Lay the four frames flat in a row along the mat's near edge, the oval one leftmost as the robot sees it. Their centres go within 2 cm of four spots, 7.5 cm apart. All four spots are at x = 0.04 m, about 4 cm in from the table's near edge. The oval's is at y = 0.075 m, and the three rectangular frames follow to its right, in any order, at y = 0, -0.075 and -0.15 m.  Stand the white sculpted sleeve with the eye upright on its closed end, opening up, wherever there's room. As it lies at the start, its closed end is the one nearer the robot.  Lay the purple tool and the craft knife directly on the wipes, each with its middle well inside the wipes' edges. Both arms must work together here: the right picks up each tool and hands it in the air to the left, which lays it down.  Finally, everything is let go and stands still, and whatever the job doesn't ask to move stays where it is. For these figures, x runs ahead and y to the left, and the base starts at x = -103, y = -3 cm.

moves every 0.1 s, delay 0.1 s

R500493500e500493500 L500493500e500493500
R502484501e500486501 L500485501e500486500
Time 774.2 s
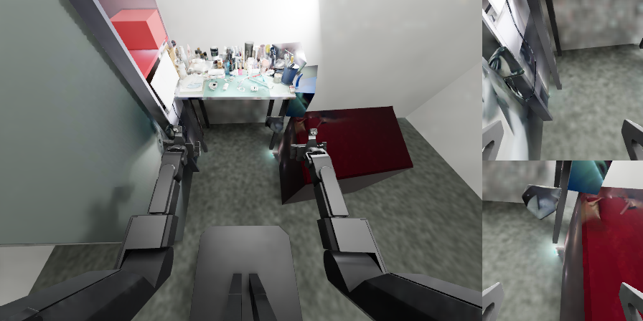C560 R573633348509554584599486499099e578608230 L433630350488552585599514505099e430607232

R502477501e500479501 L499479501e500479501
R501472501e500474500 L500473501e500474501
R501468500e501469500 L500468501e500469501
R501464501e500465500 L500464501e500465500
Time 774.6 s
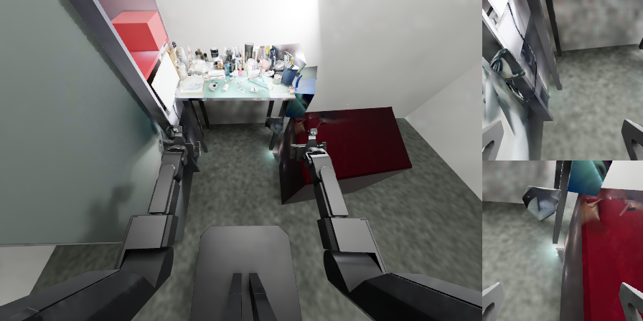C560 R575632347509554584599486499099e580608229 L435629349489553584599514505099e432607231

R501460501e500462500 L500460501e500462500
R500456502e499458500 L500458502e500458500
R499454502e499454500 L499457502e500454500
R500455502e498450500 L498457502e500450500
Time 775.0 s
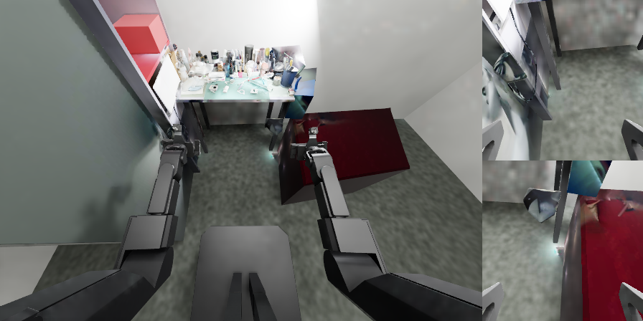C559 R571632345508555583599487500099e578610228 L433629345488553584599513506099e431609228

R501455502e498446499 L497457502e501446499
R501455502e497443499 L498457502e503443499
R501456502e496439499 L498456502e504439499
R500457502e495437498 L499457503e505437499
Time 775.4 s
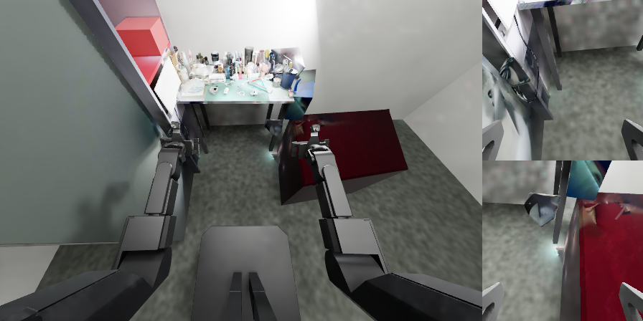C560 R574626347509556583599487499099e581607230 L435623348488554584599513505099e431606231

R501464502e494440498 L498464503e506440499
R501469502e493443498 L498470504e507443499
R501474501e493447498 L498475503e507447499
R502478501e493450498 L498478502e507450499
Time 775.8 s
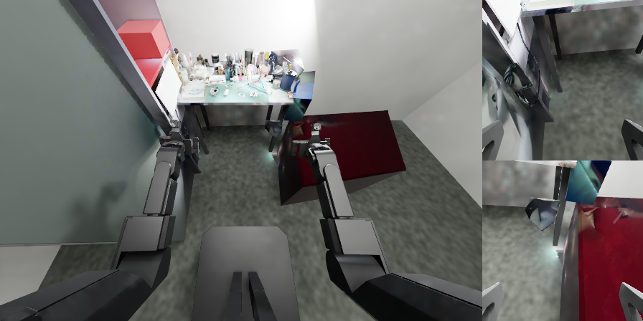C559 R578620348510555583599486497099e583603231 L440617353490552585599513503099e432602236

R502480501e493453498 L498481502e507453499
R502483500e493455498 L498482501e507456499
R503484499e494458498 L498482501e506458499
R503483500e495461499 L499483500e506461499
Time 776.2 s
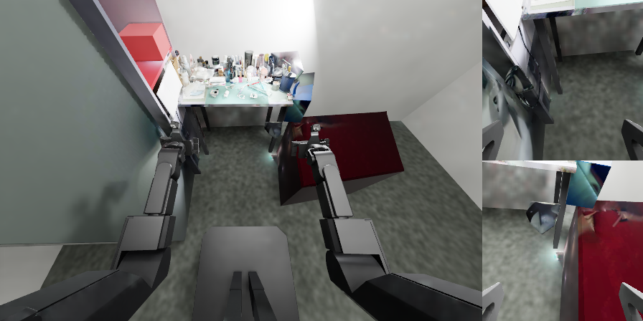C560 R575626348508554584599486500099e583607231 L436623349488552585599513506099e433606231

R503484500e495464499 L500483500e506464499
R503484500e495467499 L501483500e506467500
R502484499e495470499 L502483501e506470500
R503483499e496473499 L502484501e505473500
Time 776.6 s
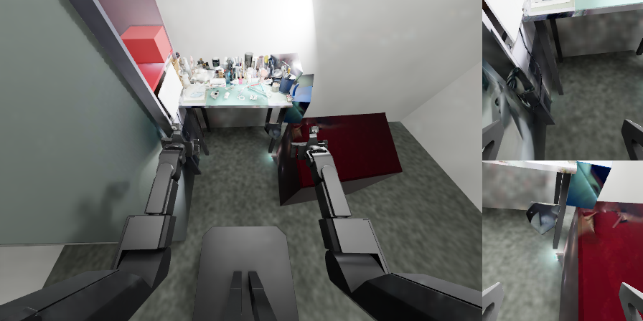C560 R575630347508554584599486500099e582608229 L435627349489551585599514505099e431607231

R503483500e497475500 L502484500e505476500
R503483500e498478500 L501484500e504479500
R502484500e498481500 L501484500e504481500
R502486500e498484500 L501486500e503484500
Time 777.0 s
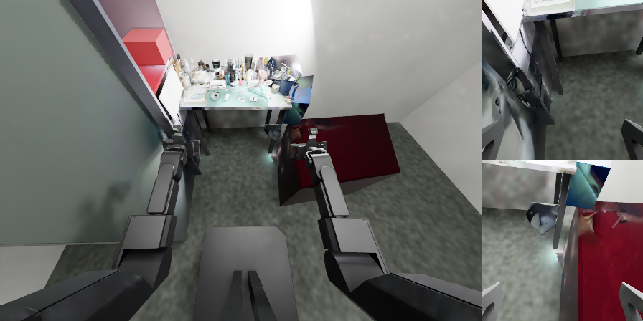C560 R573629350508554584599486500099e580605232 L433626352488552585599514505099e430604234

R502489500e499487500 L502489500e503487501
R503492500e499490500 L502492500e503490501
R503495500 L503495500
R502496500 L503497501
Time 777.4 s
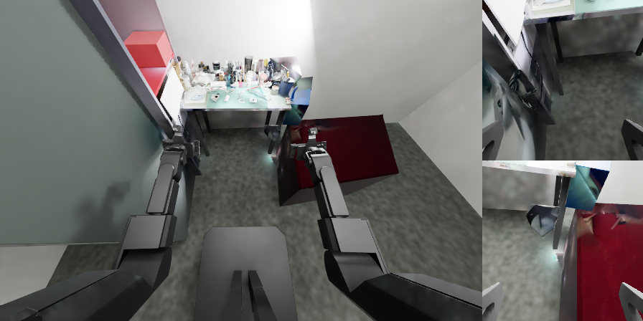C560 R572627347509554584599486499099e578604229 L433624350489552585599514504099e429603232

R502497500 L502499501
R502498501 L502499501
R502498501 L502499501
R502498500 L502499501
R502497500 L502499501
R502497501 L503499501
R502498501 L503499500
R502498501 L502499500
R502497500
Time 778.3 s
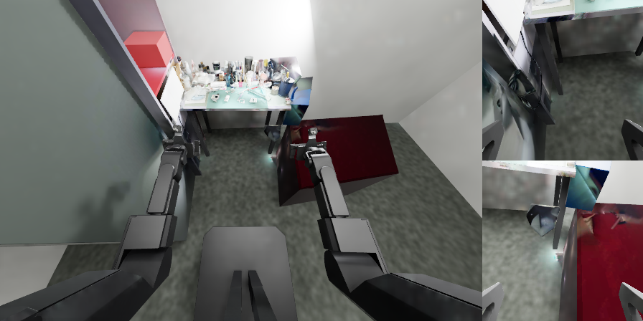C559 R574632349508554584599486499099e579609231 L435630351489552585599514504099e431608233

R502497500
R493487487496499502460
R483478473492497505460
R476464468495496507460
R476462469495497506462
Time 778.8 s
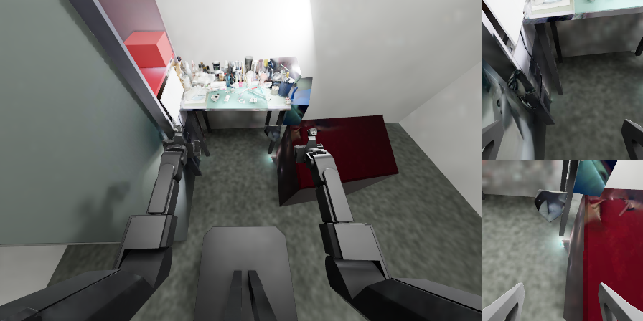C559 R569630341504564577599490503056e579609228 L435630351489552585599514504099e431608233

R476462470495497506478
R475462469496496507494
R485474482499497504500
R495485495
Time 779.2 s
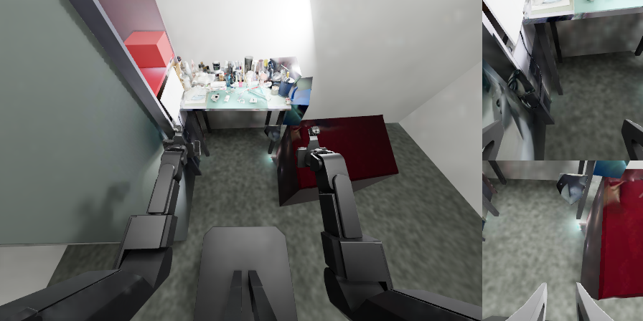C559 R560618328494571570600500509024e577610222 L435630351489552585599514504099e431608233

R499494500
R500497500
R500496500
R500496500
R500496500
R500496501
R500496501
R499496500
R500497500
R500496501
R499497500
R499497500
R500497500
R500497500
R500497500
R499497500
R499497500
R500497500
R500497500
R500497500
R499497500
R500497500
R500497500
R500497500
R500497500 B505500500
R500497501 B510500500
R500498501 B515500501
R500498500 B518500502
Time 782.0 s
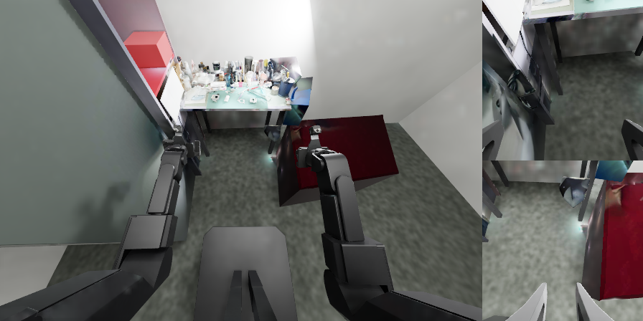C559 R560617329494571570600500509024e577610222 L435630352489552585599514504099e431608234

B520500502
B520499502
B520499501
B520499502
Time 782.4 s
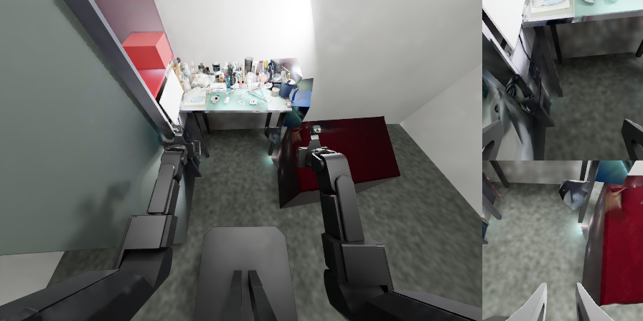C560 R559614329493571570600500510024e576606222 L434626351489552585599514505099e430605233

B520499502
B520499502
B520499502
B520499502
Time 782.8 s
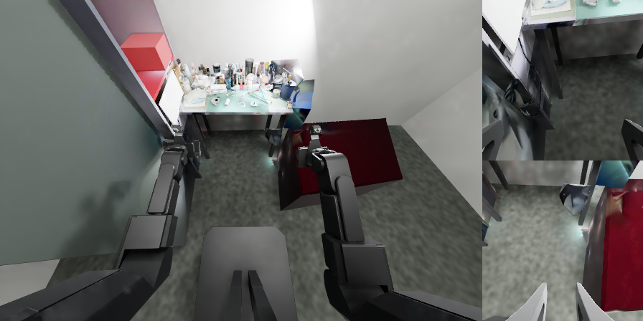C560 R558616328494571570600500509024e575609221 L433629351489552585599514504099e429607233

B520499502
B520499502
B520498502
B520498502
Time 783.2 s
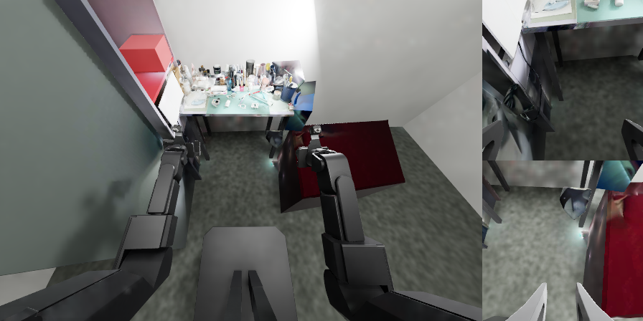C559 R557611328494571570600500509024e575603221 L432623351489552585599514505099e429601233

B520498502
B520498502
B520499502
B520499502
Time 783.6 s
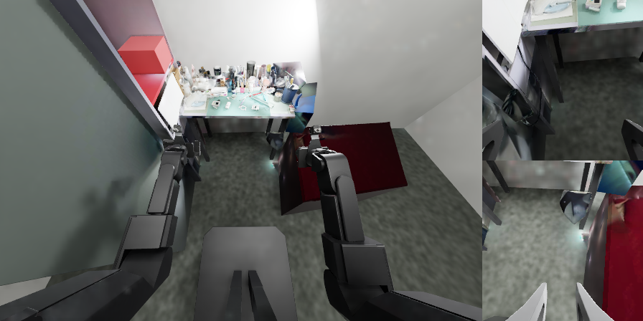C560 R557616327494571570600500509024e573608220 L432628351489552585599514504099e427607233

B520499502
B520499502
B520499502
B520499502
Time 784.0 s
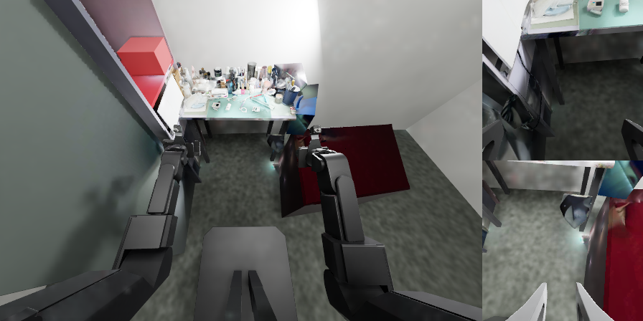C559 R558614330493571570599500510024e577607223 L433626351488552585599514506099e431605233

B520499502
B520499502
B520498502
B520498502
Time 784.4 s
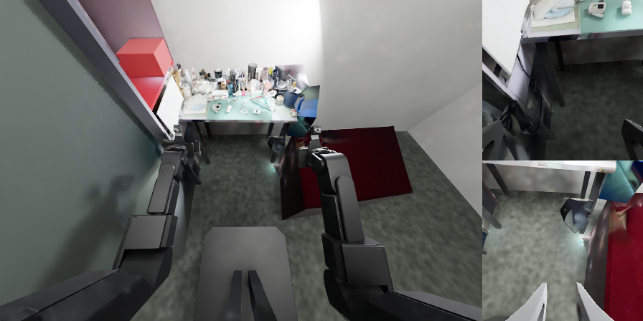C559 R565616331494571570600500509024e582609224 L440629354489552585599514504099e436607236

B520498502
B520499502
B520499502
B520499502
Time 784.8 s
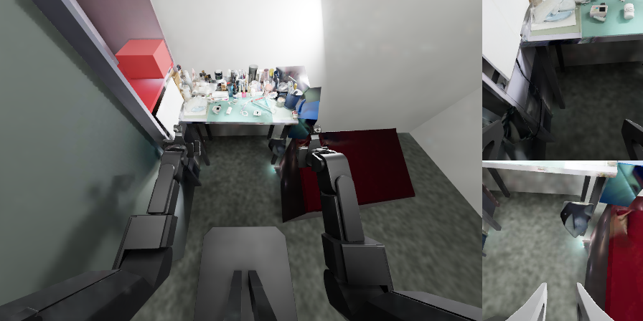C560 R559616327494571570600500509024e576609220 L434629350489552585599514504099e430607232

B521499502
B521499502
B521499502
B520499502
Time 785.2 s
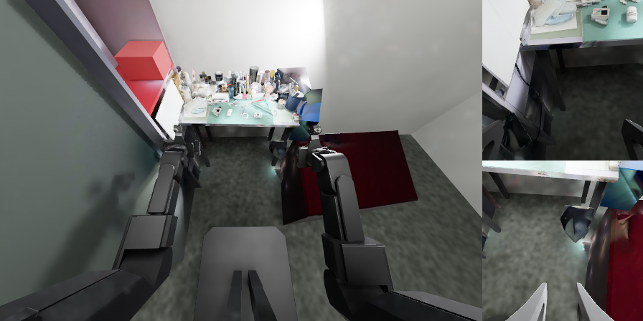C560 R560617327494571570600500509024e577609220 L435629350489552585599514504099e431608232

B520499503
B520499503
B520499502
B520499502
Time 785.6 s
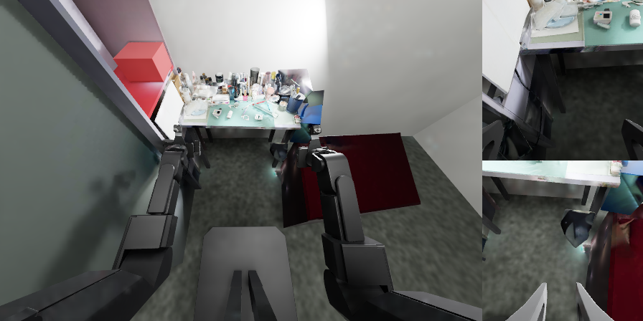C560 R556616330493571570600500510024e574608223 L431628352488552585599514505099e428607234

B520499502
B520499502
B520499502
B520499502
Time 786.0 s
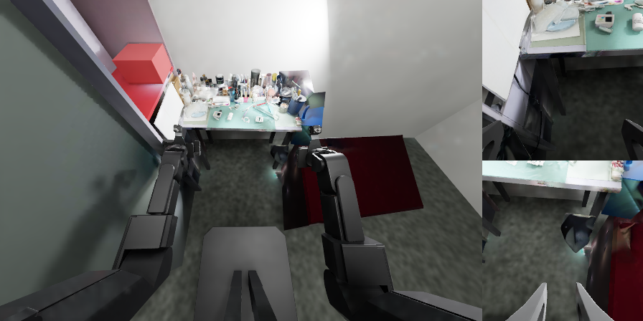C559 R559614329494571570600500509024e575607222 L434626353490552585599514504099e429605235

B520499502
B520499502
B520499502
B520499502
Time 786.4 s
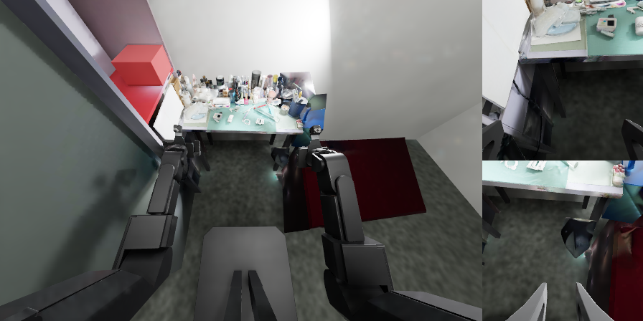C559 R561615329494571570600500509024e578608222 L436628352489552585599514504099e432606235

B520499502
B520499502
B520499502
B520500502
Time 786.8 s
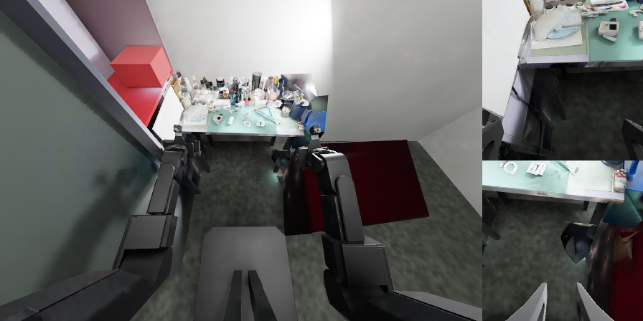C560 R560615328494571570600500509024e577607222 L435627351489552585599514505099e431605233

B520500502
B520500502
B520500502
B520500502
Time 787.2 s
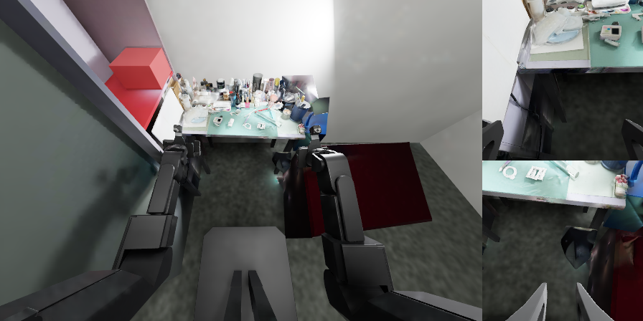C560 R561615328494571570600500508024e577608221 L436628352490552585599514504099e431606235

B520500502
B520500502
B520500502
B520500502
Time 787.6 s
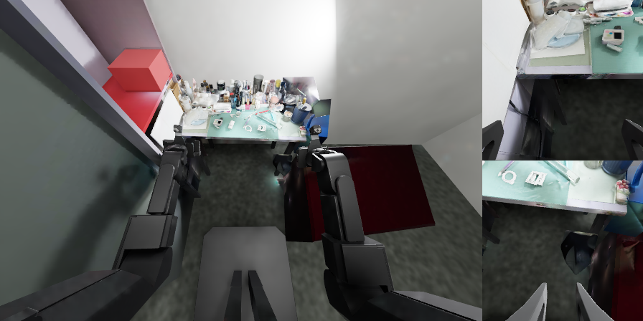C560 R557615328494571570600500509024e574608221 L432628350489552585599514505099e429606233

B520500502
B520500502
B520501502
B520501503
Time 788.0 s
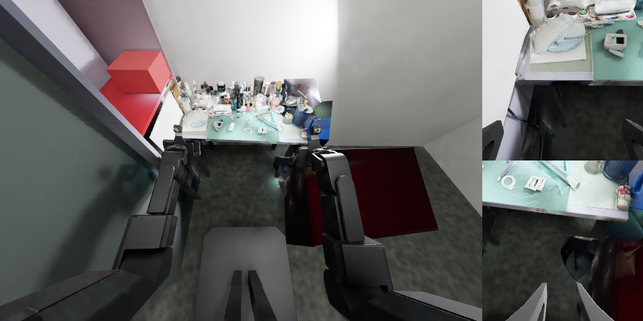C560 R560613327494571570600500509024e576606220 L435626350489552585599514504099e430604232

B520501503
B520500502
B520500502
B520500502
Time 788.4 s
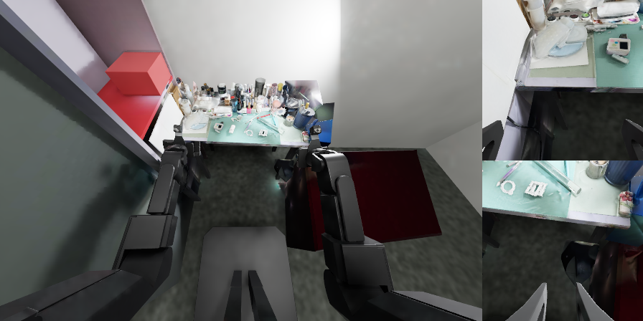C560 R560615328494571570600500509024e577607221 L435627351489552585599514505099e431605233

B520500502
B520500502
B520500502
B520501502
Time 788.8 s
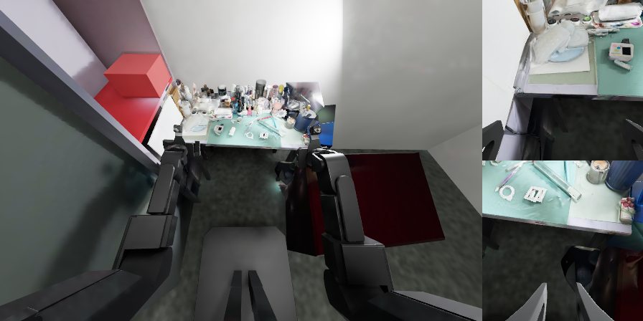C559 R563613328493571570600500510024e580605221 L438625350489552585599514505099e435604233

B520501502
B521501502
B521500502
B521500502
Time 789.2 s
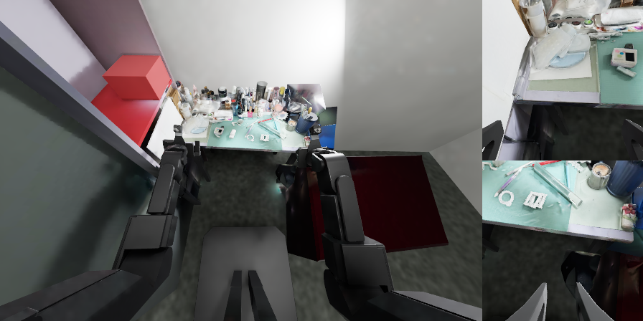C560 R564619325494571570600500509024e581611219 L439631348489552585599514504099e435609231

B520500502
B520500502
B520501502
B520501502
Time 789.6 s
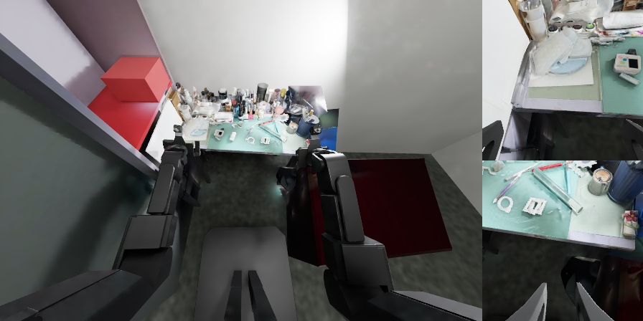C560 R559615327493571570600500510024e577608220 L434628349488552585599514505099e431606231

B520501502
B520500502
B520500502
B520500502
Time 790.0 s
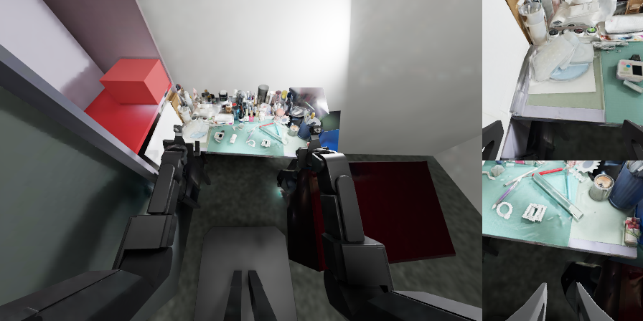C560 R561617327493571570600500510024e578609220 L436629350489552585599514505099e432608232

B520500502
B520500502
B520500502
B520500502
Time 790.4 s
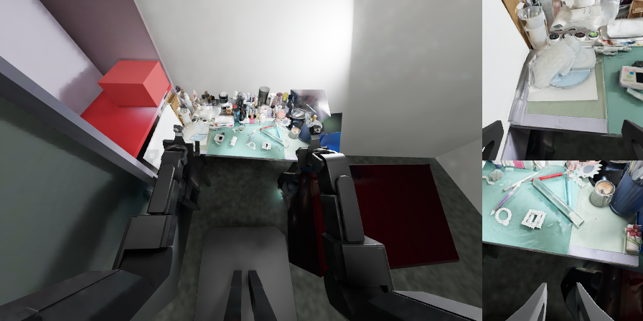C560 R560615327493571570600500510024e578608220 L435628349488552585599514505099e432606231

B520501502
B520501502
B520501502
B521500502
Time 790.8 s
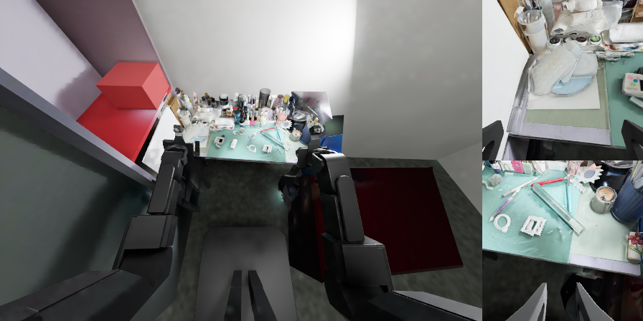C560 R554616329493571570600500510024e572609222 L429629351489552585599514505099e426607233

B521500502
B521500502
B520500502
B520500502
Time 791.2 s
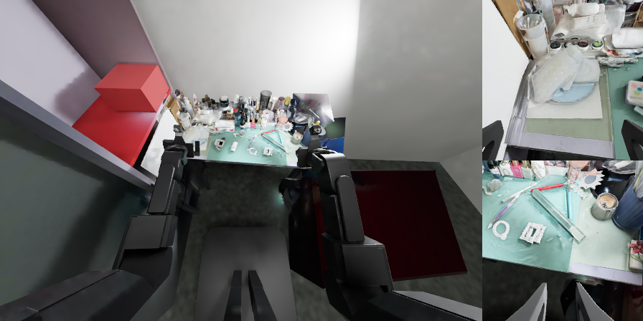C560 R560616329494571570600500509024e577609223 L435629353489552585599514504099e431607235

B520501503
B520501502
B520501502
B520500502
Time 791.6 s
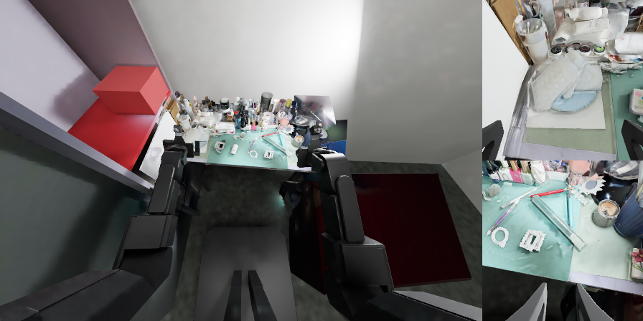C559 R561616330493571570599500510025e579609223 L435629352488552585599514506099e433607234

B520500502
B520500502
B520500502
B520500502
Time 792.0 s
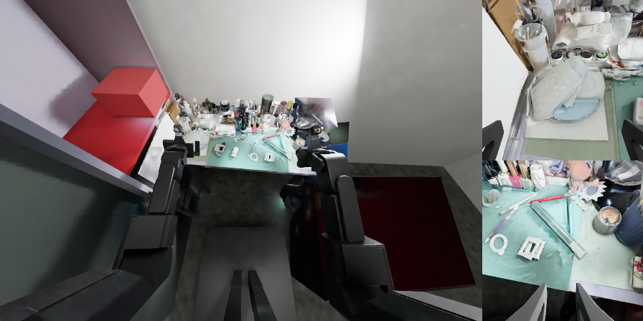C560 R556616326494571570600500509025e573609219 L431629348489552585599514505099e428607231

B520500502
B520501502
B520501502
B520501502
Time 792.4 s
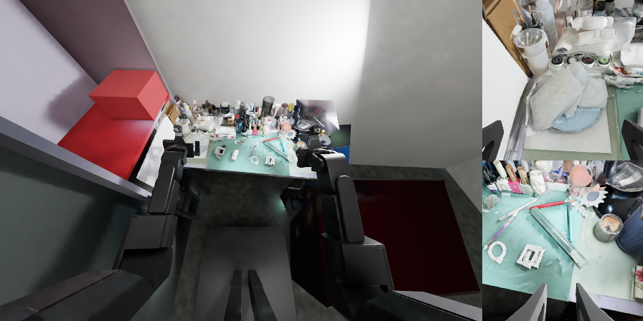C559 R559616328494571570600500509025e576608221 L434628352489552585599514504099e430607234

B520500502
B521500503
B521500503
B521500502
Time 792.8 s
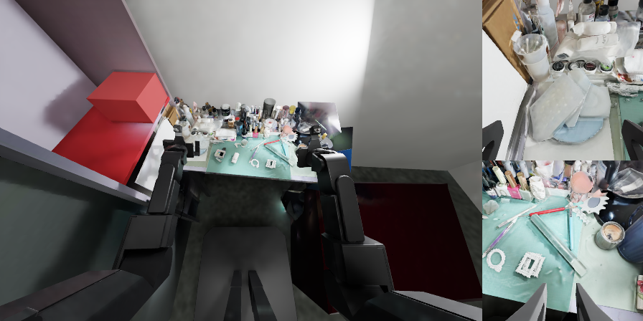C560 R556617325494571570600500509025e573609219 L431629348489552585599514505099e427608230

B520500502
B520501502
B520501502
B520501502
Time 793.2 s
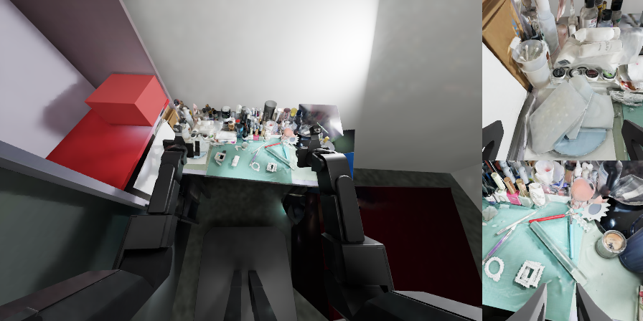C560 R561620330495571570600500508025e577613223 L437632354490552585599514503099e431611237

B520500502
B520500502
B520500502
B520500502
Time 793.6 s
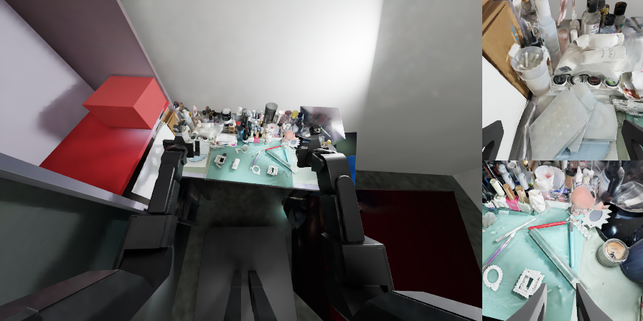C560 R559615328493571570599500510025e578608221 L434628349488552585599514506099e432606231

B520500502
B520500502
B520500502
B520501502
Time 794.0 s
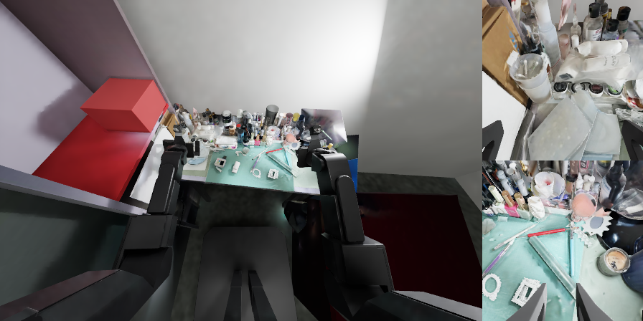C559 R560610332493571570600500510025e577602226 L434622354488552585599514505099e431601237

B520501502
B521501502
B521500502
B521500502
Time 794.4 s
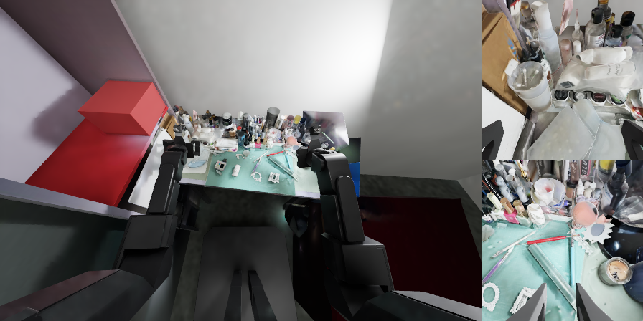C559 R558616327494571570600500509025e575608220 L433628349489552585599514505099e430606232

B520500502
B520500502
B520500502
B520500502
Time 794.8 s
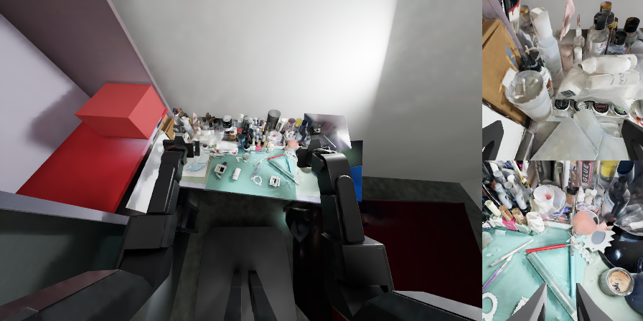C560 R559616326494571570600500508025e575608219 L434628350490552585599514504099e429607232

B520501502
B520501502
B515501502
B510501501
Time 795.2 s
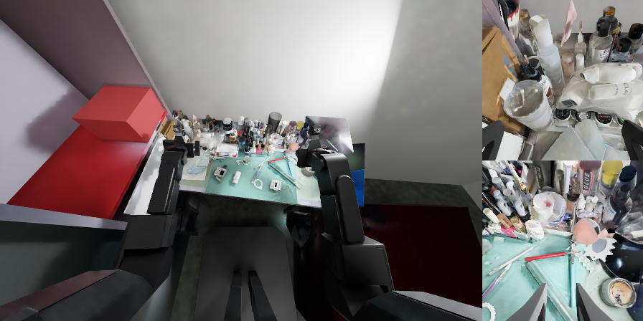C559 R557617333493571570600500510025e574610226 L431630355489552585599514505099e428608237

B506501501
hold
hold
hold
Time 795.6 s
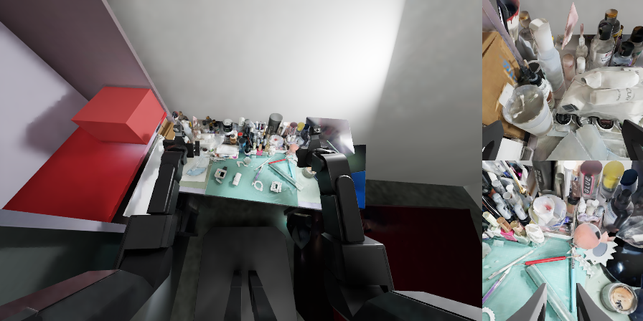C560 R560616327494571570600500509025e577608221 L435628350489552585599514504099e431607232

hold
R498500501500501501500e499500501
R492501504500501504500e499500505
R483503508500501507500e498500510
R472506512499500510500e498500515
R465511514497501512500e498500521
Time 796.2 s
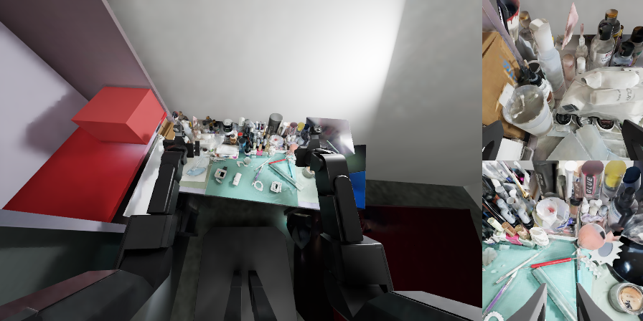C560 R557616328491570571600507506025e577608222 L435628350489552585599514504099e431607232

R462513516495502512500e498499526
R456517514493502513500e497498528
R455521512492503513500e496498530
R454525508490503512500e496497531
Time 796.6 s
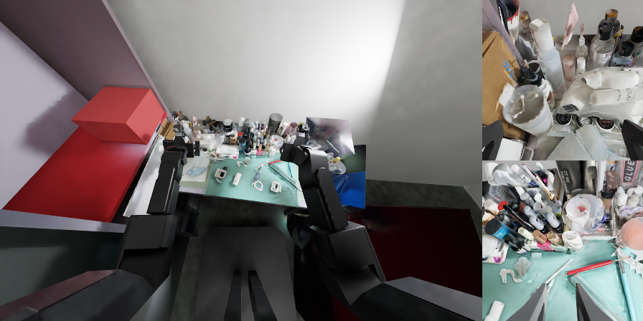C560 R541621334479572567595530497025e576608232 L435628350489552585599514504099e431607232

R455530504487504510500e496495532
R458532500485504507500e495494534
R461534495484504503500e494493534
R468536490484505500500e494492532
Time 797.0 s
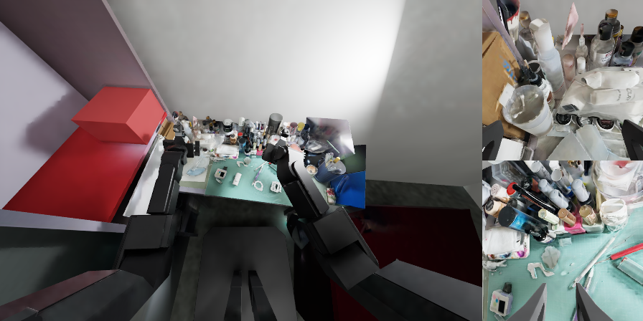C560 R527631333475579556590540483025e575607242 L435628350489552585599514504099e431607232

R473536485484505498500e494491531
R482535482484506495500e494491529
R489532482485506492500e494490528
R495529482487505490500e494490526
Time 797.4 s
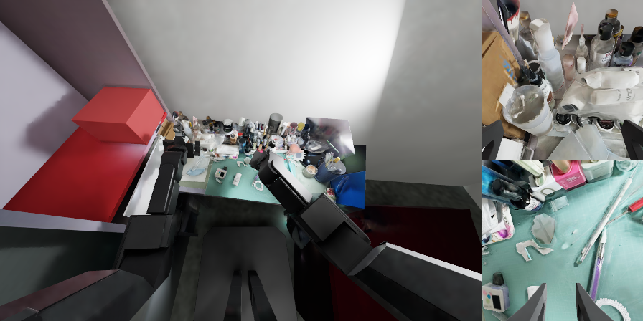C560 R518646325483592536587531462025e573604254 L435628350489552585599514504099e431607232

R500525483489504489500e494491523
R504521484490504490500e495491519
R505516487492504491500e496492517
R506510492495503492500e496494513
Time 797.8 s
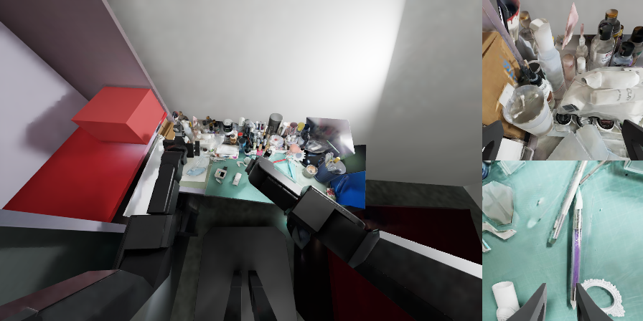C560 R518653318496597524587516453025e571601261 L435628350489552585599514504099e431607232

R504506497497501495500e497496509
R502503500498500497500e498497505
R502502501
R502501503
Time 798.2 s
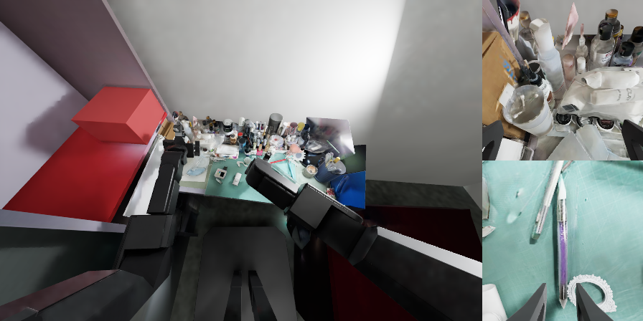C560 R519655316500598520586510450025e570600263 L435628350489552585599514504099e431607232

R502501503
R502501503
R502500503
R502500503
R502500503
R502500503
R502500503
R502500502
hold
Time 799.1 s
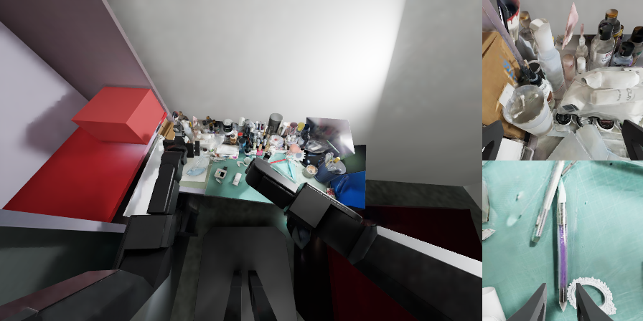C560 R519655317502598520586509450025e570600264 L435628350489552585599514504099e431607232

hold
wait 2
R500502501499500499500
R501505502498499499500
R501507503497499499500
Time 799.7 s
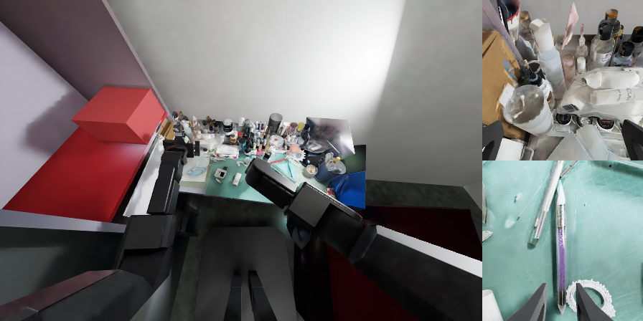C560 R520656317503598520587507451025e570600265 L435628350489552585599514504099e431607232

R502507502496500498500
R500508501496500499500
R499508500497500500500e492502498
R500508498497501500500e493503494
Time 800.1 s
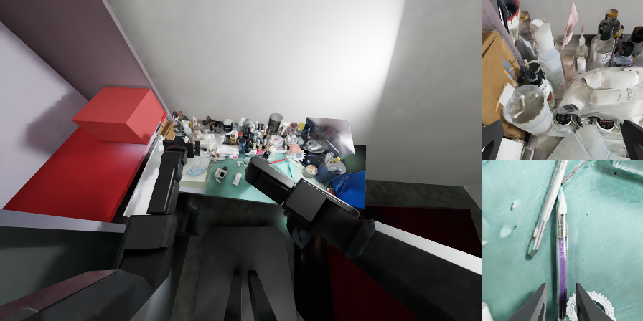C560 R520659319505599516588503452025e568599267 L435628350489552585599514504099e431607232

R501509498497502500500
R502510495497501500500
R503509496
R501509496
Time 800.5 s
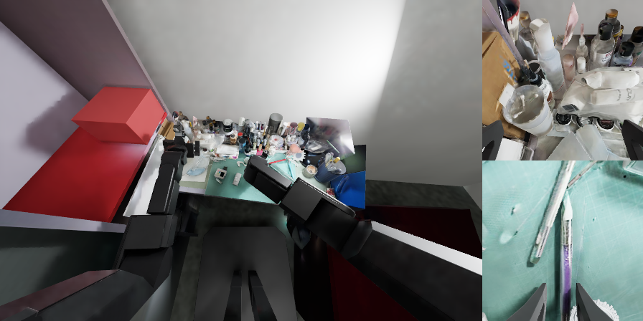C560 R520660320506599515588502452025e566599267 L435628350489552585599514504099e431607232

R500511494497501501500
R500510492496501501500
R500500500500500500500
hold
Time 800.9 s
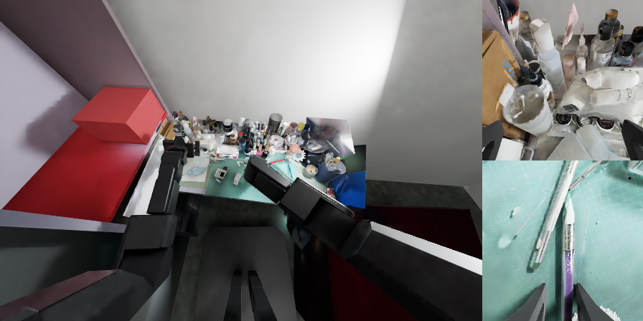C560 R520661320506599515588502452025e565599267 L435628350489552585599514504099e431607232

R500500499
R500500496
R500500496
R500500497
R500498497
R502499496
R504499496
R502498497
R502498499
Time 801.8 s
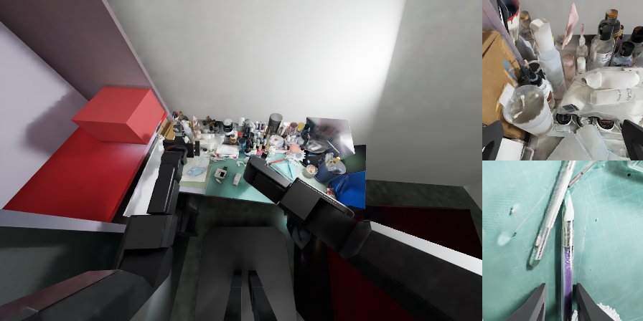C560 R520661320506599515588502452025e566599267 L435628350489552585599514504099e431607232

R503499499
R503499499
R503499499
R503499499
R503499499
R502499499
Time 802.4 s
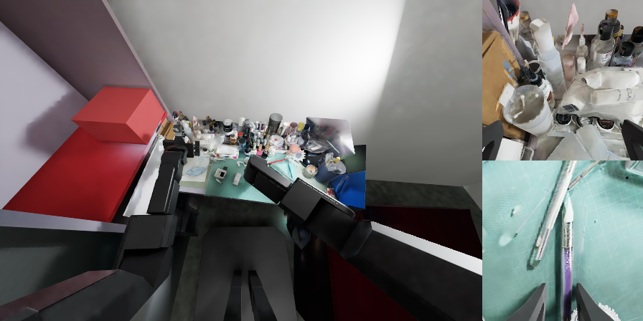C560 R520661320506599516588502452025e566599267 L435628350489552585599514504099e431607232

R500500498
hold
hold
R500501499500500500495 L500500500500500500495
R500501499500500500495 L500500500500500500495
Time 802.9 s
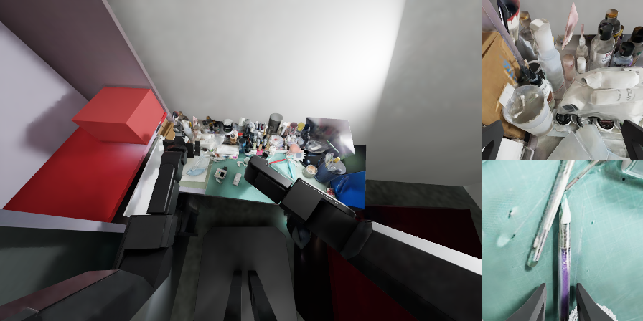C560 R521661320506599516588502452024e566599267 L435628350489552585599514504098e431607232

R499501499499500501490 L500500500500500500490
R499501499499500501490 L500500500500500500490
R501500500500501500491 L500500500500500500490
R501500499500501500494 L500500500500500500490
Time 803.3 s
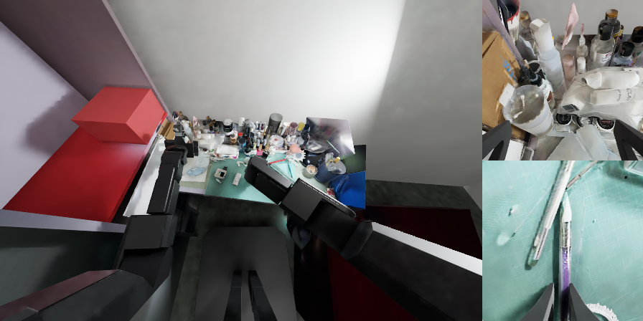C560 R520661320506599516588502453011e567599266 L435628350489552585599514504084e431607232

R499489497505501506495 L500500500500500500490
R498477496510502512495 L500500499500500500490
R498471496512504516495 L500500500500500500490
R497469500513504517495 L500500500500500500490
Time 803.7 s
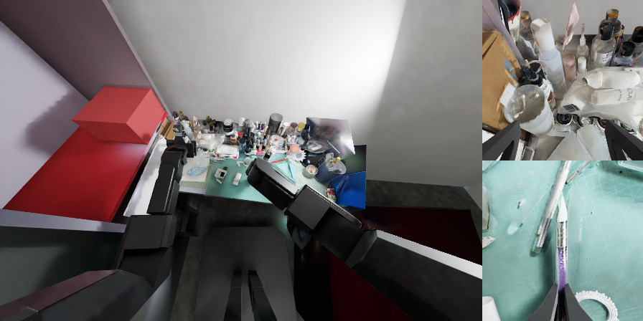C560 R520657318497597524587514452005e570602259 L435628350489552585599514504069e431607233

R493474504511503516505 L515498501496504500490
R495481505508503513500e497509471 L530496501492508499490
R496486507507504511500e494507476 L538488505494510499490
R494488508507505511500 L542482509496511498490
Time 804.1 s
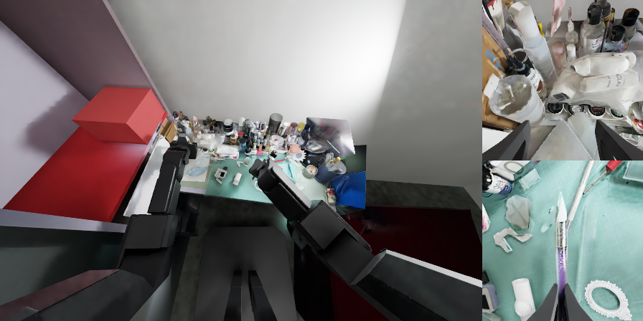C560 R520649320481590538581536453005e573606247 L441630349493560580599514498052e432607234

R486488507507503513500 L542484508495511498490
R489489508507503513500 L540486506494511498494
R491491507506503512500 L540486506494511498500
R492491508506504512500 L540485507494510499500
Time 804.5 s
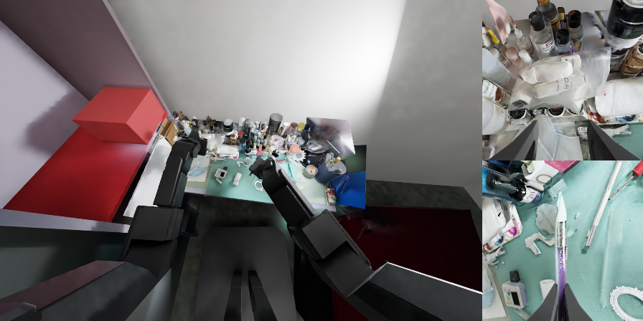C560 R516645323468581550571555456005e570608239 L457627350508570571597510479041e434606241

R490490509506504512500 L541486507494510498500
R491490509507503512500 L542487507494511498500
R491490509507503512500 L539490505493511499500
R494494508505504511500 L537493505493510499500
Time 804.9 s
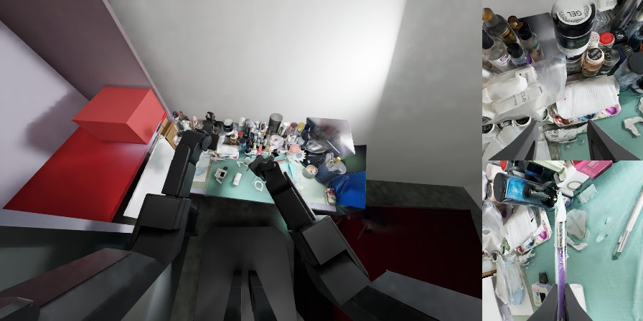C560 R512641327458570558561569462005e568609234 L471623351518576563594506466041e437605248

R491494508505504512500 L538495503492510500500
R491495509506504513500 L540497500490511502500
R494501506504503511500e499500496 L533497501493510502500
R495503506504503511500e500500497 L532498499492510503500
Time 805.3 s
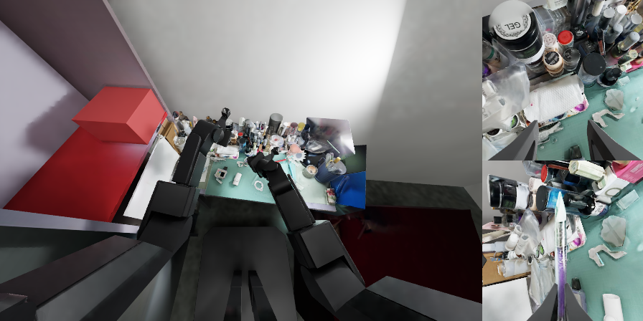C560 R508635331449553568546583469005e565610230 L485622351525583550588502453041e442603257

R492499510507503512500 L533502495489512507500
R498505505502503508500 L526499499494509504500
R497507505501503509500 L527498499494509504500e504487523
R490498509506503515500e496500502 L527504493489511508500e504484528
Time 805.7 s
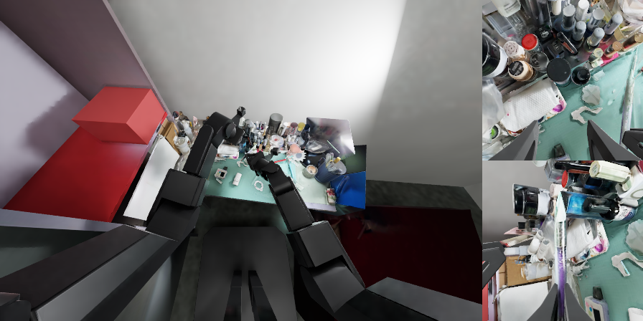C560 R506632335445538574533591477005e564610229 L497622349526590536580501441041e447600265

R490500511506504515500e496499505 L528505496490512510500
R492505509505503510500 L525505499492509507500
R492503508503502509500 L524507497493508505500
R493502507500501506500 L514505498496505502500e498487517
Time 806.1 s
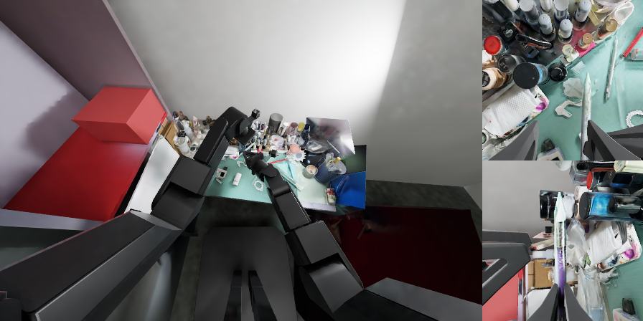C560 R502630337442518579514598488005e563610230 L508624346520596520570500429041e450594275

R497502505e504498509 L505507501e490488514
R501501504e508498508 L494511506500501505500
R498502502 L489515505498499504500
R501502503 L491510505499499503500
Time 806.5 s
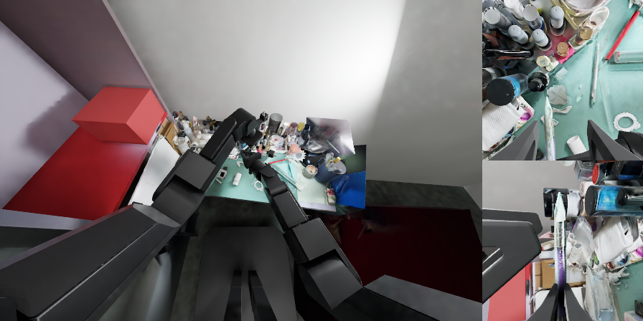C560 R501629338442517580511599487005e563610231 L513626346522596517568498427041e451592278

R500502503 L493508504e489492508
R500501503 L494507505e488490510
R500502503e508498508 L489508506501500504500
R500502503e509498508 L488510506
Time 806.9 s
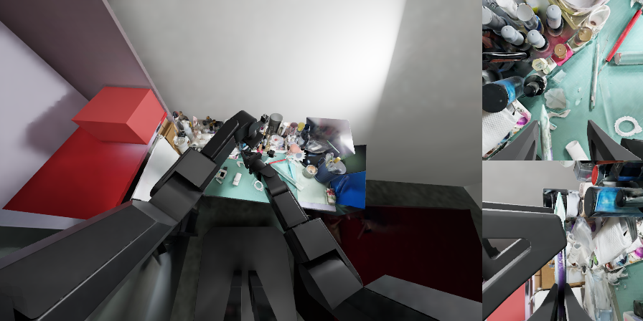C560 R501629338442517580510599487005e564610231 L514629346522596516568497426041e450590280

R500502502 L490509504
R500502503 L490506504
R499502502 L491503504e491494506
R500502502 L491502504e491494506
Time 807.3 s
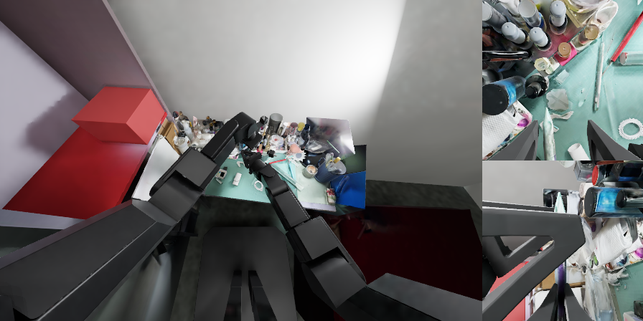C560 R501629338442517580511599487005e566610232 L514631346521596516568497427041e449590281

R500502502 L489501505
R500502502 L489501505
R500502502 L490501504
R500502502 L490501505
R500502502 L490501505
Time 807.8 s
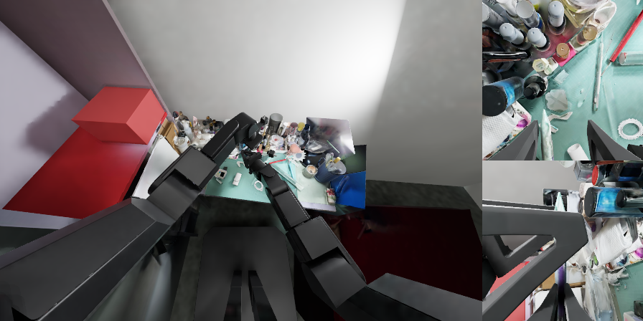C560 R501629338442517580511599487005e566610232 L514631346521596516568498426041e449589281

L490501504
L490501504
L490501504
L490501504
L490501505
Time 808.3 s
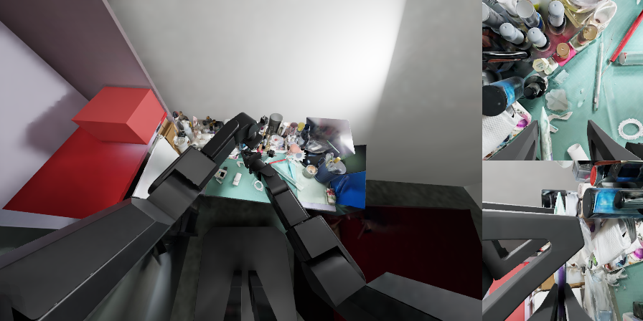C560 R501630338442517580511599487005e566610233 L514631346521596516568498426041e449589281

L492500504
L496499503
L497500501
L497500501
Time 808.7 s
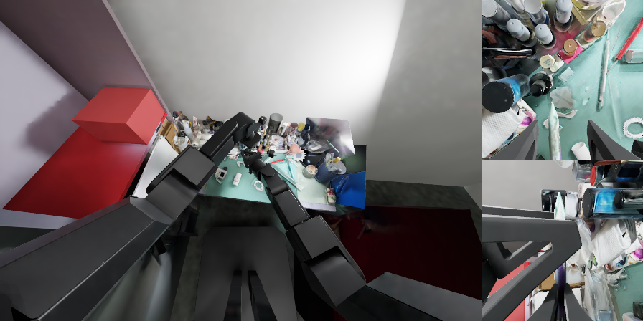C560 R501630338442517580511599487005e566610233 L512631347520597517568499427041e448589282

L497500501
L497500501
L497500501
L498500501
L498499501
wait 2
L498499503500500500495
L497499504500500500495
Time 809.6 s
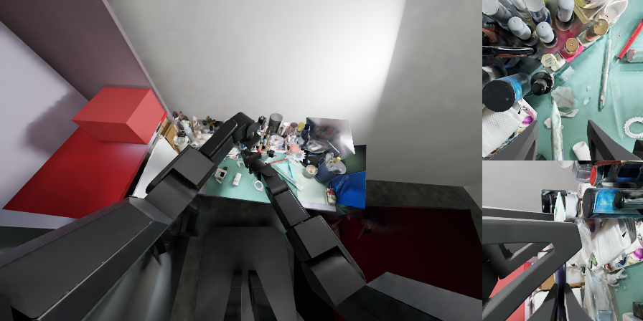C560 R501630338442517580511599487005e566610233 L512631347519597517568499427039e447589282

L497500503500500500490
L498500501500500500490
L499500500500500500490
L500500500500500500490
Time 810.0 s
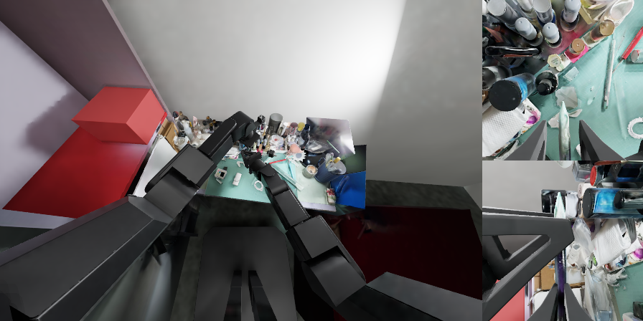C560 R501630338442517580511599487005e566610233 L511631348519597517569500427025e447588282

L500500500500500500490
L500500500499500499490
L500500500499500499492
L500500500500500500494
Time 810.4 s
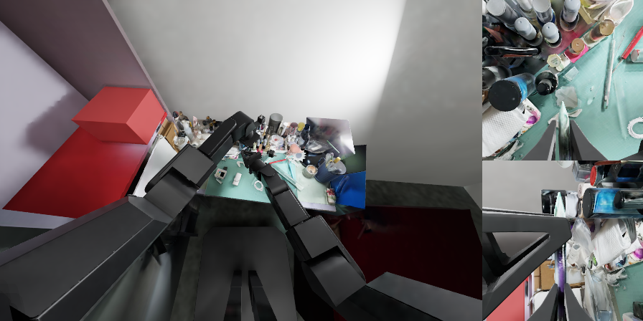C560 R501630338442517580511599487005e566610233 L511631348519597517568499427010e447588282

L499500501500499500495
L500500500500500500495
R500499500500500500521 L500500500500500500495
R500499500500500500521 L500500500500500500505
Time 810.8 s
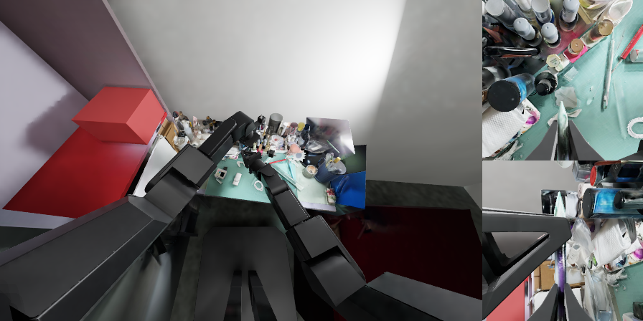C560 R501630339442517580511599487009e566610233 L511631348519597517568499427008e447588282

R500499500500500500513
hold
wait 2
R509498488497500496500
R519497477493501493500
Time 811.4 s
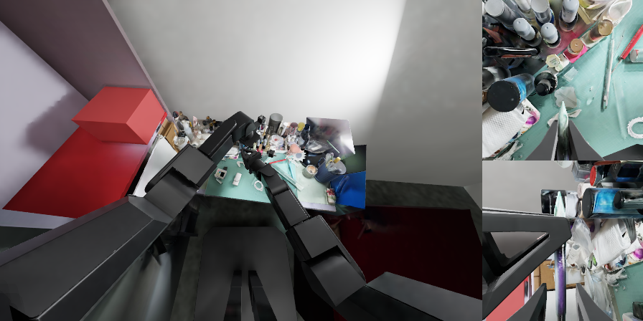C560 R502632338443523579513597482025e567610231 L511631348519597517568499427008e447588282

R521486475496501493500
R516493483493501491500
R514497494491501489500 Le494494505
R512498501491500489500 L487499505501506500500e482487510
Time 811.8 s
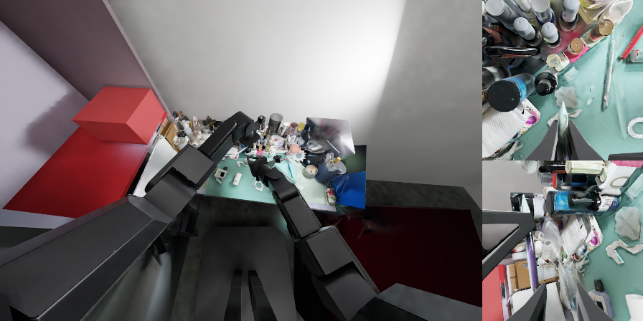C560 R509635330448541575525591468025e571610227 L511632348520597517568499427008e446587283

R511499506491500488500 L473498512503515503500
R510499508491500488500 L462499517504514503500
R508501507490500488500 L464500516503514503500
R509504507490501487500 L469504512502515503500
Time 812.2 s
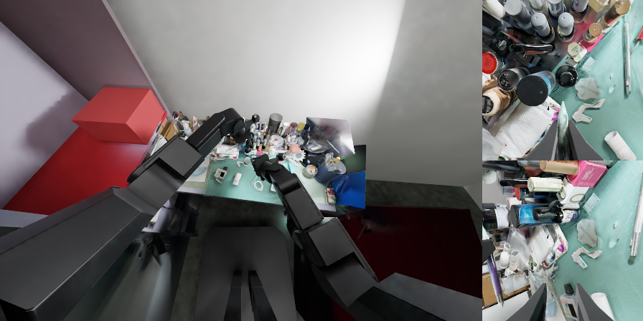C560 R515640330458563565540577451025e572609234 L501631352521596518553504415008e437581287

R509504507490500488500 L472505513503515503500
R509508506488500488500 L475513514503515503500
R511512505487501486500 L477521515503514504500
R510514505488501487500 L485530511501511504500
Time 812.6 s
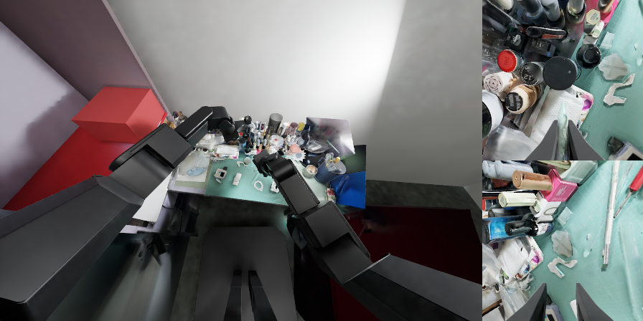C560 R519643331472580552552559438025e572606246 L492634358524595518530511405008e432573292

R506512504490500490500 L492532509500509503500
R506511502492500491500 L499529505499507502500
R503506502496500495500 L510515501499504501500
R502509502493500494500 L514510499499503500500
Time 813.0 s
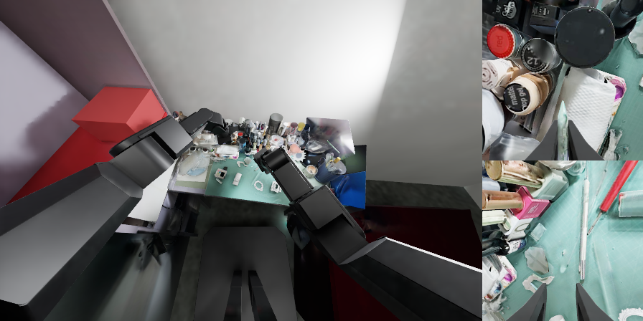C560 R523647333484590541558542430025e571603256 L486645362523596518519514403008e435567298

R503514500490501491500 L514510500
R501511504492500492500 L512509500
R497509501494500495500 L513506499
R498510499494500495500 L513503499
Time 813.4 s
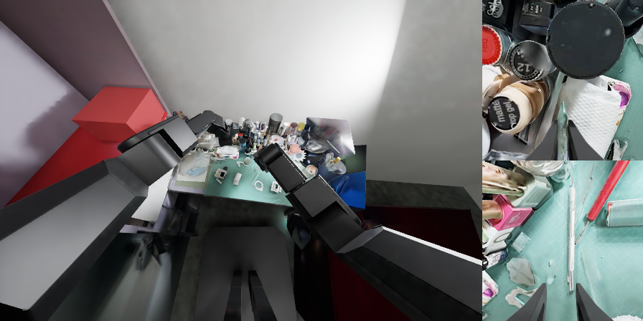C560 R525652333494595530561527426025e569600264 L487650362523596517518513402008e440566300

R497510498494500495500 L512502499
R496507501496499496500 L513501499
R496507501496499497500 L514501499
R498508499495500496500 L514501500
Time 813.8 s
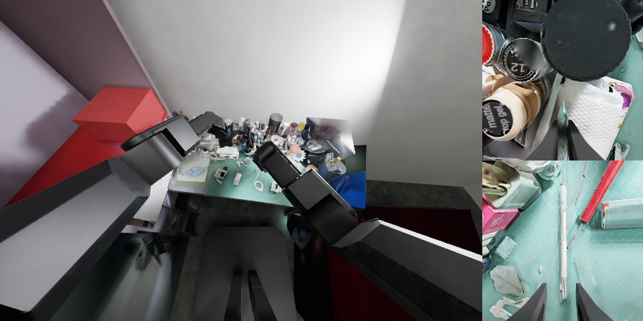C560 R525655333499597524562520424025e567599267 L486651362523596516518512402008e441566300

R497506499496500497500 L514500500
R495502500 L513499499
R496500500 L512498499
R496500500 L512498498
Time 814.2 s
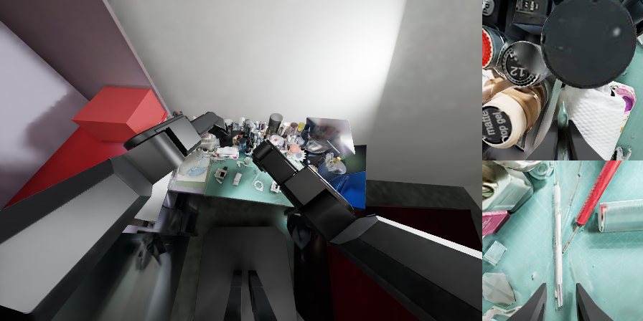C560 R526657332502598520563514423025e566597270 L487652363523596516518512402008e443565301

R496499500 L512498499
R496499500 L513498498
R496499500 L512498498
R497499500 L513498499
R497499500 L513498499
R497499500 L512498498
R497499500 L512498498
R497499501 L513498498
R498499500 L513498498
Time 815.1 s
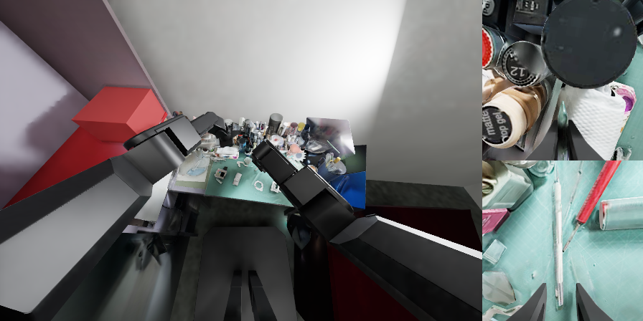C560 R525657332502598519563514423025e565597270 L487652363523596516518512402008e443565301

L513498498
L511499498
L508499499
L503499499
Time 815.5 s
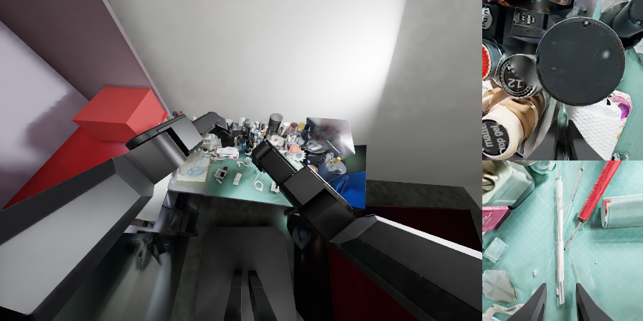C560 R525657332501598519563514423025e565597270 L489652362524596516517512402008e444566301

hold
hold
R499501501499500499500 L501499500501501500514
R499504501 L501499500501501500510
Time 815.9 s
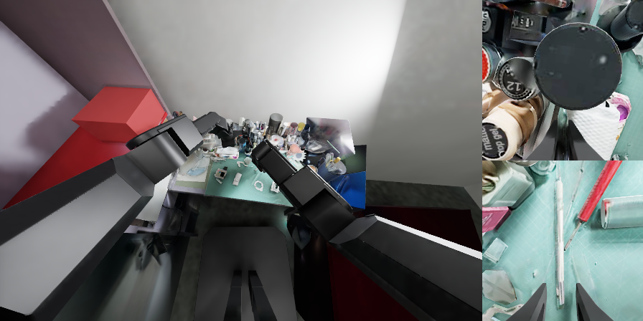C560 R525657332502598519563514423025e565597270 L490652362524596516517513402012e444566301

R499505500498500498500 L500500499500501500505
R500506499497500498500 L498501499
R500505500 L496489497500499501500
R501504500498500499500 L494476495500498501500
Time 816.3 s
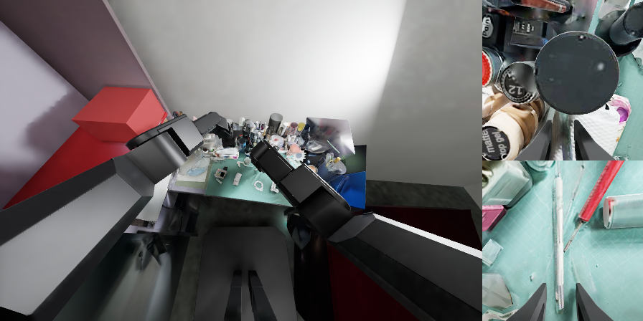C560 R525659332504598517563511423025e564597271 L490651362522596516516513402018e443566300

R500504499 L501470496501493498500
R500503500 L497480493500489500500
R498502500 L504486490500491498500
R498501500 L504492492500495498500
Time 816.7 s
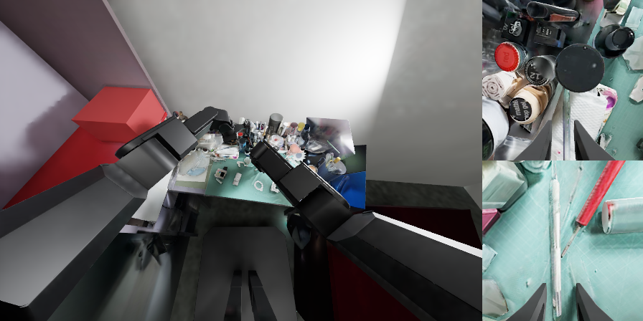C560 R525661332505599516564509423025e563596272 L492640361518597519527514405018e436570296

R499501500499500500500 L499492496500494499500
R500501500 L495494496499492500500
R499501500 L497495494499494499500
R498501499 L496497494499495500500
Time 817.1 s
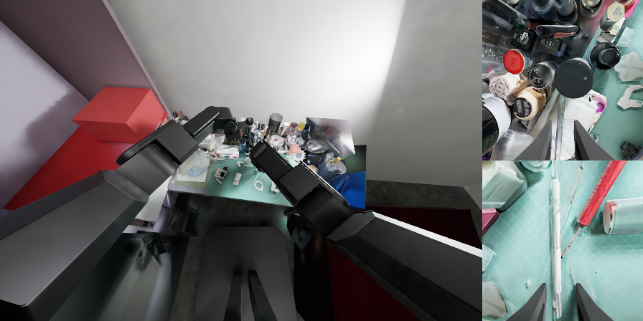C560 R525661333505599515564509423025e563596272 L494636360517596521533514407018e436572294

R498501499 L495497496499495500500
R499502499 L496497496499495499500
R499502499498500500500 L497497495499495500500
R499502499 L496500494499496500500
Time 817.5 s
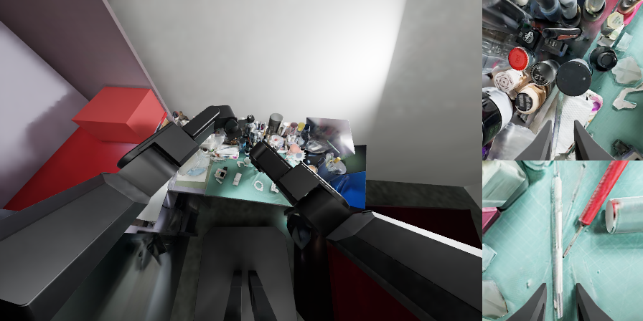C560 R525661332505599515564508423025e563596273 L494633360514597522540515410018e435574293

L497502496
L496504496
L495504496
L495504497
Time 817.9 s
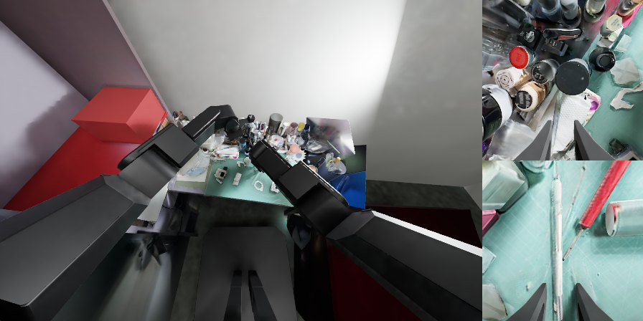C560 R525661333505599514564508423025e562596273 L495632360514597522541515410018e435575292

L495504497
L495504496
L495504497
L495504496
L495504496
L495504497
L495505497
L495505497
L495505496
L494505496
L495505497
L495505497
L495505496
L494505496
L495505497
L495505497
L495505496
L494505496
L495505497
L495505497
L495505496
R500499500500500500495 L495505496499499500522
R500499500500500500495 L495505496499499499522
R500499500501500500490 L495505496499499499512
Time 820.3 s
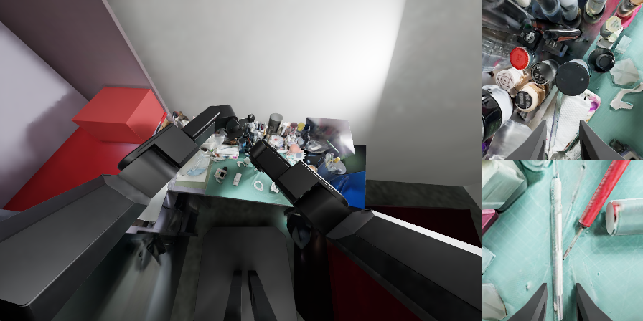C560 R525661333505599514564508423022e562595273 L495632360514596522541515410033e435575292

R503499501501500500490 L494505496
R505498502501500499491 L494504497
R506498503501501499494 L494504497
R505498503501501499495 L494504497
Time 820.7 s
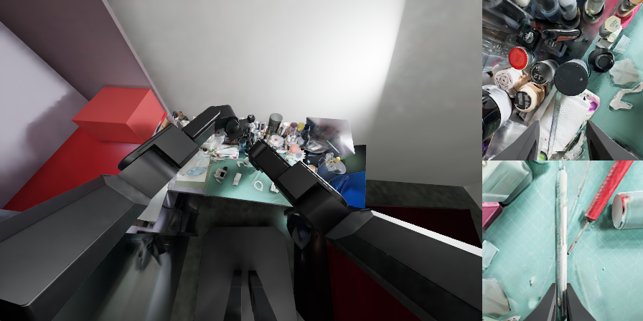C560 R523661333504599514564508424005e562595273 L495632359514597522541515410039e435575292

R505498502501500499495 L494504497
R505498501 L494504497
R506498502 L494504498
R506498503501501499505 L495502499
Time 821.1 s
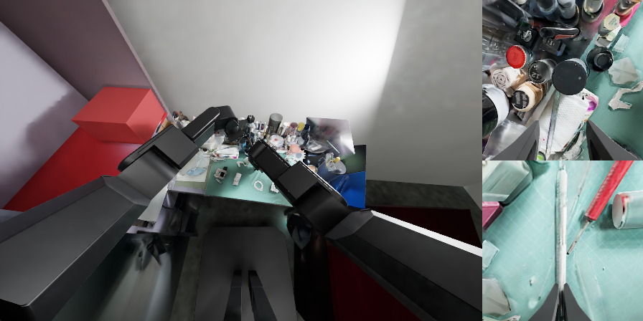C560 R523661333504599514564508424004e562596273 L494633359514597522541514410039e435575292

R506498503 L497500500
R505498502
R505498502 L498500499
R505498502 L498500500
R504487501507500504500
R504475500513500509500
R504469499516500512500
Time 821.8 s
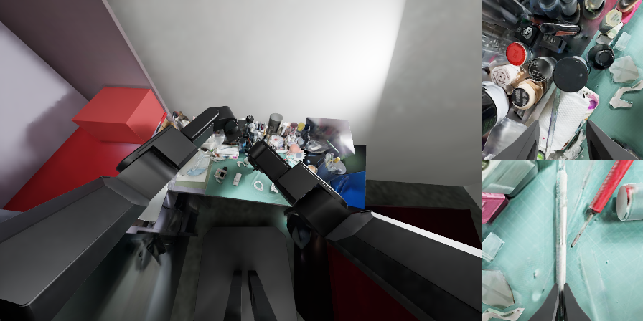C560 R520658331497598520564517425004e564598269 L493633359514597522542514410039e435576291

R509468502517501511500
R503469506517501512500
R498472505517500512500
R498478505515501511500
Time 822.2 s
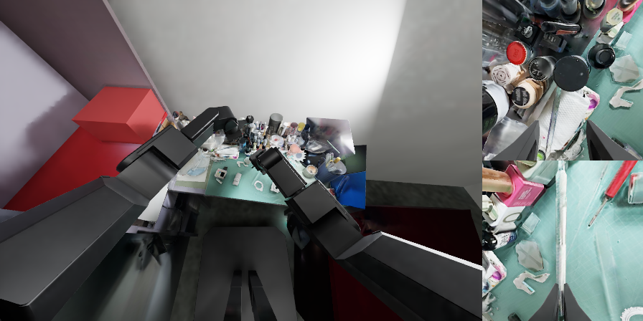C560 R519650332482591537560540431004e569603258 L493633359514597522542514410039e435576292

R499481505514501511500
R499483506514501511500
R498484506515501511500
R498485505514502511500
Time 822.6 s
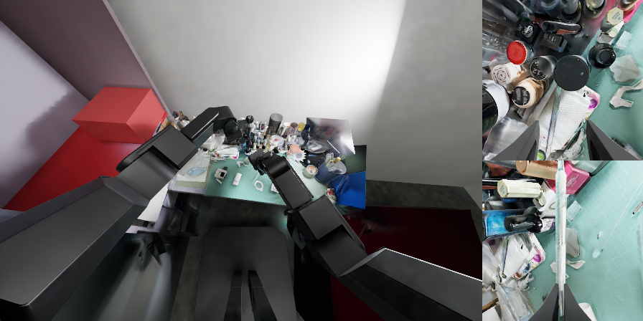C560 R513644334466577554552563442004e570606248 L493633359514597522542514410039e434576292

R498486504513501511500
R498485505514501511500
R497486505513501511500
R497490504511501510500 L511493491498495498500
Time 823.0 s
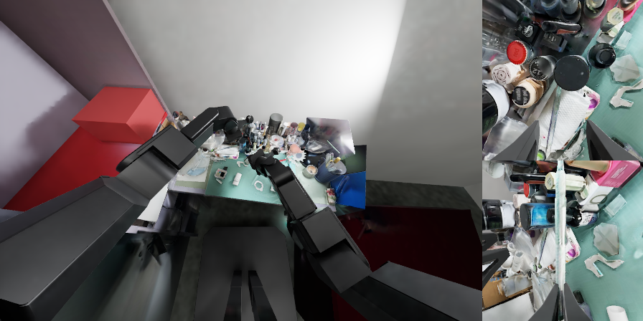C560 R509638336453557568539582458004e570608239 L493633359514597522542514410039e434576291

R497493504510502509500 L521486483496489496500
R501499502506502505500 L527486483498494495500
R501501500506501505500 L535483483499495494500
R499495503509501508500 L540479482498491494500
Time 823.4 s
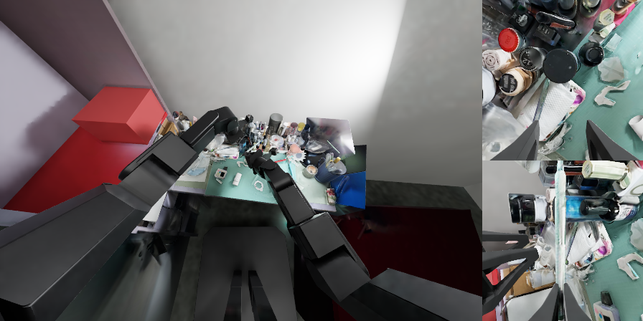C560 R505633337446539575527592471004e568609235 L494631354513597519555509417039e435580288

R501500502506501505500 L540481483499495493500
R500502502506501505500 L538487485499496494500e514505499
R499498503508501507500 L529491488499494495500e511501501
R499501502505501506500 L526494488500497498500
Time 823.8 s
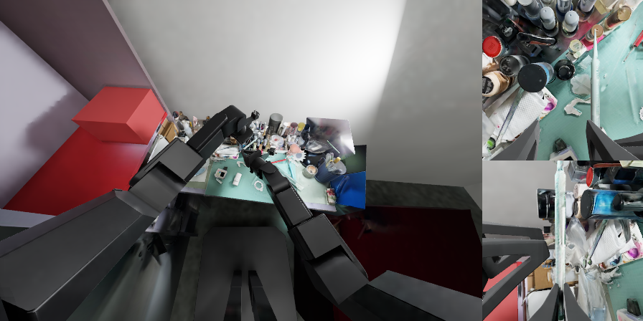C560 R501628339441519579514598486004e567609234 L504627349517597518568501427039e439584285

R504505501 L522494491
R507504501 L521501493500503498500
R508502502 L515504497
R508501502e509498503 L513507498e504493507
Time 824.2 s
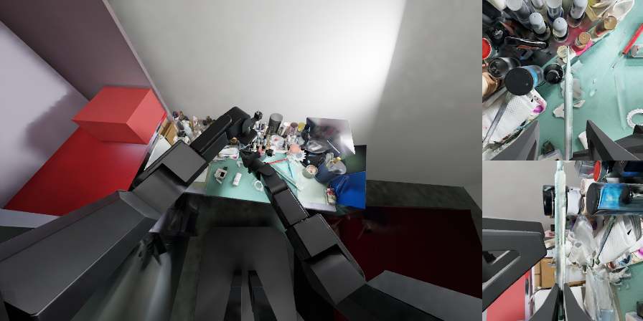C560 R500629339441517579511599487004e566610234 L507626348519597518570500428039e441585285

R508501502e510498503 L512506497e503492509
R505502499 L506504500
R508502500 L504499507
R508502501 L504500508
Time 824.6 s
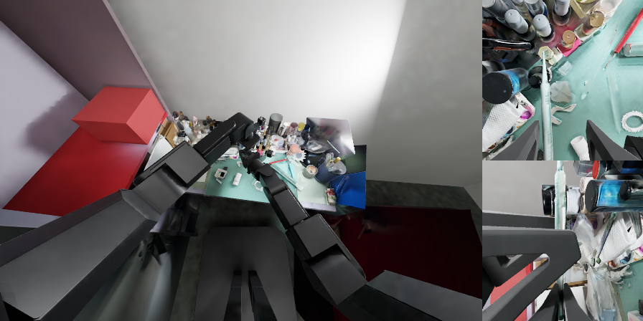C560 R499629338441517579509599486004e566610234 L511631345520597516568498427039e441584285

R508501501 L505502506
R508502500 L505499505
R508502500 L506495504e502492508
R508501501 L507493504e502492508
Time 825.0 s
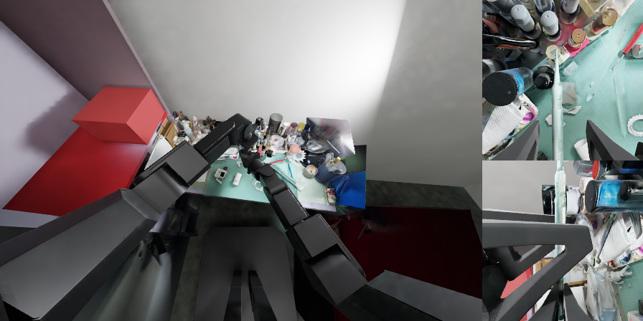C560 R499629338441517579509599486004e566610234 L510633346520597516569498428039e441584286

R508501501 L506493504
R505500501 L504494505
R504499501 L504494504
R504500500 L503494504
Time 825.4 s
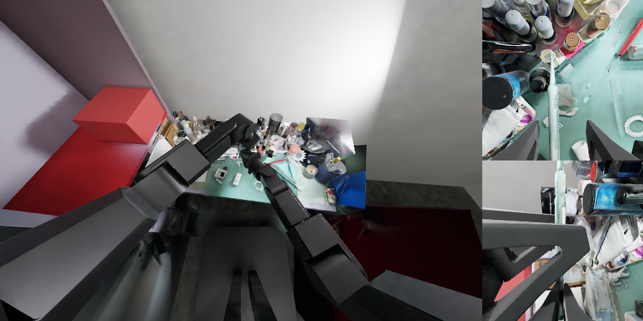C560 R500630338442517579510599486004e567609234 L511633346520597516568498427039e442583287

R504500500 L503494504
R504500501 L503494504
R504499501 L503494504
R504500500 L503494504
R504500500 L503495503
R504499501 L503497502
R504499501 L503499500
R504499501 L501499501
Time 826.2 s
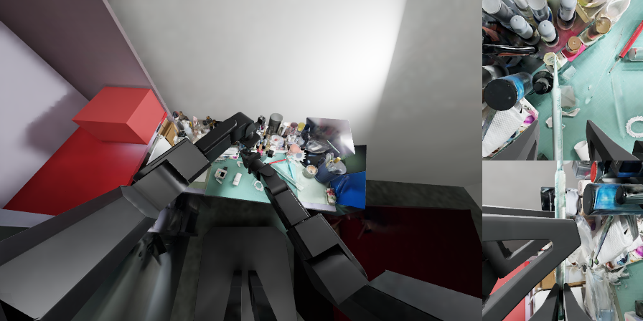C560 R501630338442517579510599486004e567609234 L511632347519597517568499427039e442582287

R504499500
R504500500
R503499501
R503499501
R503499500
R503499500
R503499500
R503499501 L502499499
R503499501 L502499499
R503499500 L502499499
R503500500 L502499499500500500495
R503499500 L502499499500500500495
R503499500 L502499499500500499490
R503499501 L502499499500500499490
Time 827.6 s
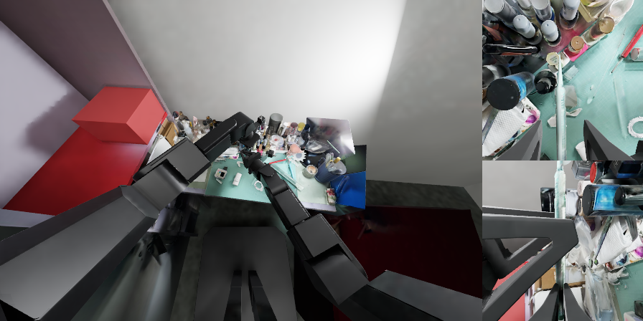C560 R501630338442517579510599486004e567609234 L511632348519597517568500427033e442582288

R503498501 L502499499500500500490
R503499500 L502499499500500500490
R503499500 L503499499500500499490
R503499501 L503499499499500499491
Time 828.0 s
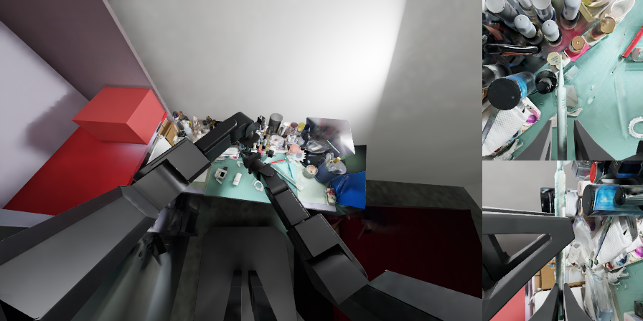C560 R501630338442517579510599486004e567609234 L511632348518597517569500427016e442582288

R503499501 L503499498499500499493
R503499500 L502499499500500499495
R503500500 L503498499500500499495
R503499501 L503498499500500499495
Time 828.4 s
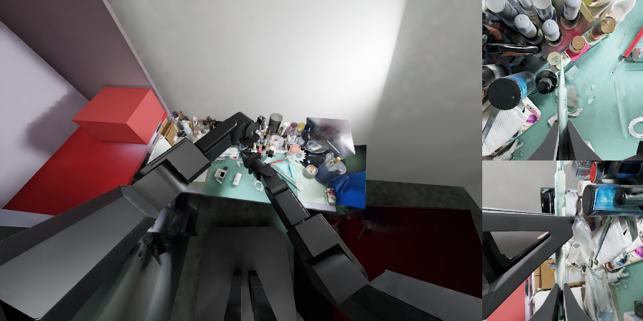C560 R501630338442517579510599486004e567609234 L510632348518597517569500427006e442582288

R503499501 L503498499500501499495
R503500500 L503498498499501499505
R503499500 L502499499
R503499500 L502498500
R503499501 L502498500
R503498501 L502498500
R503499500 L502498500
R503499500 L502498500
R503499501 L502498500
R503499501 L502499499
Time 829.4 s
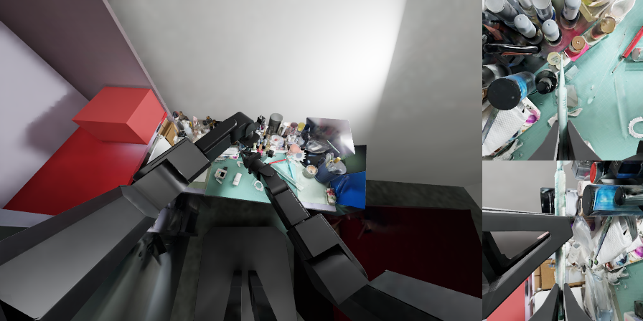C560 R501630338442517579510598486004e567609234 L511632348519597517569499427006e442582288

R503499500 L502499499
R503499500 L502499499
R503499500 L502499499
R503499501 L502499499
R503499501 L502499499
R503499500 L502499499
R503500500 L502499499
R503499501 L502499499
R503499500 L502499499
R503499500
R502499500
R502498501
R502499501
R502499500
R502499500
R502499500
R502498501501500499540
R502499500501500499540
R502499500501500499540 L497500501
R502500500501500499523 L493502502
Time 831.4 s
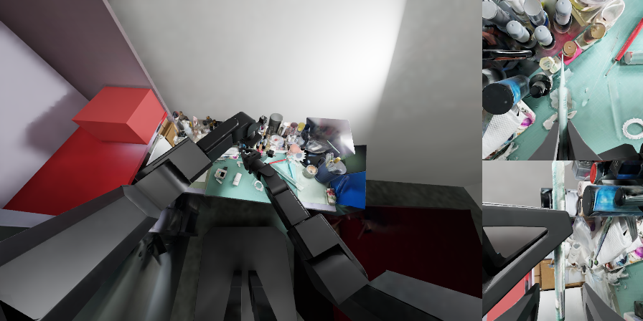C560 R501630338442517580510599486049e567609234 L513631347520597516568498427006e443582288

R502500500500500499511 L492502502
R502499500 L492502502
R502497501 L492502502
R502498501 L492502502
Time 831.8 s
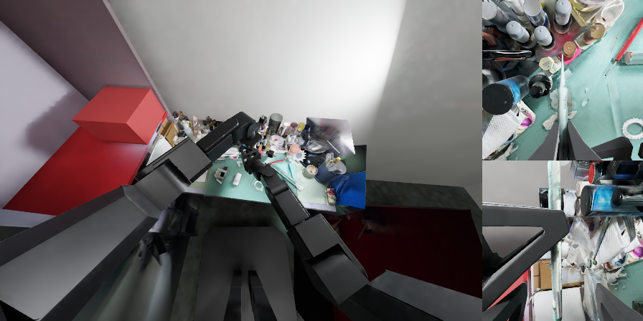C560 R501631338442518579510598486058e568609234 L513631347520597516568498427006e443582288

R502498500 L492502502
R510496488500497494500 L492502502
R519494476498493489500 L493501501
R521486476501493490500 L495501501
R515489481501493489500 L495501501
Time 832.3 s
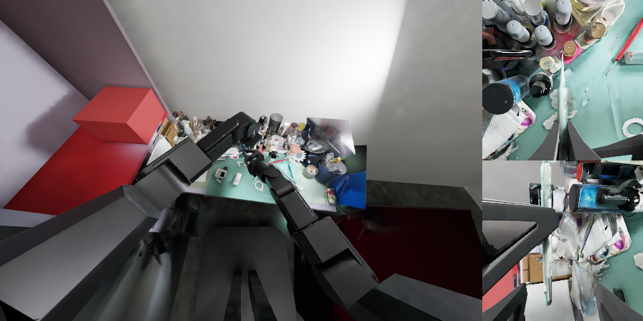C560 R506632334440526576520596483058e573609232 L513631347520597516568498427006e443582288

R509495484499490487500 L495501501
R507495486500489486500 L484501502501503501500e484490505
R511499490500490485500 L473501504502508502500e473486505
R507499492499489486500 L458499510505510505500
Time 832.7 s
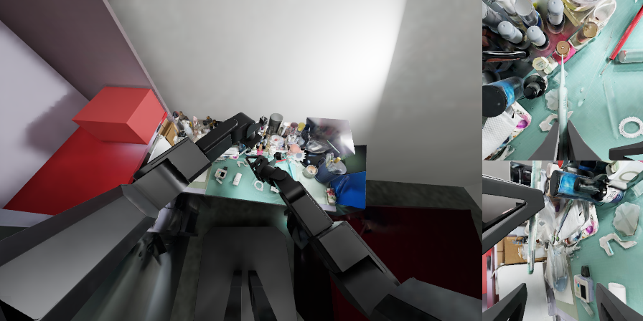C560 R510636324437544563543588481058e584606232 L511633346521597514562498422006e439580288

R505497495500489485500 L461497511504508503500
R506497495500489485500 L466495509504509502500
R506499493499488486500 L468495508504509502500
R507500493499489485500 L466496507503509502500
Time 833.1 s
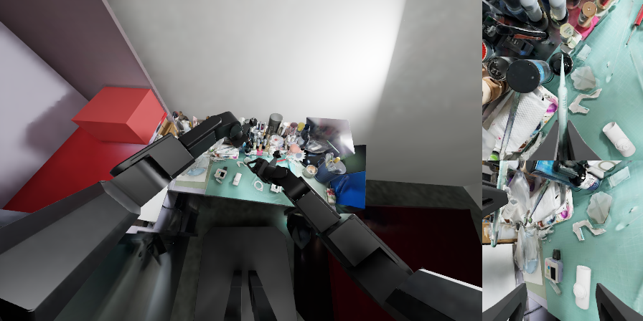C560 R512639321438559552561578484058e590603238 L499632348521596516552503415006e430577289

R507500494500489485500 L465497507503509502500
R504499494500488486500 L466500509503509503500
R506501493499489485500 L468503509503509503500
R507501494499489486500 L470509511503508504500
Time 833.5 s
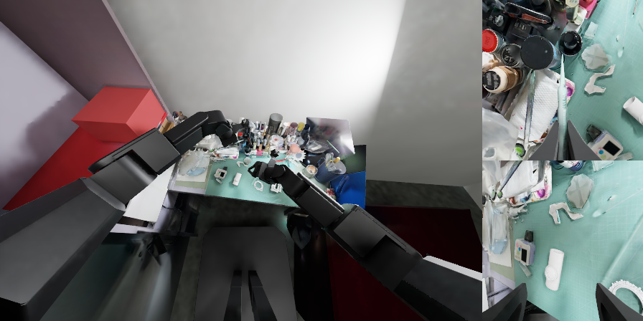C560 R515643316447576537580560493058e595598247 L489632350525595516535507407006e422571290

R506501493499489486500 L471514511502507504500
R507503494499489485500 L477522512502507504500
R505502493499488486500 L481527513502508504500
R507503494498489485500 L487527511500506503500
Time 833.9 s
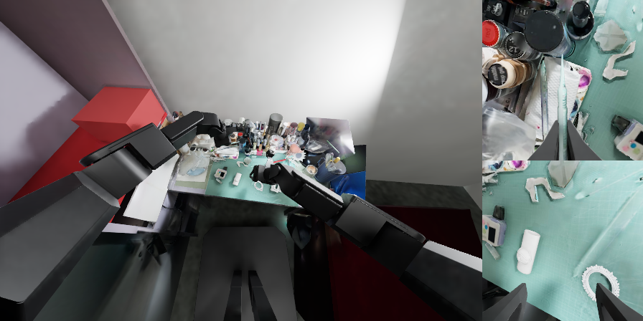C560 R517646312457586526590544502058e597595255 L483638353525595518523512403006e422568292

R509506494498489485500 L496524510501504503500
R508507495498489485500 L504517507501503502500
R510511495497490484500 L504513504
R509513498496491485500 L500508505
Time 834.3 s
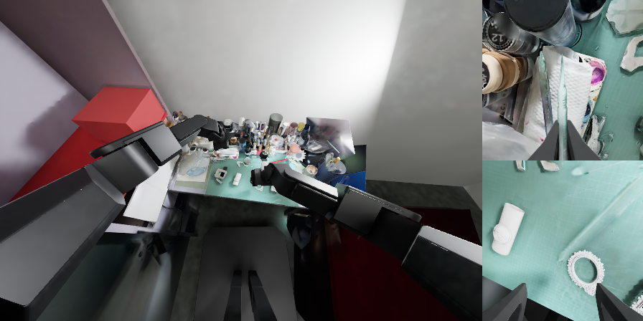C560 R520650307474596514596523518058e596590266 L482648355524596517517513402006e427567295

R506512501497493487500 L499505505
R504509503499495490500 L501502504
R499507502498495493500 L502501504
R499506503498496494500 L503501504
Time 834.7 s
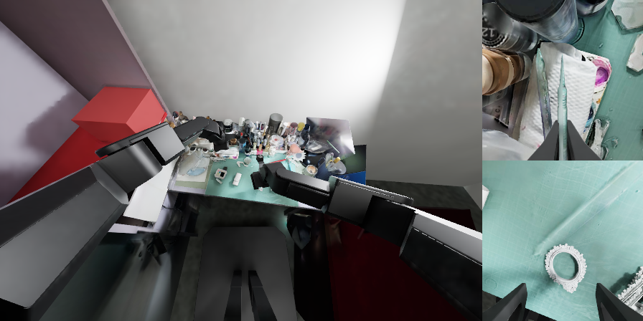C560 R522654306487599507596511524059e593587272 L481650356524596517517513402006e429567296

R500506506499497494500 L502501504
R500505505500497494500 L502501503
R500506504499496494500 L502500503
R499504503499497496500 L502500503
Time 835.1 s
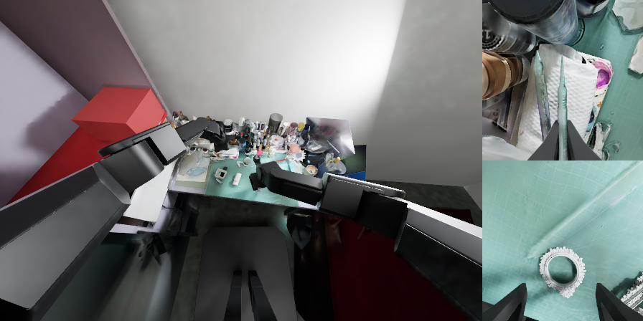C560 R523657306494600503596504529059e590586275 L481652356524596516517513402006e430567296

R499501505 L502499503
R499499504 L502498503
R499498504 L502498503
R499498504 L502498503
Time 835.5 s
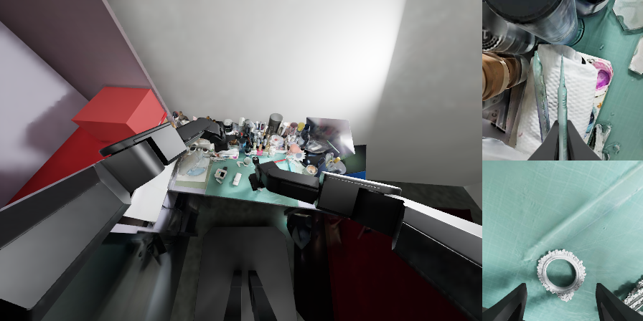C560 R523659306497600502595502530059e589586277 L481652356524596516517512402006e430567296

R499498504 L502498503
R499498504 L502497503
R499497504 L502497503
R499498504 L502497503
R498498503 L502497503
R499498503 L502497503
R498498503 L502498503
R499498503 L502499502
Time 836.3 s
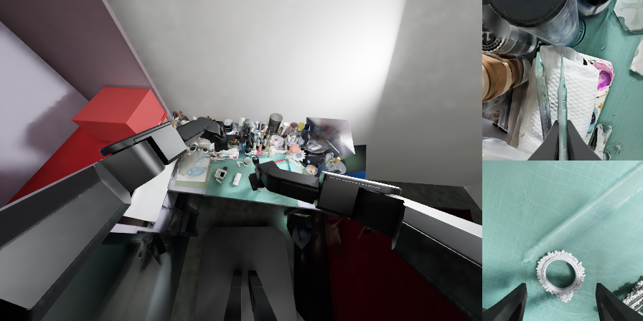C560 R523659307497600502595502530059e588586277 L482652356523596517516513402006e431567297

R499498502
R499498503
R499498503
R499498502
R499498503
R499498503
R499498503
R499498502
R499498503
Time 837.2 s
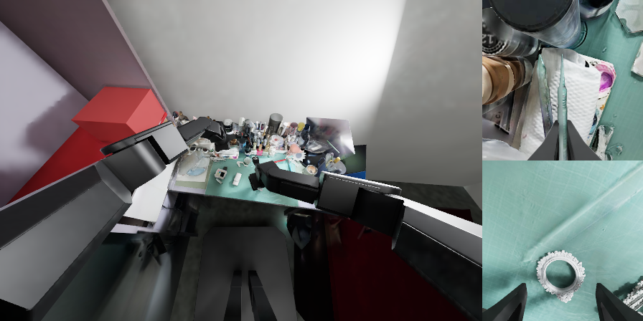C560 R523659307497600502595502530059e588586277 L482652356523596517516513402006e431567297

R499498502
R499498502
R498498502
R498498502
R498499501 L500499500500501500514
R499501501500500499500 L500499500500501500512
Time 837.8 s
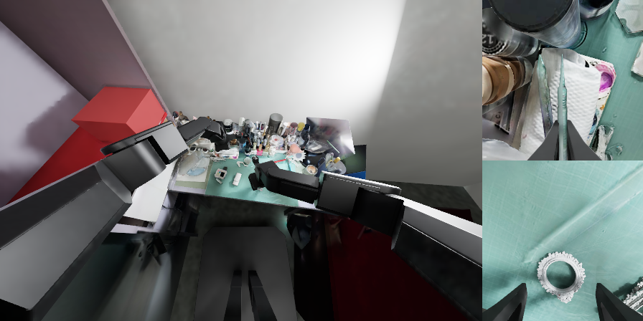C560 R523658307497600503595502530059e588586277 L482652357523596517516513402008e431567297

R499503501499500498500 L499499500500500500508
R498503501
R499502502499500499500 L497489497
R499502501 L494477495
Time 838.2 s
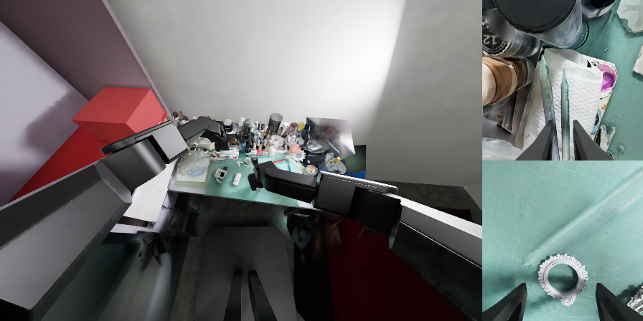C560 R522660307499600501595501530059e587586277 L482651356521596516516513402017e430566297

R500502502 L488473497500492499500
R499501501 L475477502499483501500
R499501500499500500500 L475486500497482502500
R498502500 L480495495496482502500
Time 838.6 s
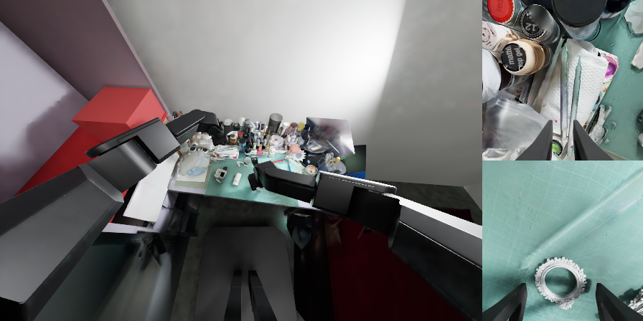C560 R523661307499600500595501530059e586586278 L478641358517597519529513405017e424566295

R498501500 L483497496497483501500
R499501499499500500500 L482497496497486501500
L482498496497488501500
R499501500 L486500496498493500500
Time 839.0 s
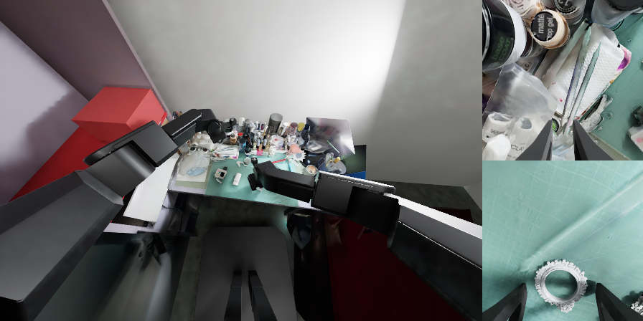C560 R523661307500600500595500531059e586586278 L473638359509598518549511414017e422568292

R498500499 L488501494498494500500
R498500499 L486501495498492501500
R498500499 L486501495498492501500
R498500499499500500500 L485501495498492501500
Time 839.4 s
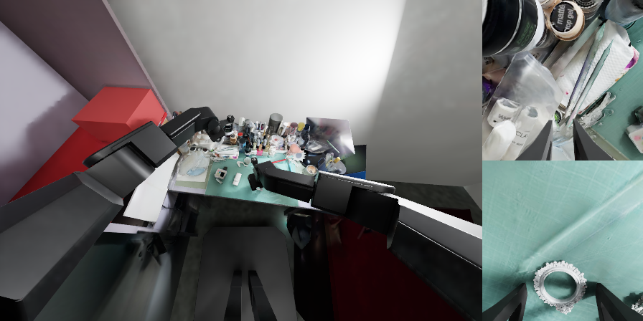C560 R523662307500600500595500531059e586586278 L471636360506598518557511418017e422569291

R498501499 L486501495498492500500
R498500499 L488502494498494500500
R498500499 L489503494498497500500
R498500499 L491504494
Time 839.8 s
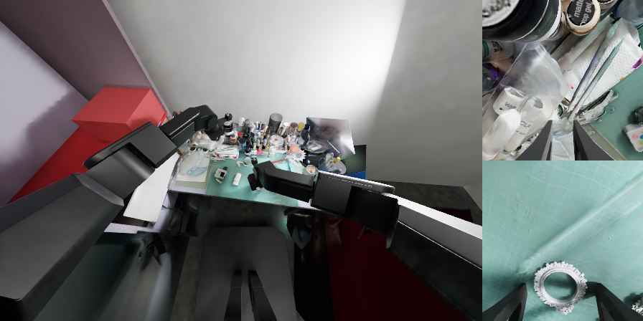C560 R523662307500600499595500531059e586586278 L470635360504598517563511423017e422569291

R498500499 L491504495
R498500499 L490504495
R498500499 L490504495
R498500499 L490504495
R499500498 L490504495
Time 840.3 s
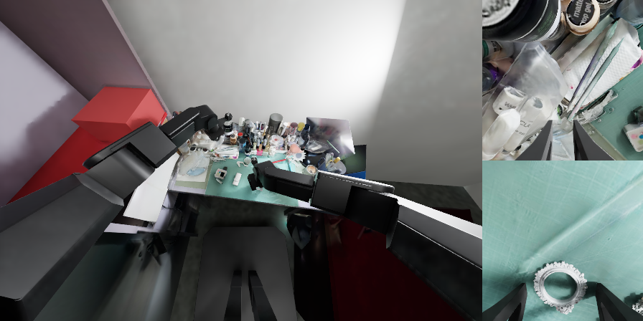C560 R523662307500600499595500530059e585586278 L470635360504598517563511423017e422569291

L490504495
L492504495
R499500499 L496502496
hold
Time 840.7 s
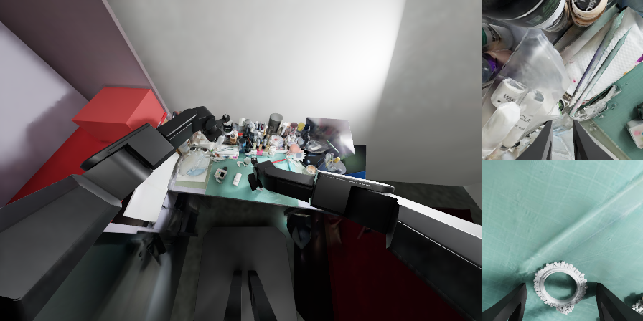C560 R523662307500600499595500530059e585586278 L467637359503599516564510424017e420570290

hold
hold
hold
hold
R499500498
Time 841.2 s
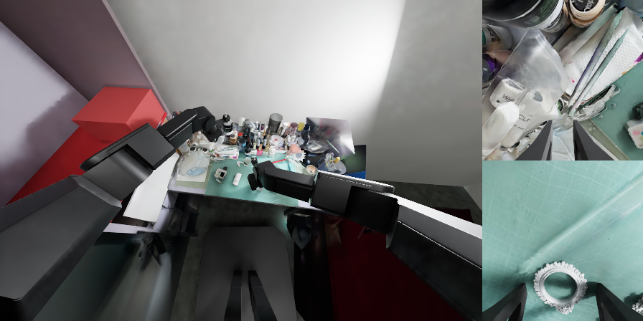C560 R523662307500600499595500530059e585586278 L467636359504599516564510424017e420570290

R499500498
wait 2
R499500499499500500495
R499500499499500500495
R498500498500500500492
R497500498500500500492
R497500498500499501492
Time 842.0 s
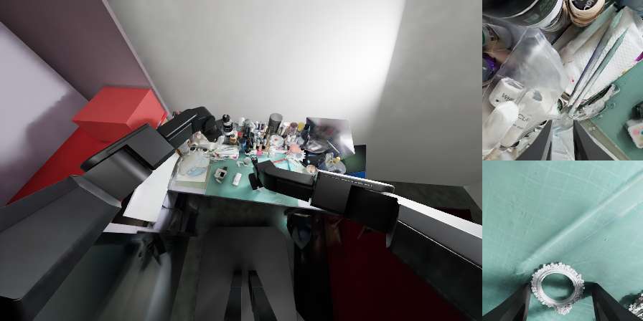C560 R523662307501600498595500530049e585586278 L467636359504599516564510424017e420570290

R498499499500499501492
R497481498502505501492
R492462497505510503492
R472466494505510506492
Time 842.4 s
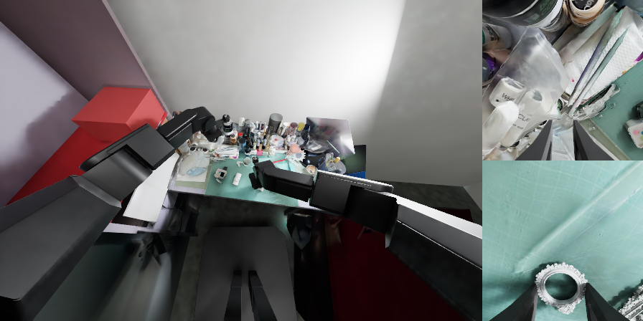C560 R523659307502600500597498524040e584587278 L467636359504599516564510424017e420570290

R461481492503511505492
R468491496502509503495
R468497492500509503506
R473501493500515501500
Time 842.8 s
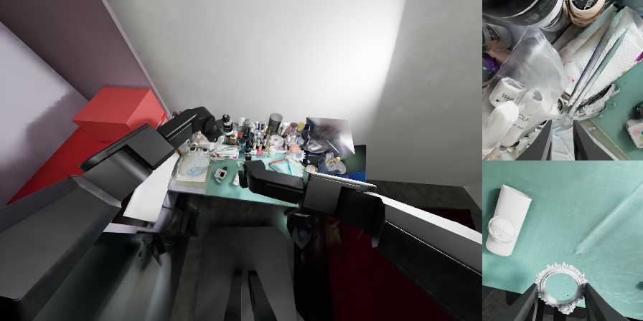C560 R509651305497600504599503511039e576589279 L467636359504599516564510424017e420570290

R480502496500512501500
R470499493500511502500
R473499495500515501500
R475501495499511501500
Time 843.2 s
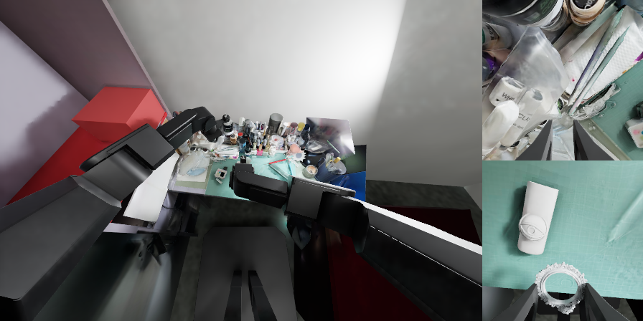C560 R498651302497600505599503490039e563593276 L467636359504599516564510424017e420570290

R479505495499510501500
R488511498499511499500
R491513496497510499500
R492509496498507499500
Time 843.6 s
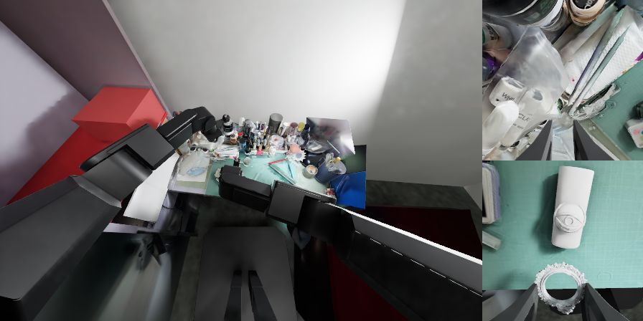C560 R490653300497600504598504480039e554596273 L467636359504599516564510424017e420570290

R499508499498505499500
R503510501498504499500
R505511500498504499500e496506488
R503510498497503499500e495506487
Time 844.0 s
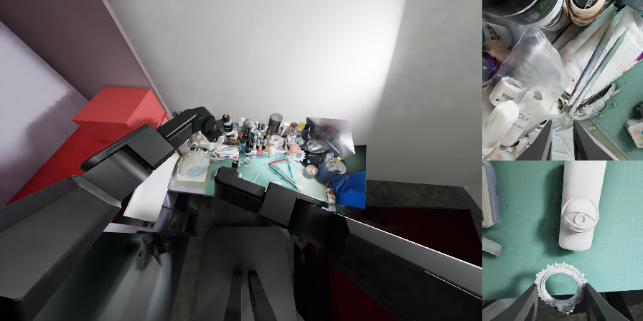C560 R488657301498600503597502475039e549597270 L467636359504599516564510424017e420570290

R502510496496503500500
R504508500498503499500
R504507501498503499500
R503505499
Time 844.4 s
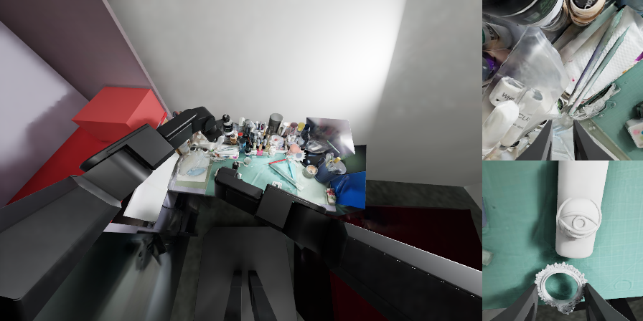C560 R489660300500600500596500474039e548599268 L467636359504599516564510424017e420570290

R502502499
R502501498
R502501499
R502501499
R502501499
R502501498
R502501499
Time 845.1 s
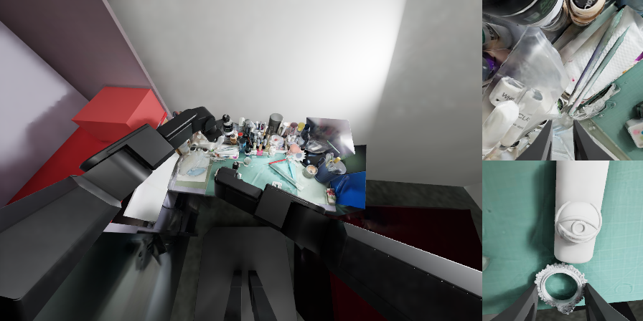C560 R489660300500600499596500473039e547599268 L467636359504599516564510424017e420570290

R501501499
hold
hold
hold
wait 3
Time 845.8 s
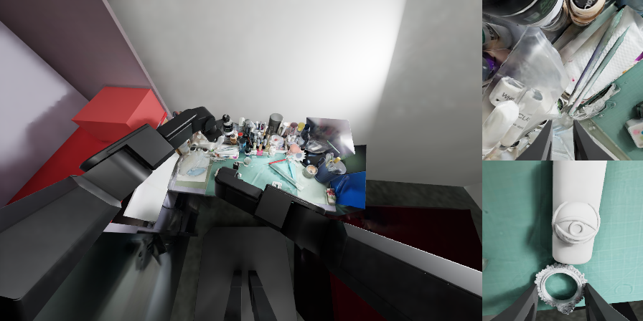C560 R489661300499600499596500472039e547599267 L467636359504599516564510424017e420570290

hold
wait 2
R501499500500500500516
R501499500501500500516
R501499500501500500510
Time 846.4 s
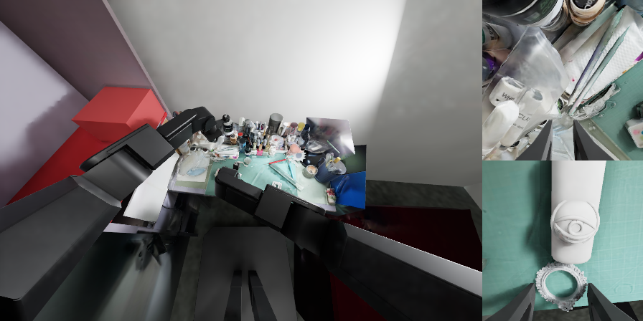C560 R489661300499600499596500472049e547599267 L467636359504599516564510424017e420570290

hold
hold
R500498501
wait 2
R510484502504501502500
R519469504508502504500
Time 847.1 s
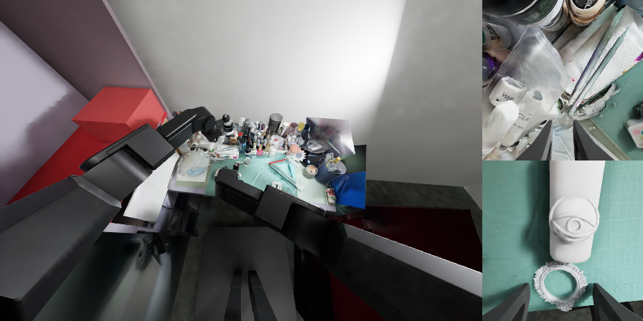C560 R489660299499600499596500471053e549599267 L467636359504599516564510424017e420570290

R529475506508500504500
R533490505504498502500
R532497502
R534498502500500500500
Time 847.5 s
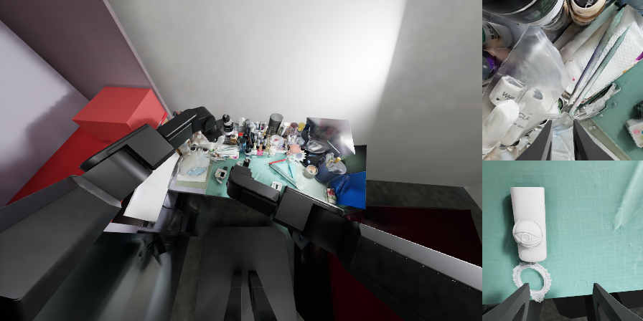C560 R501654302496600506595505470053e561600266 L467636359504599516564510424017e420570290

R535497502e531502488
R534497503501501501500e529502486
R534499501
R535497502
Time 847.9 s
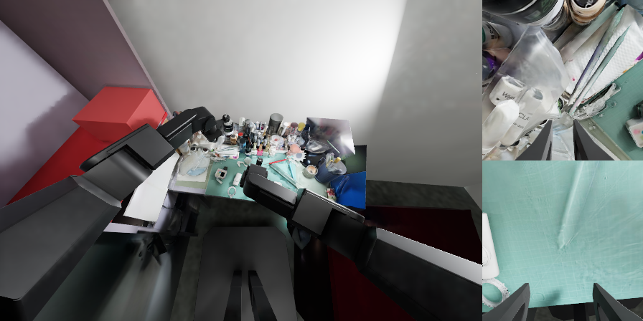C560 R514654302497600506595505469053e573600263 L467636359504599516564510424017e420570290

R534496505500501501500
R534497504
R531497502
R528497502501501501500
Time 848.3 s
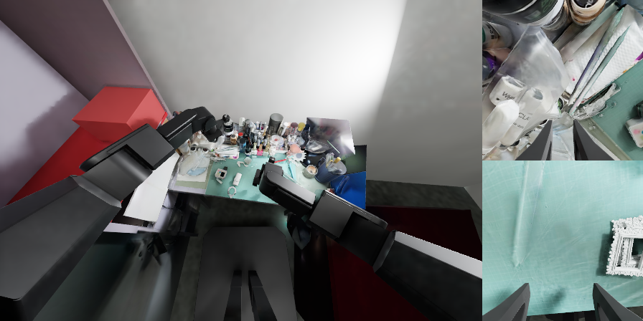C560 R528654304496600506595505468053e584598260 L467636359504599516564510424017e420570290

R522497501
R516499500499501501500
R512501501
R512502502499501499500
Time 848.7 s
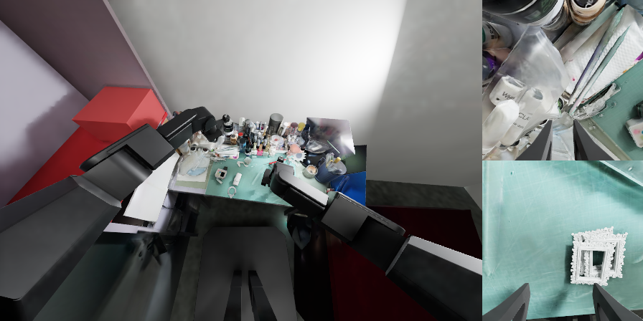C560 R536654305495600506594506467053e590597257 L467636359504599516564510424017e420570290

R512503499
R511503500
R511504500
R512504499498501499500
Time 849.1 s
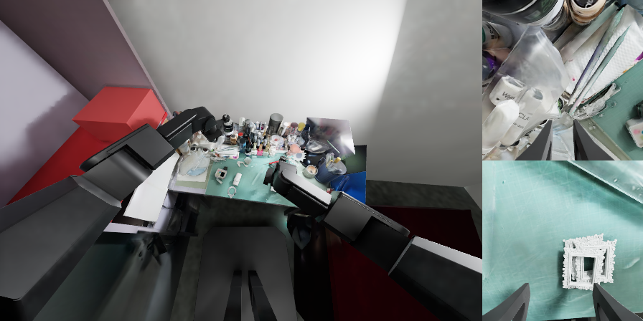C560 R538654306495600506594506467053e592597257 L467636359504599516564510424017e420570290

R513505498497501499500
R511504500
R508503500
R505502499
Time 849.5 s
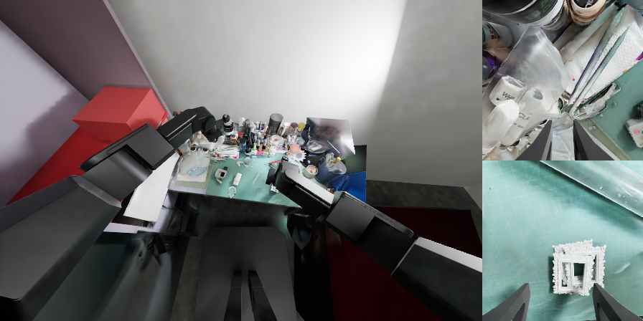C560 R540655306496600505594506467053e593596256 L467636359504599516564510424017e420570290

R504502499
R504502499
R504502499
R504502499
R504502499
R504501500
R503500500
hold
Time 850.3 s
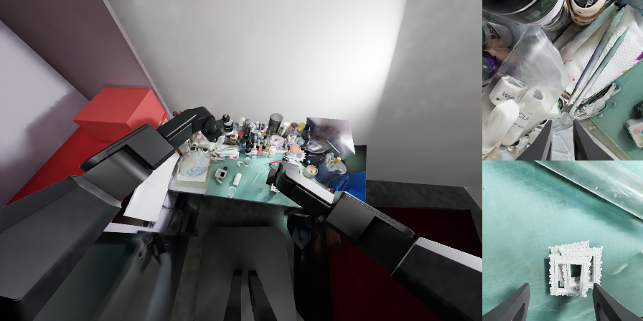C560 R541656306496600504594505467053e594596256 L467636359504599516564510424017e420570290

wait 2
R502503499499501499500
R504505498498501498500
R504506498497502498500
R501504499
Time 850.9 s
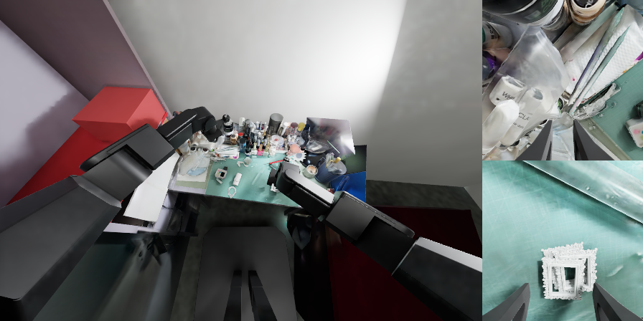C560 R543657305498600502594503465053e594596256 L467636359504599516564510424017e420570290

R498505499
R497506499498500500500
R498504500e498498506
R497501501
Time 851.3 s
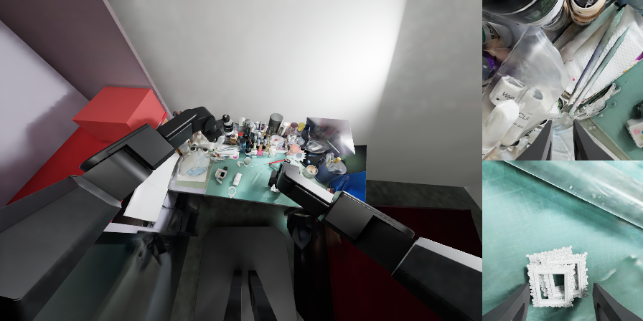C560 R544660304499600499593500463053e594596256 L467636359504599516564510424017e420570290

R496499502
R496497503
R496498503
R496498503
R496498503
R497498503
R497497503
R497498502
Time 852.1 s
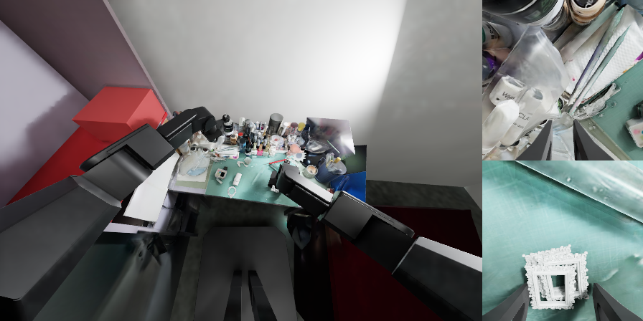C560 R544661303499600498593500463053e594596256 L467636359504599516564510424017e420570290

R497499500
R497499500
R497499500
R497499500
R497499500
R497499500
R498499500
R498499500
hold
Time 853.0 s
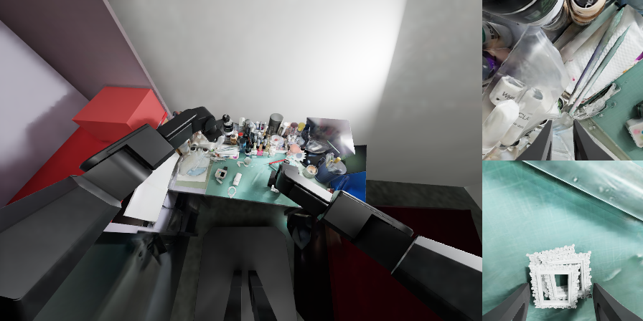C560 R544660303499600498593500464053e593596257 L467636359504599516564510424017e420570290

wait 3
R497498501500500500495
R494497502500500500495
R495497503501500500492
R499498503501500500492
R502500501500500499492
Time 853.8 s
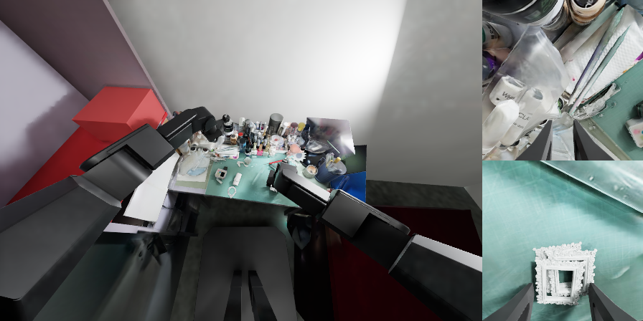C560 R542660304499600498593501464045e592596258 L467636359504599516564510424017e420570290

R502500501500500499492
R491488499503497501492
R480477498506493502492
R465479496505490503492
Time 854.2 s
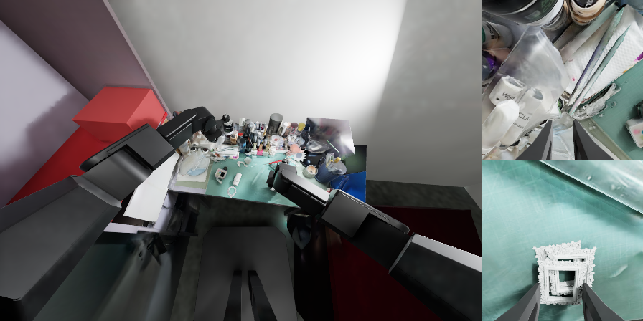C560 R539657303499600501594501467035e590596259 L467636359504599516564510424017e420570290

R461487497503491502495
R463495496502492502495
R464498495501492501506
R467499494501493500500
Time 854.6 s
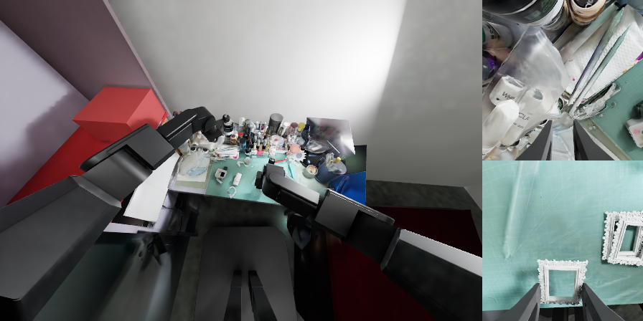C560 R525654301497600504598504478035e584597263 L467636359504599516564510424017e420570290

R468499496501494500500
R473502496500494499500
R480506497499495498500e482498511
R484506499499496498500
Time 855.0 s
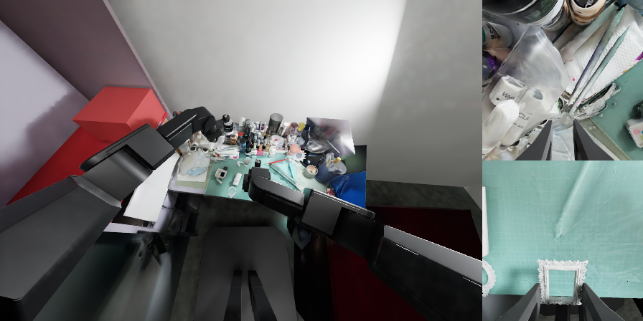C560 R513654299496600504599505486035e576598265 L467636359504599516564510424017e420570290

R486505498498497499500
R492504499
R498507499498499498500
R502509500498499498500
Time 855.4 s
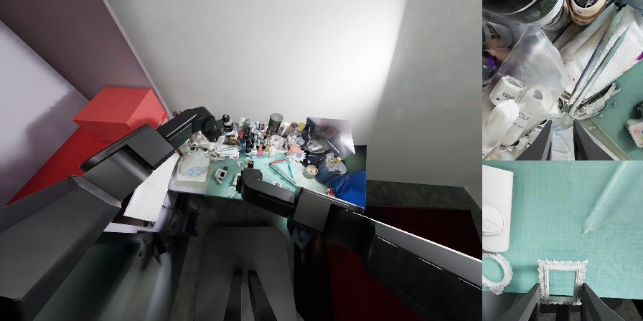C560 R508656299497600503599503490035e571598268 L467636359504599516564510424017e420570290

R502510500498499498500
R501509499497500499500
R501509498497500499500
R501509499497500499500
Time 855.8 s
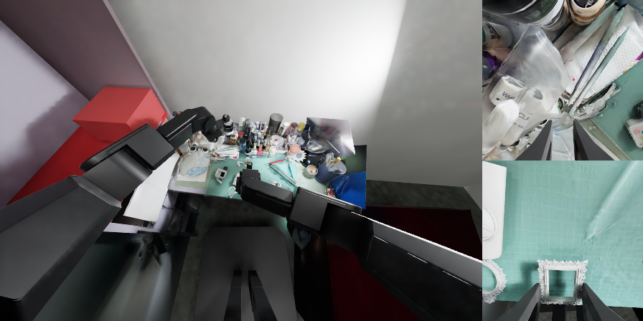C560 R508659299499600501600502492035e570598268 L467636359504599516564510424017e420570290

R502508499497500499500
R502505500
R502502500
hold
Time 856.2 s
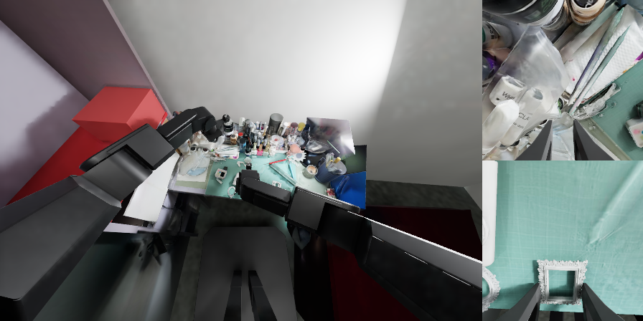C560 R508661298500600499600500493035e569598268 L467636359504599516564510424017e420570290

hold
R501501500499501500520
R501500500499501500520
R501500500500501500512
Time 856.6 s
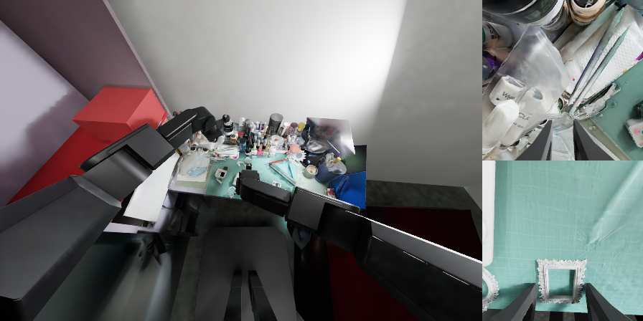C560 R508661298500600498600500493047e569598268 L467636359504599516564510424017e420570290

hold
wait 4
R512485503503503502500
R525470505507506505500
R535474508507504505500
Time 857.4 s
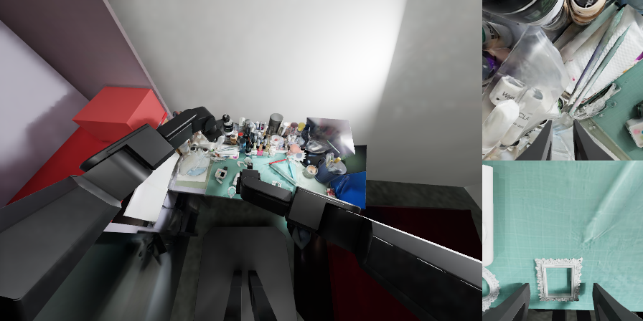C560 R509658299499600501599502489053e571598268 L467636359504599516564510424017e420570290

R540489506503503502500
R537499502500503501500
R525499500
R528498502500503500500
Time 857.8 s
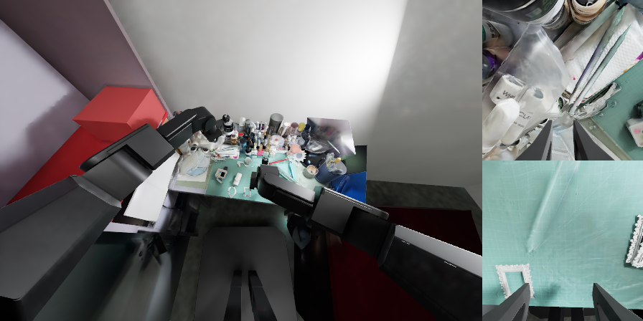C560 R525654303496600505599505484053e586596264 L467636359504599516564510424017e420570290

R529497502500503501500
R533498502500503501500
R531499502500503500500
R516498500
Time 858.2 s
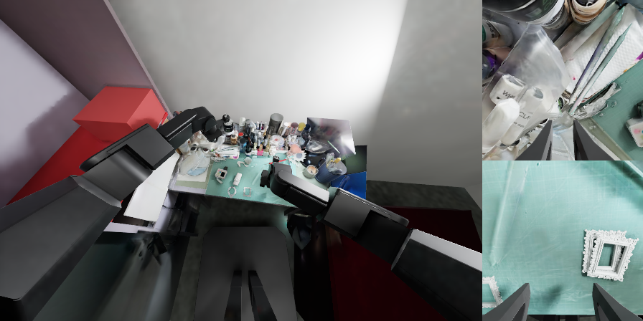C560 R535654305496600506598505480053e592594261 L467636359504599516564510424017e420570290

R511500499500501500500
R511503498499501500500
R515504498
R516505499498502499500
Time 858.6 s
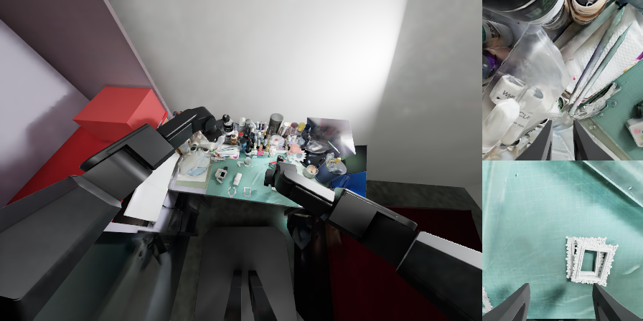C560 R538654305495600506598506479053e595594260 L467636359504599516564510424017e420570290

R514505499
R513506499
R515506498498502498500
R516506497498502498500
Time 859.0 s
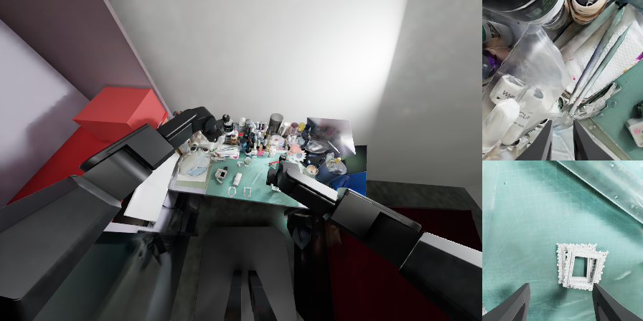C560 R541655306495600505597506478053e597593259 L467636359504599516564510424017e420570290

R514506497498502499500
R511505497
R509504497
R507503497
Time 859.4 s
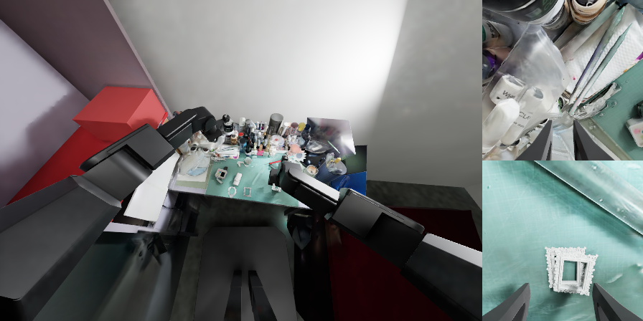C560 R543656306495600504597506476053e597593258 L467636359504599516564510424017e420570290

R507502497
R507502497
R506502498
R504502498
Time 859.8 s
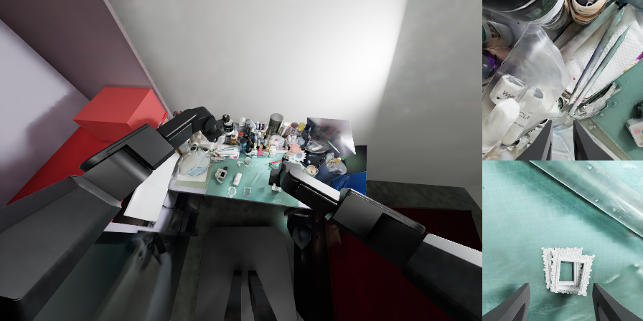C560 R543656306496600504597505476053e598593258 L467636359504599516564510424017e420570290

R504502498
R504502498
R504501498
R504501498
R504501499
R503501498
R503501498
R503501498
R503500499
R503500499
R503500500
R502500499
R502500499
R502500499
R502500499
R502500499
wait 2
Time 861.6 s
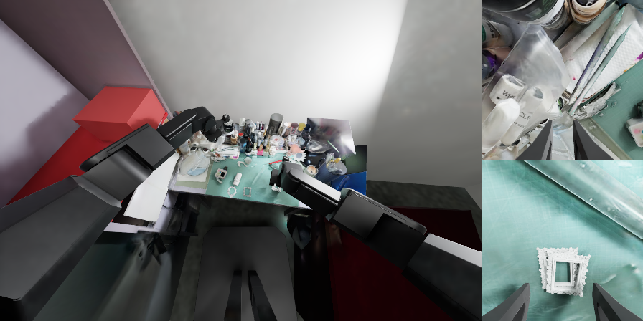C560 R544657306496600504597504476053e598593258 L467636359504599516564510424017e420570290

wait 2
R501502501499502499500
R502505501498505499500
R501507502497506499500
R499507501497505499500
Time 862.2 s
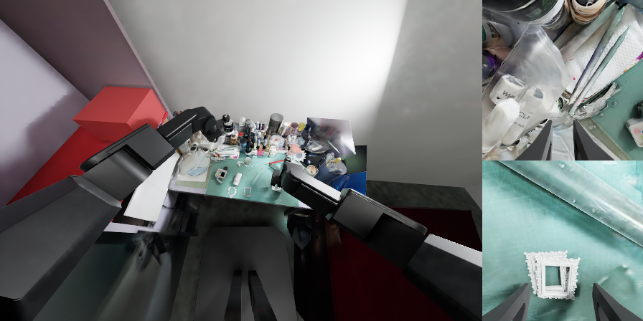C560 R547658306499600502596502471053e598593258 L467636359504599516564510424017e420570290

R494507501498504500500
R493503503
R494501501
R495501500
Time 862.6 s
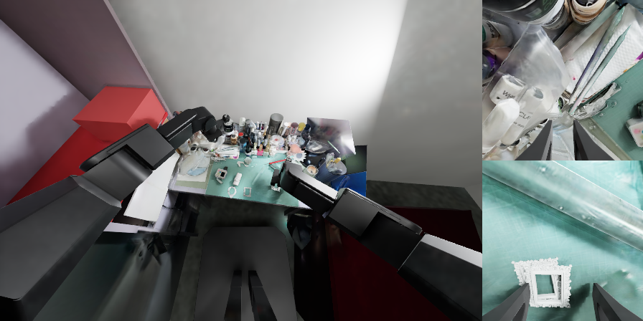C560 R547660306499600500594501467053e596594258 L467636359504599516564510424017e420570290

R495501500
R495501500
R495501500
R495501500
R496501500
R496501500
R496500500
R496498500
R494497502
R492497504
R491499504
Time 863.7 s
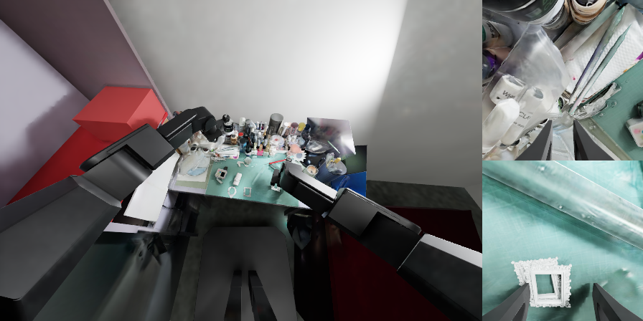C560 R547660306499600499594500465053e596594258 L467636359504599516564510424017e420570290

R490501503
R493501502
R495501501
R496501500
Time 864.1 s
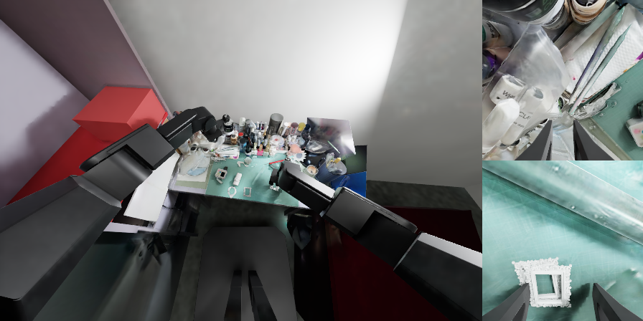C560 R546660306499600499594501465053e595594259 L467636359504599516564510424017e420570290

R496501500
R496501500
R496501500
R496501500
R496500500
R496497500
R496494500
R495493501
R494492503
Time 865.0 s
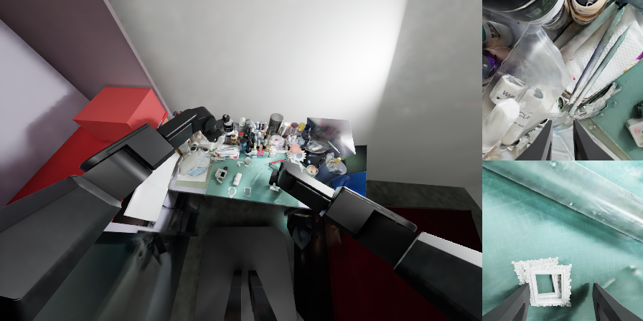C560 R545660306499600497593500464053e595594259 L467636359504599516564510424017e420570290

R491493504
R489493506502498500500
R490493506502498500500
R491494506502497500500
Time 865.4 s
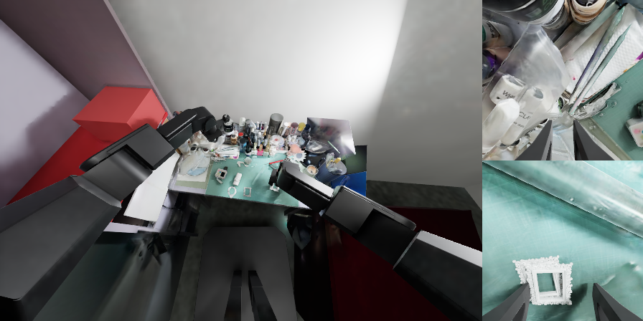C560 R545660306500600497593499464053e594594260 L467636359504599516564510424017e420570290

R493495505502498500500
R494495505
R494495505502498500500
R495495505
R495495505502498500500
R495495504
R495495504
R495495505502498500500
R495495505502498500500
R495495505
R495495504
R495495504
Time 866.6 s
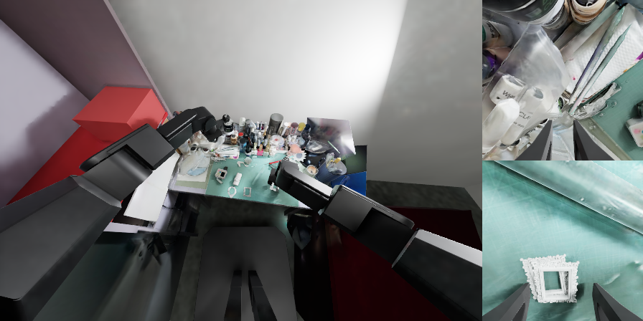C560 R544659306500600497594499465053e594594261 L467636359504599516564510424017e420570290

R495496503
R495496503
R495496503
R496497502
R497497502
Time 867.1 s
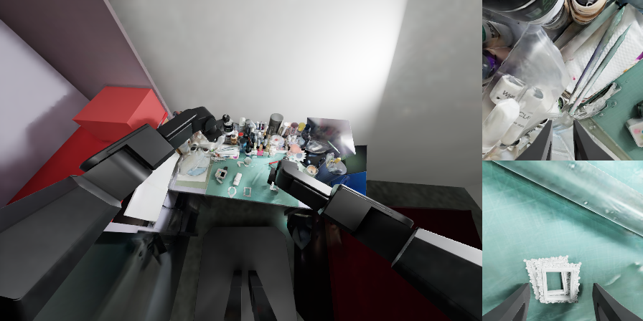C560 R544659307500600498594499466053e594593262 L467636359504599516564510424017e420570290

R497498501
R497498501
R497498501
R497498501
R497498501
R497498501
R498498501
R499498501
R499498501
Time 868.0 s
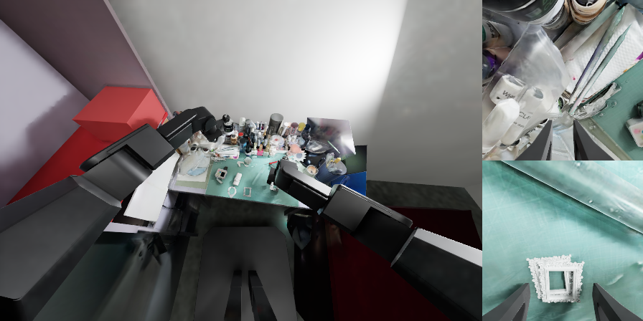C560 R543659307500600498594499466053e593594262 L467636359504599516564510424017e420570290

R499498501
R499501501
R499503501
R498505499
R500507498
R502506499
R503504499
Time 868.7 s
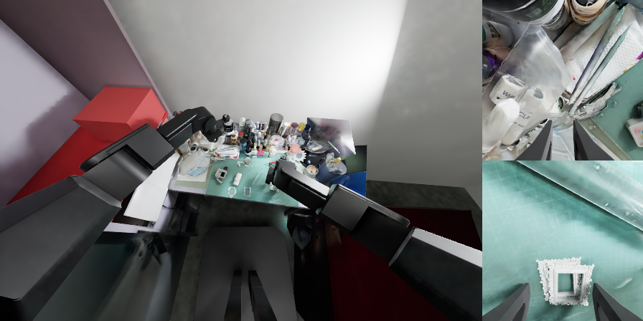C560 R542660307500600499595500468053e592594262 L467636359504599516564510424017e420570290

R503503498
R503502499
R502502498
R502502498
R503502498
R502502498
R502502498
R502502498
R502502498
R502502498
R502502498
R501502498
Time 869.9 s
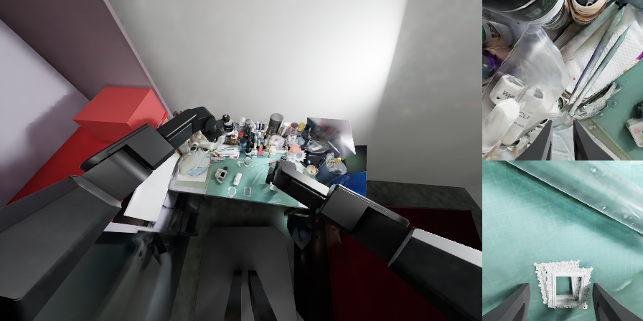C560 R542660308500600499594500467053e592594262 L467636359504599516564510424017e420570290

hold
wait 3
R502500499500500501495
R504501498500500501495
R505500498500501500492
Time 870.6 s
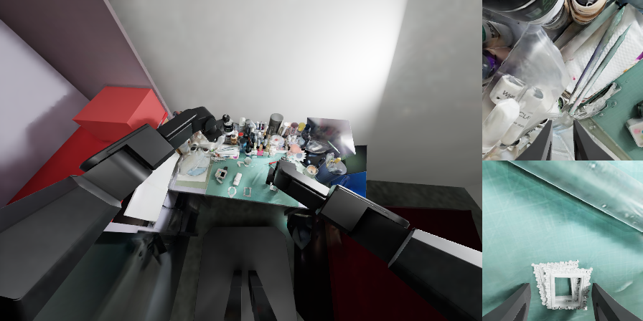C560 R542661307499600499594501467049e592595261 L467636359504599516564510424017e420570290

R503499499500500499492
R502498501501500500492
R503498502501500500492
R491483496504494501492
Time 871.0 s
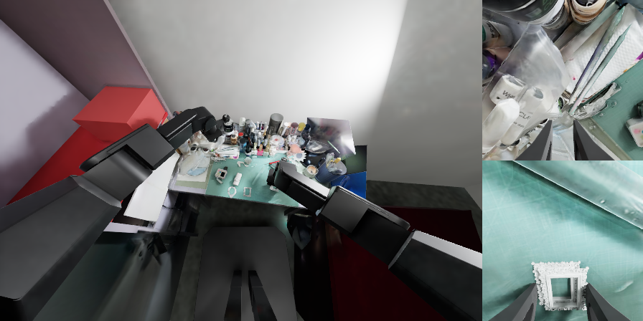C560 R542661307499600498594501466040e592595260 L467636359504599516564510424017e420570290

R479470489506488502492
R468475485506484503492
R469488487504486502495
R475496489503489500495
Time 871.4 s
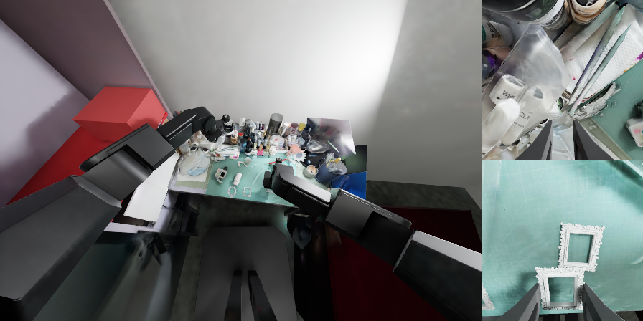C560 R535656302497600502597503478035e593594261 L467636359504599516564510424017e420570290

R475496490502490500506
R479495493502493501500
R489499499501495500500
R495502502500496499500e497497508
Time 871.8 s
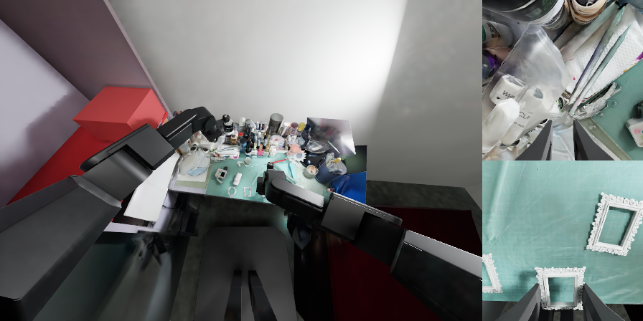C560 R529657297497600502599503487035e589595262 L467636359504599516564510424017e420570290

R496505502499497499500
R498506502499498498500
R500506502499498498500
R499506501499498498500
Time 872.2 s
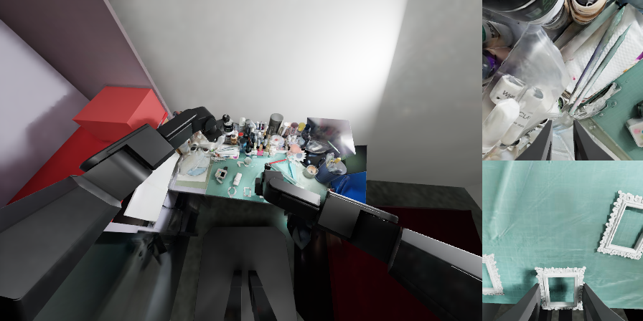C560 R527659297498600500599502490035e588596263 L467636359504599516564510424017e420570290

R499506502499498498500
R498504503
R500501503
R500498503
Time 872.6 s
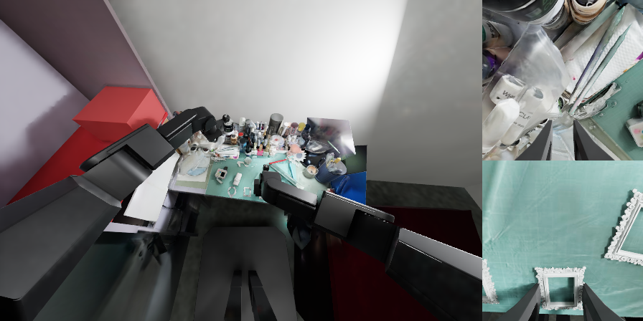C560 R527662297499600498600501491035e586596263 L467636359504599516564510424017e420570290

R500498503
R500498503
R500498503
R500498503
R500498503
R500498502
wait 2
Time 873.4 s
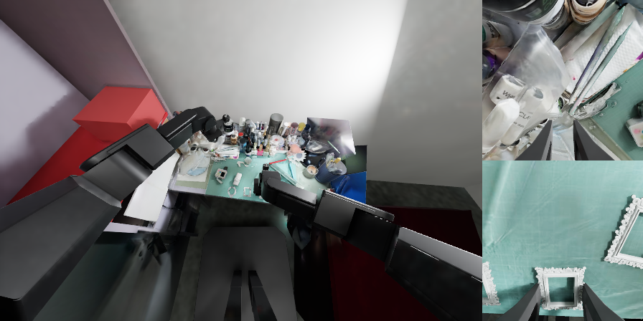C560 R527661297500600498600500492035e586596264 L467636359504599516564510424017e420570290

hold
hold
R501499500500500500520
R501499500500500500520
R500499500500500500512
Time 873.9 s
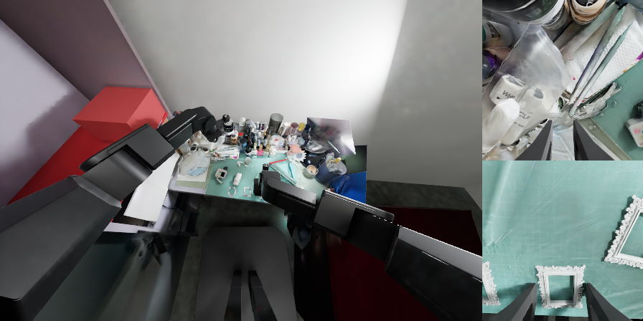C560 R527661297500600498600500492047e586596264 L467636359504599516564510424017e420570290

hold
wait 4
R507485505504504502500
R513470510508508505500
R518474515507508505500
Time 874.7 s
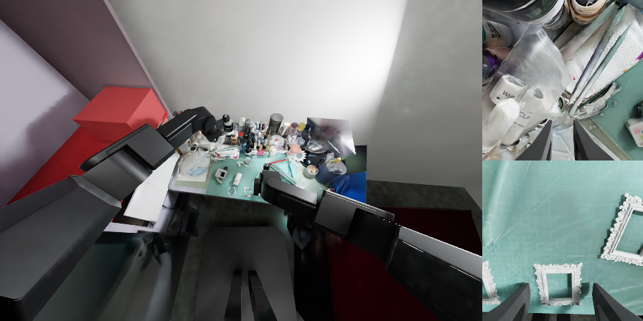C560 R528657299498600502599503487053e588595264 L467636359504599516564510424017e420570290

R522487517504507503500
R520498512500507501500
R519500508499506501500
R516502505499505500500
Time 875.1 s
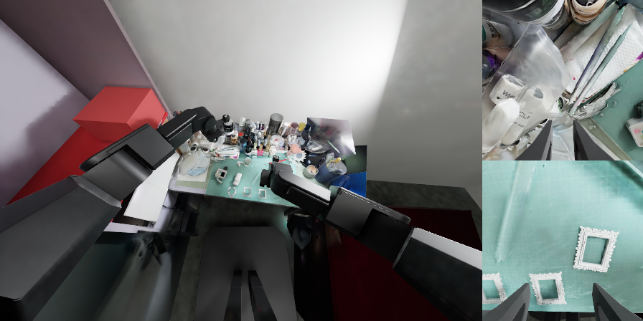C560 R533653305494600506598507480053e593593262 L467636359504599516564510424017e420570290

R515506503499505498500
R512509502498504499500
R510509501498504499500
R509509501498504499500
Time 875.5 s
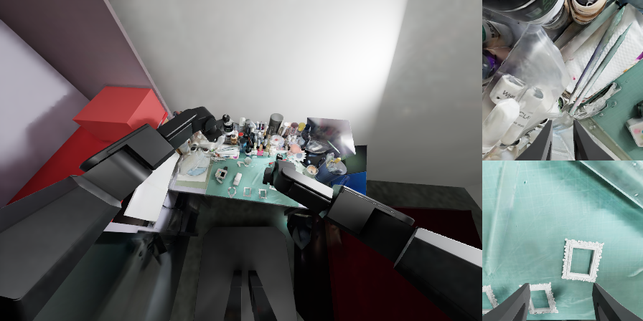C560 R537654308495600506597506476053e594593262 L467636359504599516564510424017e420570290

R508509500498503499500
R509509500498504499500
R508508500498504500500
R504506499498503500500
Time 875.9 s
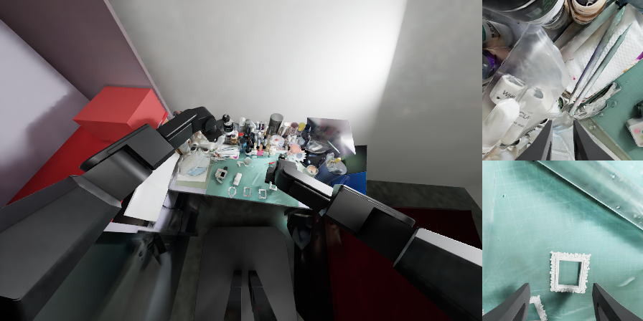C560 R540656309497600505596504474053e594593262 L467636359504599516564510424017e420570290

R502504498
R500502498
R500501498
R500501498
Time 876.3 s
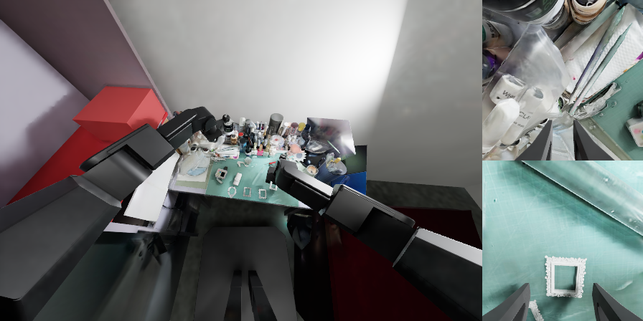C560 R541657309497600504596504472053e594593262 L467636359504599516564510424017e420570290

R500501498
R500501498
R500501498
R500501498
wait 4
R500503499499500499500
R501506499498501499500
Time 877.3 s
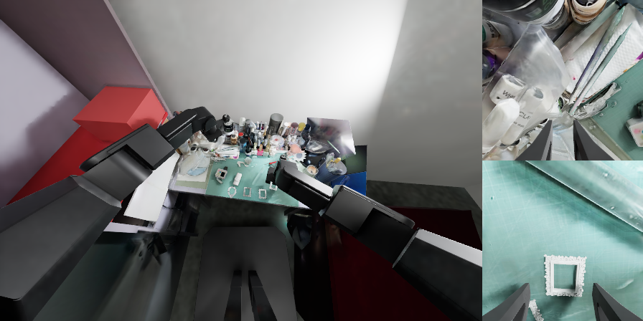C560 R541658308497600503596504471053e594594261 L467636359504599516564510424017e420570290

R502508499497502498500
R502504499
R501504501
R501505501499500499500
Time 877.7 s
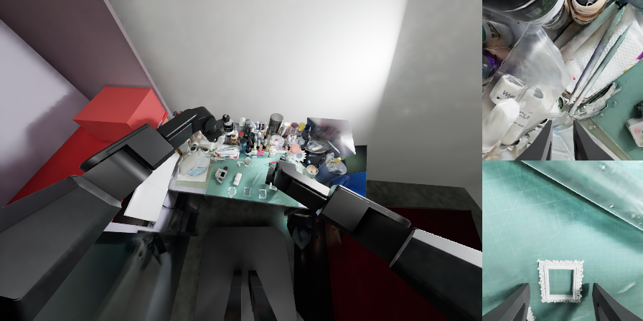C560 R541660308499600501595501469053e593594261 L467636359504599516564510424017e420570290

R501504500
hold
hold
R499499501
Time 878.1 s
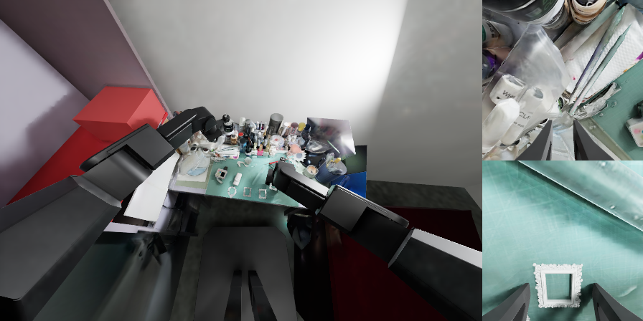C560 R542662307500600499595500469053e592594261 L467636359504599516564510424017e420570290

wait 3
R499499500499500500495
R499499500499500500495
R500500500500500500492
R500500500500499500492
R500500500500499500492
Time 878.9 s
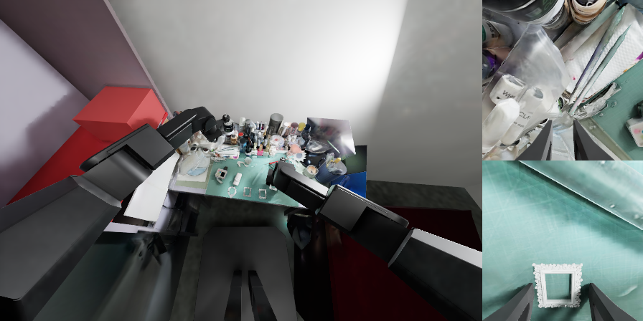C560 R542662307500600499595500468045e592594261 L467636359504599516564510424017e420570290

R500500500500500500492
R500500499500500500492
R499500500500499500492
R499499500500499500492
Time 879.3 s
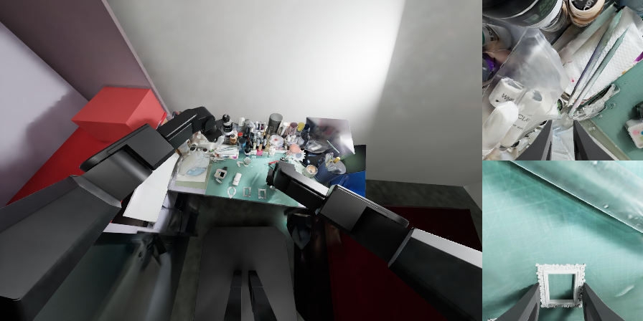C560 R542662307500600499595500468035e592594262 L467636359504599516564510424017e420570290

R499500500500500500495
R500500500500499500495
R499500500500499500506
hold
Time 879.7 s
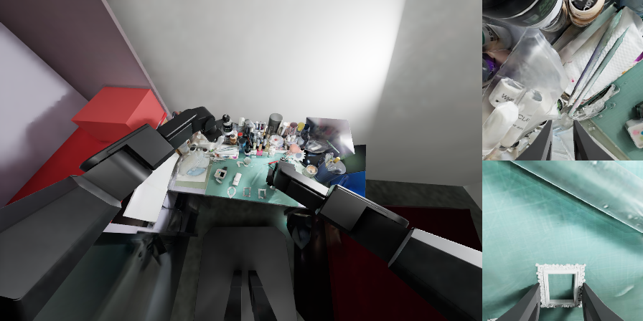C560 R542662307500600499595500468035e593594261 L467636359504599516564510424017e420570290

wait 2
R502485493503495502500
R504469486506490503500
R507473480506486502500
R509491476503487500500
R505501475500489500500
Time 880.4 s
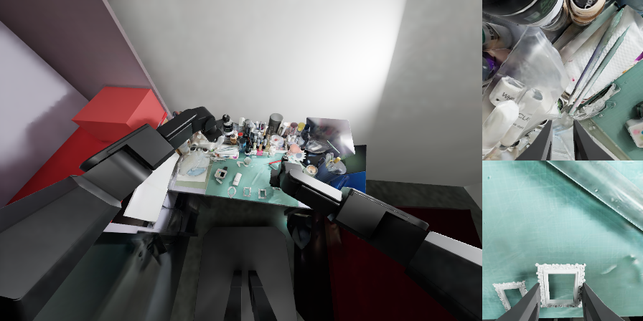C560 R544655302497600504598504482035e600591259 L467636359504599516564510424017e420570290

R504500481500491500500
R504502491500495499500
R502505496500497499500
R502507497499498498500
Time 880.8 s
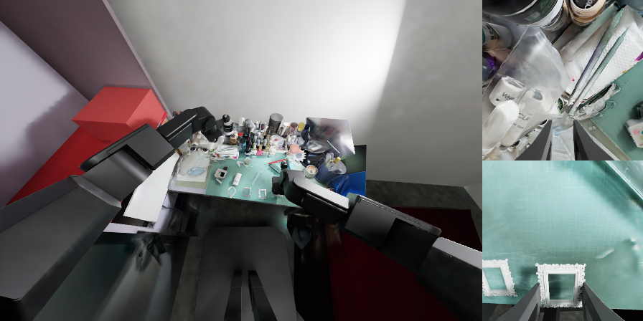C560 R544656298496600502599504489035e603591256 L467636359504599516564510424017e420570290

R504509496498499497500
R504509496498498498500
R501508498498498499500
R501508498498499498500
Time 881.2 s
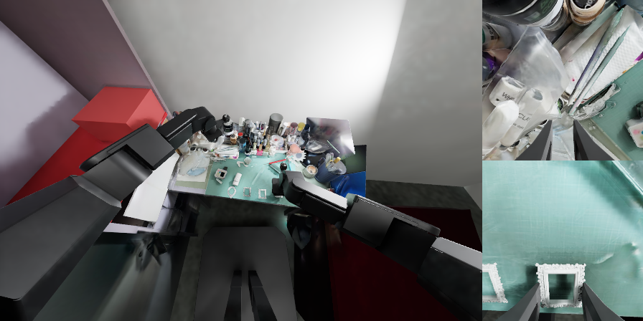C560 R545659297498600500600502491035e602591257 L467636359504599516564510424017e420570290

R500506498
R499503498
hold
hold
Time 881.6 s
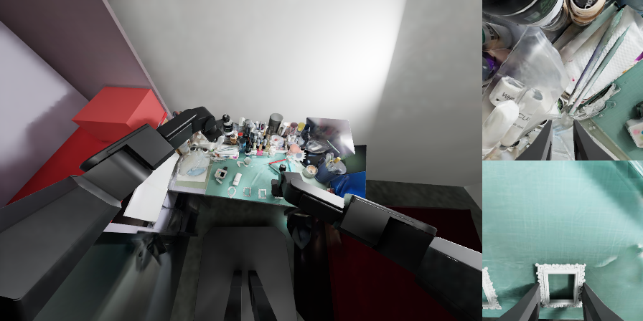C560 R545661296500600499600500491035e601591257 L467636359504599516564510424017e420570290

hold
R500500499500499500514
R500500499500499500513
R501499499500500500509
hold
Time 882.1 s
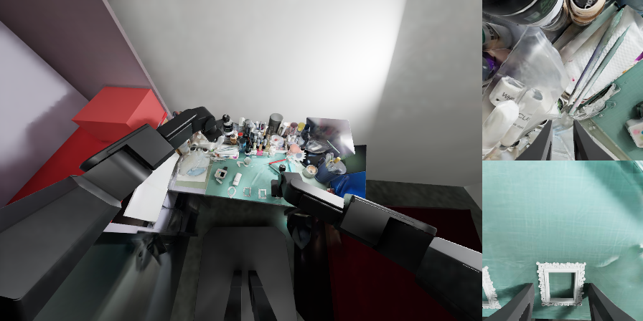C560 R545661296500600499600500492046e601591257 L467636359504599516564510424017e420570290

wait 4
R493482504501502503500
R486465507503505507500
R471470514503504507500
R465482521501504505500
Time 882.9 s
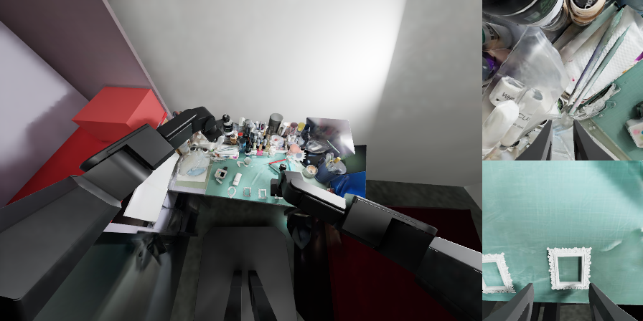C560 R541655296495600499599505486047e599592258 L467636359504599516564510424017e420570290

R463493522500503503500
R465499518498503502500
R470502516497504501500
R471502516497504501500e471497524
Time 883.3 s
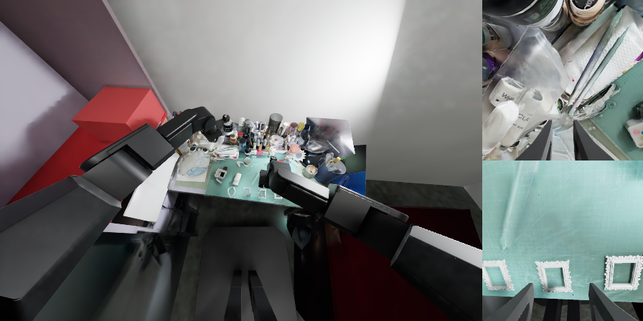C560 R528653303491600498598508482047e590593265 L467636359504599516564510424017e420570290

R469500516497504501500e470496524
R471499520498503499500
R470501518498503500500
R470501516497504501500
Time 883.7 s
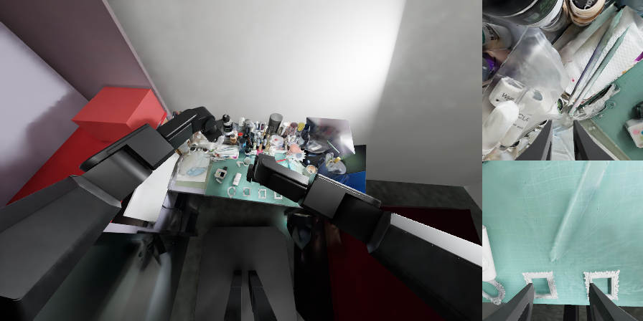C560 R515653309489599494597510477047e578593273 L467636359504599516564510424017e420570290

R474501515497504501500
R478500516498504501500
R482499514498504501500
R491499509498503500500
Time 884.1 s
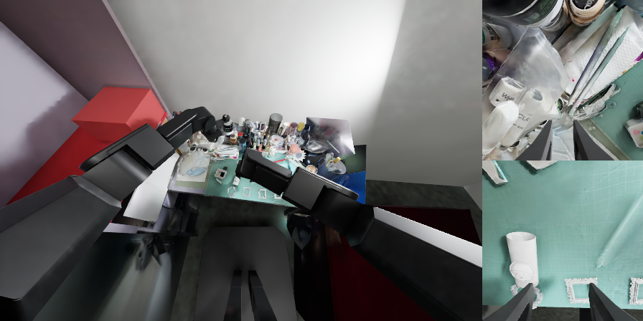C560 R504653313487599490596510473047e567592277 L467636359504599516564510424017e420570290

R493499508498503500500
R492499508498503500500
R489498507497503500500
R490498507497503500500
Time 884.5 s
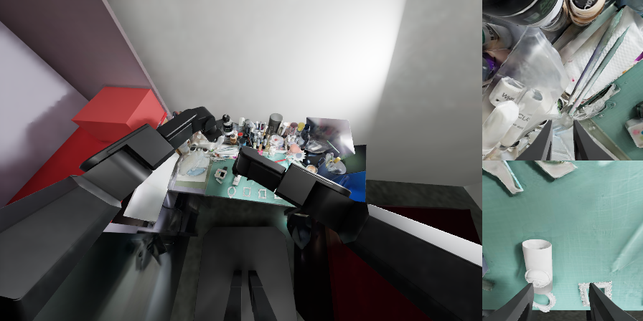C560 R500653315487598488595509471047e562591279 L467636359504599516564510424017e420570290

R493498508498503500500
R495499506498503501500
R494499506498502501500e493492509
R493498506498502500500e493491510
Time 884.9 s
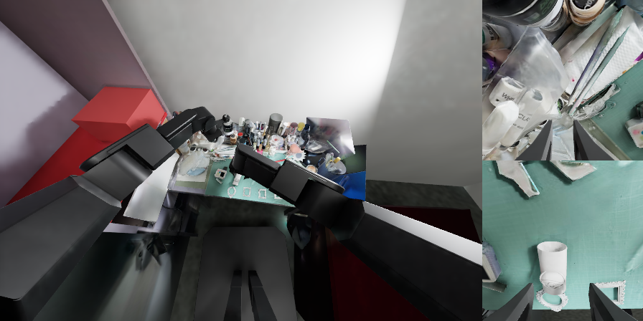C560 R498654316485598485594509468047e559590281 L467636359504599516564510424017e420570290

R498497508
R498498504
hold
hold
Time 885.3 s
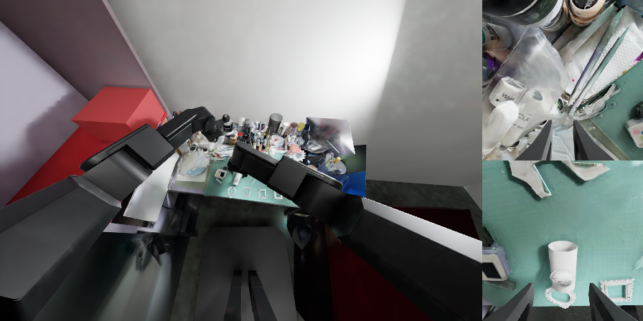C560 R496653317485597483594509467047e557588283 L467636359504599516564510424017e420570290

hold
hold
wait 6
R499506500497499499500
R499511499495498497500
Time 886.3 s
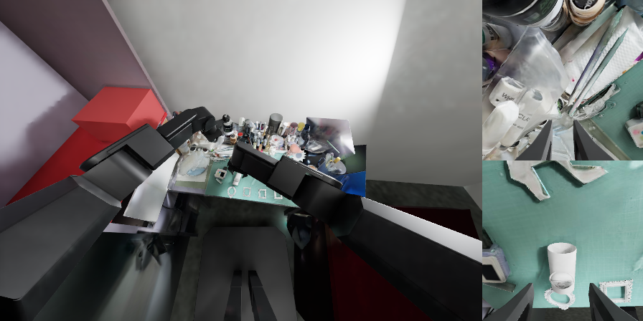C560 R497654318486598483594508468047e556588283 L467636359504599516564510424017e420570290

R500511499495499497500
R500510498496500498500
R501509498496500499500
R500508498496500499500
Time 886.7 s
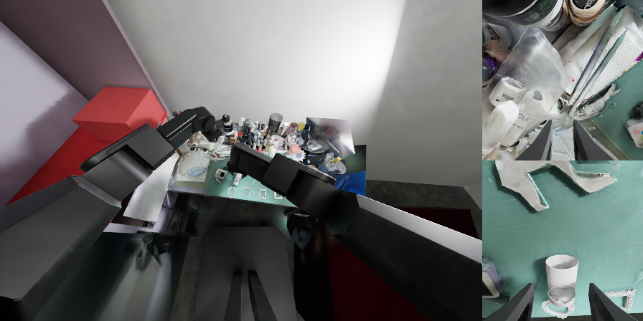C560 R496658318490597478595503469047e552587285 L467636359504599516564510424017e420570290

R500505499
R500505499497500500500
R499506498e496494505
R500507498497500499500
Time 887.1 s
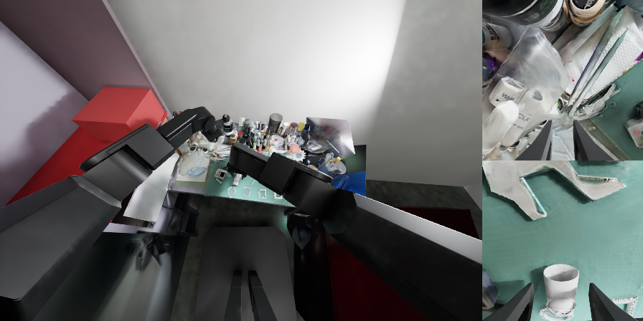C560 R496660317490596474595502468047e550585286 L467636359504599516564510424017e420570290

R502503501
hold
hold
hold
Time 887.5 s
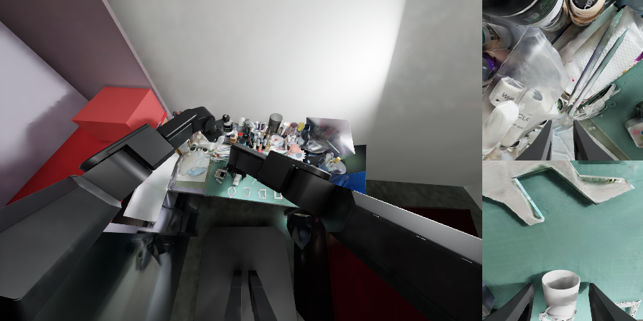C560 R496661317492596474595500469047e549584287 L467636359504599516564510424017e420570290

R500500499500500501495
R500500499500500501495
R500500499500500501492
R500500498500501500492
R500500498500501500492
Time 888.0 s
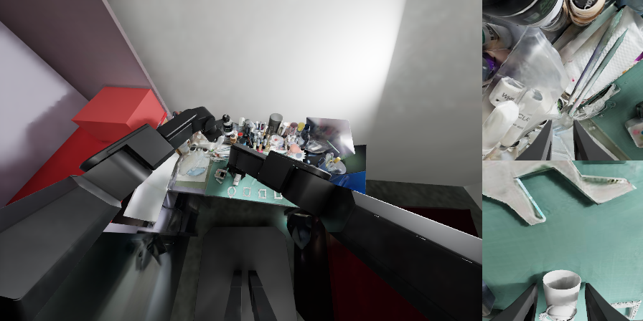C560 R496661317492596474595500469038e549584287 L467636359504599516564510424017e420570290

R499500498500500501492
R499499498499500501492
R499499499499500501492
R499500499500500501492
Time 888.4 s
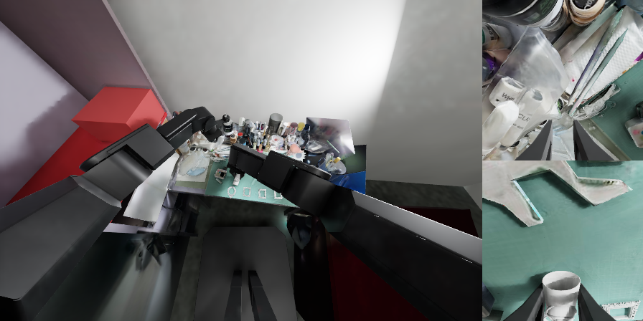C560 R496661318492596474595499469027e549584287 L467636359504599516564510424017e420570290

R500500499500500501492
R500500498499500501495
R500500498500500501506
hold
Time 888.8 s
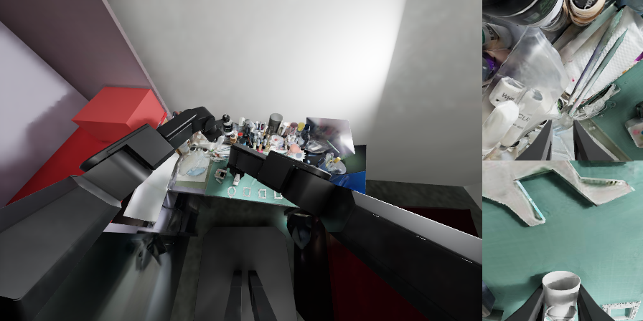C560 R496661318492596474595500469026e549584287 L467636359504599516564510424017e420570290

R500500498
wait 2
R501492499507499500500
R501484500515497499500
R496478497519493501500
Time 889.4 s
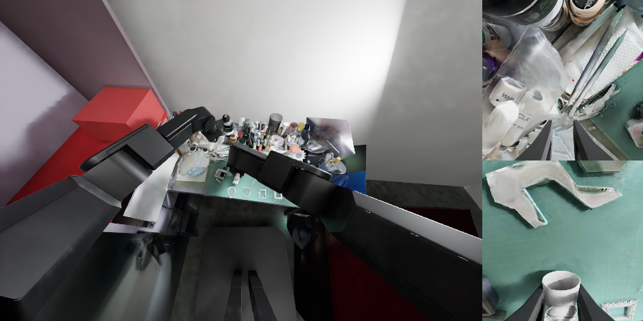C560 R497659320494598482595500469026e550585286 L467636359504599516564510424017e420570290

R496481493519493501500
R496483494518493501500
R498485495518493501500
R503489496518494500500
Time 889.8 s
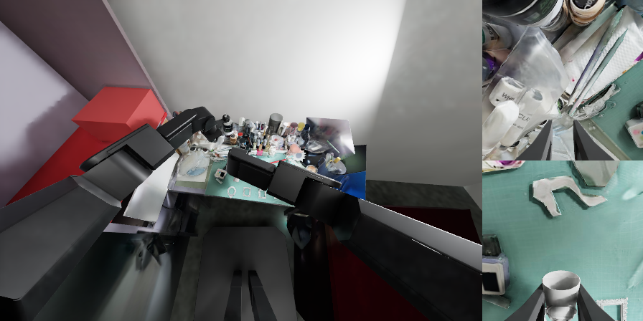C560 R497651321497599514598506479026e558590281 L467636359504599516564510424017e420570290

R506493493517495500500
R507495494518495499500
R506496493517494500500
R507497493517494500500
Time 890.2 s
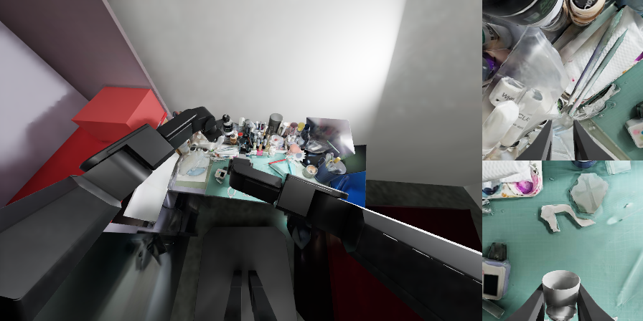C560 R499649322498592538599508486026e562594275 L467636359504599516564510424017e420570290

R510498494517495499500
R510500493516495499500
R509499494517495499500e514514468
R510499494517496499500e514513468
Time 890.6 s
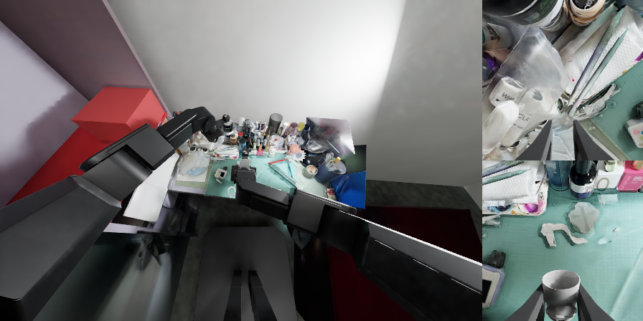C560 R502647323495575566600507499026e568600265 L467636359504599516564510424017e420570290

R512501494515497500500
R515498498516497499500
R516497501518498499500
R514499498517497499500
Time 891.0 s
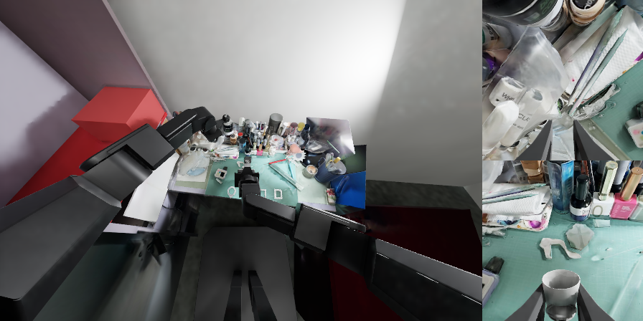C560 R505646322492558581600506506026e572603256 L467636359504599516564510424017e420570290

R516503497516497498500
R521509499516498496500
R522514499514499496500
R517514498508500497500
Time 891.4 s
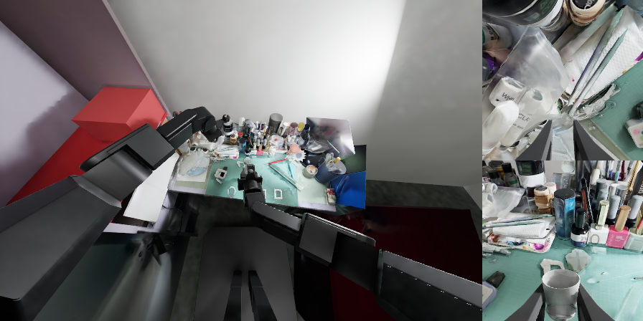C560 R507644323486533593599504514026e576605249 L467636359504599516564510424017e420570290

R514514498501501497500
R510511500
R509511501
R508512501
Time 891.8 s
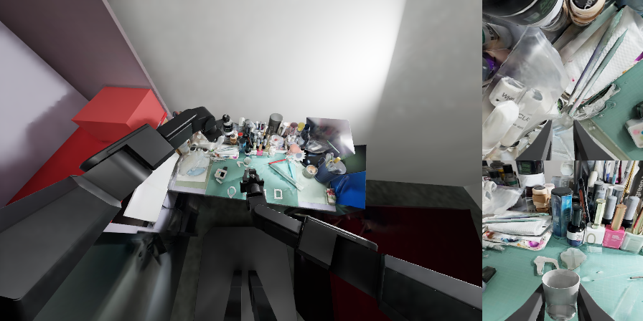C560 R509647322485528595599501515026e576605247 L467636359504599516564510424017e420570290

R507511500
R507508499
R505505499
R504504498
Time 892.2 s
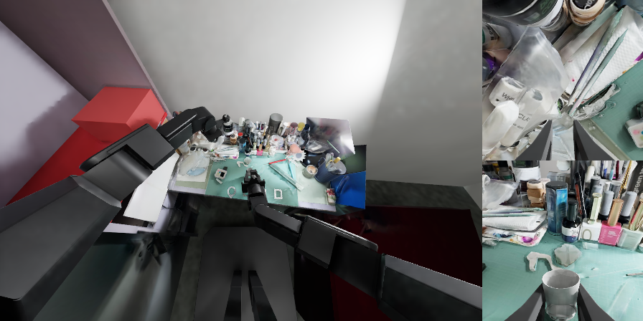C560 R511650323486529595599499515026e576605247 L467636359504599516564510424017e420570290

R504504498
R504504498
R504504498
R504504498
R503503499
R502501499
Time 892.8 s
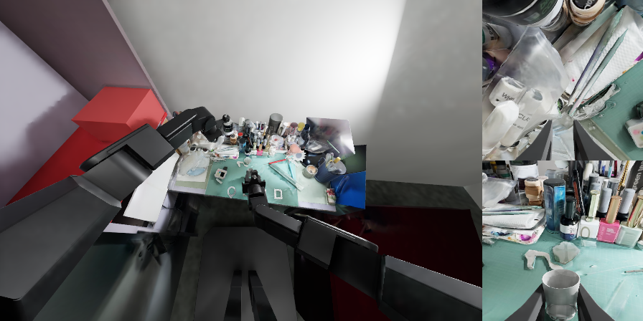C560 R511651322487530595599500514026e576606246 L467636359504599516564510424017e420570290

hold
hold
R501500500500501500534
R501500500500501500534
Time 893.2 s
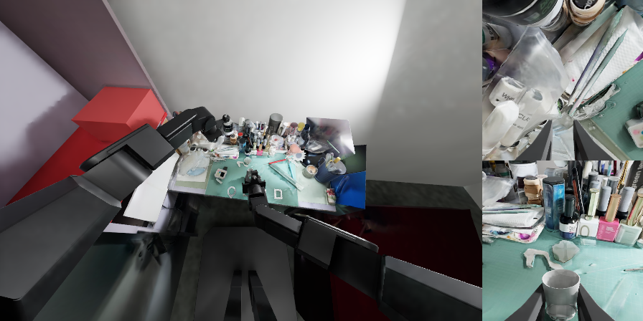C560 R512651322487530595599500514032e576606246 L467636359504599516564510424017e420570290

R500500500500500500522
hold
hold
hold
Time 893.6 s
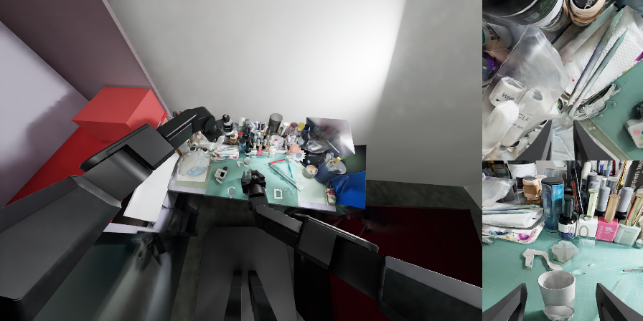C560 R512651322487530595599500513059e577606245 L467636359504599516564510424017e420570290

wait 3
R501496487
R502492475
R508483470499499501500
R517477475498498501500
R516478488
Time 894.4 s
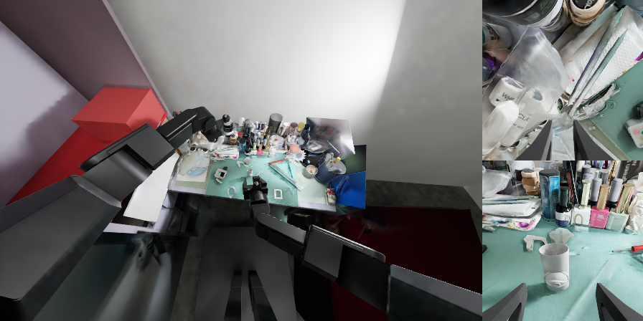C560 R517649313490534594599499511059e581605240 L467636359504599516564510424017e420570290

R517478497500498502500
R521478498496498501500
R527473500497498501500
R531474502498498500500
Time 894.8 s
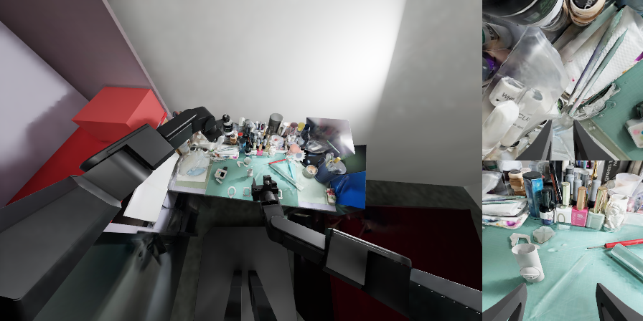C560 R527644311489539591599499512059e593601239 L467636359504599516564510424017e420570290

R529474502497499501500
R528472504498499502500
R529470506498499501500
R531471507498500500500
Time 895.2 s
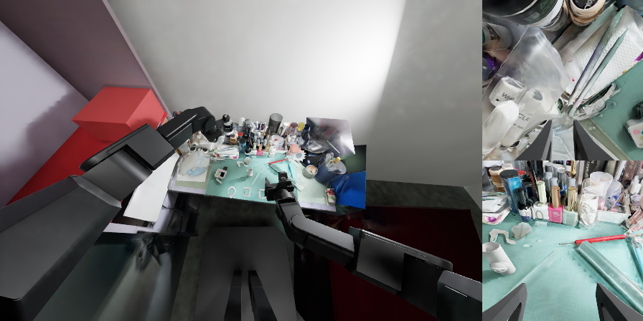C560 R537640310489546588599499513059e605595239 L467636359504599516564510424017e420570290

R527471507499500501500
R516478506
R512480505500499501500
R512482504
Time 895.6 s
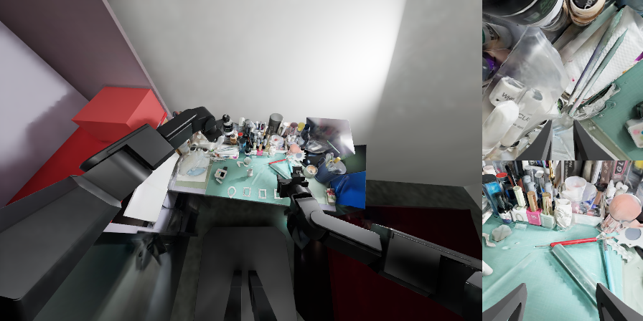C560 R547635311490551585599500512059e615588239 L467636359504599516564510424017e420570290

R515480505501499501500
R513483505500499501500
R508484504
R506484504501500501500
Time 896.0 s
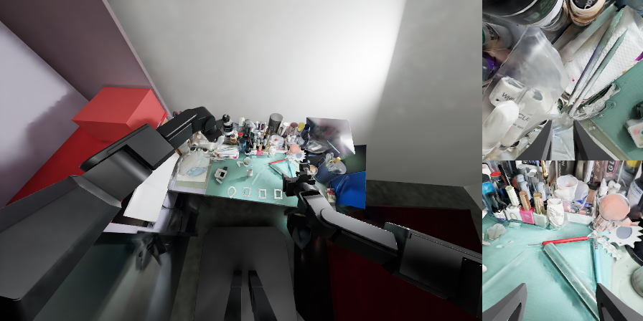C560 R552632311489553584599500513059e619584239 L467636359504599516564510424017e420570290

R506486504
R505486504501499501500
R507486504
R506486504501499500500
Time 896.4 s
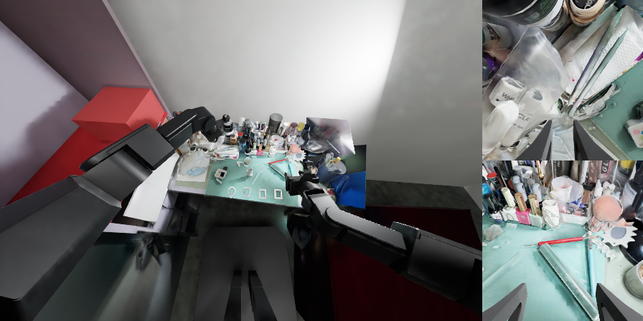C560 R555631311489554584599500513059e621582239 L467636359504599516564510424017e420570290

R502488504
R499489504
R498490503
R498490503
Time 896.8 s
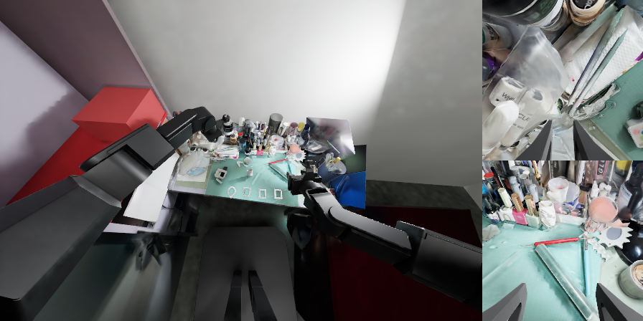C560 R557630311490554583599500513059e622581239 L467636359504599516564510424017e420570290

R498490503
R498490503
R498490503
R500493503
R500496501
R500498501
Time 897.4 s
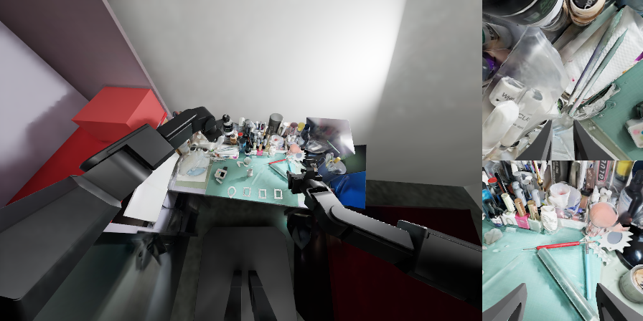C560 R556628312489553584599500513059e622580239 L467636359504599516564510424017e420570290

R500498501
R500498501
R500498501
R500498501
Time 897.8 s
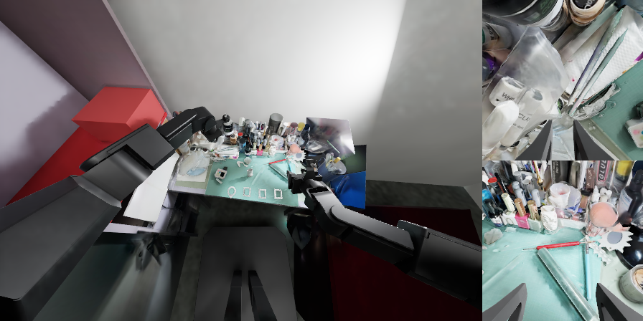C560 R556628312489553584599500513059e623580239 L467636359504599516564510424017e420570290

R500498501
R500498501
hold
hold
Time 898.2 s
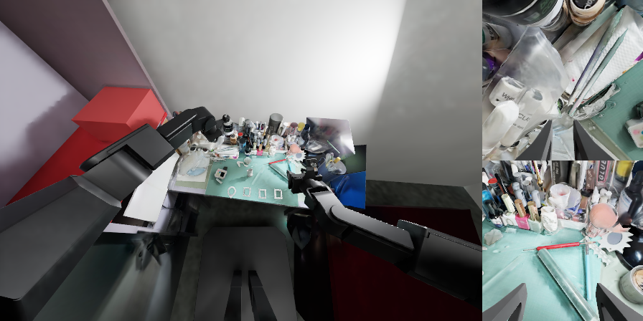C560 R556628312489553584599500513059e623580239 L467636359504599516564510424017e420570290

hold
hold
hold
hold
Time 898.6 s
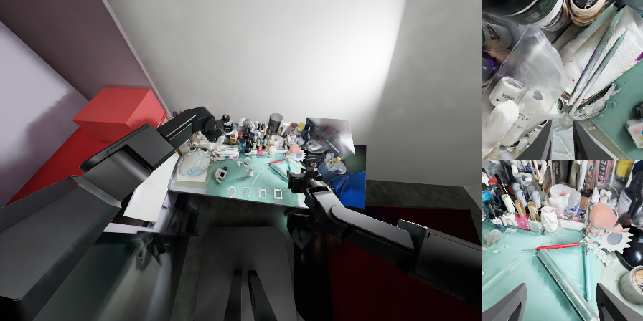C560 R556627312489553584599500513059e623580239 L467636359504599516564510424017e420570290

done
